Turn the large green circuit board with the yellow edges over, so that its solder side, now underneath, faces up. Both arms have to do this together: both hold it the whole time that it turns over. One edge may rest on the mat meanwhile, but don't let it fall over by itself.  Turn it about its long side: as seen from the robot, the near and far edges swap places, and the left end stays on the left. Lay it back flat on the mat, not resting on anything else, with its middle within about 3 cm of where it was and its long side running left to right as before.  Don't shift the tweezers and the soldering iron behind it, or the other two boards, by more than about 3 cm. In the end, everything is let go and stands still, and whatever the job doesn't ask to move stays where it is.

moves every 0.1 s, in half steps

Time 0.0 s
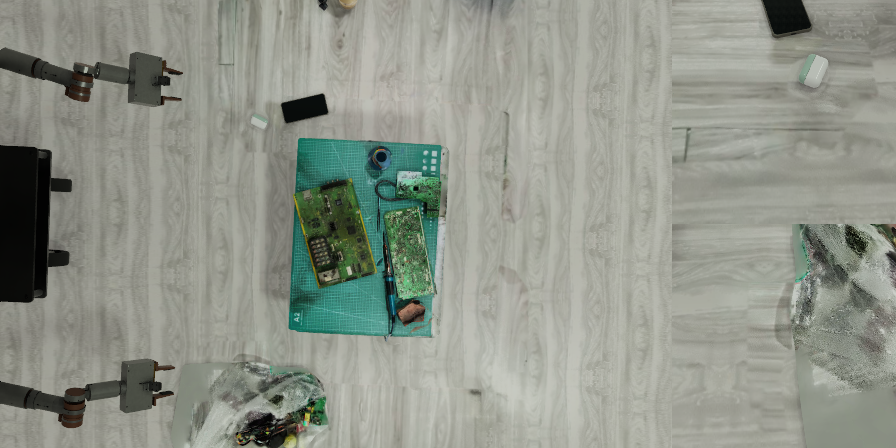C592 R372991113575566495494500400072e239948117 L380994339573568495495497400072e250947352 E500539

L500502492498500502500e504500498
R504498498 L497504480494498508500e512500495
R504498498 L494508452487496515500e525500489
L490506424481496521500e535500482
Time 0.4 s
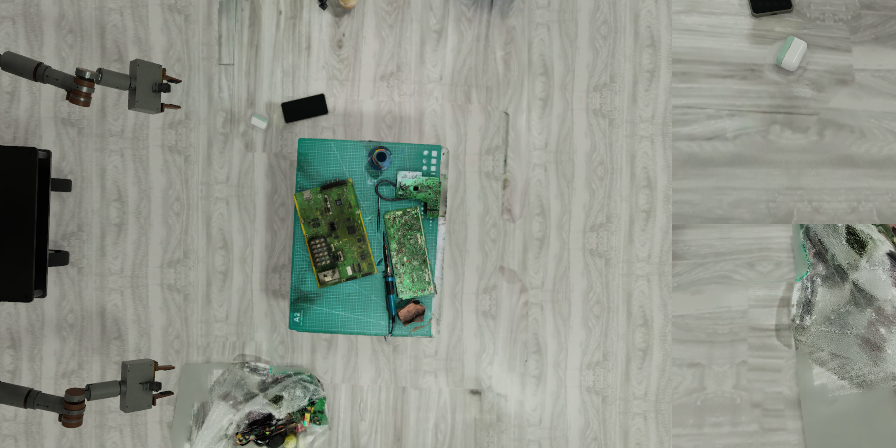C592 R372991113575566496494500400072e239948117 L378996330566574491498489401072e254947350 E500539

L481504403479496527500e547500478
L474496387478496533500e555498471
L462488378478498537500e560494467
L452476376482500537500e562492465
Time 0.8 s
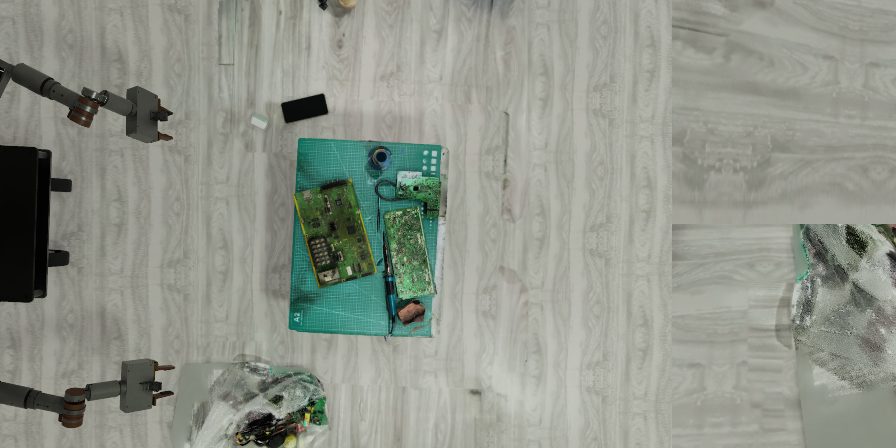C592 R372991113575566496494500400072e239948117 L370995305545587479506473404072e265946344 E500539

L440470383488502539500e562488465
L434462395494504538500e564486465
L433456413498506536500e560482465
L436454433504506532500e554482469
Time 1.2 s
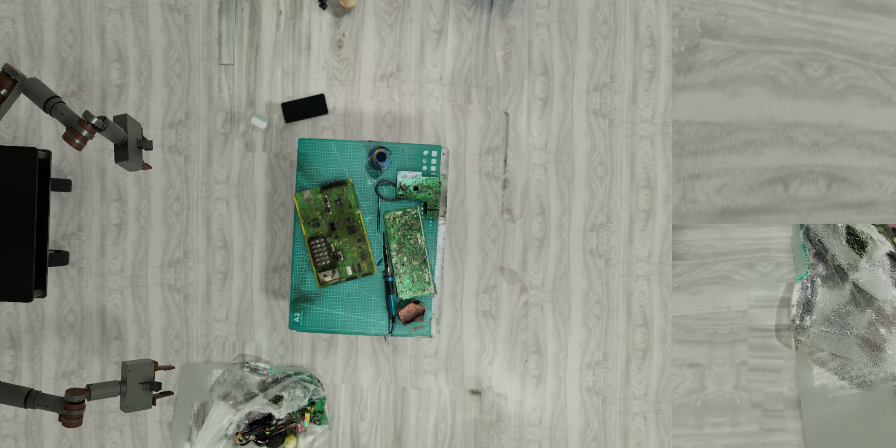C592 R372991113575566496494500400072e239948117 L354987284517595474512472405072e277943336 E500539

L443454451507506526500e547482474
L454460468507506520500e537484478
L467472482507506514500e525488485
L482484493504504508500e516494493
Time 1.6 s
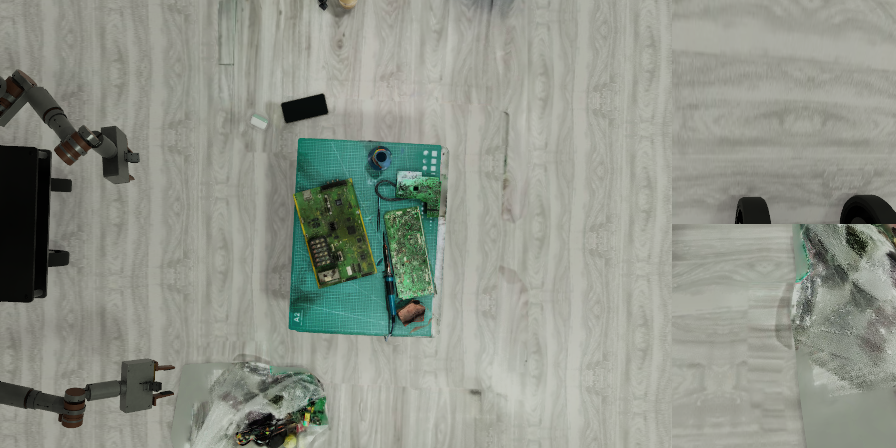C592 R372991113575566496494500400072e239948117 L345979277503598479511478403072e284941331 E500539

L496494500e506498500
L502502506
L502502506
L502502506
L502504506
L502504506
L502504506
L502502506
L502502506
L502502504
L502502504
L500502504
hold
R499506510502500502500e504500506
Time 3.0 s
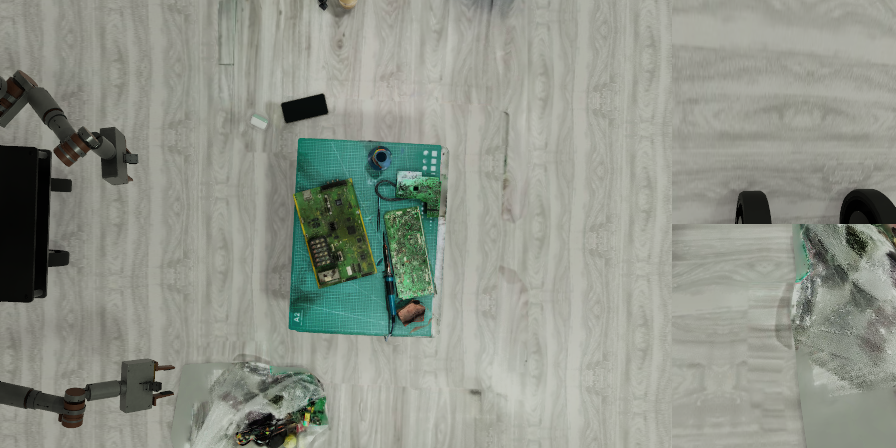C592 R372991113575566496494500400072e240948118 L344978276502598479511479403072e285940331 E500539

R500522538507500510500e517502523
R502540576513500521500e538502546
R502546618520498529500e558498567
R500542656522494535500e569492584
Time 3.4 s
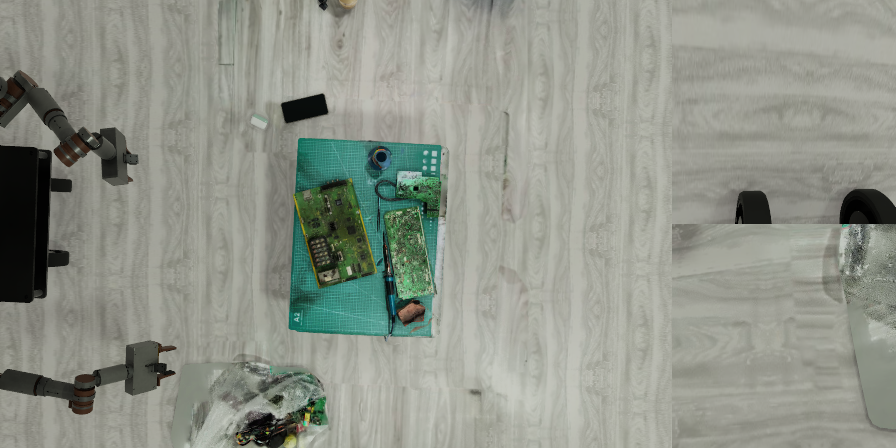C592 R371999131561579503494509401072e248947128 L344978276502598479511479403072e285940330 E500539

R494530689522490539500e579482598
R485506711522488543500e584472608
R474480720518484543500e586458611
R466452718514480541500e582448610
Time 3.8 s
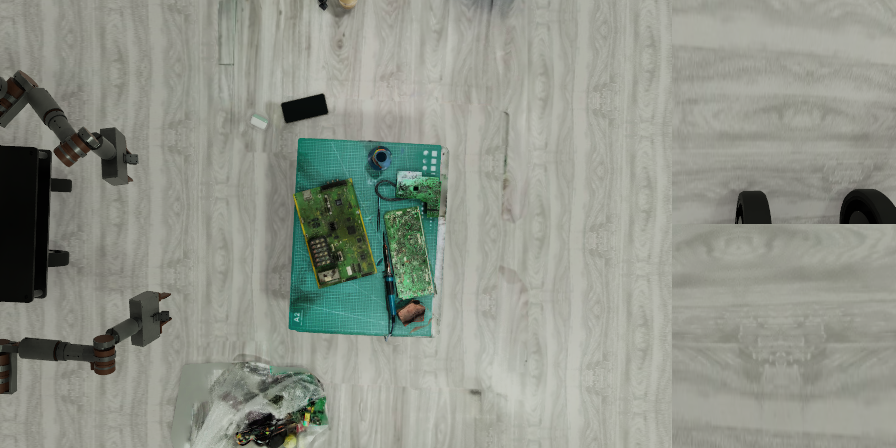C592 R365999174531593520498522402072e265941149 L344978276502598479511479403072e285940330 E500539

R455432703508478540500e574438606
R451418675502478534500e563434597
R450414643498480528500e551436583
R454418609495482520500e538442568
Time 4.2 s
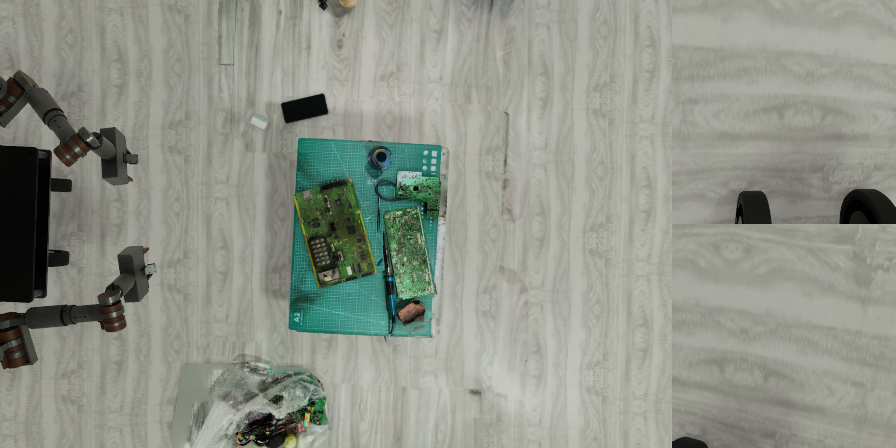C592 R355988205505597523506523403072e277929167 L344978276502598479511479403072e285940330 E500539

R464434576495486514500e525456551
R480460543496492508500e516472529
R495484516e507488512
R498496506
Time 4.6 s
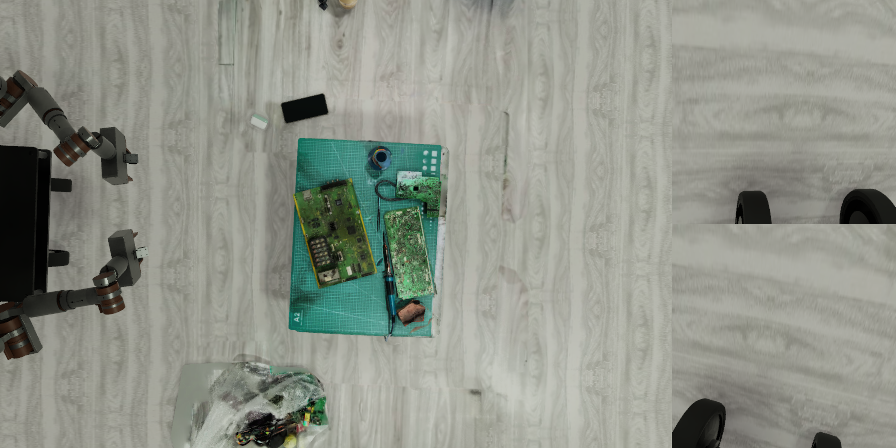C592 R350978217497598521511522403072e281923175 L344978276502598479511479403072e285940331 E500539

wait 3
B505498501
B510497502
B514496502
B518494503
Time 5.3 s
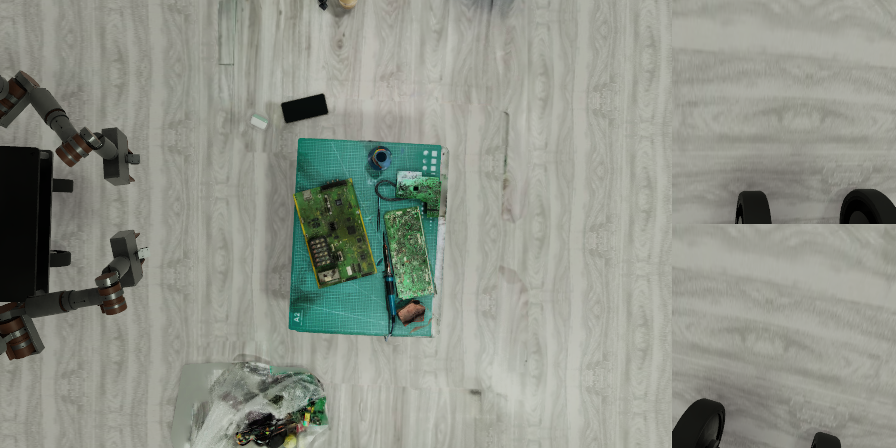C592 R352978216497598521512522403072e282923174 L346978276502598479511479403072e287940330 E500539

B519494503
B519494503
B519494503
B518494502
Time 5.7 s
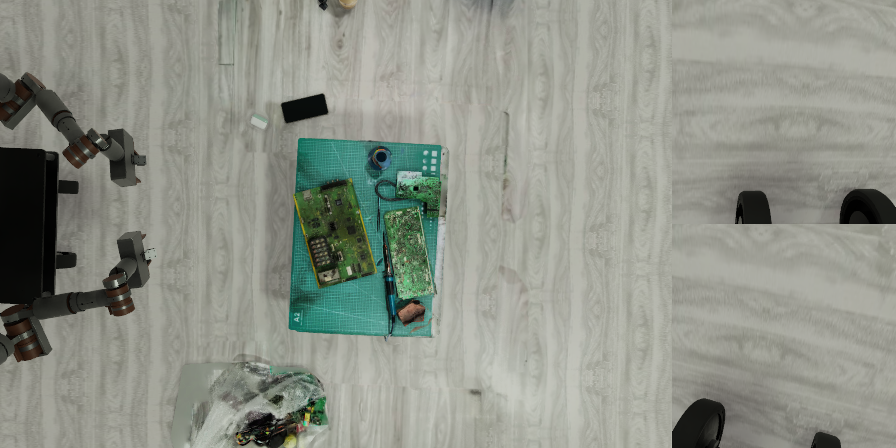C592 R356978216497598521512522403072e287923173 L350978275502598479512479403072e291940329 E500539

B518494502
B518494503
B518494503
B519494503
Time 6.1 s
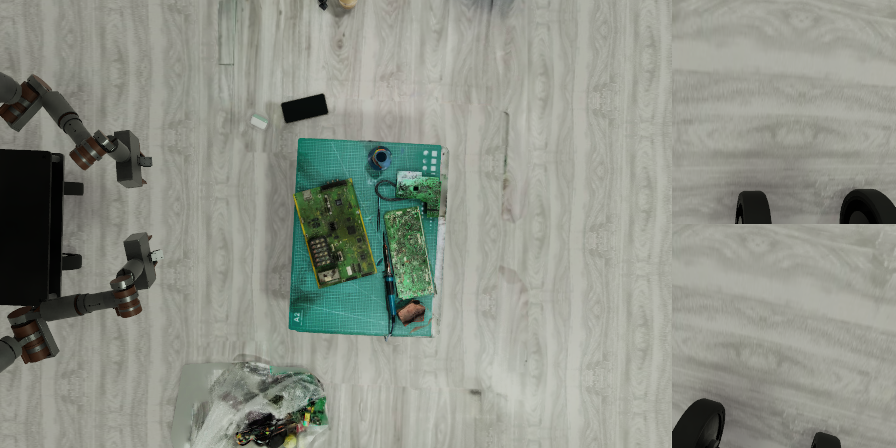C592 R361978215497598521512522403072e292923172 L355978274502598479512479403072e295940328 E500539

B519494503
B519494503
B518494502
B518494502
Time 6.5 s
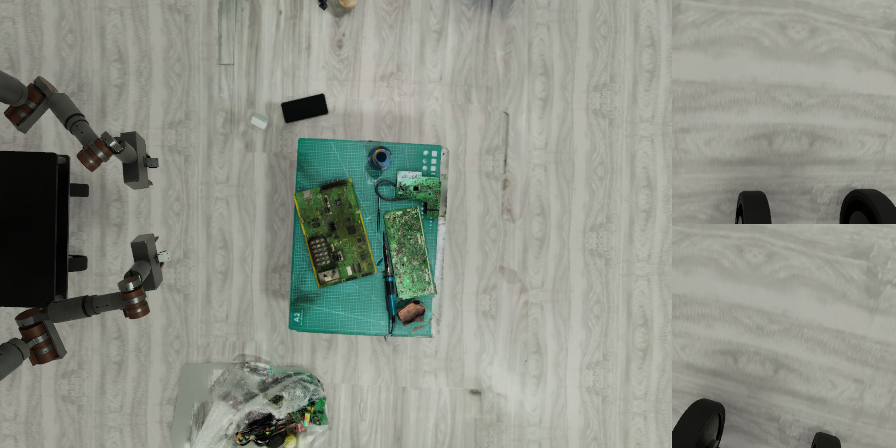C592 R366978214497598521513522403072e297923170 L359978273502598479513479403072e299940326 E500539

B518494502
B518494503
B519494503
B519494503
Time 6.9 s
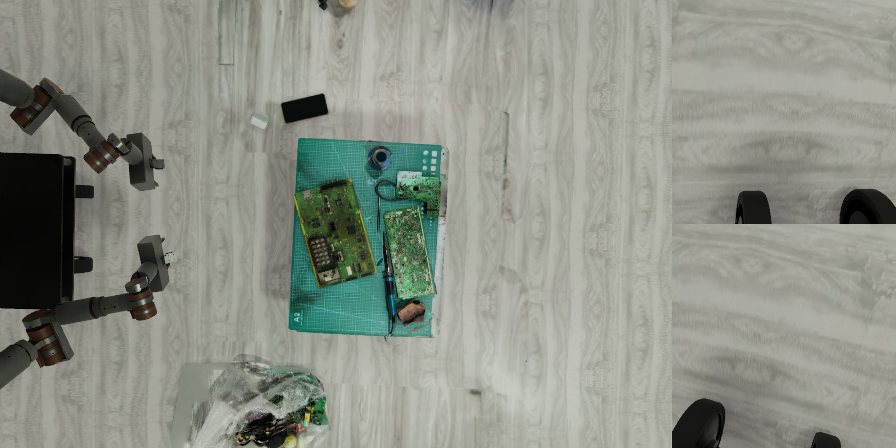C592 R370978213497598521513522403072e301923169 L363978272502598479513479403072e303940325 E500539

B519494503
B519494503
B518494503
B518494502
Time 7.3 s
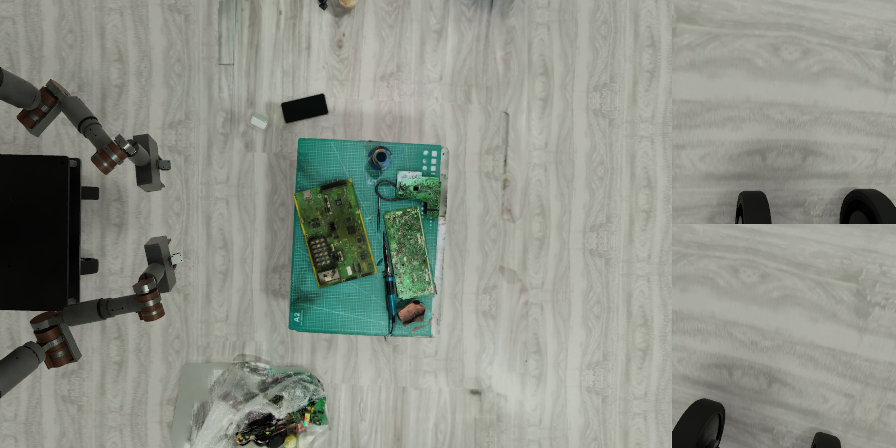C592 R375978212497598521514522403072e307923168 L368978271502598479514479403072e307940324 E500539

B518494502
B518494503
B519494503
B519494503
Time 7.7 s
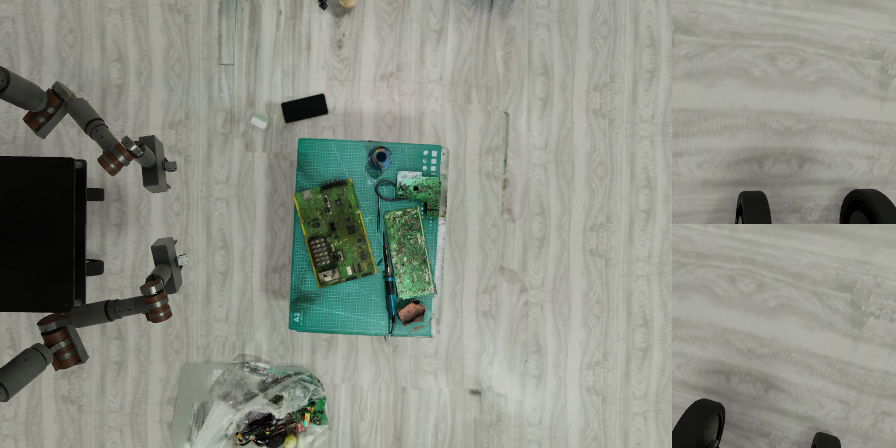C592 R380978211497598521514522403072e312923167 L372978270503598479514479403072e311940323 E500539

B519494503
B518494503
B518494503
B518494503
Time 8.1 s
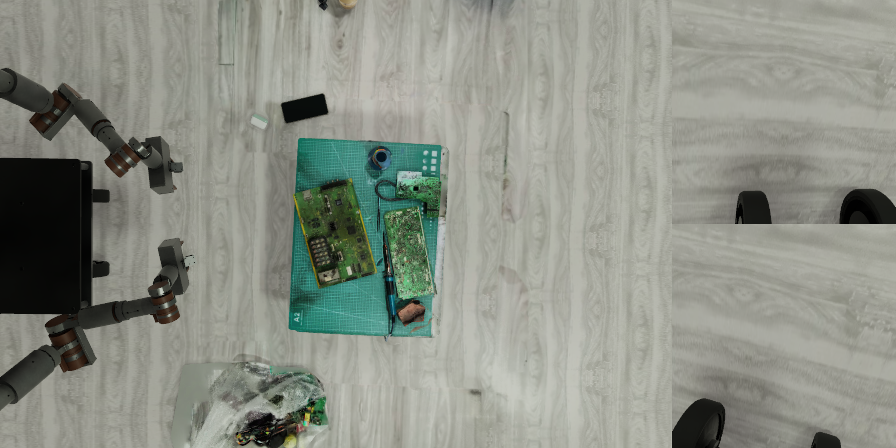C592 R384978210497598521515522403072e317923166 L377978269503598479514479403072e316940322 E500539

B518494502
B519494502
B519494502
B519494503
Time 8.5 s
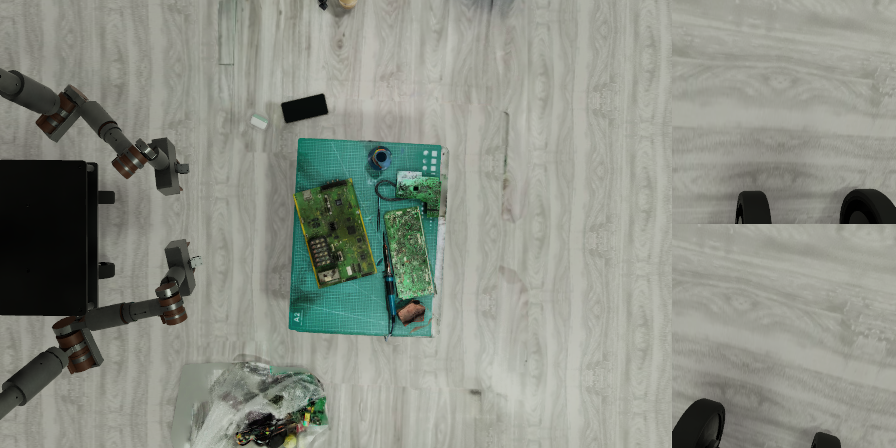C592 R389978210496598521515522404072e322923165 L381978269503598479515479403072e320940321 E500539

B518494503
B518494503
B518494503
B518494503
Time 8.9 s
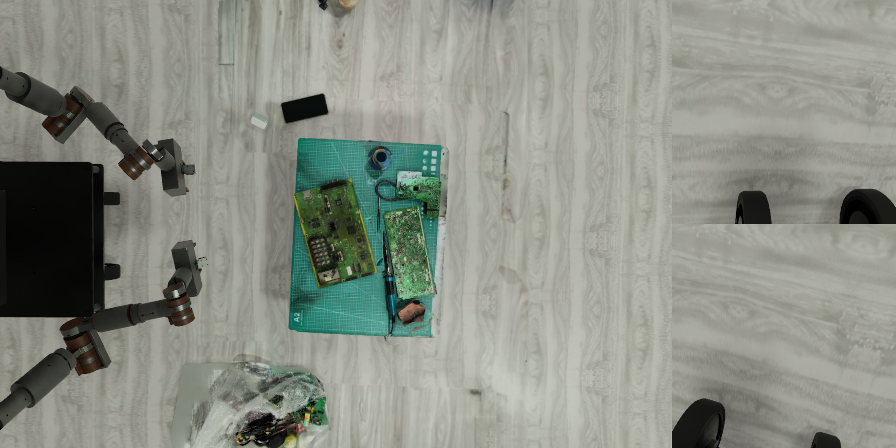C592 R394978209496598521516522404072e327923164 L386978268503598479515479404072e324940320 E500539

B519494503
B519494502
B519494502
B519494503
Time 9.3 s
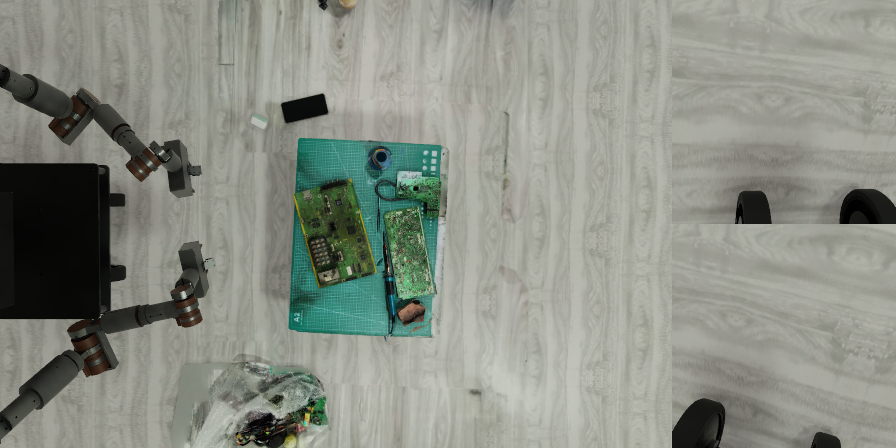C592 R398978208496598521516522404072e331923163 L390978267503598479516479404072e328940319 E500539

B518494503
B518494503
B518494503
B518494503
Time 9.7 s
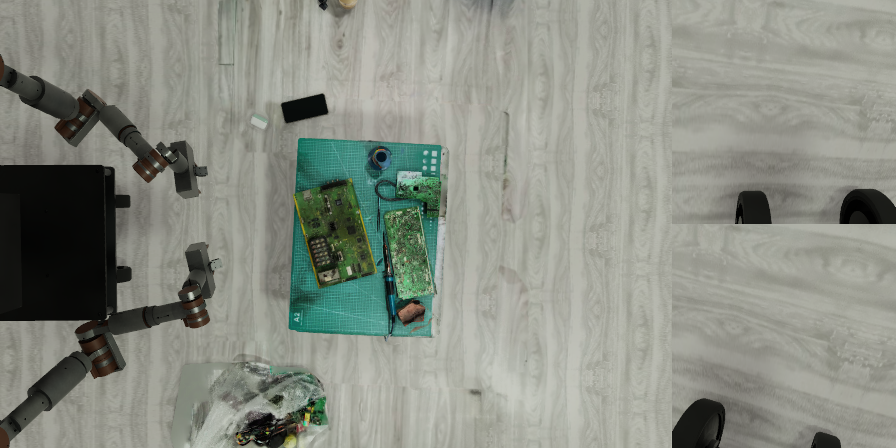C592 R403978208496598521517522404072e336923162 L395978266503598479516479404072e332940318 E500539

B519494503
B519494502
B519494502
B518494502
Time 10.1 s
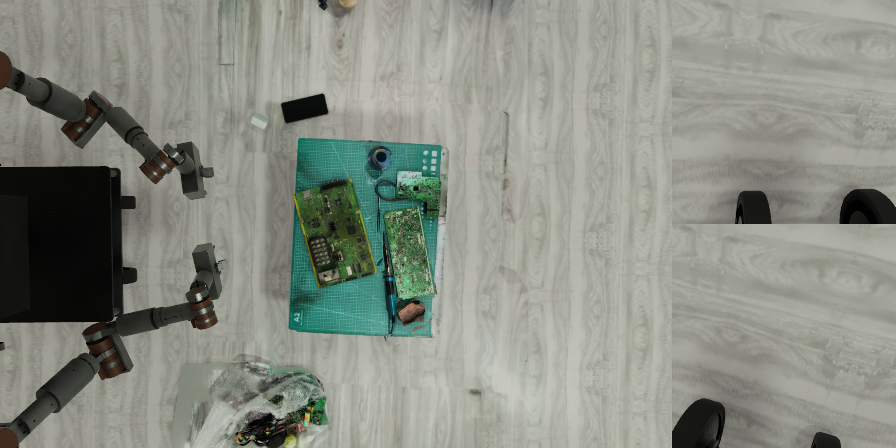C592 R408978207496598521517522404072e341923161 L399978266503598479517479404072e337940316 E500539

B518494503
B518494503
B518494503
B519494503
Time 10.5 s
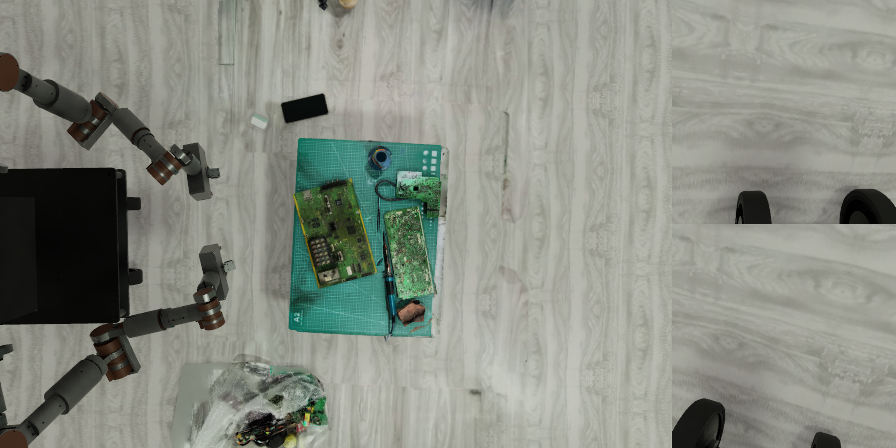C592 R413978206496598521517522404072e346923160 L403978265503598479517479404072e341940316 E500539

B519494503
B519494503
B518494503
B518494503
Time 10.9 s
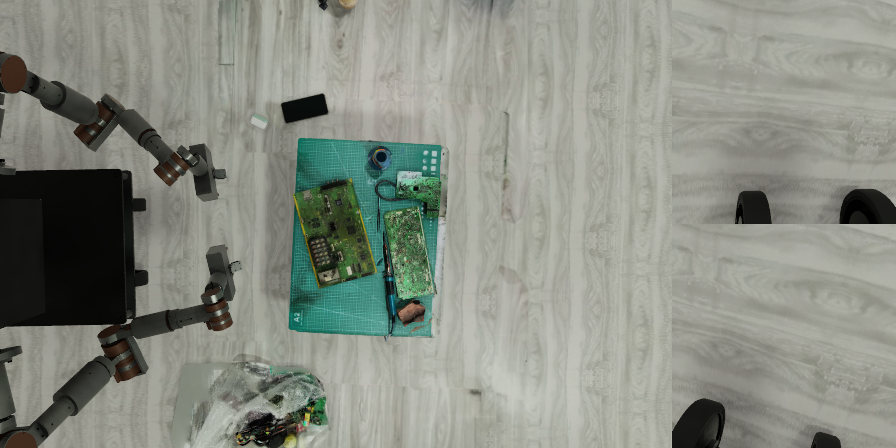C592 R418978206496598521518522404072e351923159 L408978264503598479518479404072e345940315 E500539

B518494502
B518494502
B519494503
B519494503
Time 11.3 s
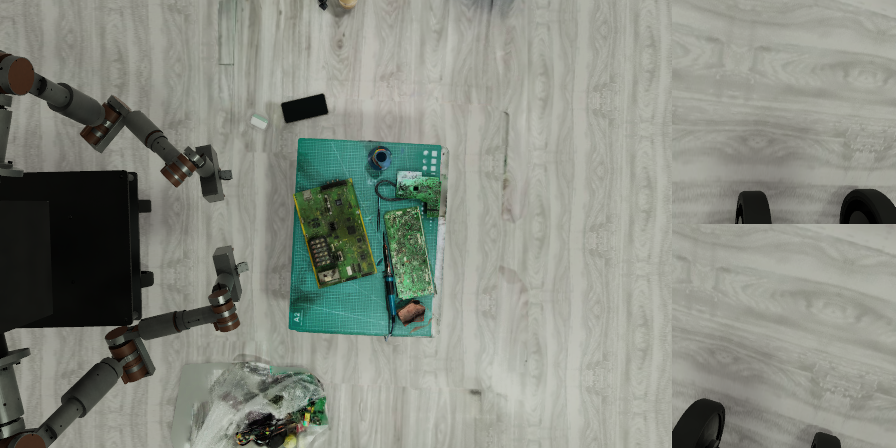C592 R422978205496598521518522404072e356923158 L412978264503598479518479404072e349940314 E500539

B519494503
B519494503
B518494503
B518494502
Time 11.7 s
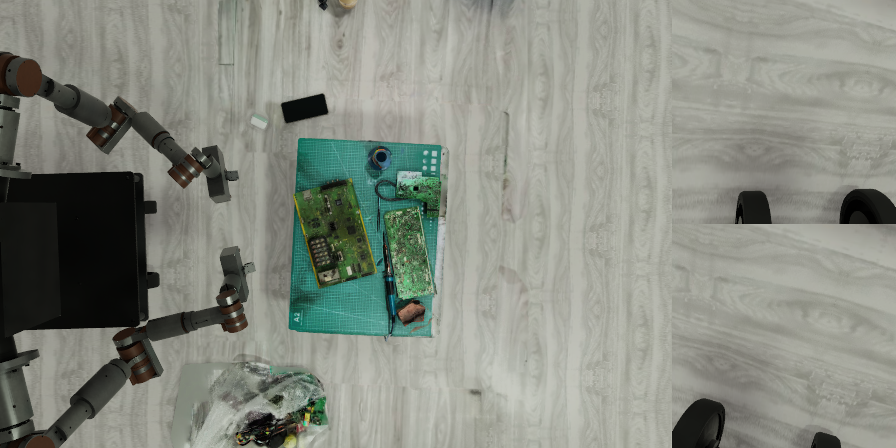C592 R427978204496598521519522404072e361923157 L417978263504598479519479404072e354940313 E500539

B518494502
B518494503
B518494503
B519494503
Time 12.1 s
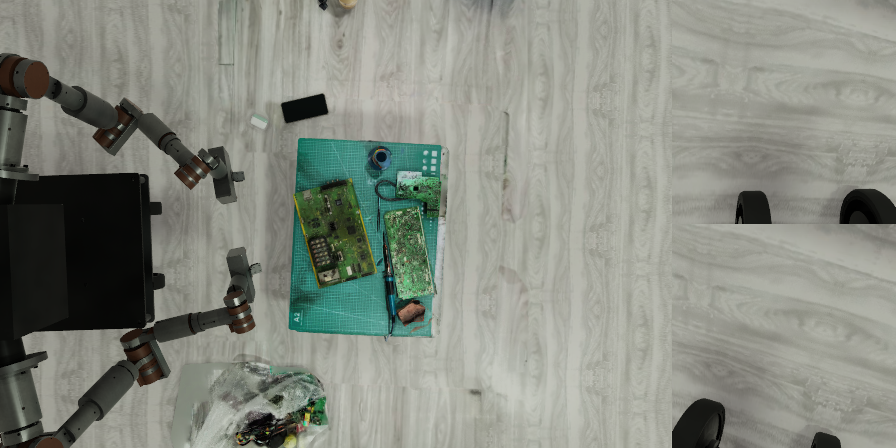C592 R432978204496598521519522404072e366923156 L421978262504598479519479404072e358940312 E500539

B519494503
B519494503
B519494502
B518494502
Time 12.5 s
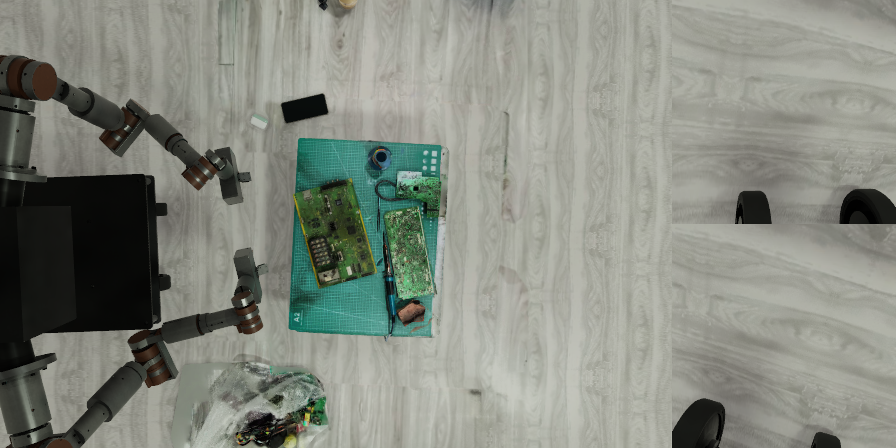C592 R437978203495598521520522404072e371923155 L426978262504598479519479404072e362940311 E500539

B518494503
B518494503
B518494503
B518494503
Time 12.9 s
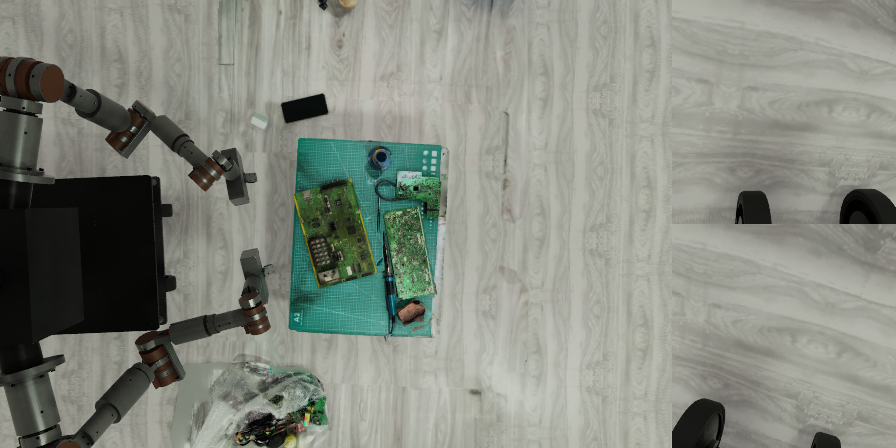C592 R441978203495598521520522404072e376923154 L430978261504598479520479404072e366940310 E500539

B518494503
B518494503
B519494502
B519494502
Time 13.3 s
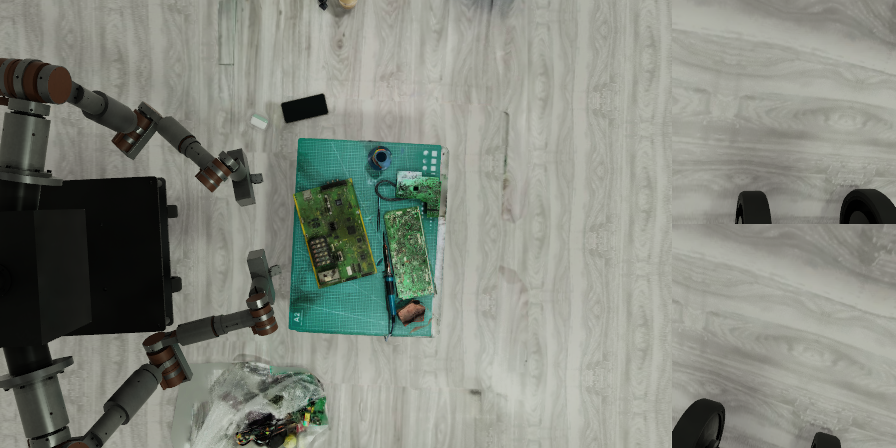C592 R446978202495598521521522405072e381923154 L435978261504598479520479404072e370940309 E500539

B519494502
B519494503
B518494503
B518494503
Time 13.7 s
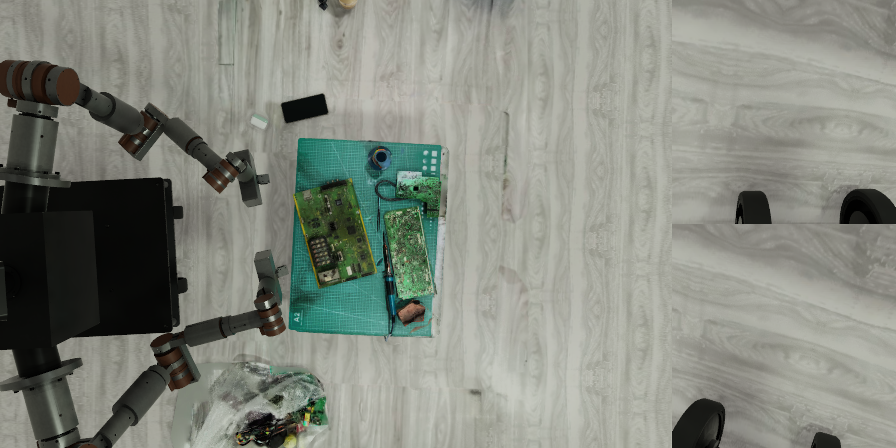C592 R450978202495598521521522405072e386923153 L439978260504598479521479405072e374940308 E500539

B518494503
B518494503
B518494503
B518494502
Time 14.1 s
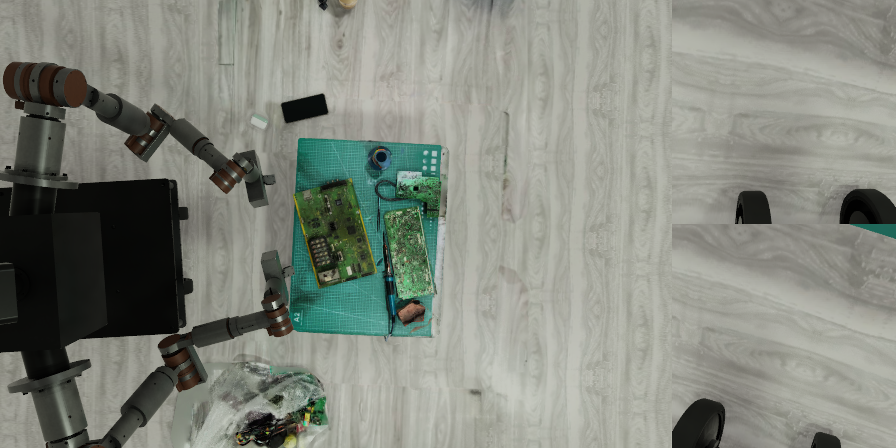C592 R456978201495598521522522405072e391923152 L444978260504598479521479405072e379940308 E500539

B519494502
B519494503
B519494503
B519494503
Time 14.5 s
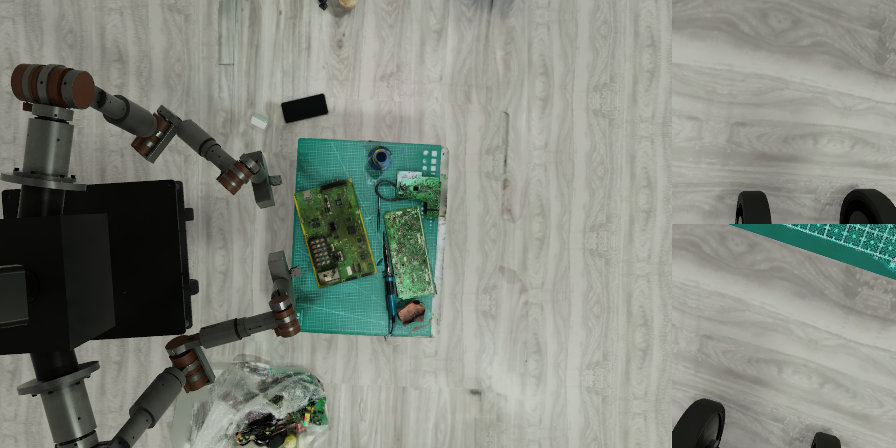C592 R460978201495598521522522405072e396923151 L448978259504598479522479405072e383940307 E500539

B518494503
B518494502
B518494502
B518494503
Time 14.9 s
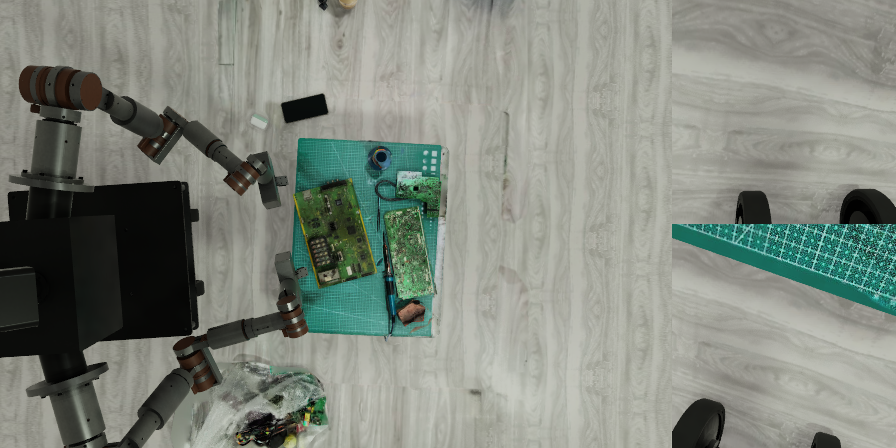C592 R465978201495598521522522405072e401923151 L453978259504598479522479405072e388940306 E500539

B518494503
B518494503
B518494503
B519494503
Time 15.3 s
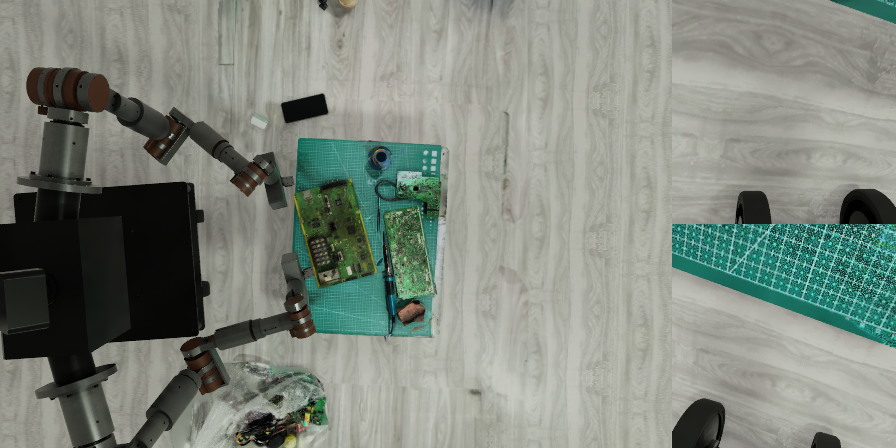C592 R469978200495598521523522405072e405923150 L457978258504598479523479405072e391940305 E500539

B519494503
B519494502
B519494502
B518494503
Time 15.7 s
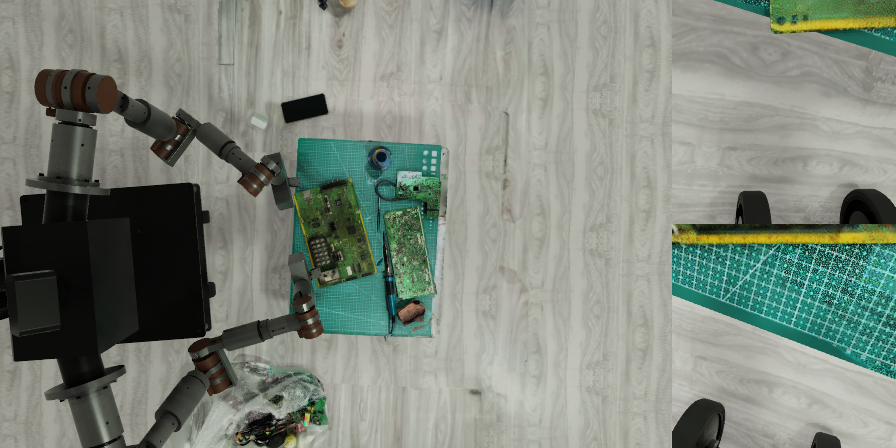C592 R474978200495598521523522405072e411923149 L461978258505598479523479405072e396940305 E500539

B518493503
B518493503
B518494503
B519494503
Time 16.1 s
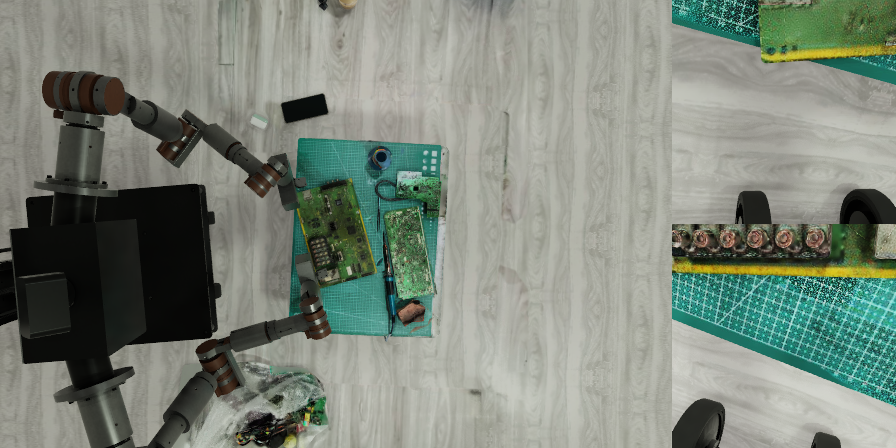C592 R479978199495598521524522405072e416923149 L466978257505598479524479405072e400940304 E500539

B519494502
B519494502
B518494502
B518494503
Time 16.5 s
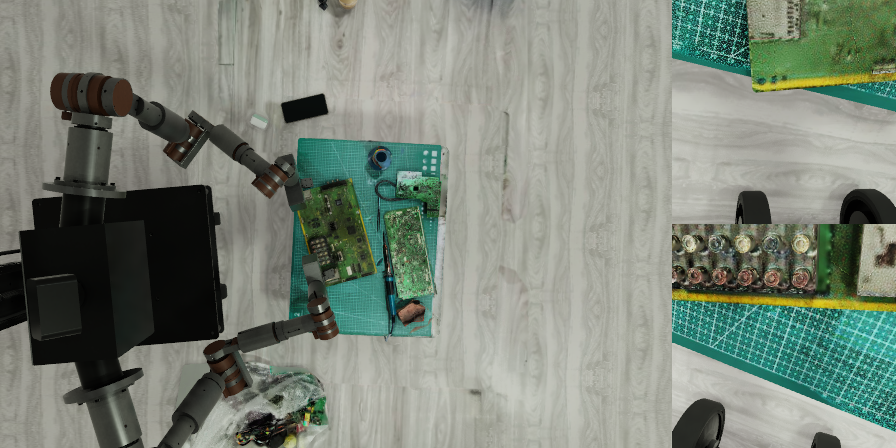C592 R484978199494598521524522405072e421923148 L471978257505598479524479405072e405940303 E500539

B518494503
B518494503
B518494503
B519494503
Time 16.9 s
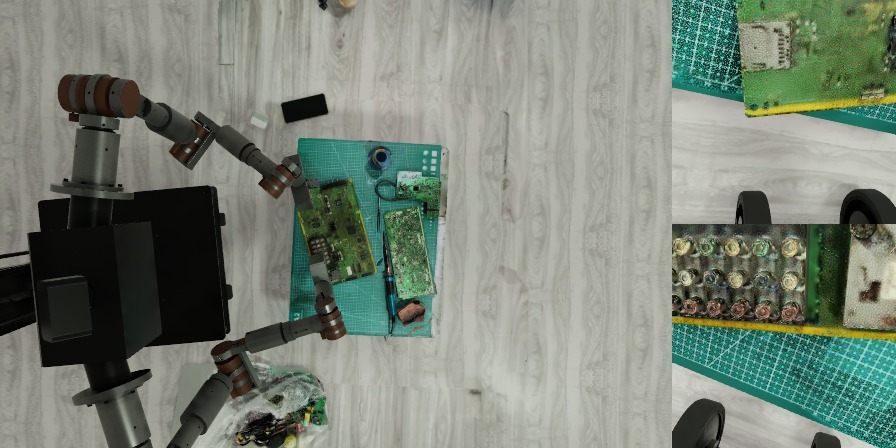C592 R489978199494598521525522406072e426923148 L475978257505598479525479405072e409940302 E500539

B519494503
B519494503
B518494502
B518494502
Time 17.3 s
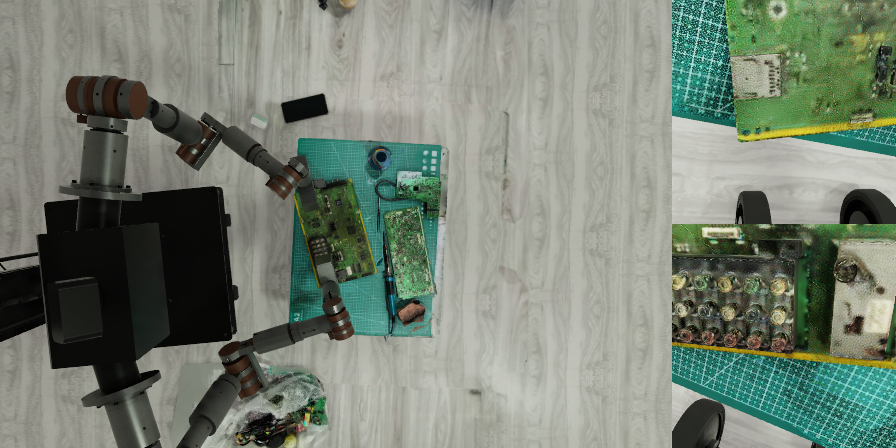C592 R494978199494598521525522406072e431923147 L480978256505598479525479406072e413940302 E500539

B518494502
B518494503
B518494503
B519494503
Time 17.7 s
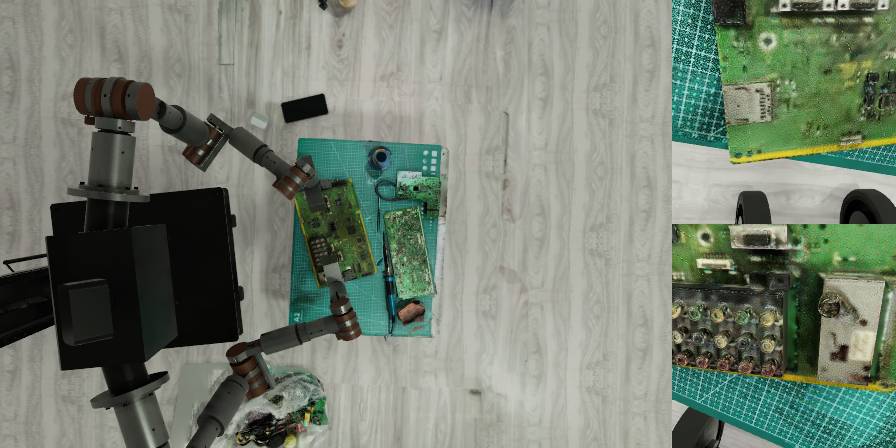C592 R498978198494598521526522406072e436923146 L484978256505598479525479406072e417940301 E500539

B519494503
B514495502
B509496501
hold
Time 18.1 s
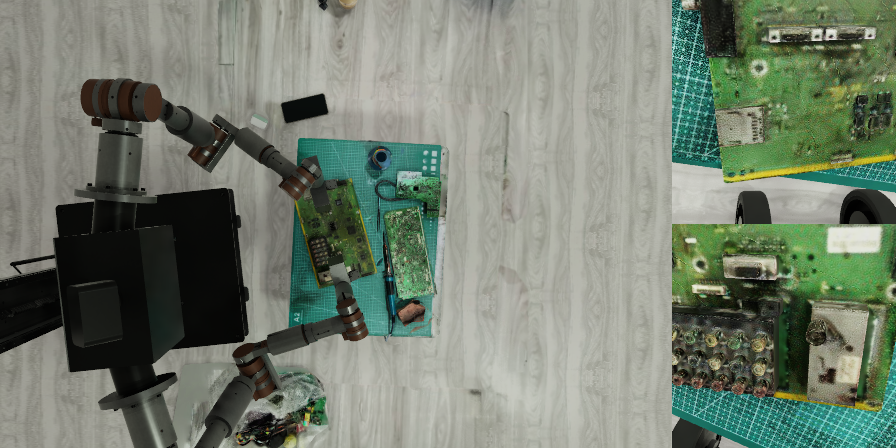C592 R502978198494598521526522406072e440923146 L488978256505598479526479406072e421940301 E500539

hold
hold
hold
E500590
E500590
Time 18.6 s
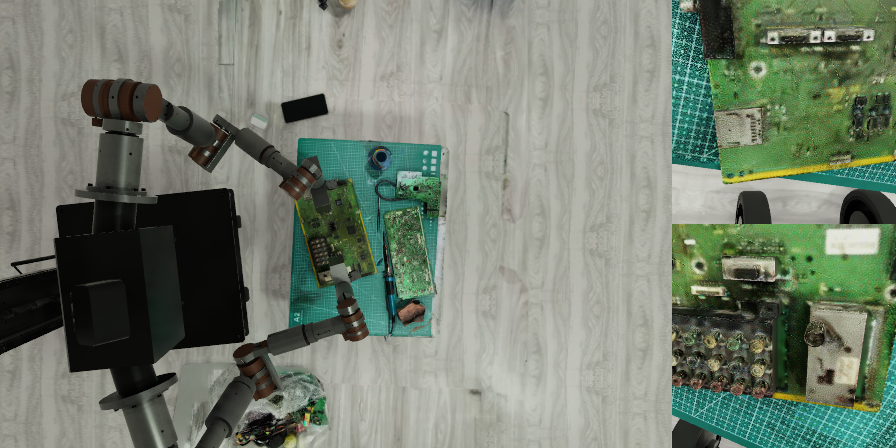C592 R502978198494598521526522406072e440923146 L488978256505598479526479406072e421940301 E500549

E500548
E500510
hold
hold
R502504500504500500500 L512504501
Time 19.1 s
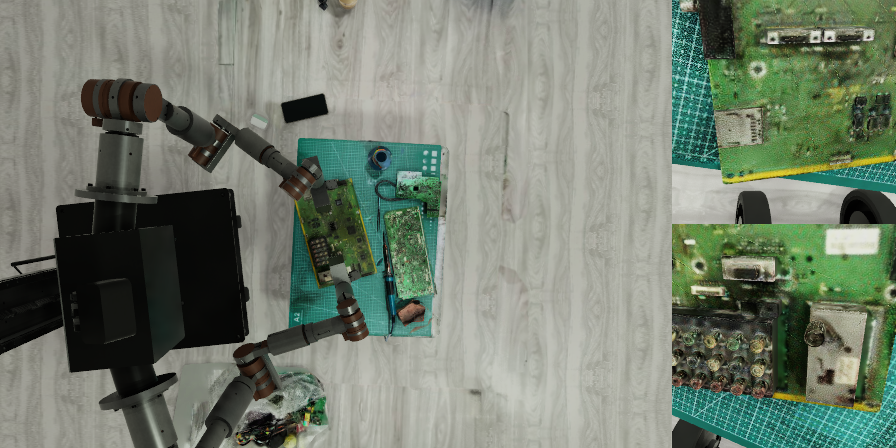C592 R502978198494598521526522406072e441923145 L488979256505598479526479406072e421940301 E500557

R502508504510500503500 L522508502498500498500
R502508504512502503500e515516467 L526508503
R504508504512502503500e520518458 L524510504498500500500e520492522
R504512498510500503500 L526508503e522490524
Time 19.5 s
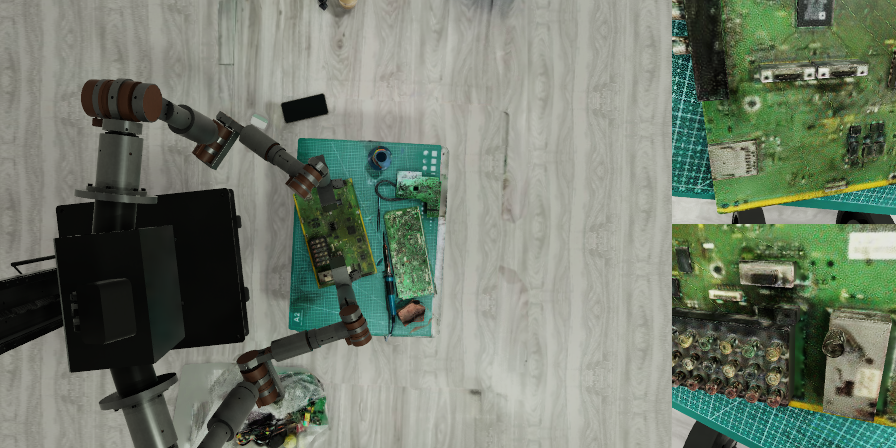C592 R503980199492595529525531408072e442925140 L493981256506597478526477406072e424939303 E500557

R504510502510500503500 L526508505498500500500
R502508504510500503500 L526508503
R502508504512500503500e514514463 L524510504498500500500
R502510504512500503500e516516457 L524508502498500498500
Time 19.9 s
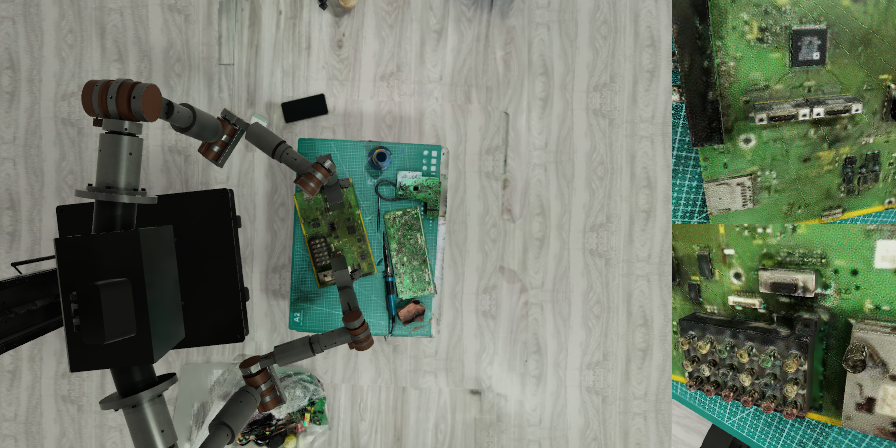C592 R503982200489592538523539411072e444927136 L498983256506597476525475406072e427937305 E500557

R504512496510500501500 L524508502498500498500
R504508502512500503500 L526510503496500500500e519490514
R502510504510500503500 L526510505e521488514
R504508504510502503500e509508475 L526508505
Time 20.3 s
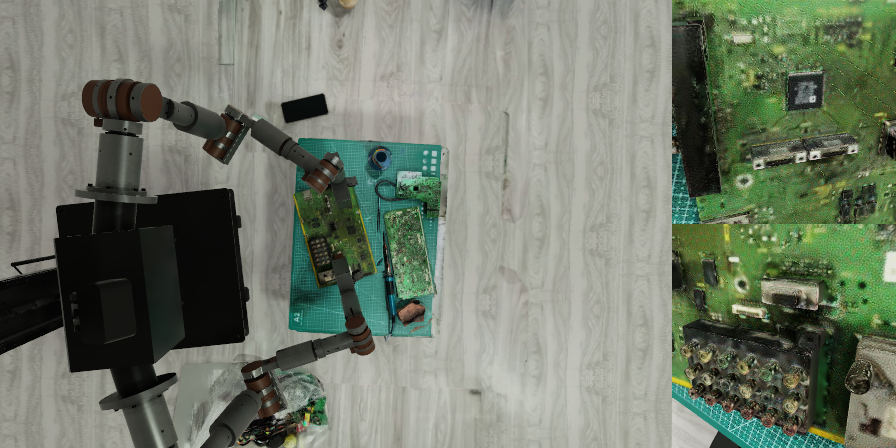C592 R504983202488588545523547414072e445929133 L503985257507596474525473407072e431935307 E500557

R504508504512500503500e511508471 L524508502498502500500
R504510500510500503500 L526508503
R502508502512500503500 L526508505498500498500
R504508504512500503500 L526508503
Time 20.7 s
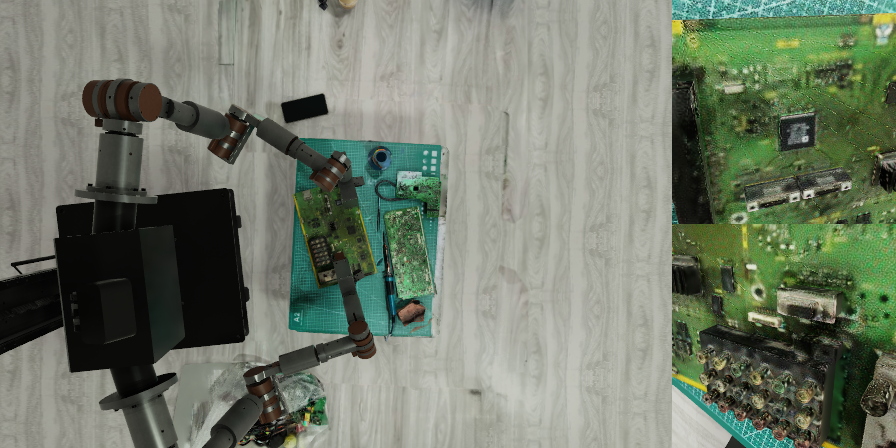C592 R504985203486584552522554419072e446930129 L509987257507596473524472407072e434933307 E500557

R502510504512502503500 L524510502498500500500
R502508504512502503500e506506481 L524508502496500500500
R502510504510500503500e508504479 L524508502
R502514502508500503500 L524512502
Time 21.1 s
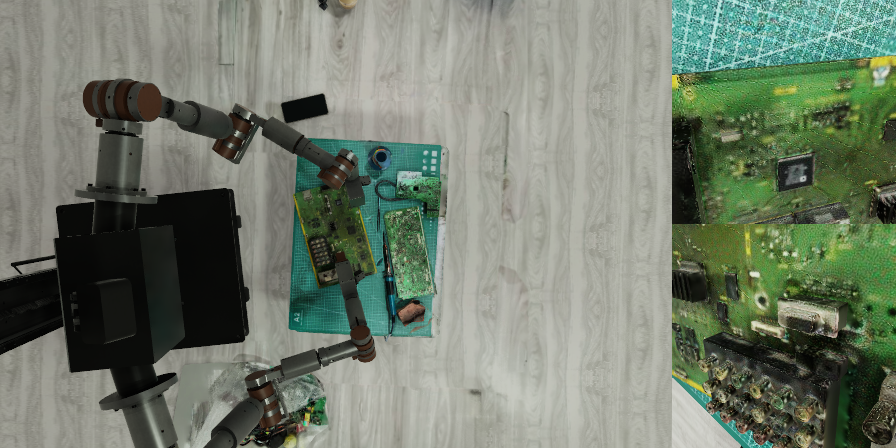C592 R504987203484579559520561423072e446931126 L514989258508595471524470408072e437931307 E500557

R502514504510500503500 L522514500498500500500
R500518504508500503500 L512518499
R498522502 L506522499
R494522503 L498524496
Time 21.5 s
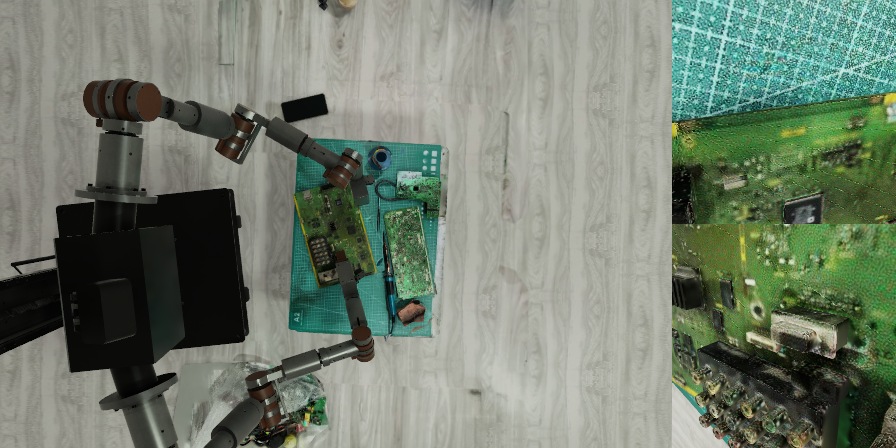C592 R505991204483576562519564426072e446931125 L516993258508595470524469408072e438930306 E500557

R490522501 L493524493
R482512498e485512484 L487514493
R476502498500502500500e478518480 L480504496500502500500
R472504497500504500500 L482500496498506500500
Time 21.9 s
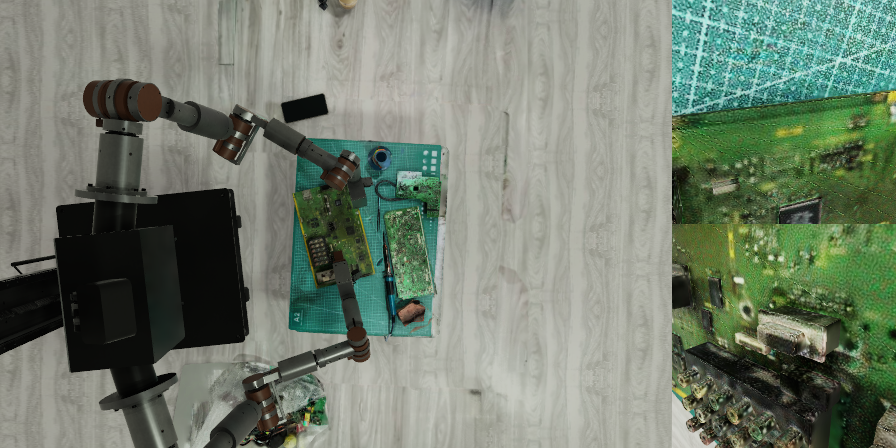C592 R502992204485576563518565426072e443934123 L515994256508595469522468408072e437931306 E500557

R472504499500506500500 L486502497500508500500
R470502501500508500500 L488500499500506500500
R470502501500508502500 L486500499500506500500
R470502501500508502500 L486500499500508500500
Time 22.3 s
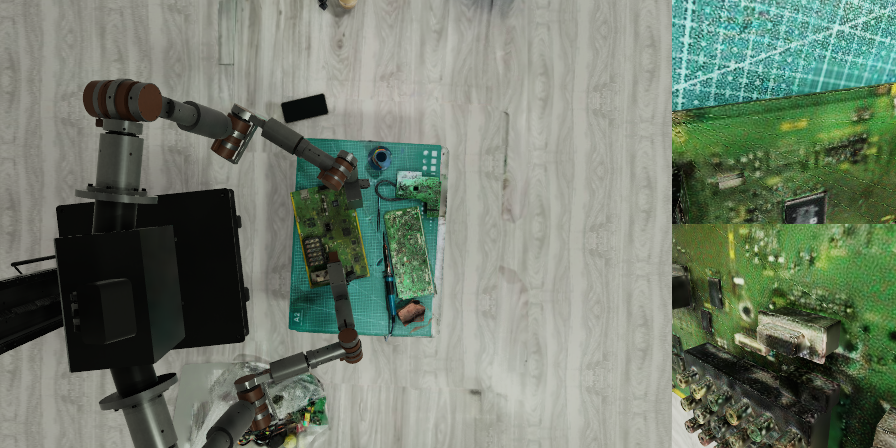C592 R499992203489576564515565425072e438937122 L512994256507595469517468407072e435932307 E500557

R500500500500500500500 L500500500500500500500 B500500500
R500500500500500500500 L500500500500500500500
R494496501
R492500499
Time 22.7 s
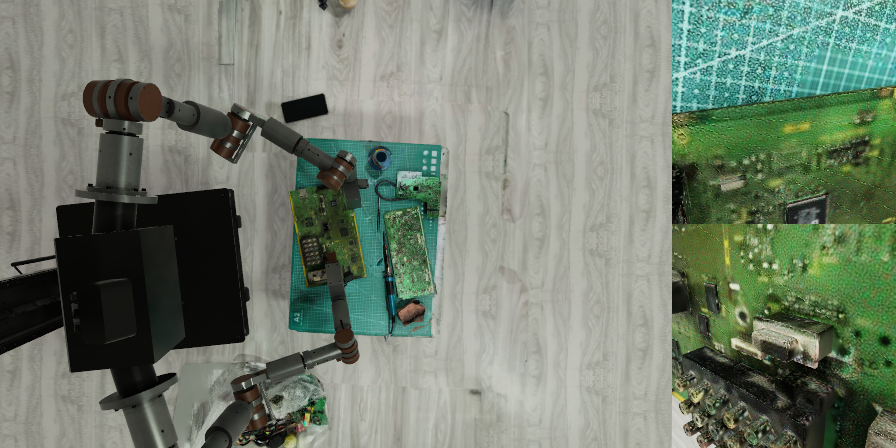C592 R497993203489577563514564425072e436938122 L511995256506595469516468407072e435932307 E500557

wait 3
R498498500
R496494498500502502500 L500498498
R486496497 L498498496500502502500
R478500496 L497498494
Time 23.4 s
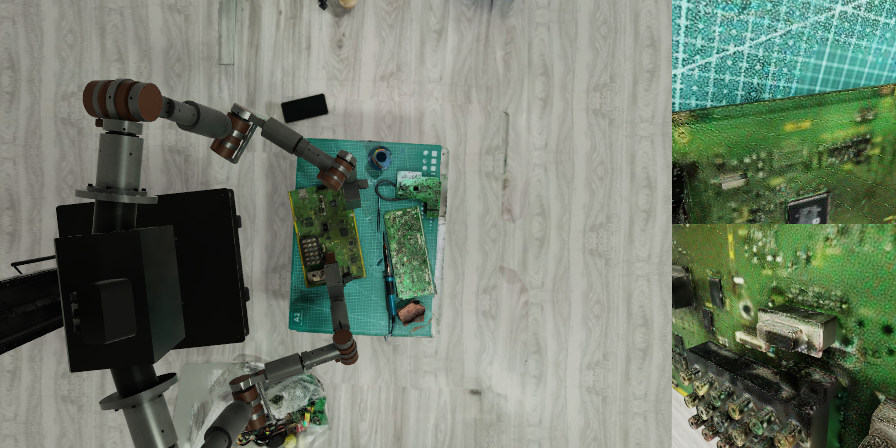C592 R496992203490576564513564425072e434938121 L511995256506595469516468406072e435932307 E500557

R474502497500504502500 L492500495500504500500
R474500499500506502500e478512482 L488500497500506500500
R472502501500506502500e476514479 L488500497500506500500
R474502501500506500500 L488500497500506500500
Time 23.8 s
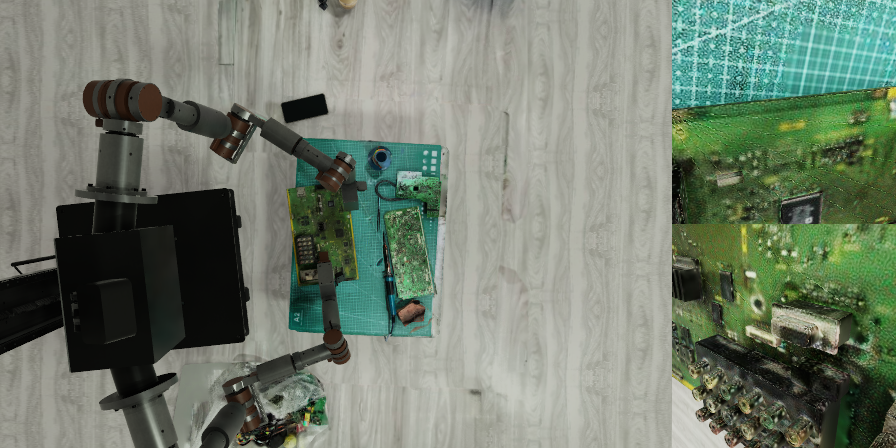C592 R491991203492576564510565425072e429941119 L509994254505595469511468406072e435932307 E500557

R474500501500508500500 L486500499500506500500
R472502501500506500500 L486500499500506500500
R472502501500506502500 L488502499500506500500
R474500501500508502500e478508484 L488500497500506500500
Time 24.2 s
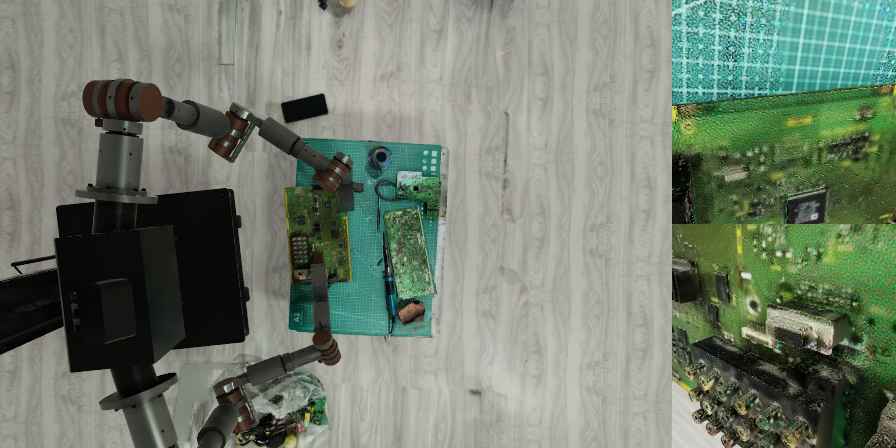C592 R487991203495576564506565424072e423942118 L507994254504595468508468406072e434933308 E500557

R472502501500506500500e478510480 L486500497500508500500
R472504501498506500500 L486500497500508500500
R474502501500506502500 L486502499500506500500
R472502501500506502500 L486502497500506502500
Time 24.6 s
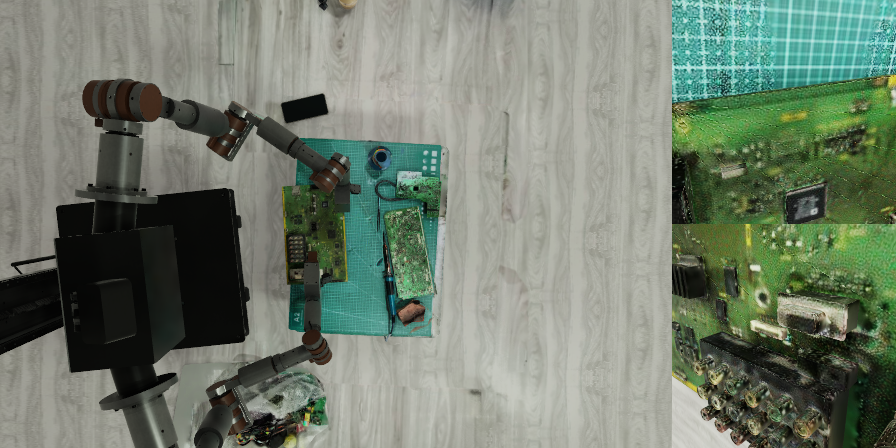C592 R482990204499576565503565424072e417944115 L504993253502595468501468405072e433934309 E500557

R472502501500508502500 L486500497500506502500
R500500500500500500500 L500500500500500500500
R500500500500500500500 L500500500500500500500
R504510500
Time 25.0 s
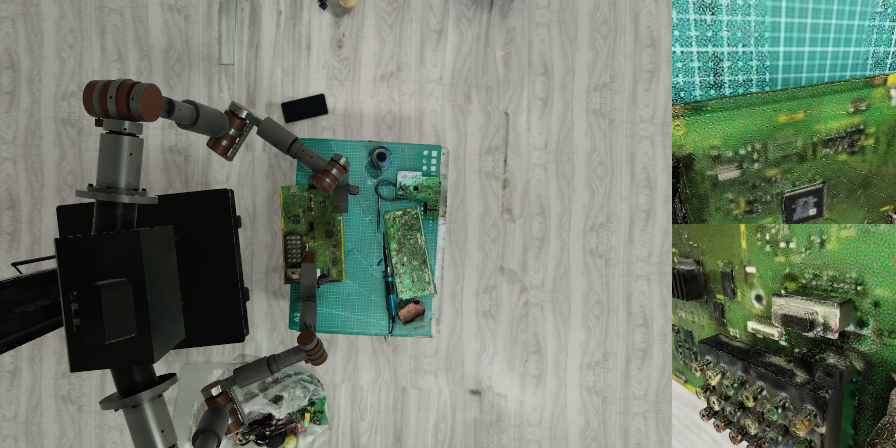C592 R480990203500576565501565424072e414944115 L503994253501595468500468405072e433934309 E500557

R510504499
R503492494
R497490494
R498496498
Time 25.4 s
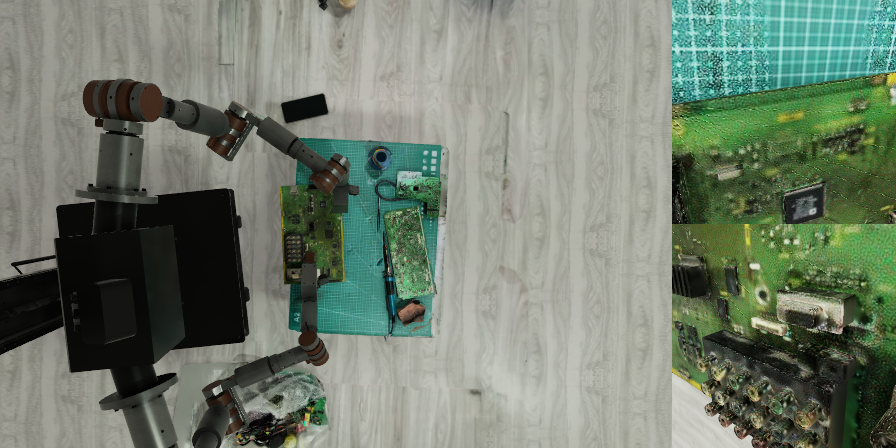C592 R480990203499576565500565424072e415944116 L503994253501595468500468405072e433934309 E500557

hold
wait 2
R504508498500498500500 L504502498500498500500
R510516497500496500500 L509502495500494500500
R504514498 L504502496
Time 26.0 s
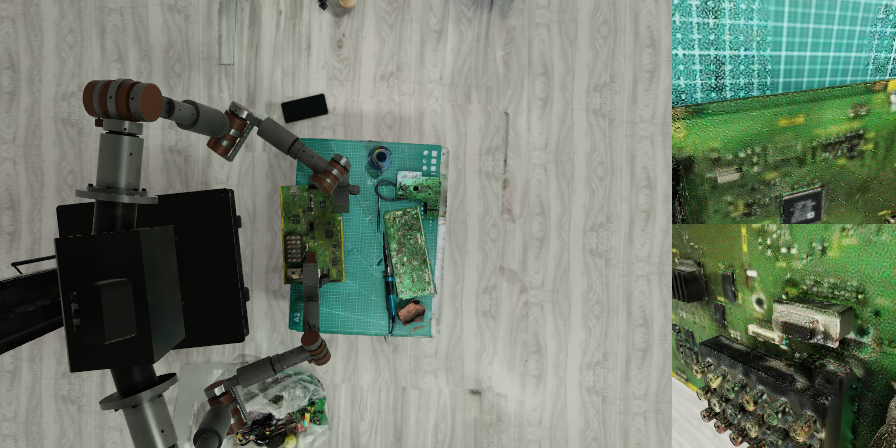C592 R481990203498576565502565424072e416944116 L504994253501595468502468405072e433934308 E500557

R498508500 L500502500
R500500500500500500500 L500500500
R500500500500500500500
R506510497 L500498500
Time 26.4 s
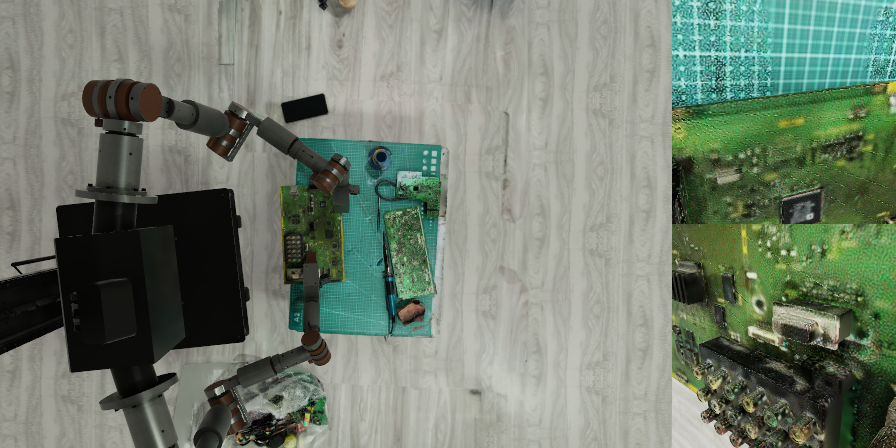C592 R481990203498576565501565424072e417944116 L504994253501595468503468405072e433934308 E500557

R506496499 L500498502
R502496498 L500498500
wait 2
R507500495 L500500500
R511500489 L502502500
R507508493 L502504500
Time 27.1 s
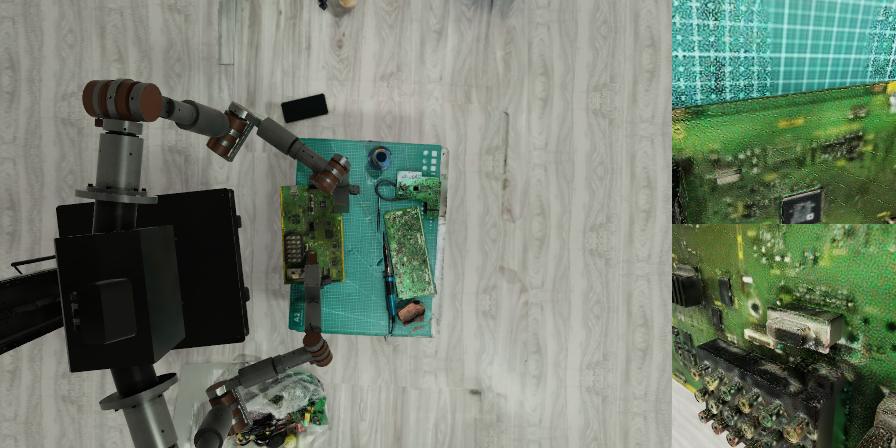C592 R482991202498576565502565424072e417944115 L504994253501595468502468405072e433934308 E500557

R500516498
R498510500
R492502499e502502484
R484500500e498504480 L498500500
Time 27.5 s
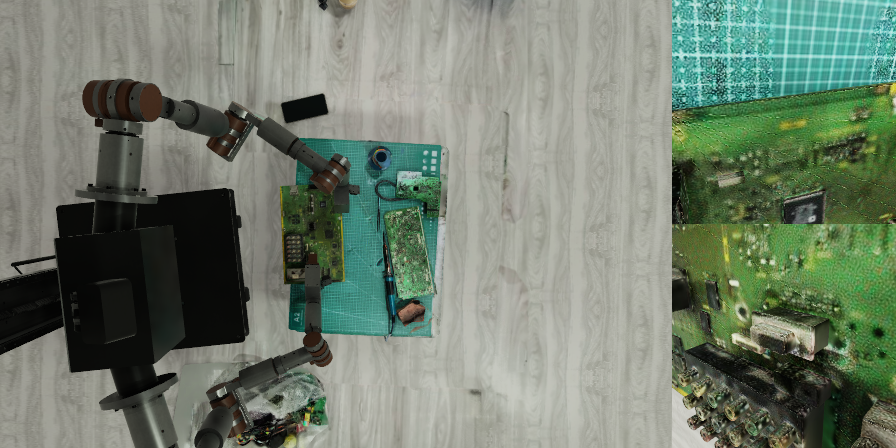C592 R482992202498576565501565424072e418944114 L504994253501595468502468405072e433934308 E500557

R480502498498502500500 L494500497500502500500
R482500500 L494500497
R488500501 L496500500
R488500499500502500500 L494500499500504500500
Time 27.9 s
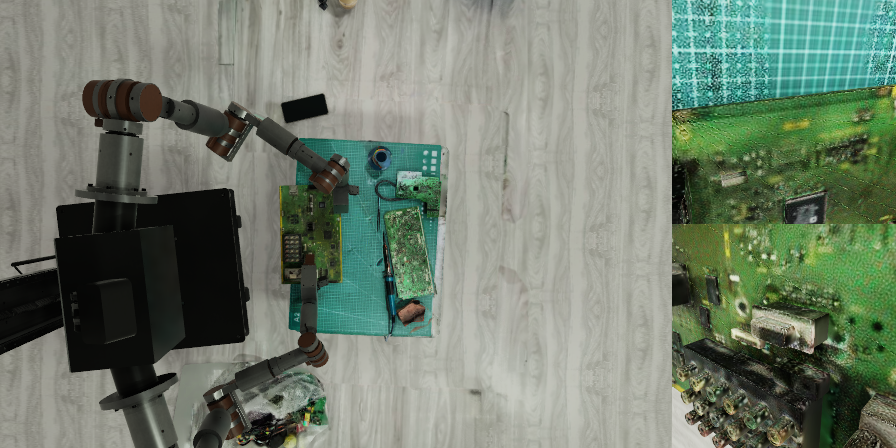C592 R480992201500576565501565424072e415945112 L503994252501595468501468405072e433934308 E500557

R486500501 L492500497
R486502501500504502500 L494500497
R488500501 L494500497500502500500
R488500501e495502485 L494500499
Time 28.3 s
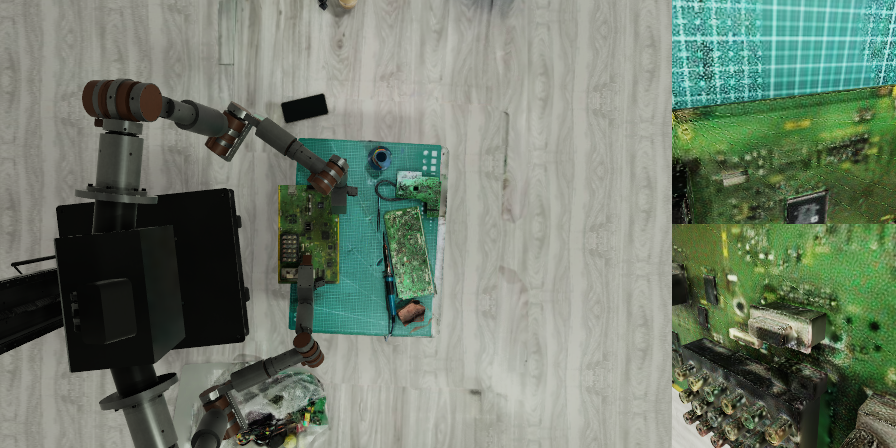C592 R478992201501576564499564424072e413945112 L502994252501595468499468405072e432934308 E500557

R488500501500504500500e496504483 L494500499500504500500
R490500499 L494500497
R492500499 L496500498
R492500501 L496500500
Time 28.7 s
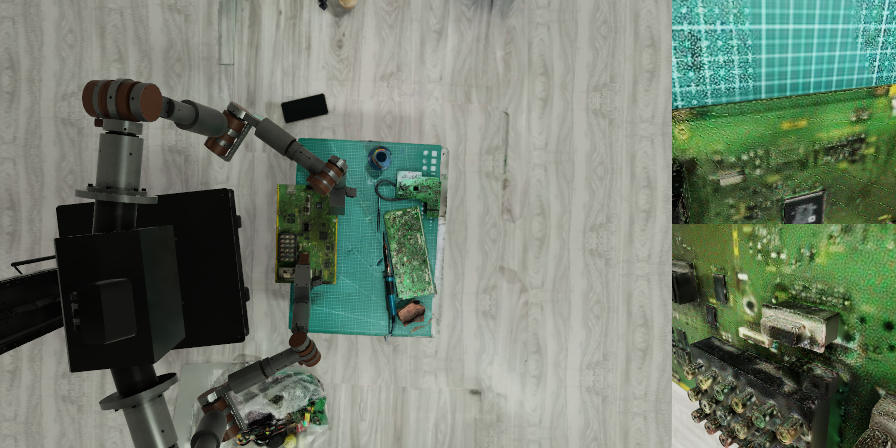C592 R475991202502576565498565424072e411946110 L501994251500595468497468405072e432934308 E500557

R492500501500502500500 L494500499502502500500
R492500499 L494500497
R492500499 L496500498
R494500499500502502500
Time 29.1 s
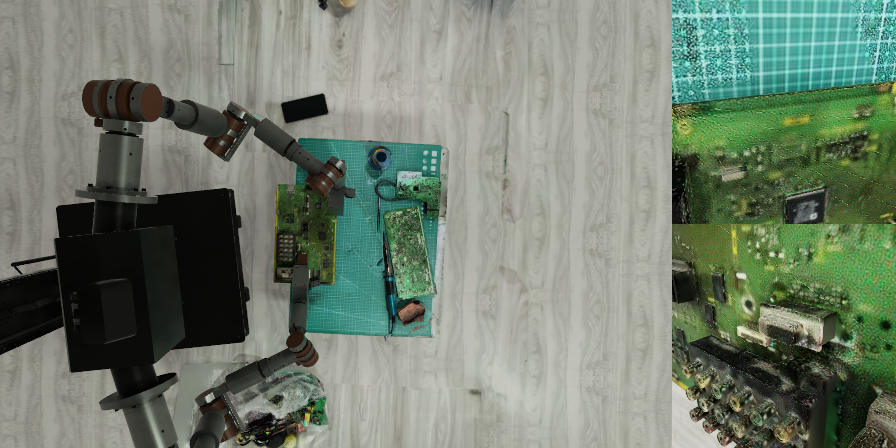C592 R474991202503576565498565424072e410946109 L500994251500595469496469405072e432935308 E500557

R494500501 L498500500500502502500
R494502501e499502488 L496500500
R494500499500502500500e499502486 L496500500
R492500499 L496500500
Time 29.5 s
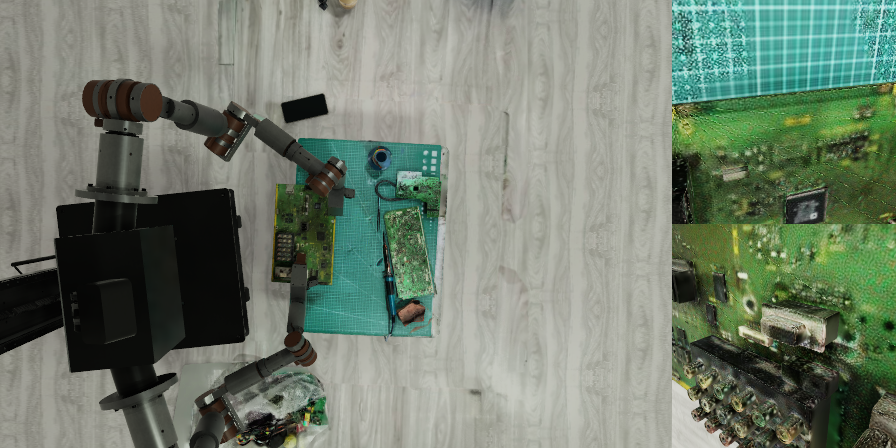C592 R473991202503576565496565424072e409946108 L500994251499595469495469405072e432935308 E500557

R492500499 L496500500500502500500
R494500501500502500500 L496500498
R496500502
R494502499 L498500500
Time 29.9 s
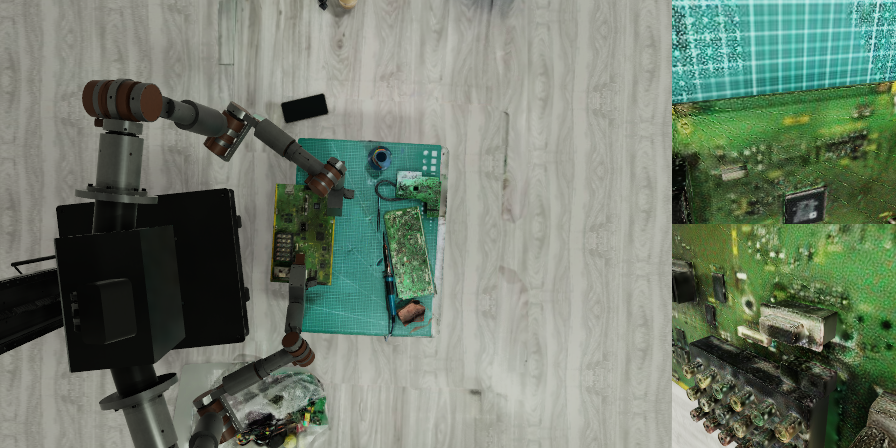C592 R472991202504576565496565424072e408946108 L499994250499595469494469405072e432935308 E500557

R492502499 L496500500500502500500
R494500499
hold
hold
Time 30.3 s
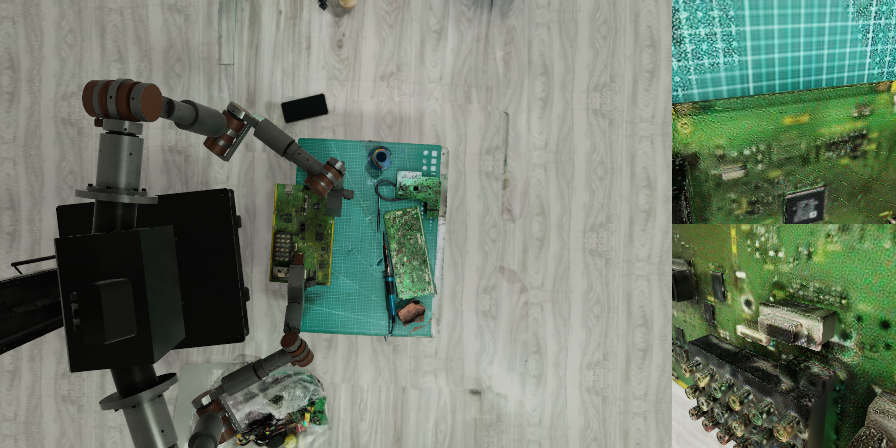C592 R471991202504576565496565424072e407946108 L499994250499595469493469405072e432935308 E500557

hold
hold
R506484497 L506480503
R513468493 L514462505
R503472490506502501500 L503468506494500499500
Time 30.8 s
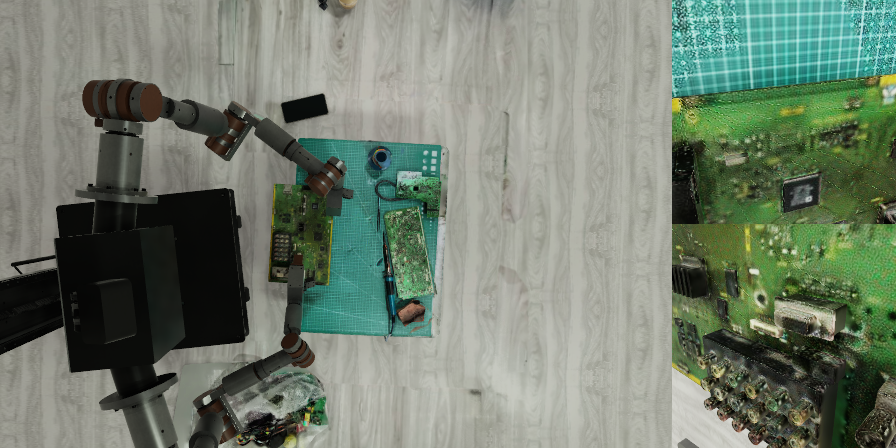C592 R471988202503577564495564424072e408946108 L498991251497595469493469405072e433934309 E500557

R491482487510502499500 L489480505488500501500
R484488484512502499500 L483486508486500501500
R484490484512500499500 L479488510488500501500
R484490482510500499500 L479488510488500503500
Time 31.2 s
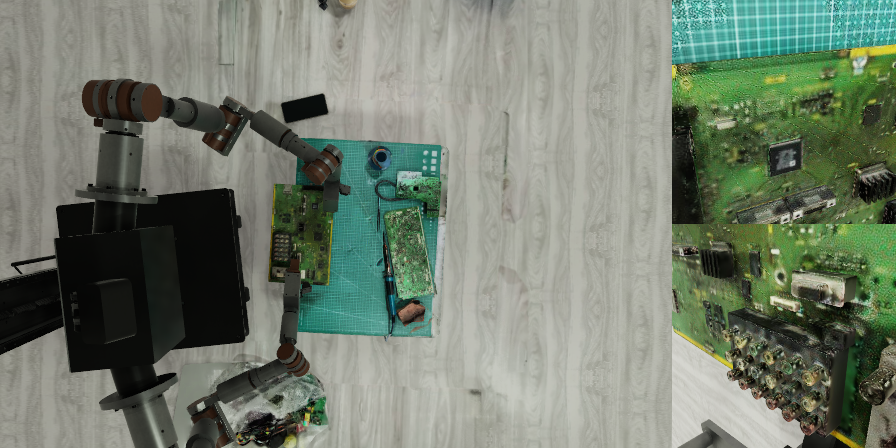C592 R468984199504570572495572430072e403947102 L495986252497591459494459409072e429936313 E500557

R484488482510502501500 L481488508488500503500
R483488484512502501500 L483488508488500501500
R483488484512500499500 L481486508488500501500
R483490484510500499500 L481486508486500503500
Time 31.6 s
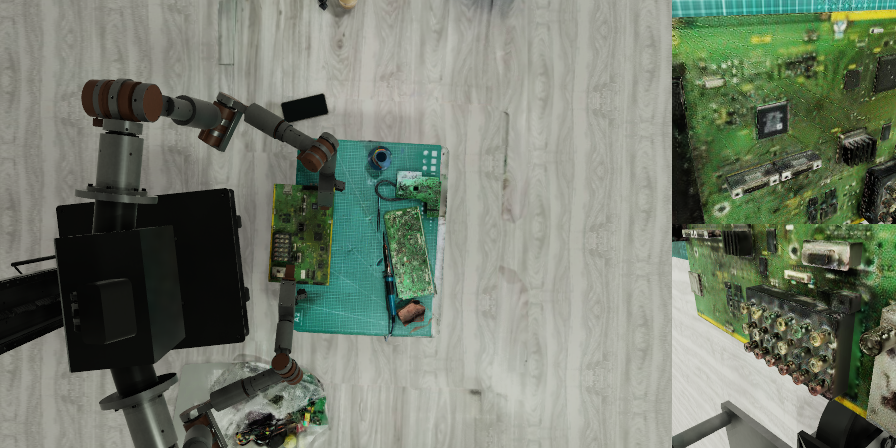C592 R465981196504563577494578437072e398947097 L491983253496587450494450414072e424938316 E500557

R484490482510500499500 L481488508486500503500
R484488482512500499500 L481488510488500501500
R483488484512502501500 L481488508488500501500
R483488484512502501500 L481488508488500503500
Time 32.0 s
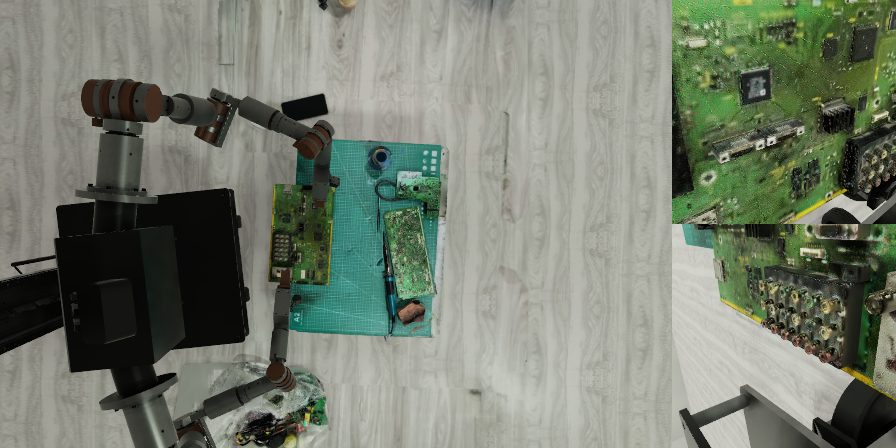C592 R461978192505556583493583445072e392947091 L487980255494581442495442419072e420940319 E500557

R483488484510500499500 L481486508488500503500
R483490484510500499500 L481486508488500501500
R483488484512500499500 L481488510488500501500
R484488482512500501500 L481488510486500501500
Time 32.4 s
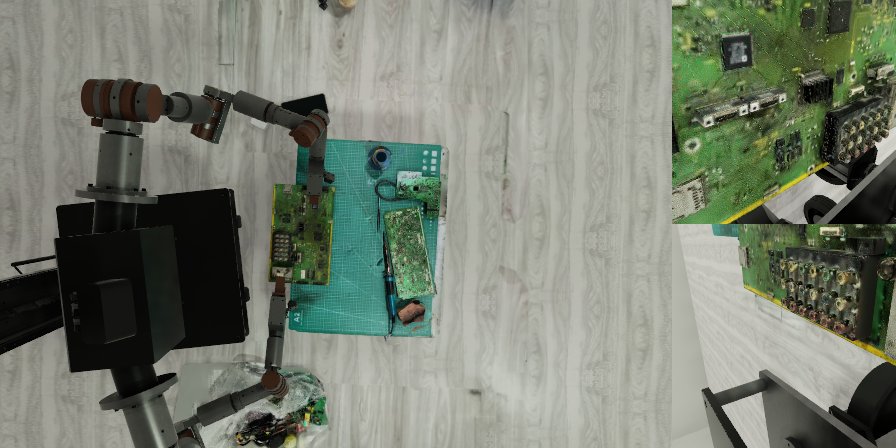C592 R458975189505548588493588452072e387946087 L483977257493575434495434425072e415941322 E500557

R484488482510502501500 L481486508486500501500
R483490484510502499500 L481488508488500503500
R484488484512500499500 L481488508488500503500
R484488484512500501500 L481486510488500501500
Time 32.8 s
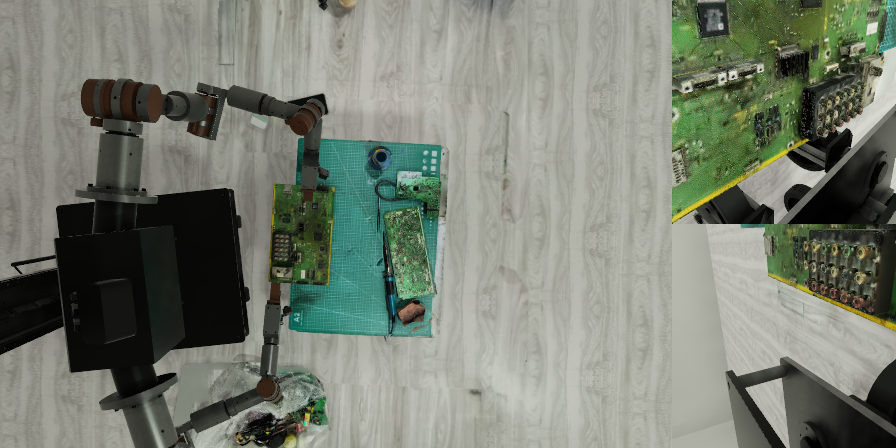C592 R455972186506540591493592460072e382944083 L479974258492568427496427432072e411942324 E500557

R485488484512502501500 L481486510488500501500
R491494491506502501500 L489494505492500501500
R496500496
hold
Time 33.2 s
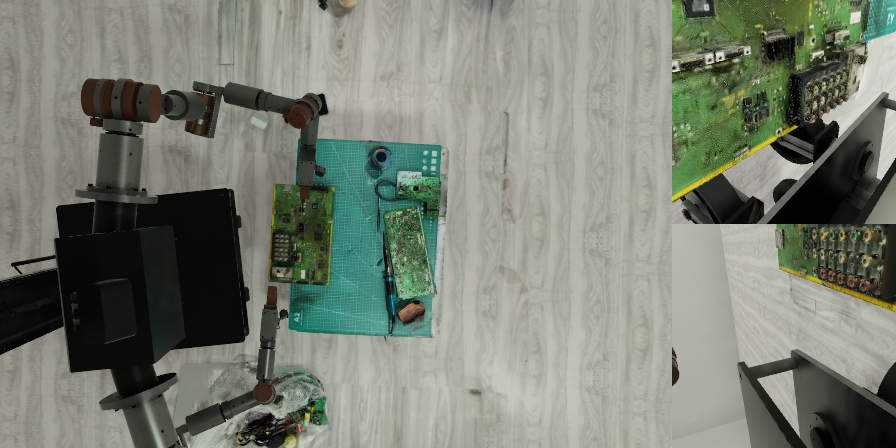C592 R453971184506537593492593464072e379943081 L477973259491565424497424435072e408942325 E500557

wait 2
R500508500 L491506505496500500500
R500514500504500498500 L483510508490496501500
R498514500504502500500 L479514508486494503500
R498516500504504502500 L479516508486496503500
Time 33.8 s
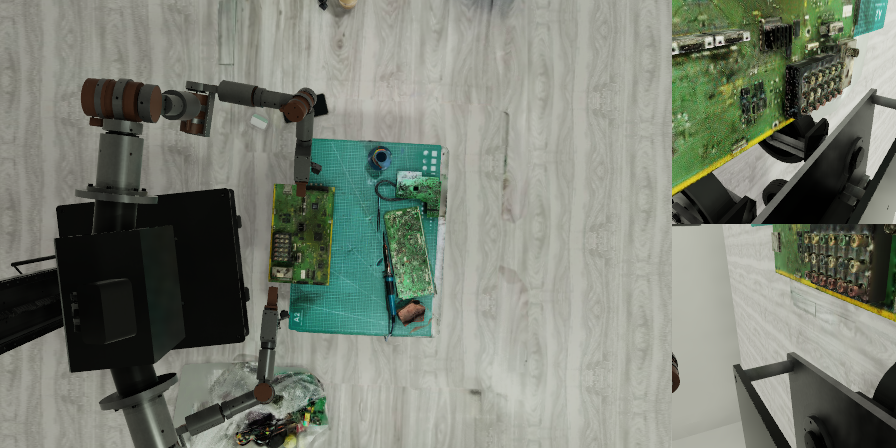C592 R453974184507536593493593465072e379943081 L474974260492560420498420440072e404943326 E500557

R498516500 L481514508488496503500
R498516500504502500500 L481514508488494501500
R498514500 L479514510486494501500
R496516500504502500500 L479514510486496503500
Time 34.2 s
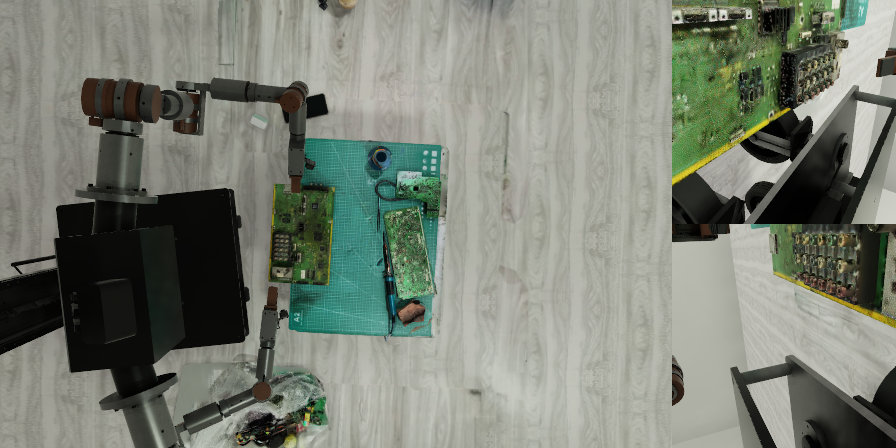C592 R452977184508533594492594467072e377943082 L470977262495551414500414449072e397944327 E500557

R498516500 L481514508488496503500
R498516500504502502500 L481514508488496503500
R498514500504502500500 L479514508486494503500
R498516500504504500500 L479514508486494503500
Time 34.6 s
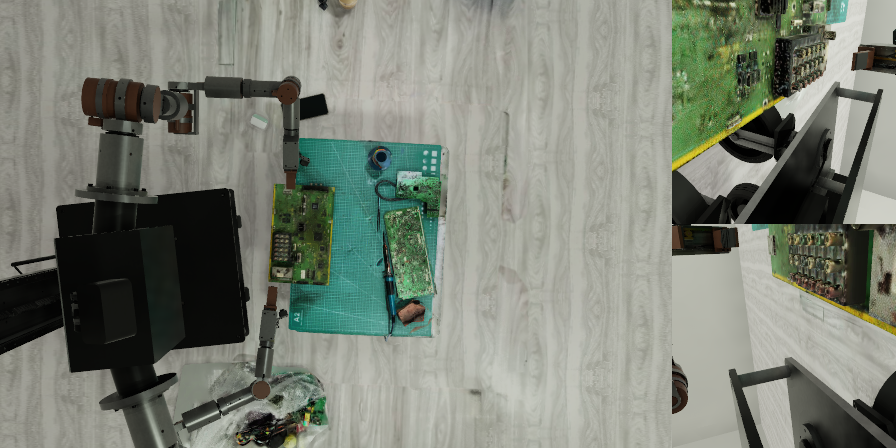C592 R452980184510530595491595471072e376943083 L465981264497541409503409459072e391945326 E500557

R498516500 L479514508488496501500
R498516500504502502500 L481514510488496501500
R500516498506502501500 L481516510486496503500
R498516500 L481516508486494503500
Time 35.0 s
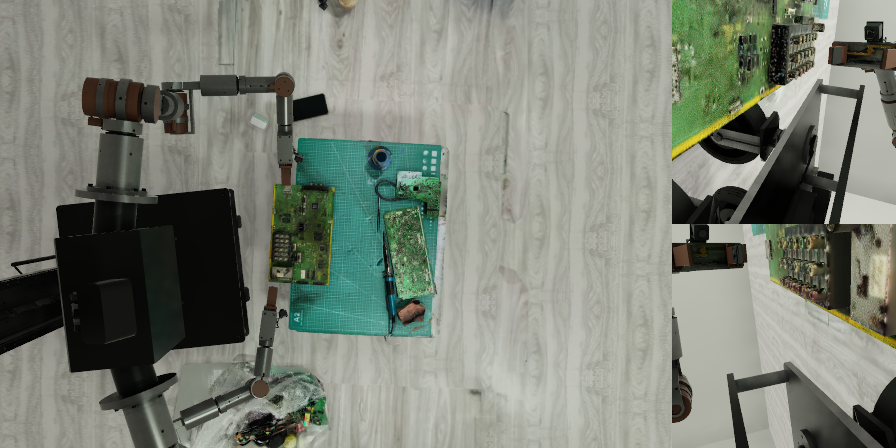C592 R452984184511527596490596474072e375942085 L462984266500532405505405468072e387945326 E500557

R498518500506502501500 L485518507488494503500
R500520500508502501500 L485520507488496503500
R500524500508502503500 L489522505488498503500
R500524500508502503500 L494524503488498503500
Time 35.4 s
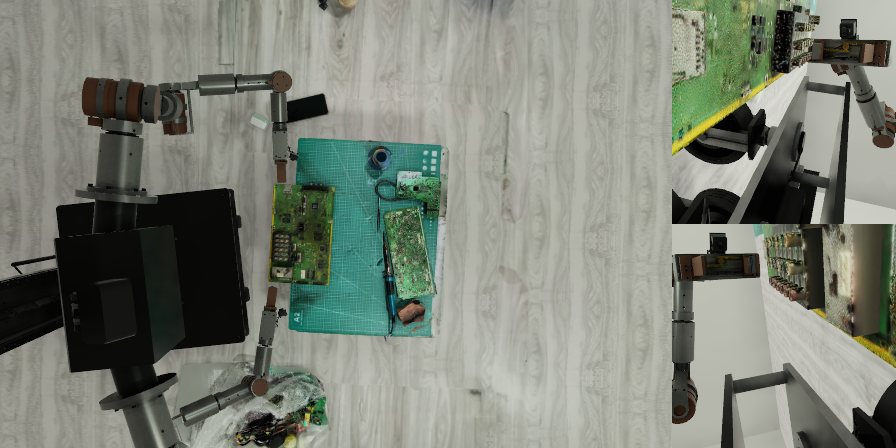C592 R451989183512522597489597479072e375943088 L458989267501523403508403478072e386945326 E500557

R500524500508502501500 L498524502490498503500
R502524500510502501500 L500524500492498503500
R502524502510502501500 L500524498492500503500
R503524506510500501500 L502522496490500501500
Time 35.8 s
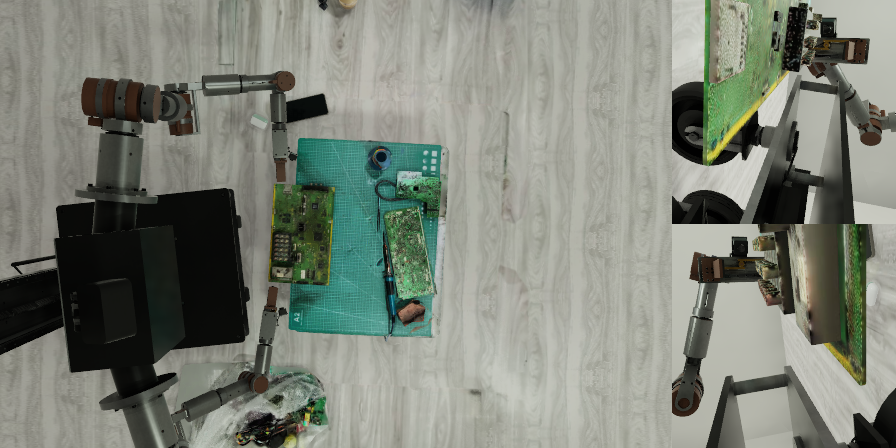C592 R451994184513515598488598486072e378944091 L457994267502516401510402485072e390945325 E500557

R505516515506500501500 L505514488492498501500
R508506523504502500500 L504508482
R505502527 L500502478496500500500
R503500526504500500500 L500500476
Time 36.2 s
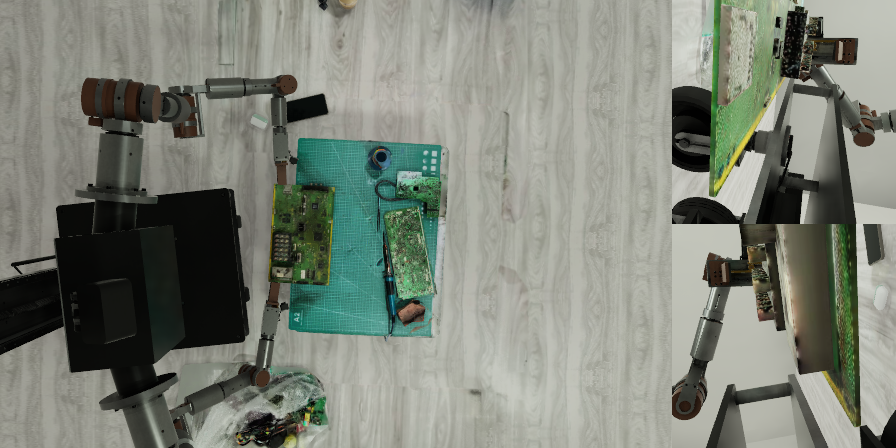C592 R452996187514513598487599489072e380945095 L458995265502512401511401488072e393945323 E500557

R505498527 L502500476
R505498527 L502500478498500500500
R505498527502500498500 L500498478
R503498526 L500498476498500500500
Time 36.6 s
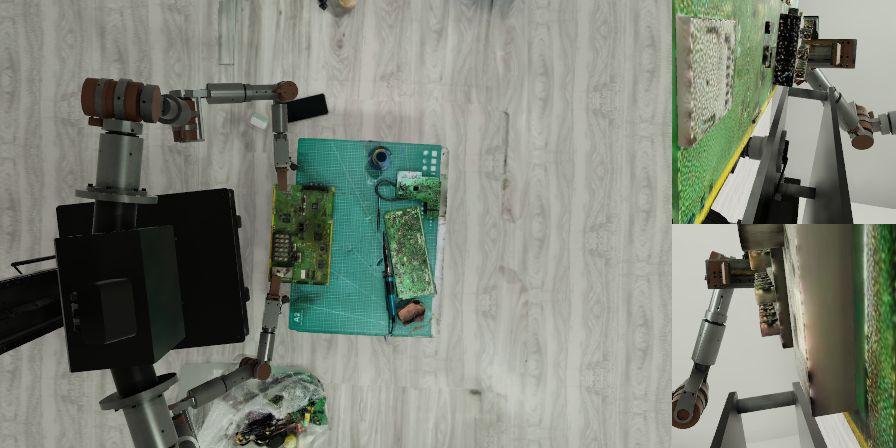C592 R453996193514511598488599491072e382945099 L458995259503510401511401490072e393946321 E500557

R507492515506502503471 L501496486494498503471
R506486505512502505471 L504492496491498507471
R506486501511502507462 L504492498491498509462
R506486499511502507470 L504492498491498509469
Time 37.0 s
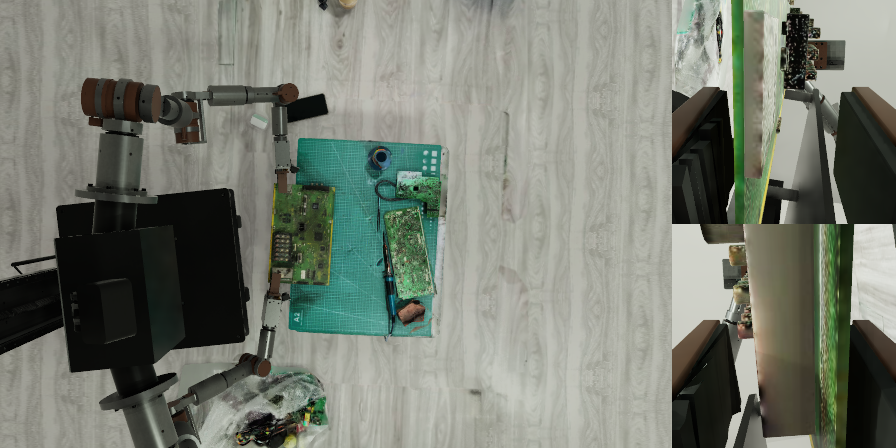C592 R453994194514505599483599498024e384945101 L458994257503505400516401496023e394946319 E500557

R504488500509500507473 L504492500493500507472
R504492500506500505480 L504494500495500506481
R502494500502500502482 L502498500498500504495
R502498500502500502482 L502498500498500502494
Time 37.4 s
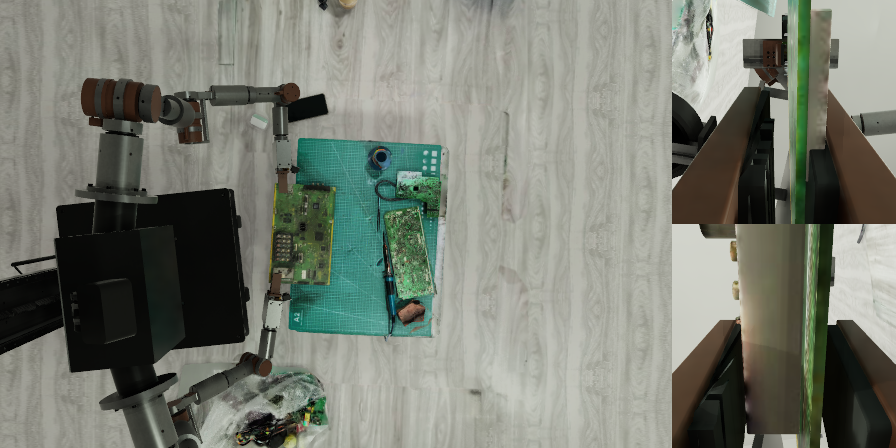C592 R454992195514502599482598501020e385945102 L459994257503503400518402498006e396945319 E500557

R514474501502500518482 L512472499500498518494
R528450501503500532490 L522448500503498532494
R542442500503498534490 L532440503503496534494
R554442501503496532490 L544440502503496532494
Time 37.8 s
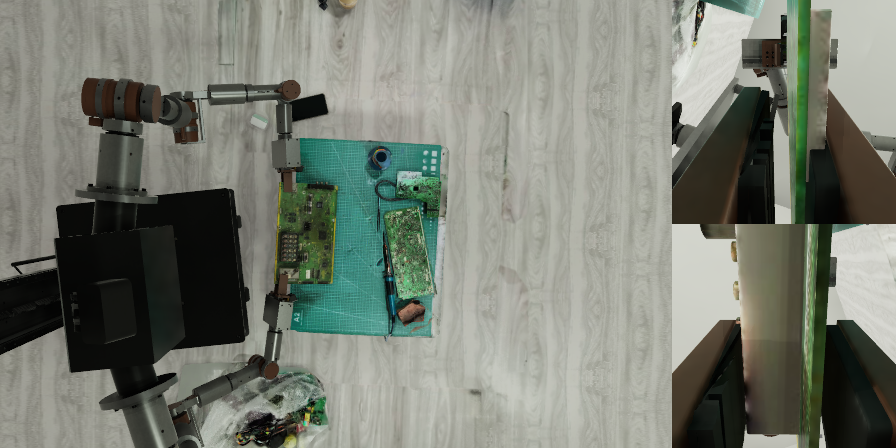C592 R460982195513502599459591503020e386946100 L464984258504505400541409497007e393946320 E500557

R558446502503494532490 L544448502501496532494
R556452502501494532490 L544452502501494532494
R534472501500498518490 L524472502502498518494
R510490501 L506492501
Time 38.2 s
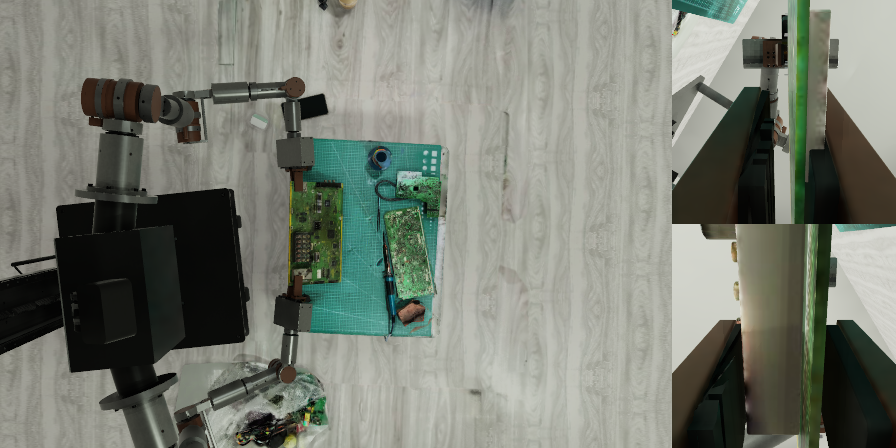C592 R469974195509504600444583502020e394947097 L471976258505507400556417497006e395946320 E500557

hold
hold
hold
R522484502501498514505 L518482502499496514505
R544468502501496528500 L534466503501494530500
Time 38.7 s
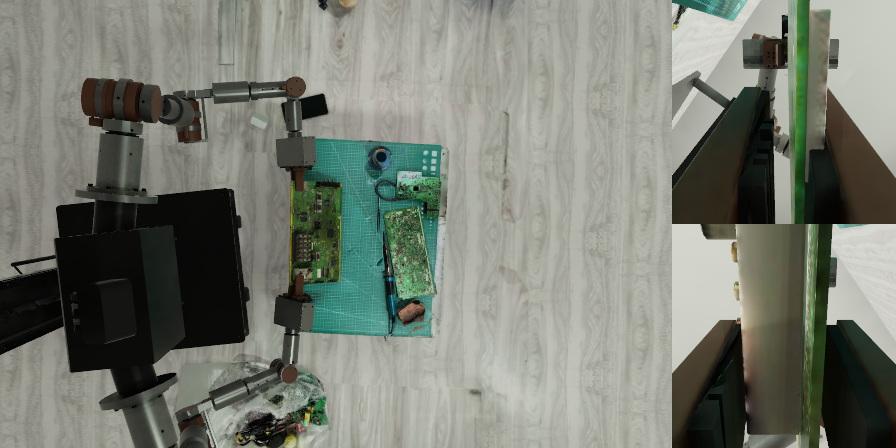C592 R472973195508504600436577502020e397947097 L473974259506508400564423498007e396945320 E500557

R554462501501494532500 L538460502503494532500
R552464501501494532500 L536462502503494532500
R550466503501494530500 L534466503503492530500
R548468503499494530500 L532468503505490531500
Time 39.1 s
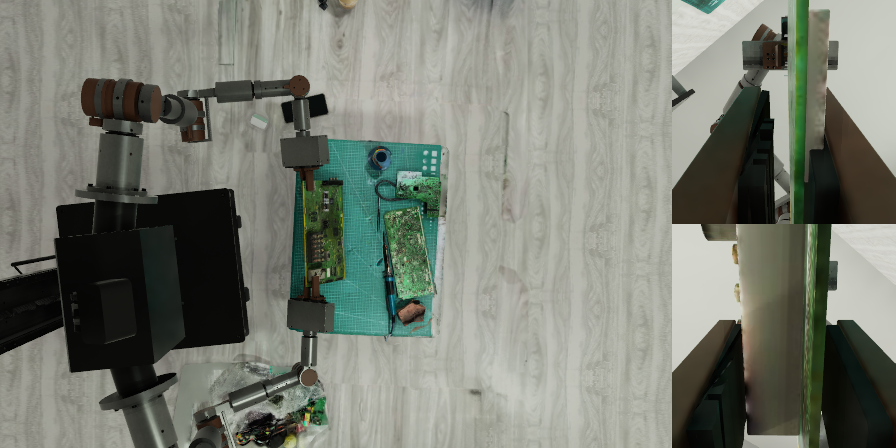C592 R483966195503505600419558499020e409947097 L480966258509511401581442500006e399945320 E500557

R546470503499496530500 L530470501505490531500
R542472502499496530500 L528472501507490531500
R534480503497496526500 L522478502505492527500
R528482503498496520500 L516484502504494521500
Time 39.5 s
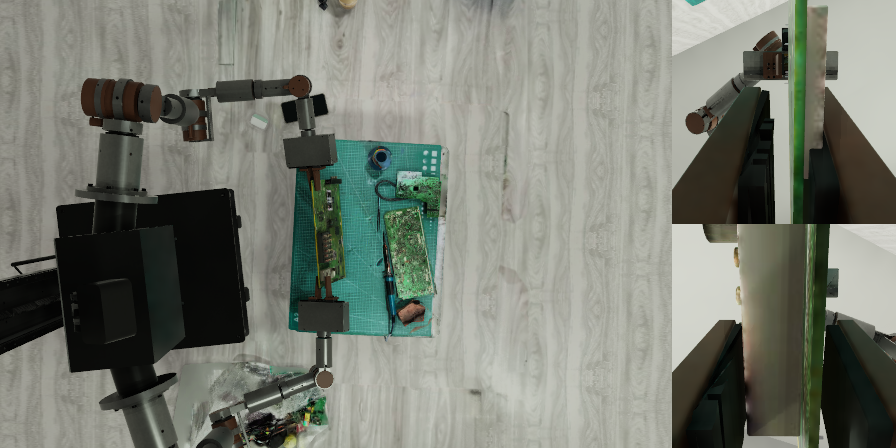C592 R491961196499507600408540496020e420946097 L485960258512517402592460504006e400945321 E500557

R524486500500496520500 L516488502506494521500
R524486502500496520500 L516486502506494521500
R524488502498498522500 L516486502506492523500
R526488503497500526500 L516488502506490525500
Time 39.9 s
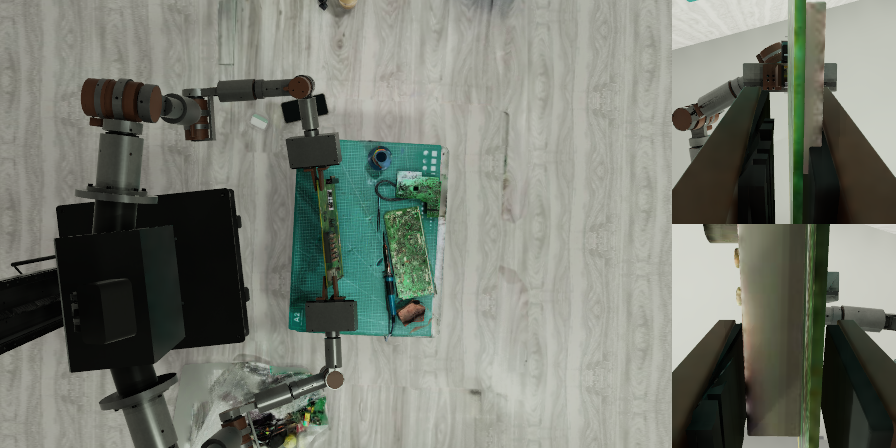C592 R495959196495508600403523494020e426945097 L488958259513524404597476508007e402944321 E500557

R526490501499502528500 L516490502505488527500
R526492501499504530500 L514492499507486529500
R524496500497508532500 L512496499507482531505
R520498500495510532505 L512500501507482529500
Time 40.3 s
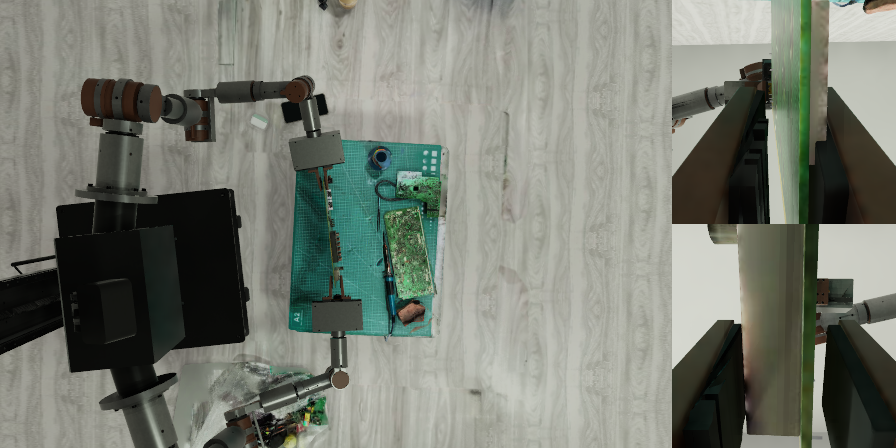C592 R500958196497509600400501497021e429944098 L492956259518532407598497518009e403944320 E500557

R518502500495512532500e491502513 L510502503505480527505
R518506500495512534500e488502515 L510502503505478527500
R520506500493516533505 L512504501505478527505
R520506500491516531500 L512506501505478527500
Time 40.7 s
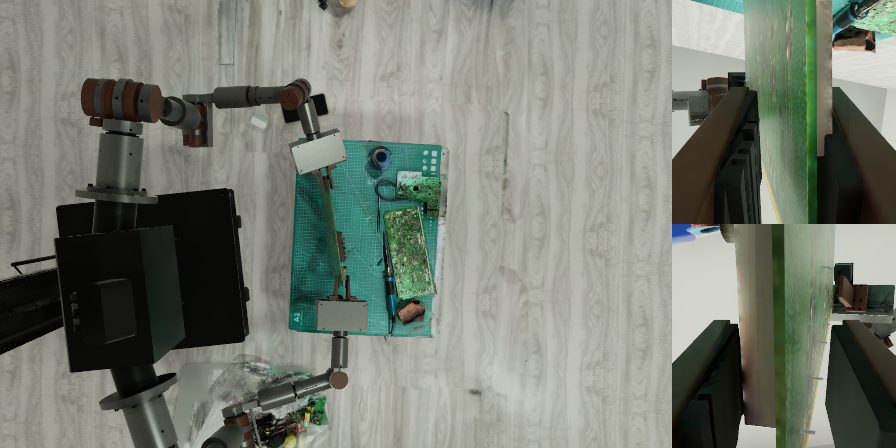C592 R504959197505515599403478508023e428945100 L495956259525541412593516534013e401945317 E500557

R518508500489516529505 L514508503504478524505
R520510500489516531500 L514510503504476524500
R518510500487516531500 L514512503506476525505
R520512500485516529505 L514512503506478525505
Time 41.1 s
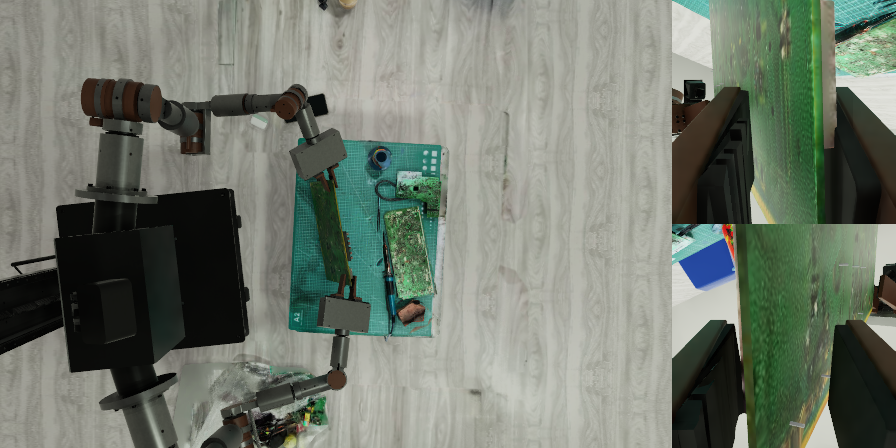C592 R509961196513526596412459523025e427945100 L497959260531549418581532550017e401946311 E500557

R520514498485516527500 L514514503506480523505
R520516498483514526500 L514518503506480523500
R518518500483512526500 L514520501506480523505
R518518500483512524500 L514520501508482523500e521494448
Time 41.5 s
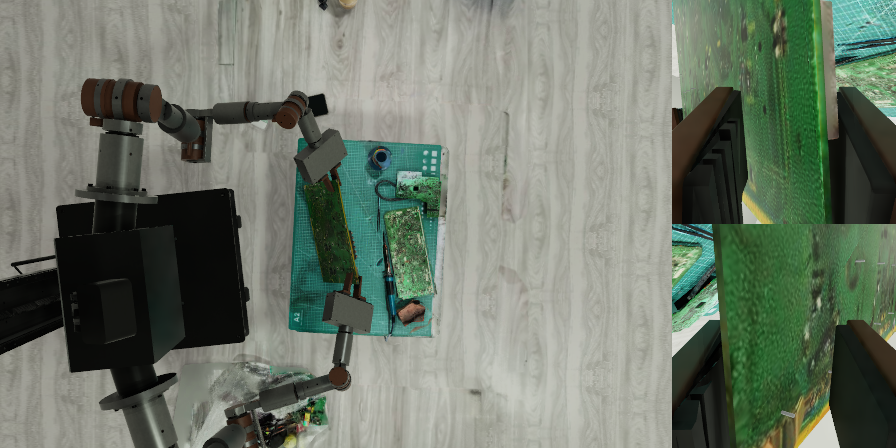C592 R513965196516541590424447537025e431944101 L499964261532559426566542562021e403945306 E500557

R516520500483512524500 L514522503508484523505e528492441
R516520500483510524505 L514520501504486522505
R516520502487512525500e516490540 L512520501502486522500
R516518502487514525505e507492551 L512522501502484522505e526486446
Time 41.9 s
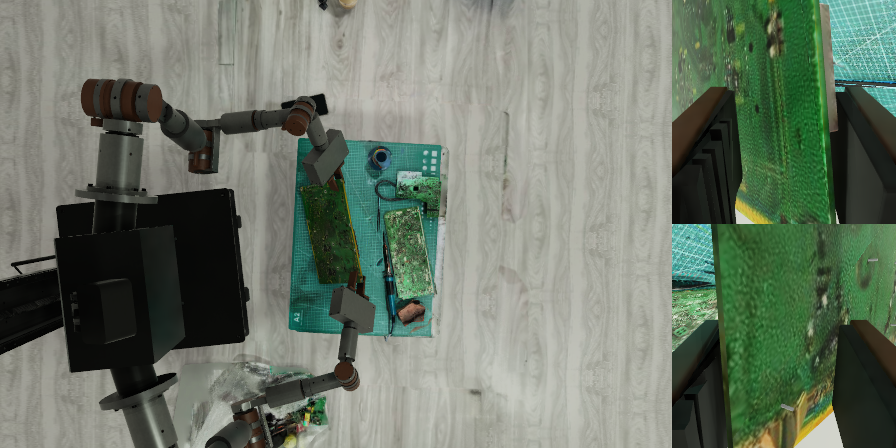C592 R515970196514554583436440549027e435942105 L502969262529567432551549571024e408944297 E500557

R514520501489516527500 L510524501502482524500e527482434
R516520502491516525500 L512520497498482522500
R514522501493516525505e504488557 L512520499498484522505
R512522501493516525500e501486568 L510522499496484524500e536470439
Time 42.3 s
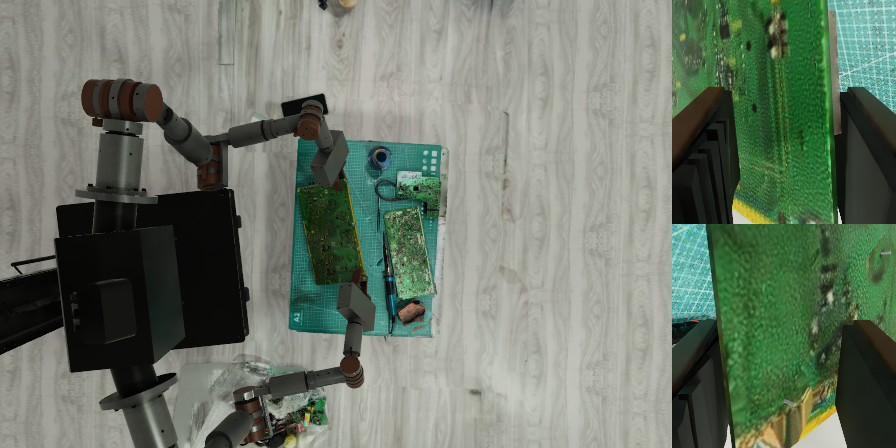C592 R518975196512562577452435559029e437939114 L504974262525572435534556575025e414940286 E500557

R510520503496516524500 L510520499496486520500e535470447
R510520501496514522500 L510520497496488518500
R510522499496512522505e511482547 L508522499496490520500
R510522501496512522500e508478557 L506522501494490518500e533474475
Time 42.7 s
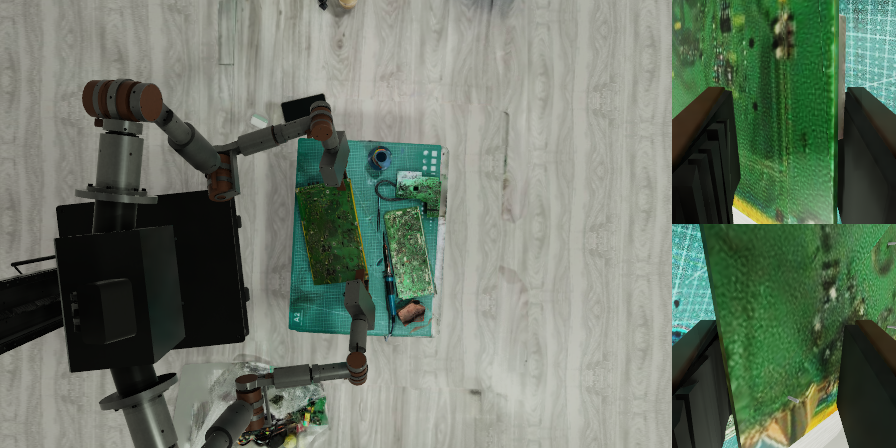C592 R519981196508567574467432566029e439936123 L505980262520573435521562576025e420935279 E500557

R508520505498510518500 L508522501494490516500
R506522503498508516500 L506522499496492516500
R506524501498508516500e513480535 L504524500497494514500
R504524500498508516500e512476543 L506524499495494512500
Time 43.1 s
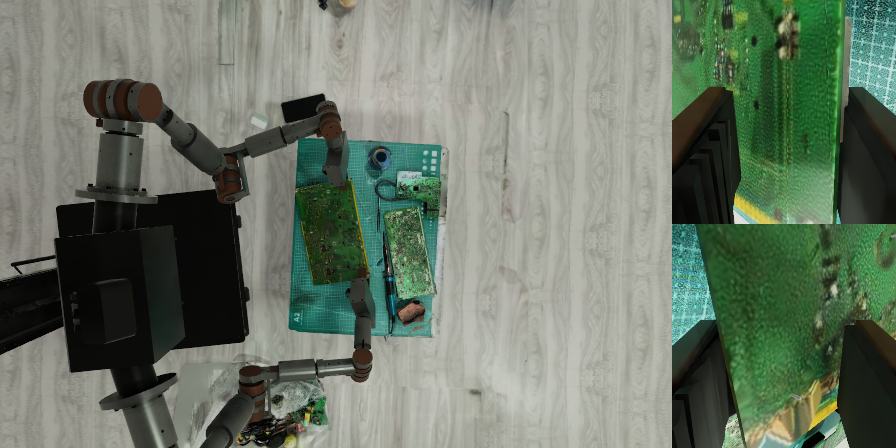C592 R521986196505569572476431568029e442933129 L506985263516573434511565575024e425931277 E500557

R504522504501508514500 L504524500497494512500e527478487
R506524503499506514500 L504524500497494512500e530476485
R504524500499504514500 L502524496495496512500
R504522500499504512500e520478524 L502524500497498512500
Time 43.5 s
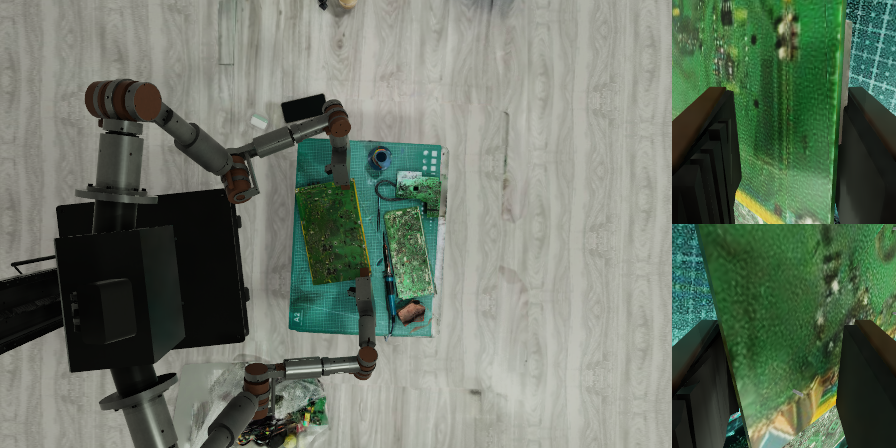C592 R522991195501570571486430570029e445930131 L508989263512573433503567574024e430928276 E500557

R502520500497504510500e517476530 L502522502499498512500e528480499
R499514506499504510500 L500518500497498510500e529476493
R500510502499502510514 L502510496497500506514
R500508502499502508506 L500510498499500506506
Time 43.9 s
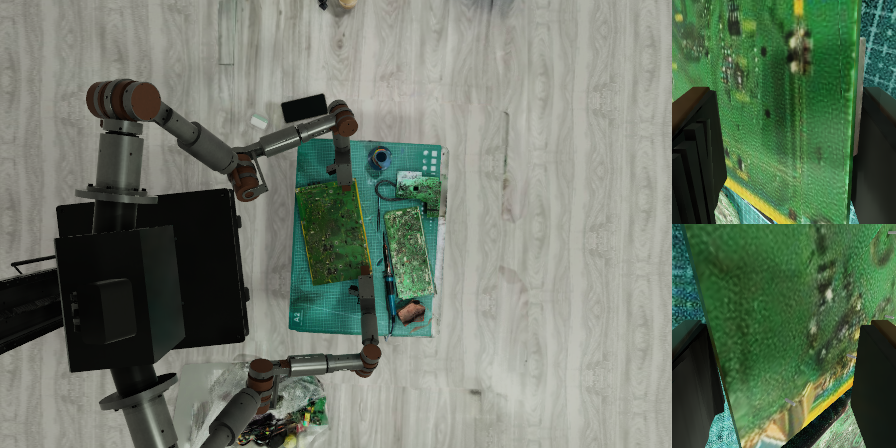C592 R522994196498571570492430571037e449926135 L508993262508573432498569573032e435924276 E500557

R500506502499500508500e517482516 L498506498497500508500
R500504500497500508500e518478518 L498504500497500508500e529474493
R502492498500500504504 L502496504500500504505e528468483
R501490494 L504486502498500500505
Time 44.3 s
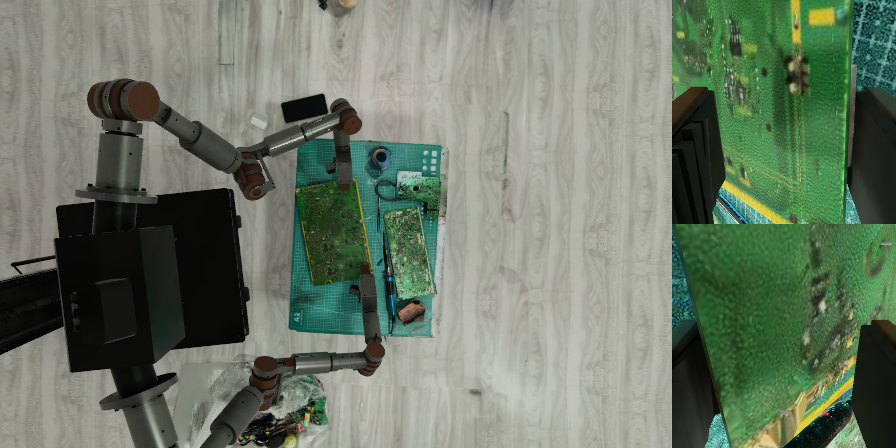C592 R522994196494572570494430571038e451923137 L507994263505572431495569572034e439921276 E500557

R502478480500500500508 L502476518500500500508
R503466468500502500507e492496515 L499468532500500500507
R504450456500502500519e492492521 L499446544500500498519e527470491
R503432454500500500517 L497432552500500500517e533460487
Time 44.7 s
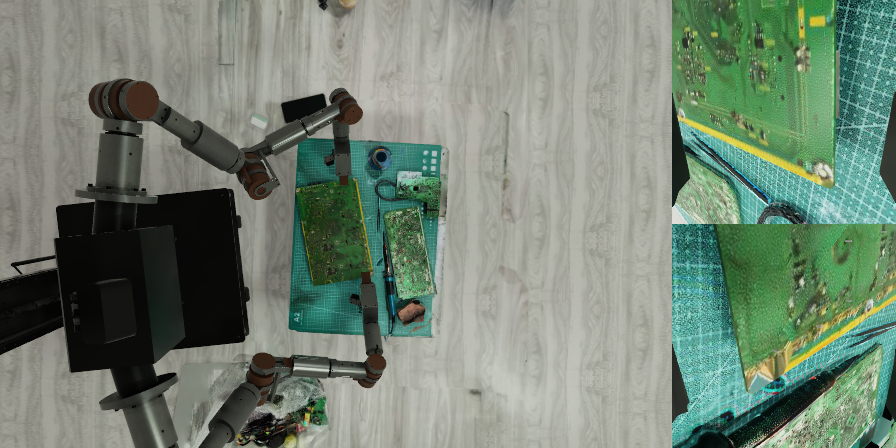C592 R522985189494571570495430571060e450923139 L506985270504572431495570572056e442918275 E500557

R507422454500500500514 L504416543500498500518
R506418460500502500510 L502414538500498498513
R504452478e504484521 L502450522
R503488494e502486518 L501488506e511486495
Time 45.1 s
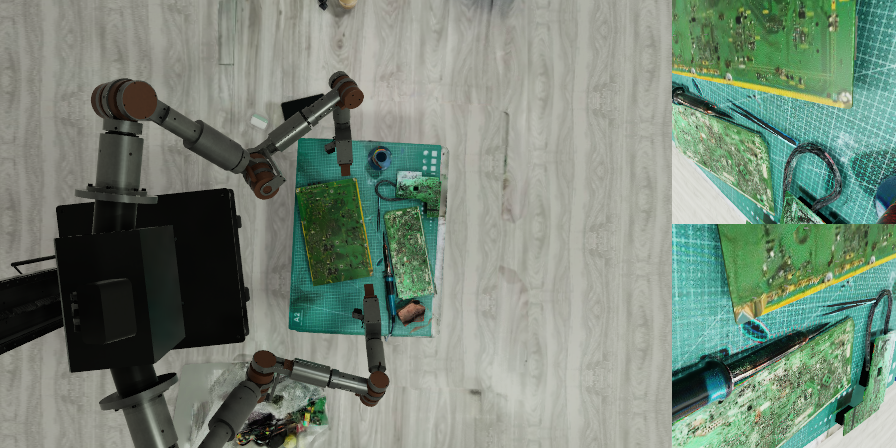C592 R523972182495572569495430572072e450921141 L506971277506572431495570572071e446913274 E500557

Le509488495
hold
hold
hold
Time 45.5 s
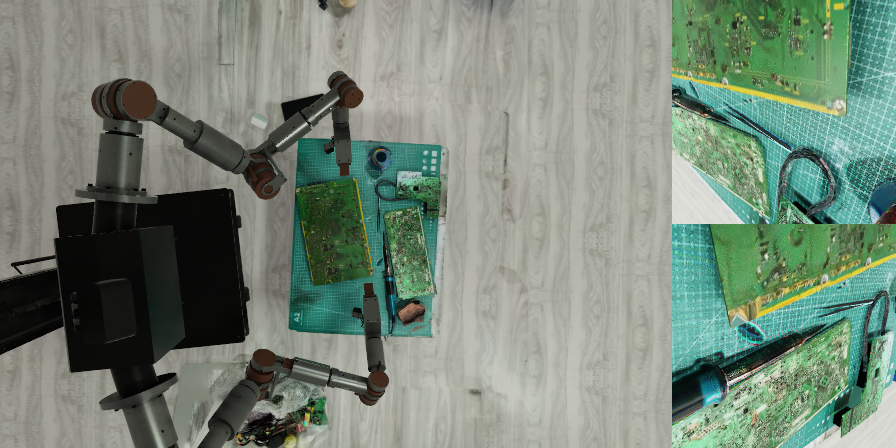C592 R523972182495572570495430571072e450921142 L506972277506572431495570571071e447912274 E500557

hold
hold
hold
hold
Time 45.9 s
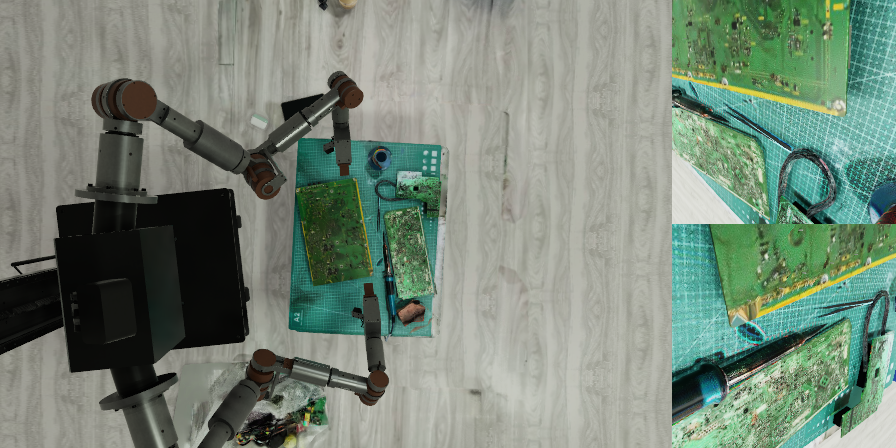C592 R523972182495572570495430571072e450921142 L506972277506572431495570572071e447912274 E500557

hold
hold
hold
hold
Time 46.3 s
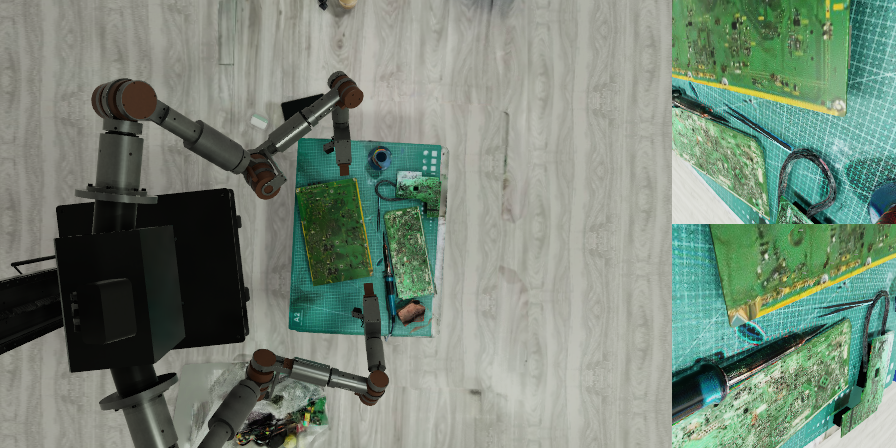C592 R523972182495572570495430571072e450921142 L506972277506572431495570572071e447912274 E500557

hold
hold
hold
hold
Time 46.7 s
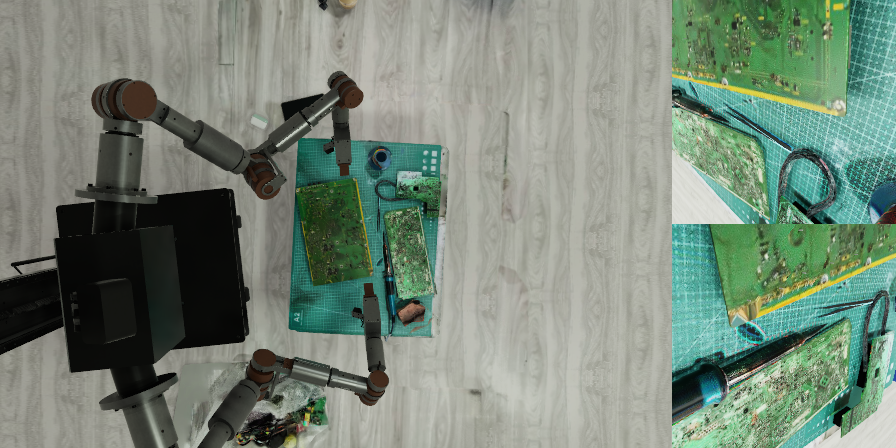C592 R523972182495572570495430571072e450921142 L506972277506572431495570572071e447912274 E500557

done
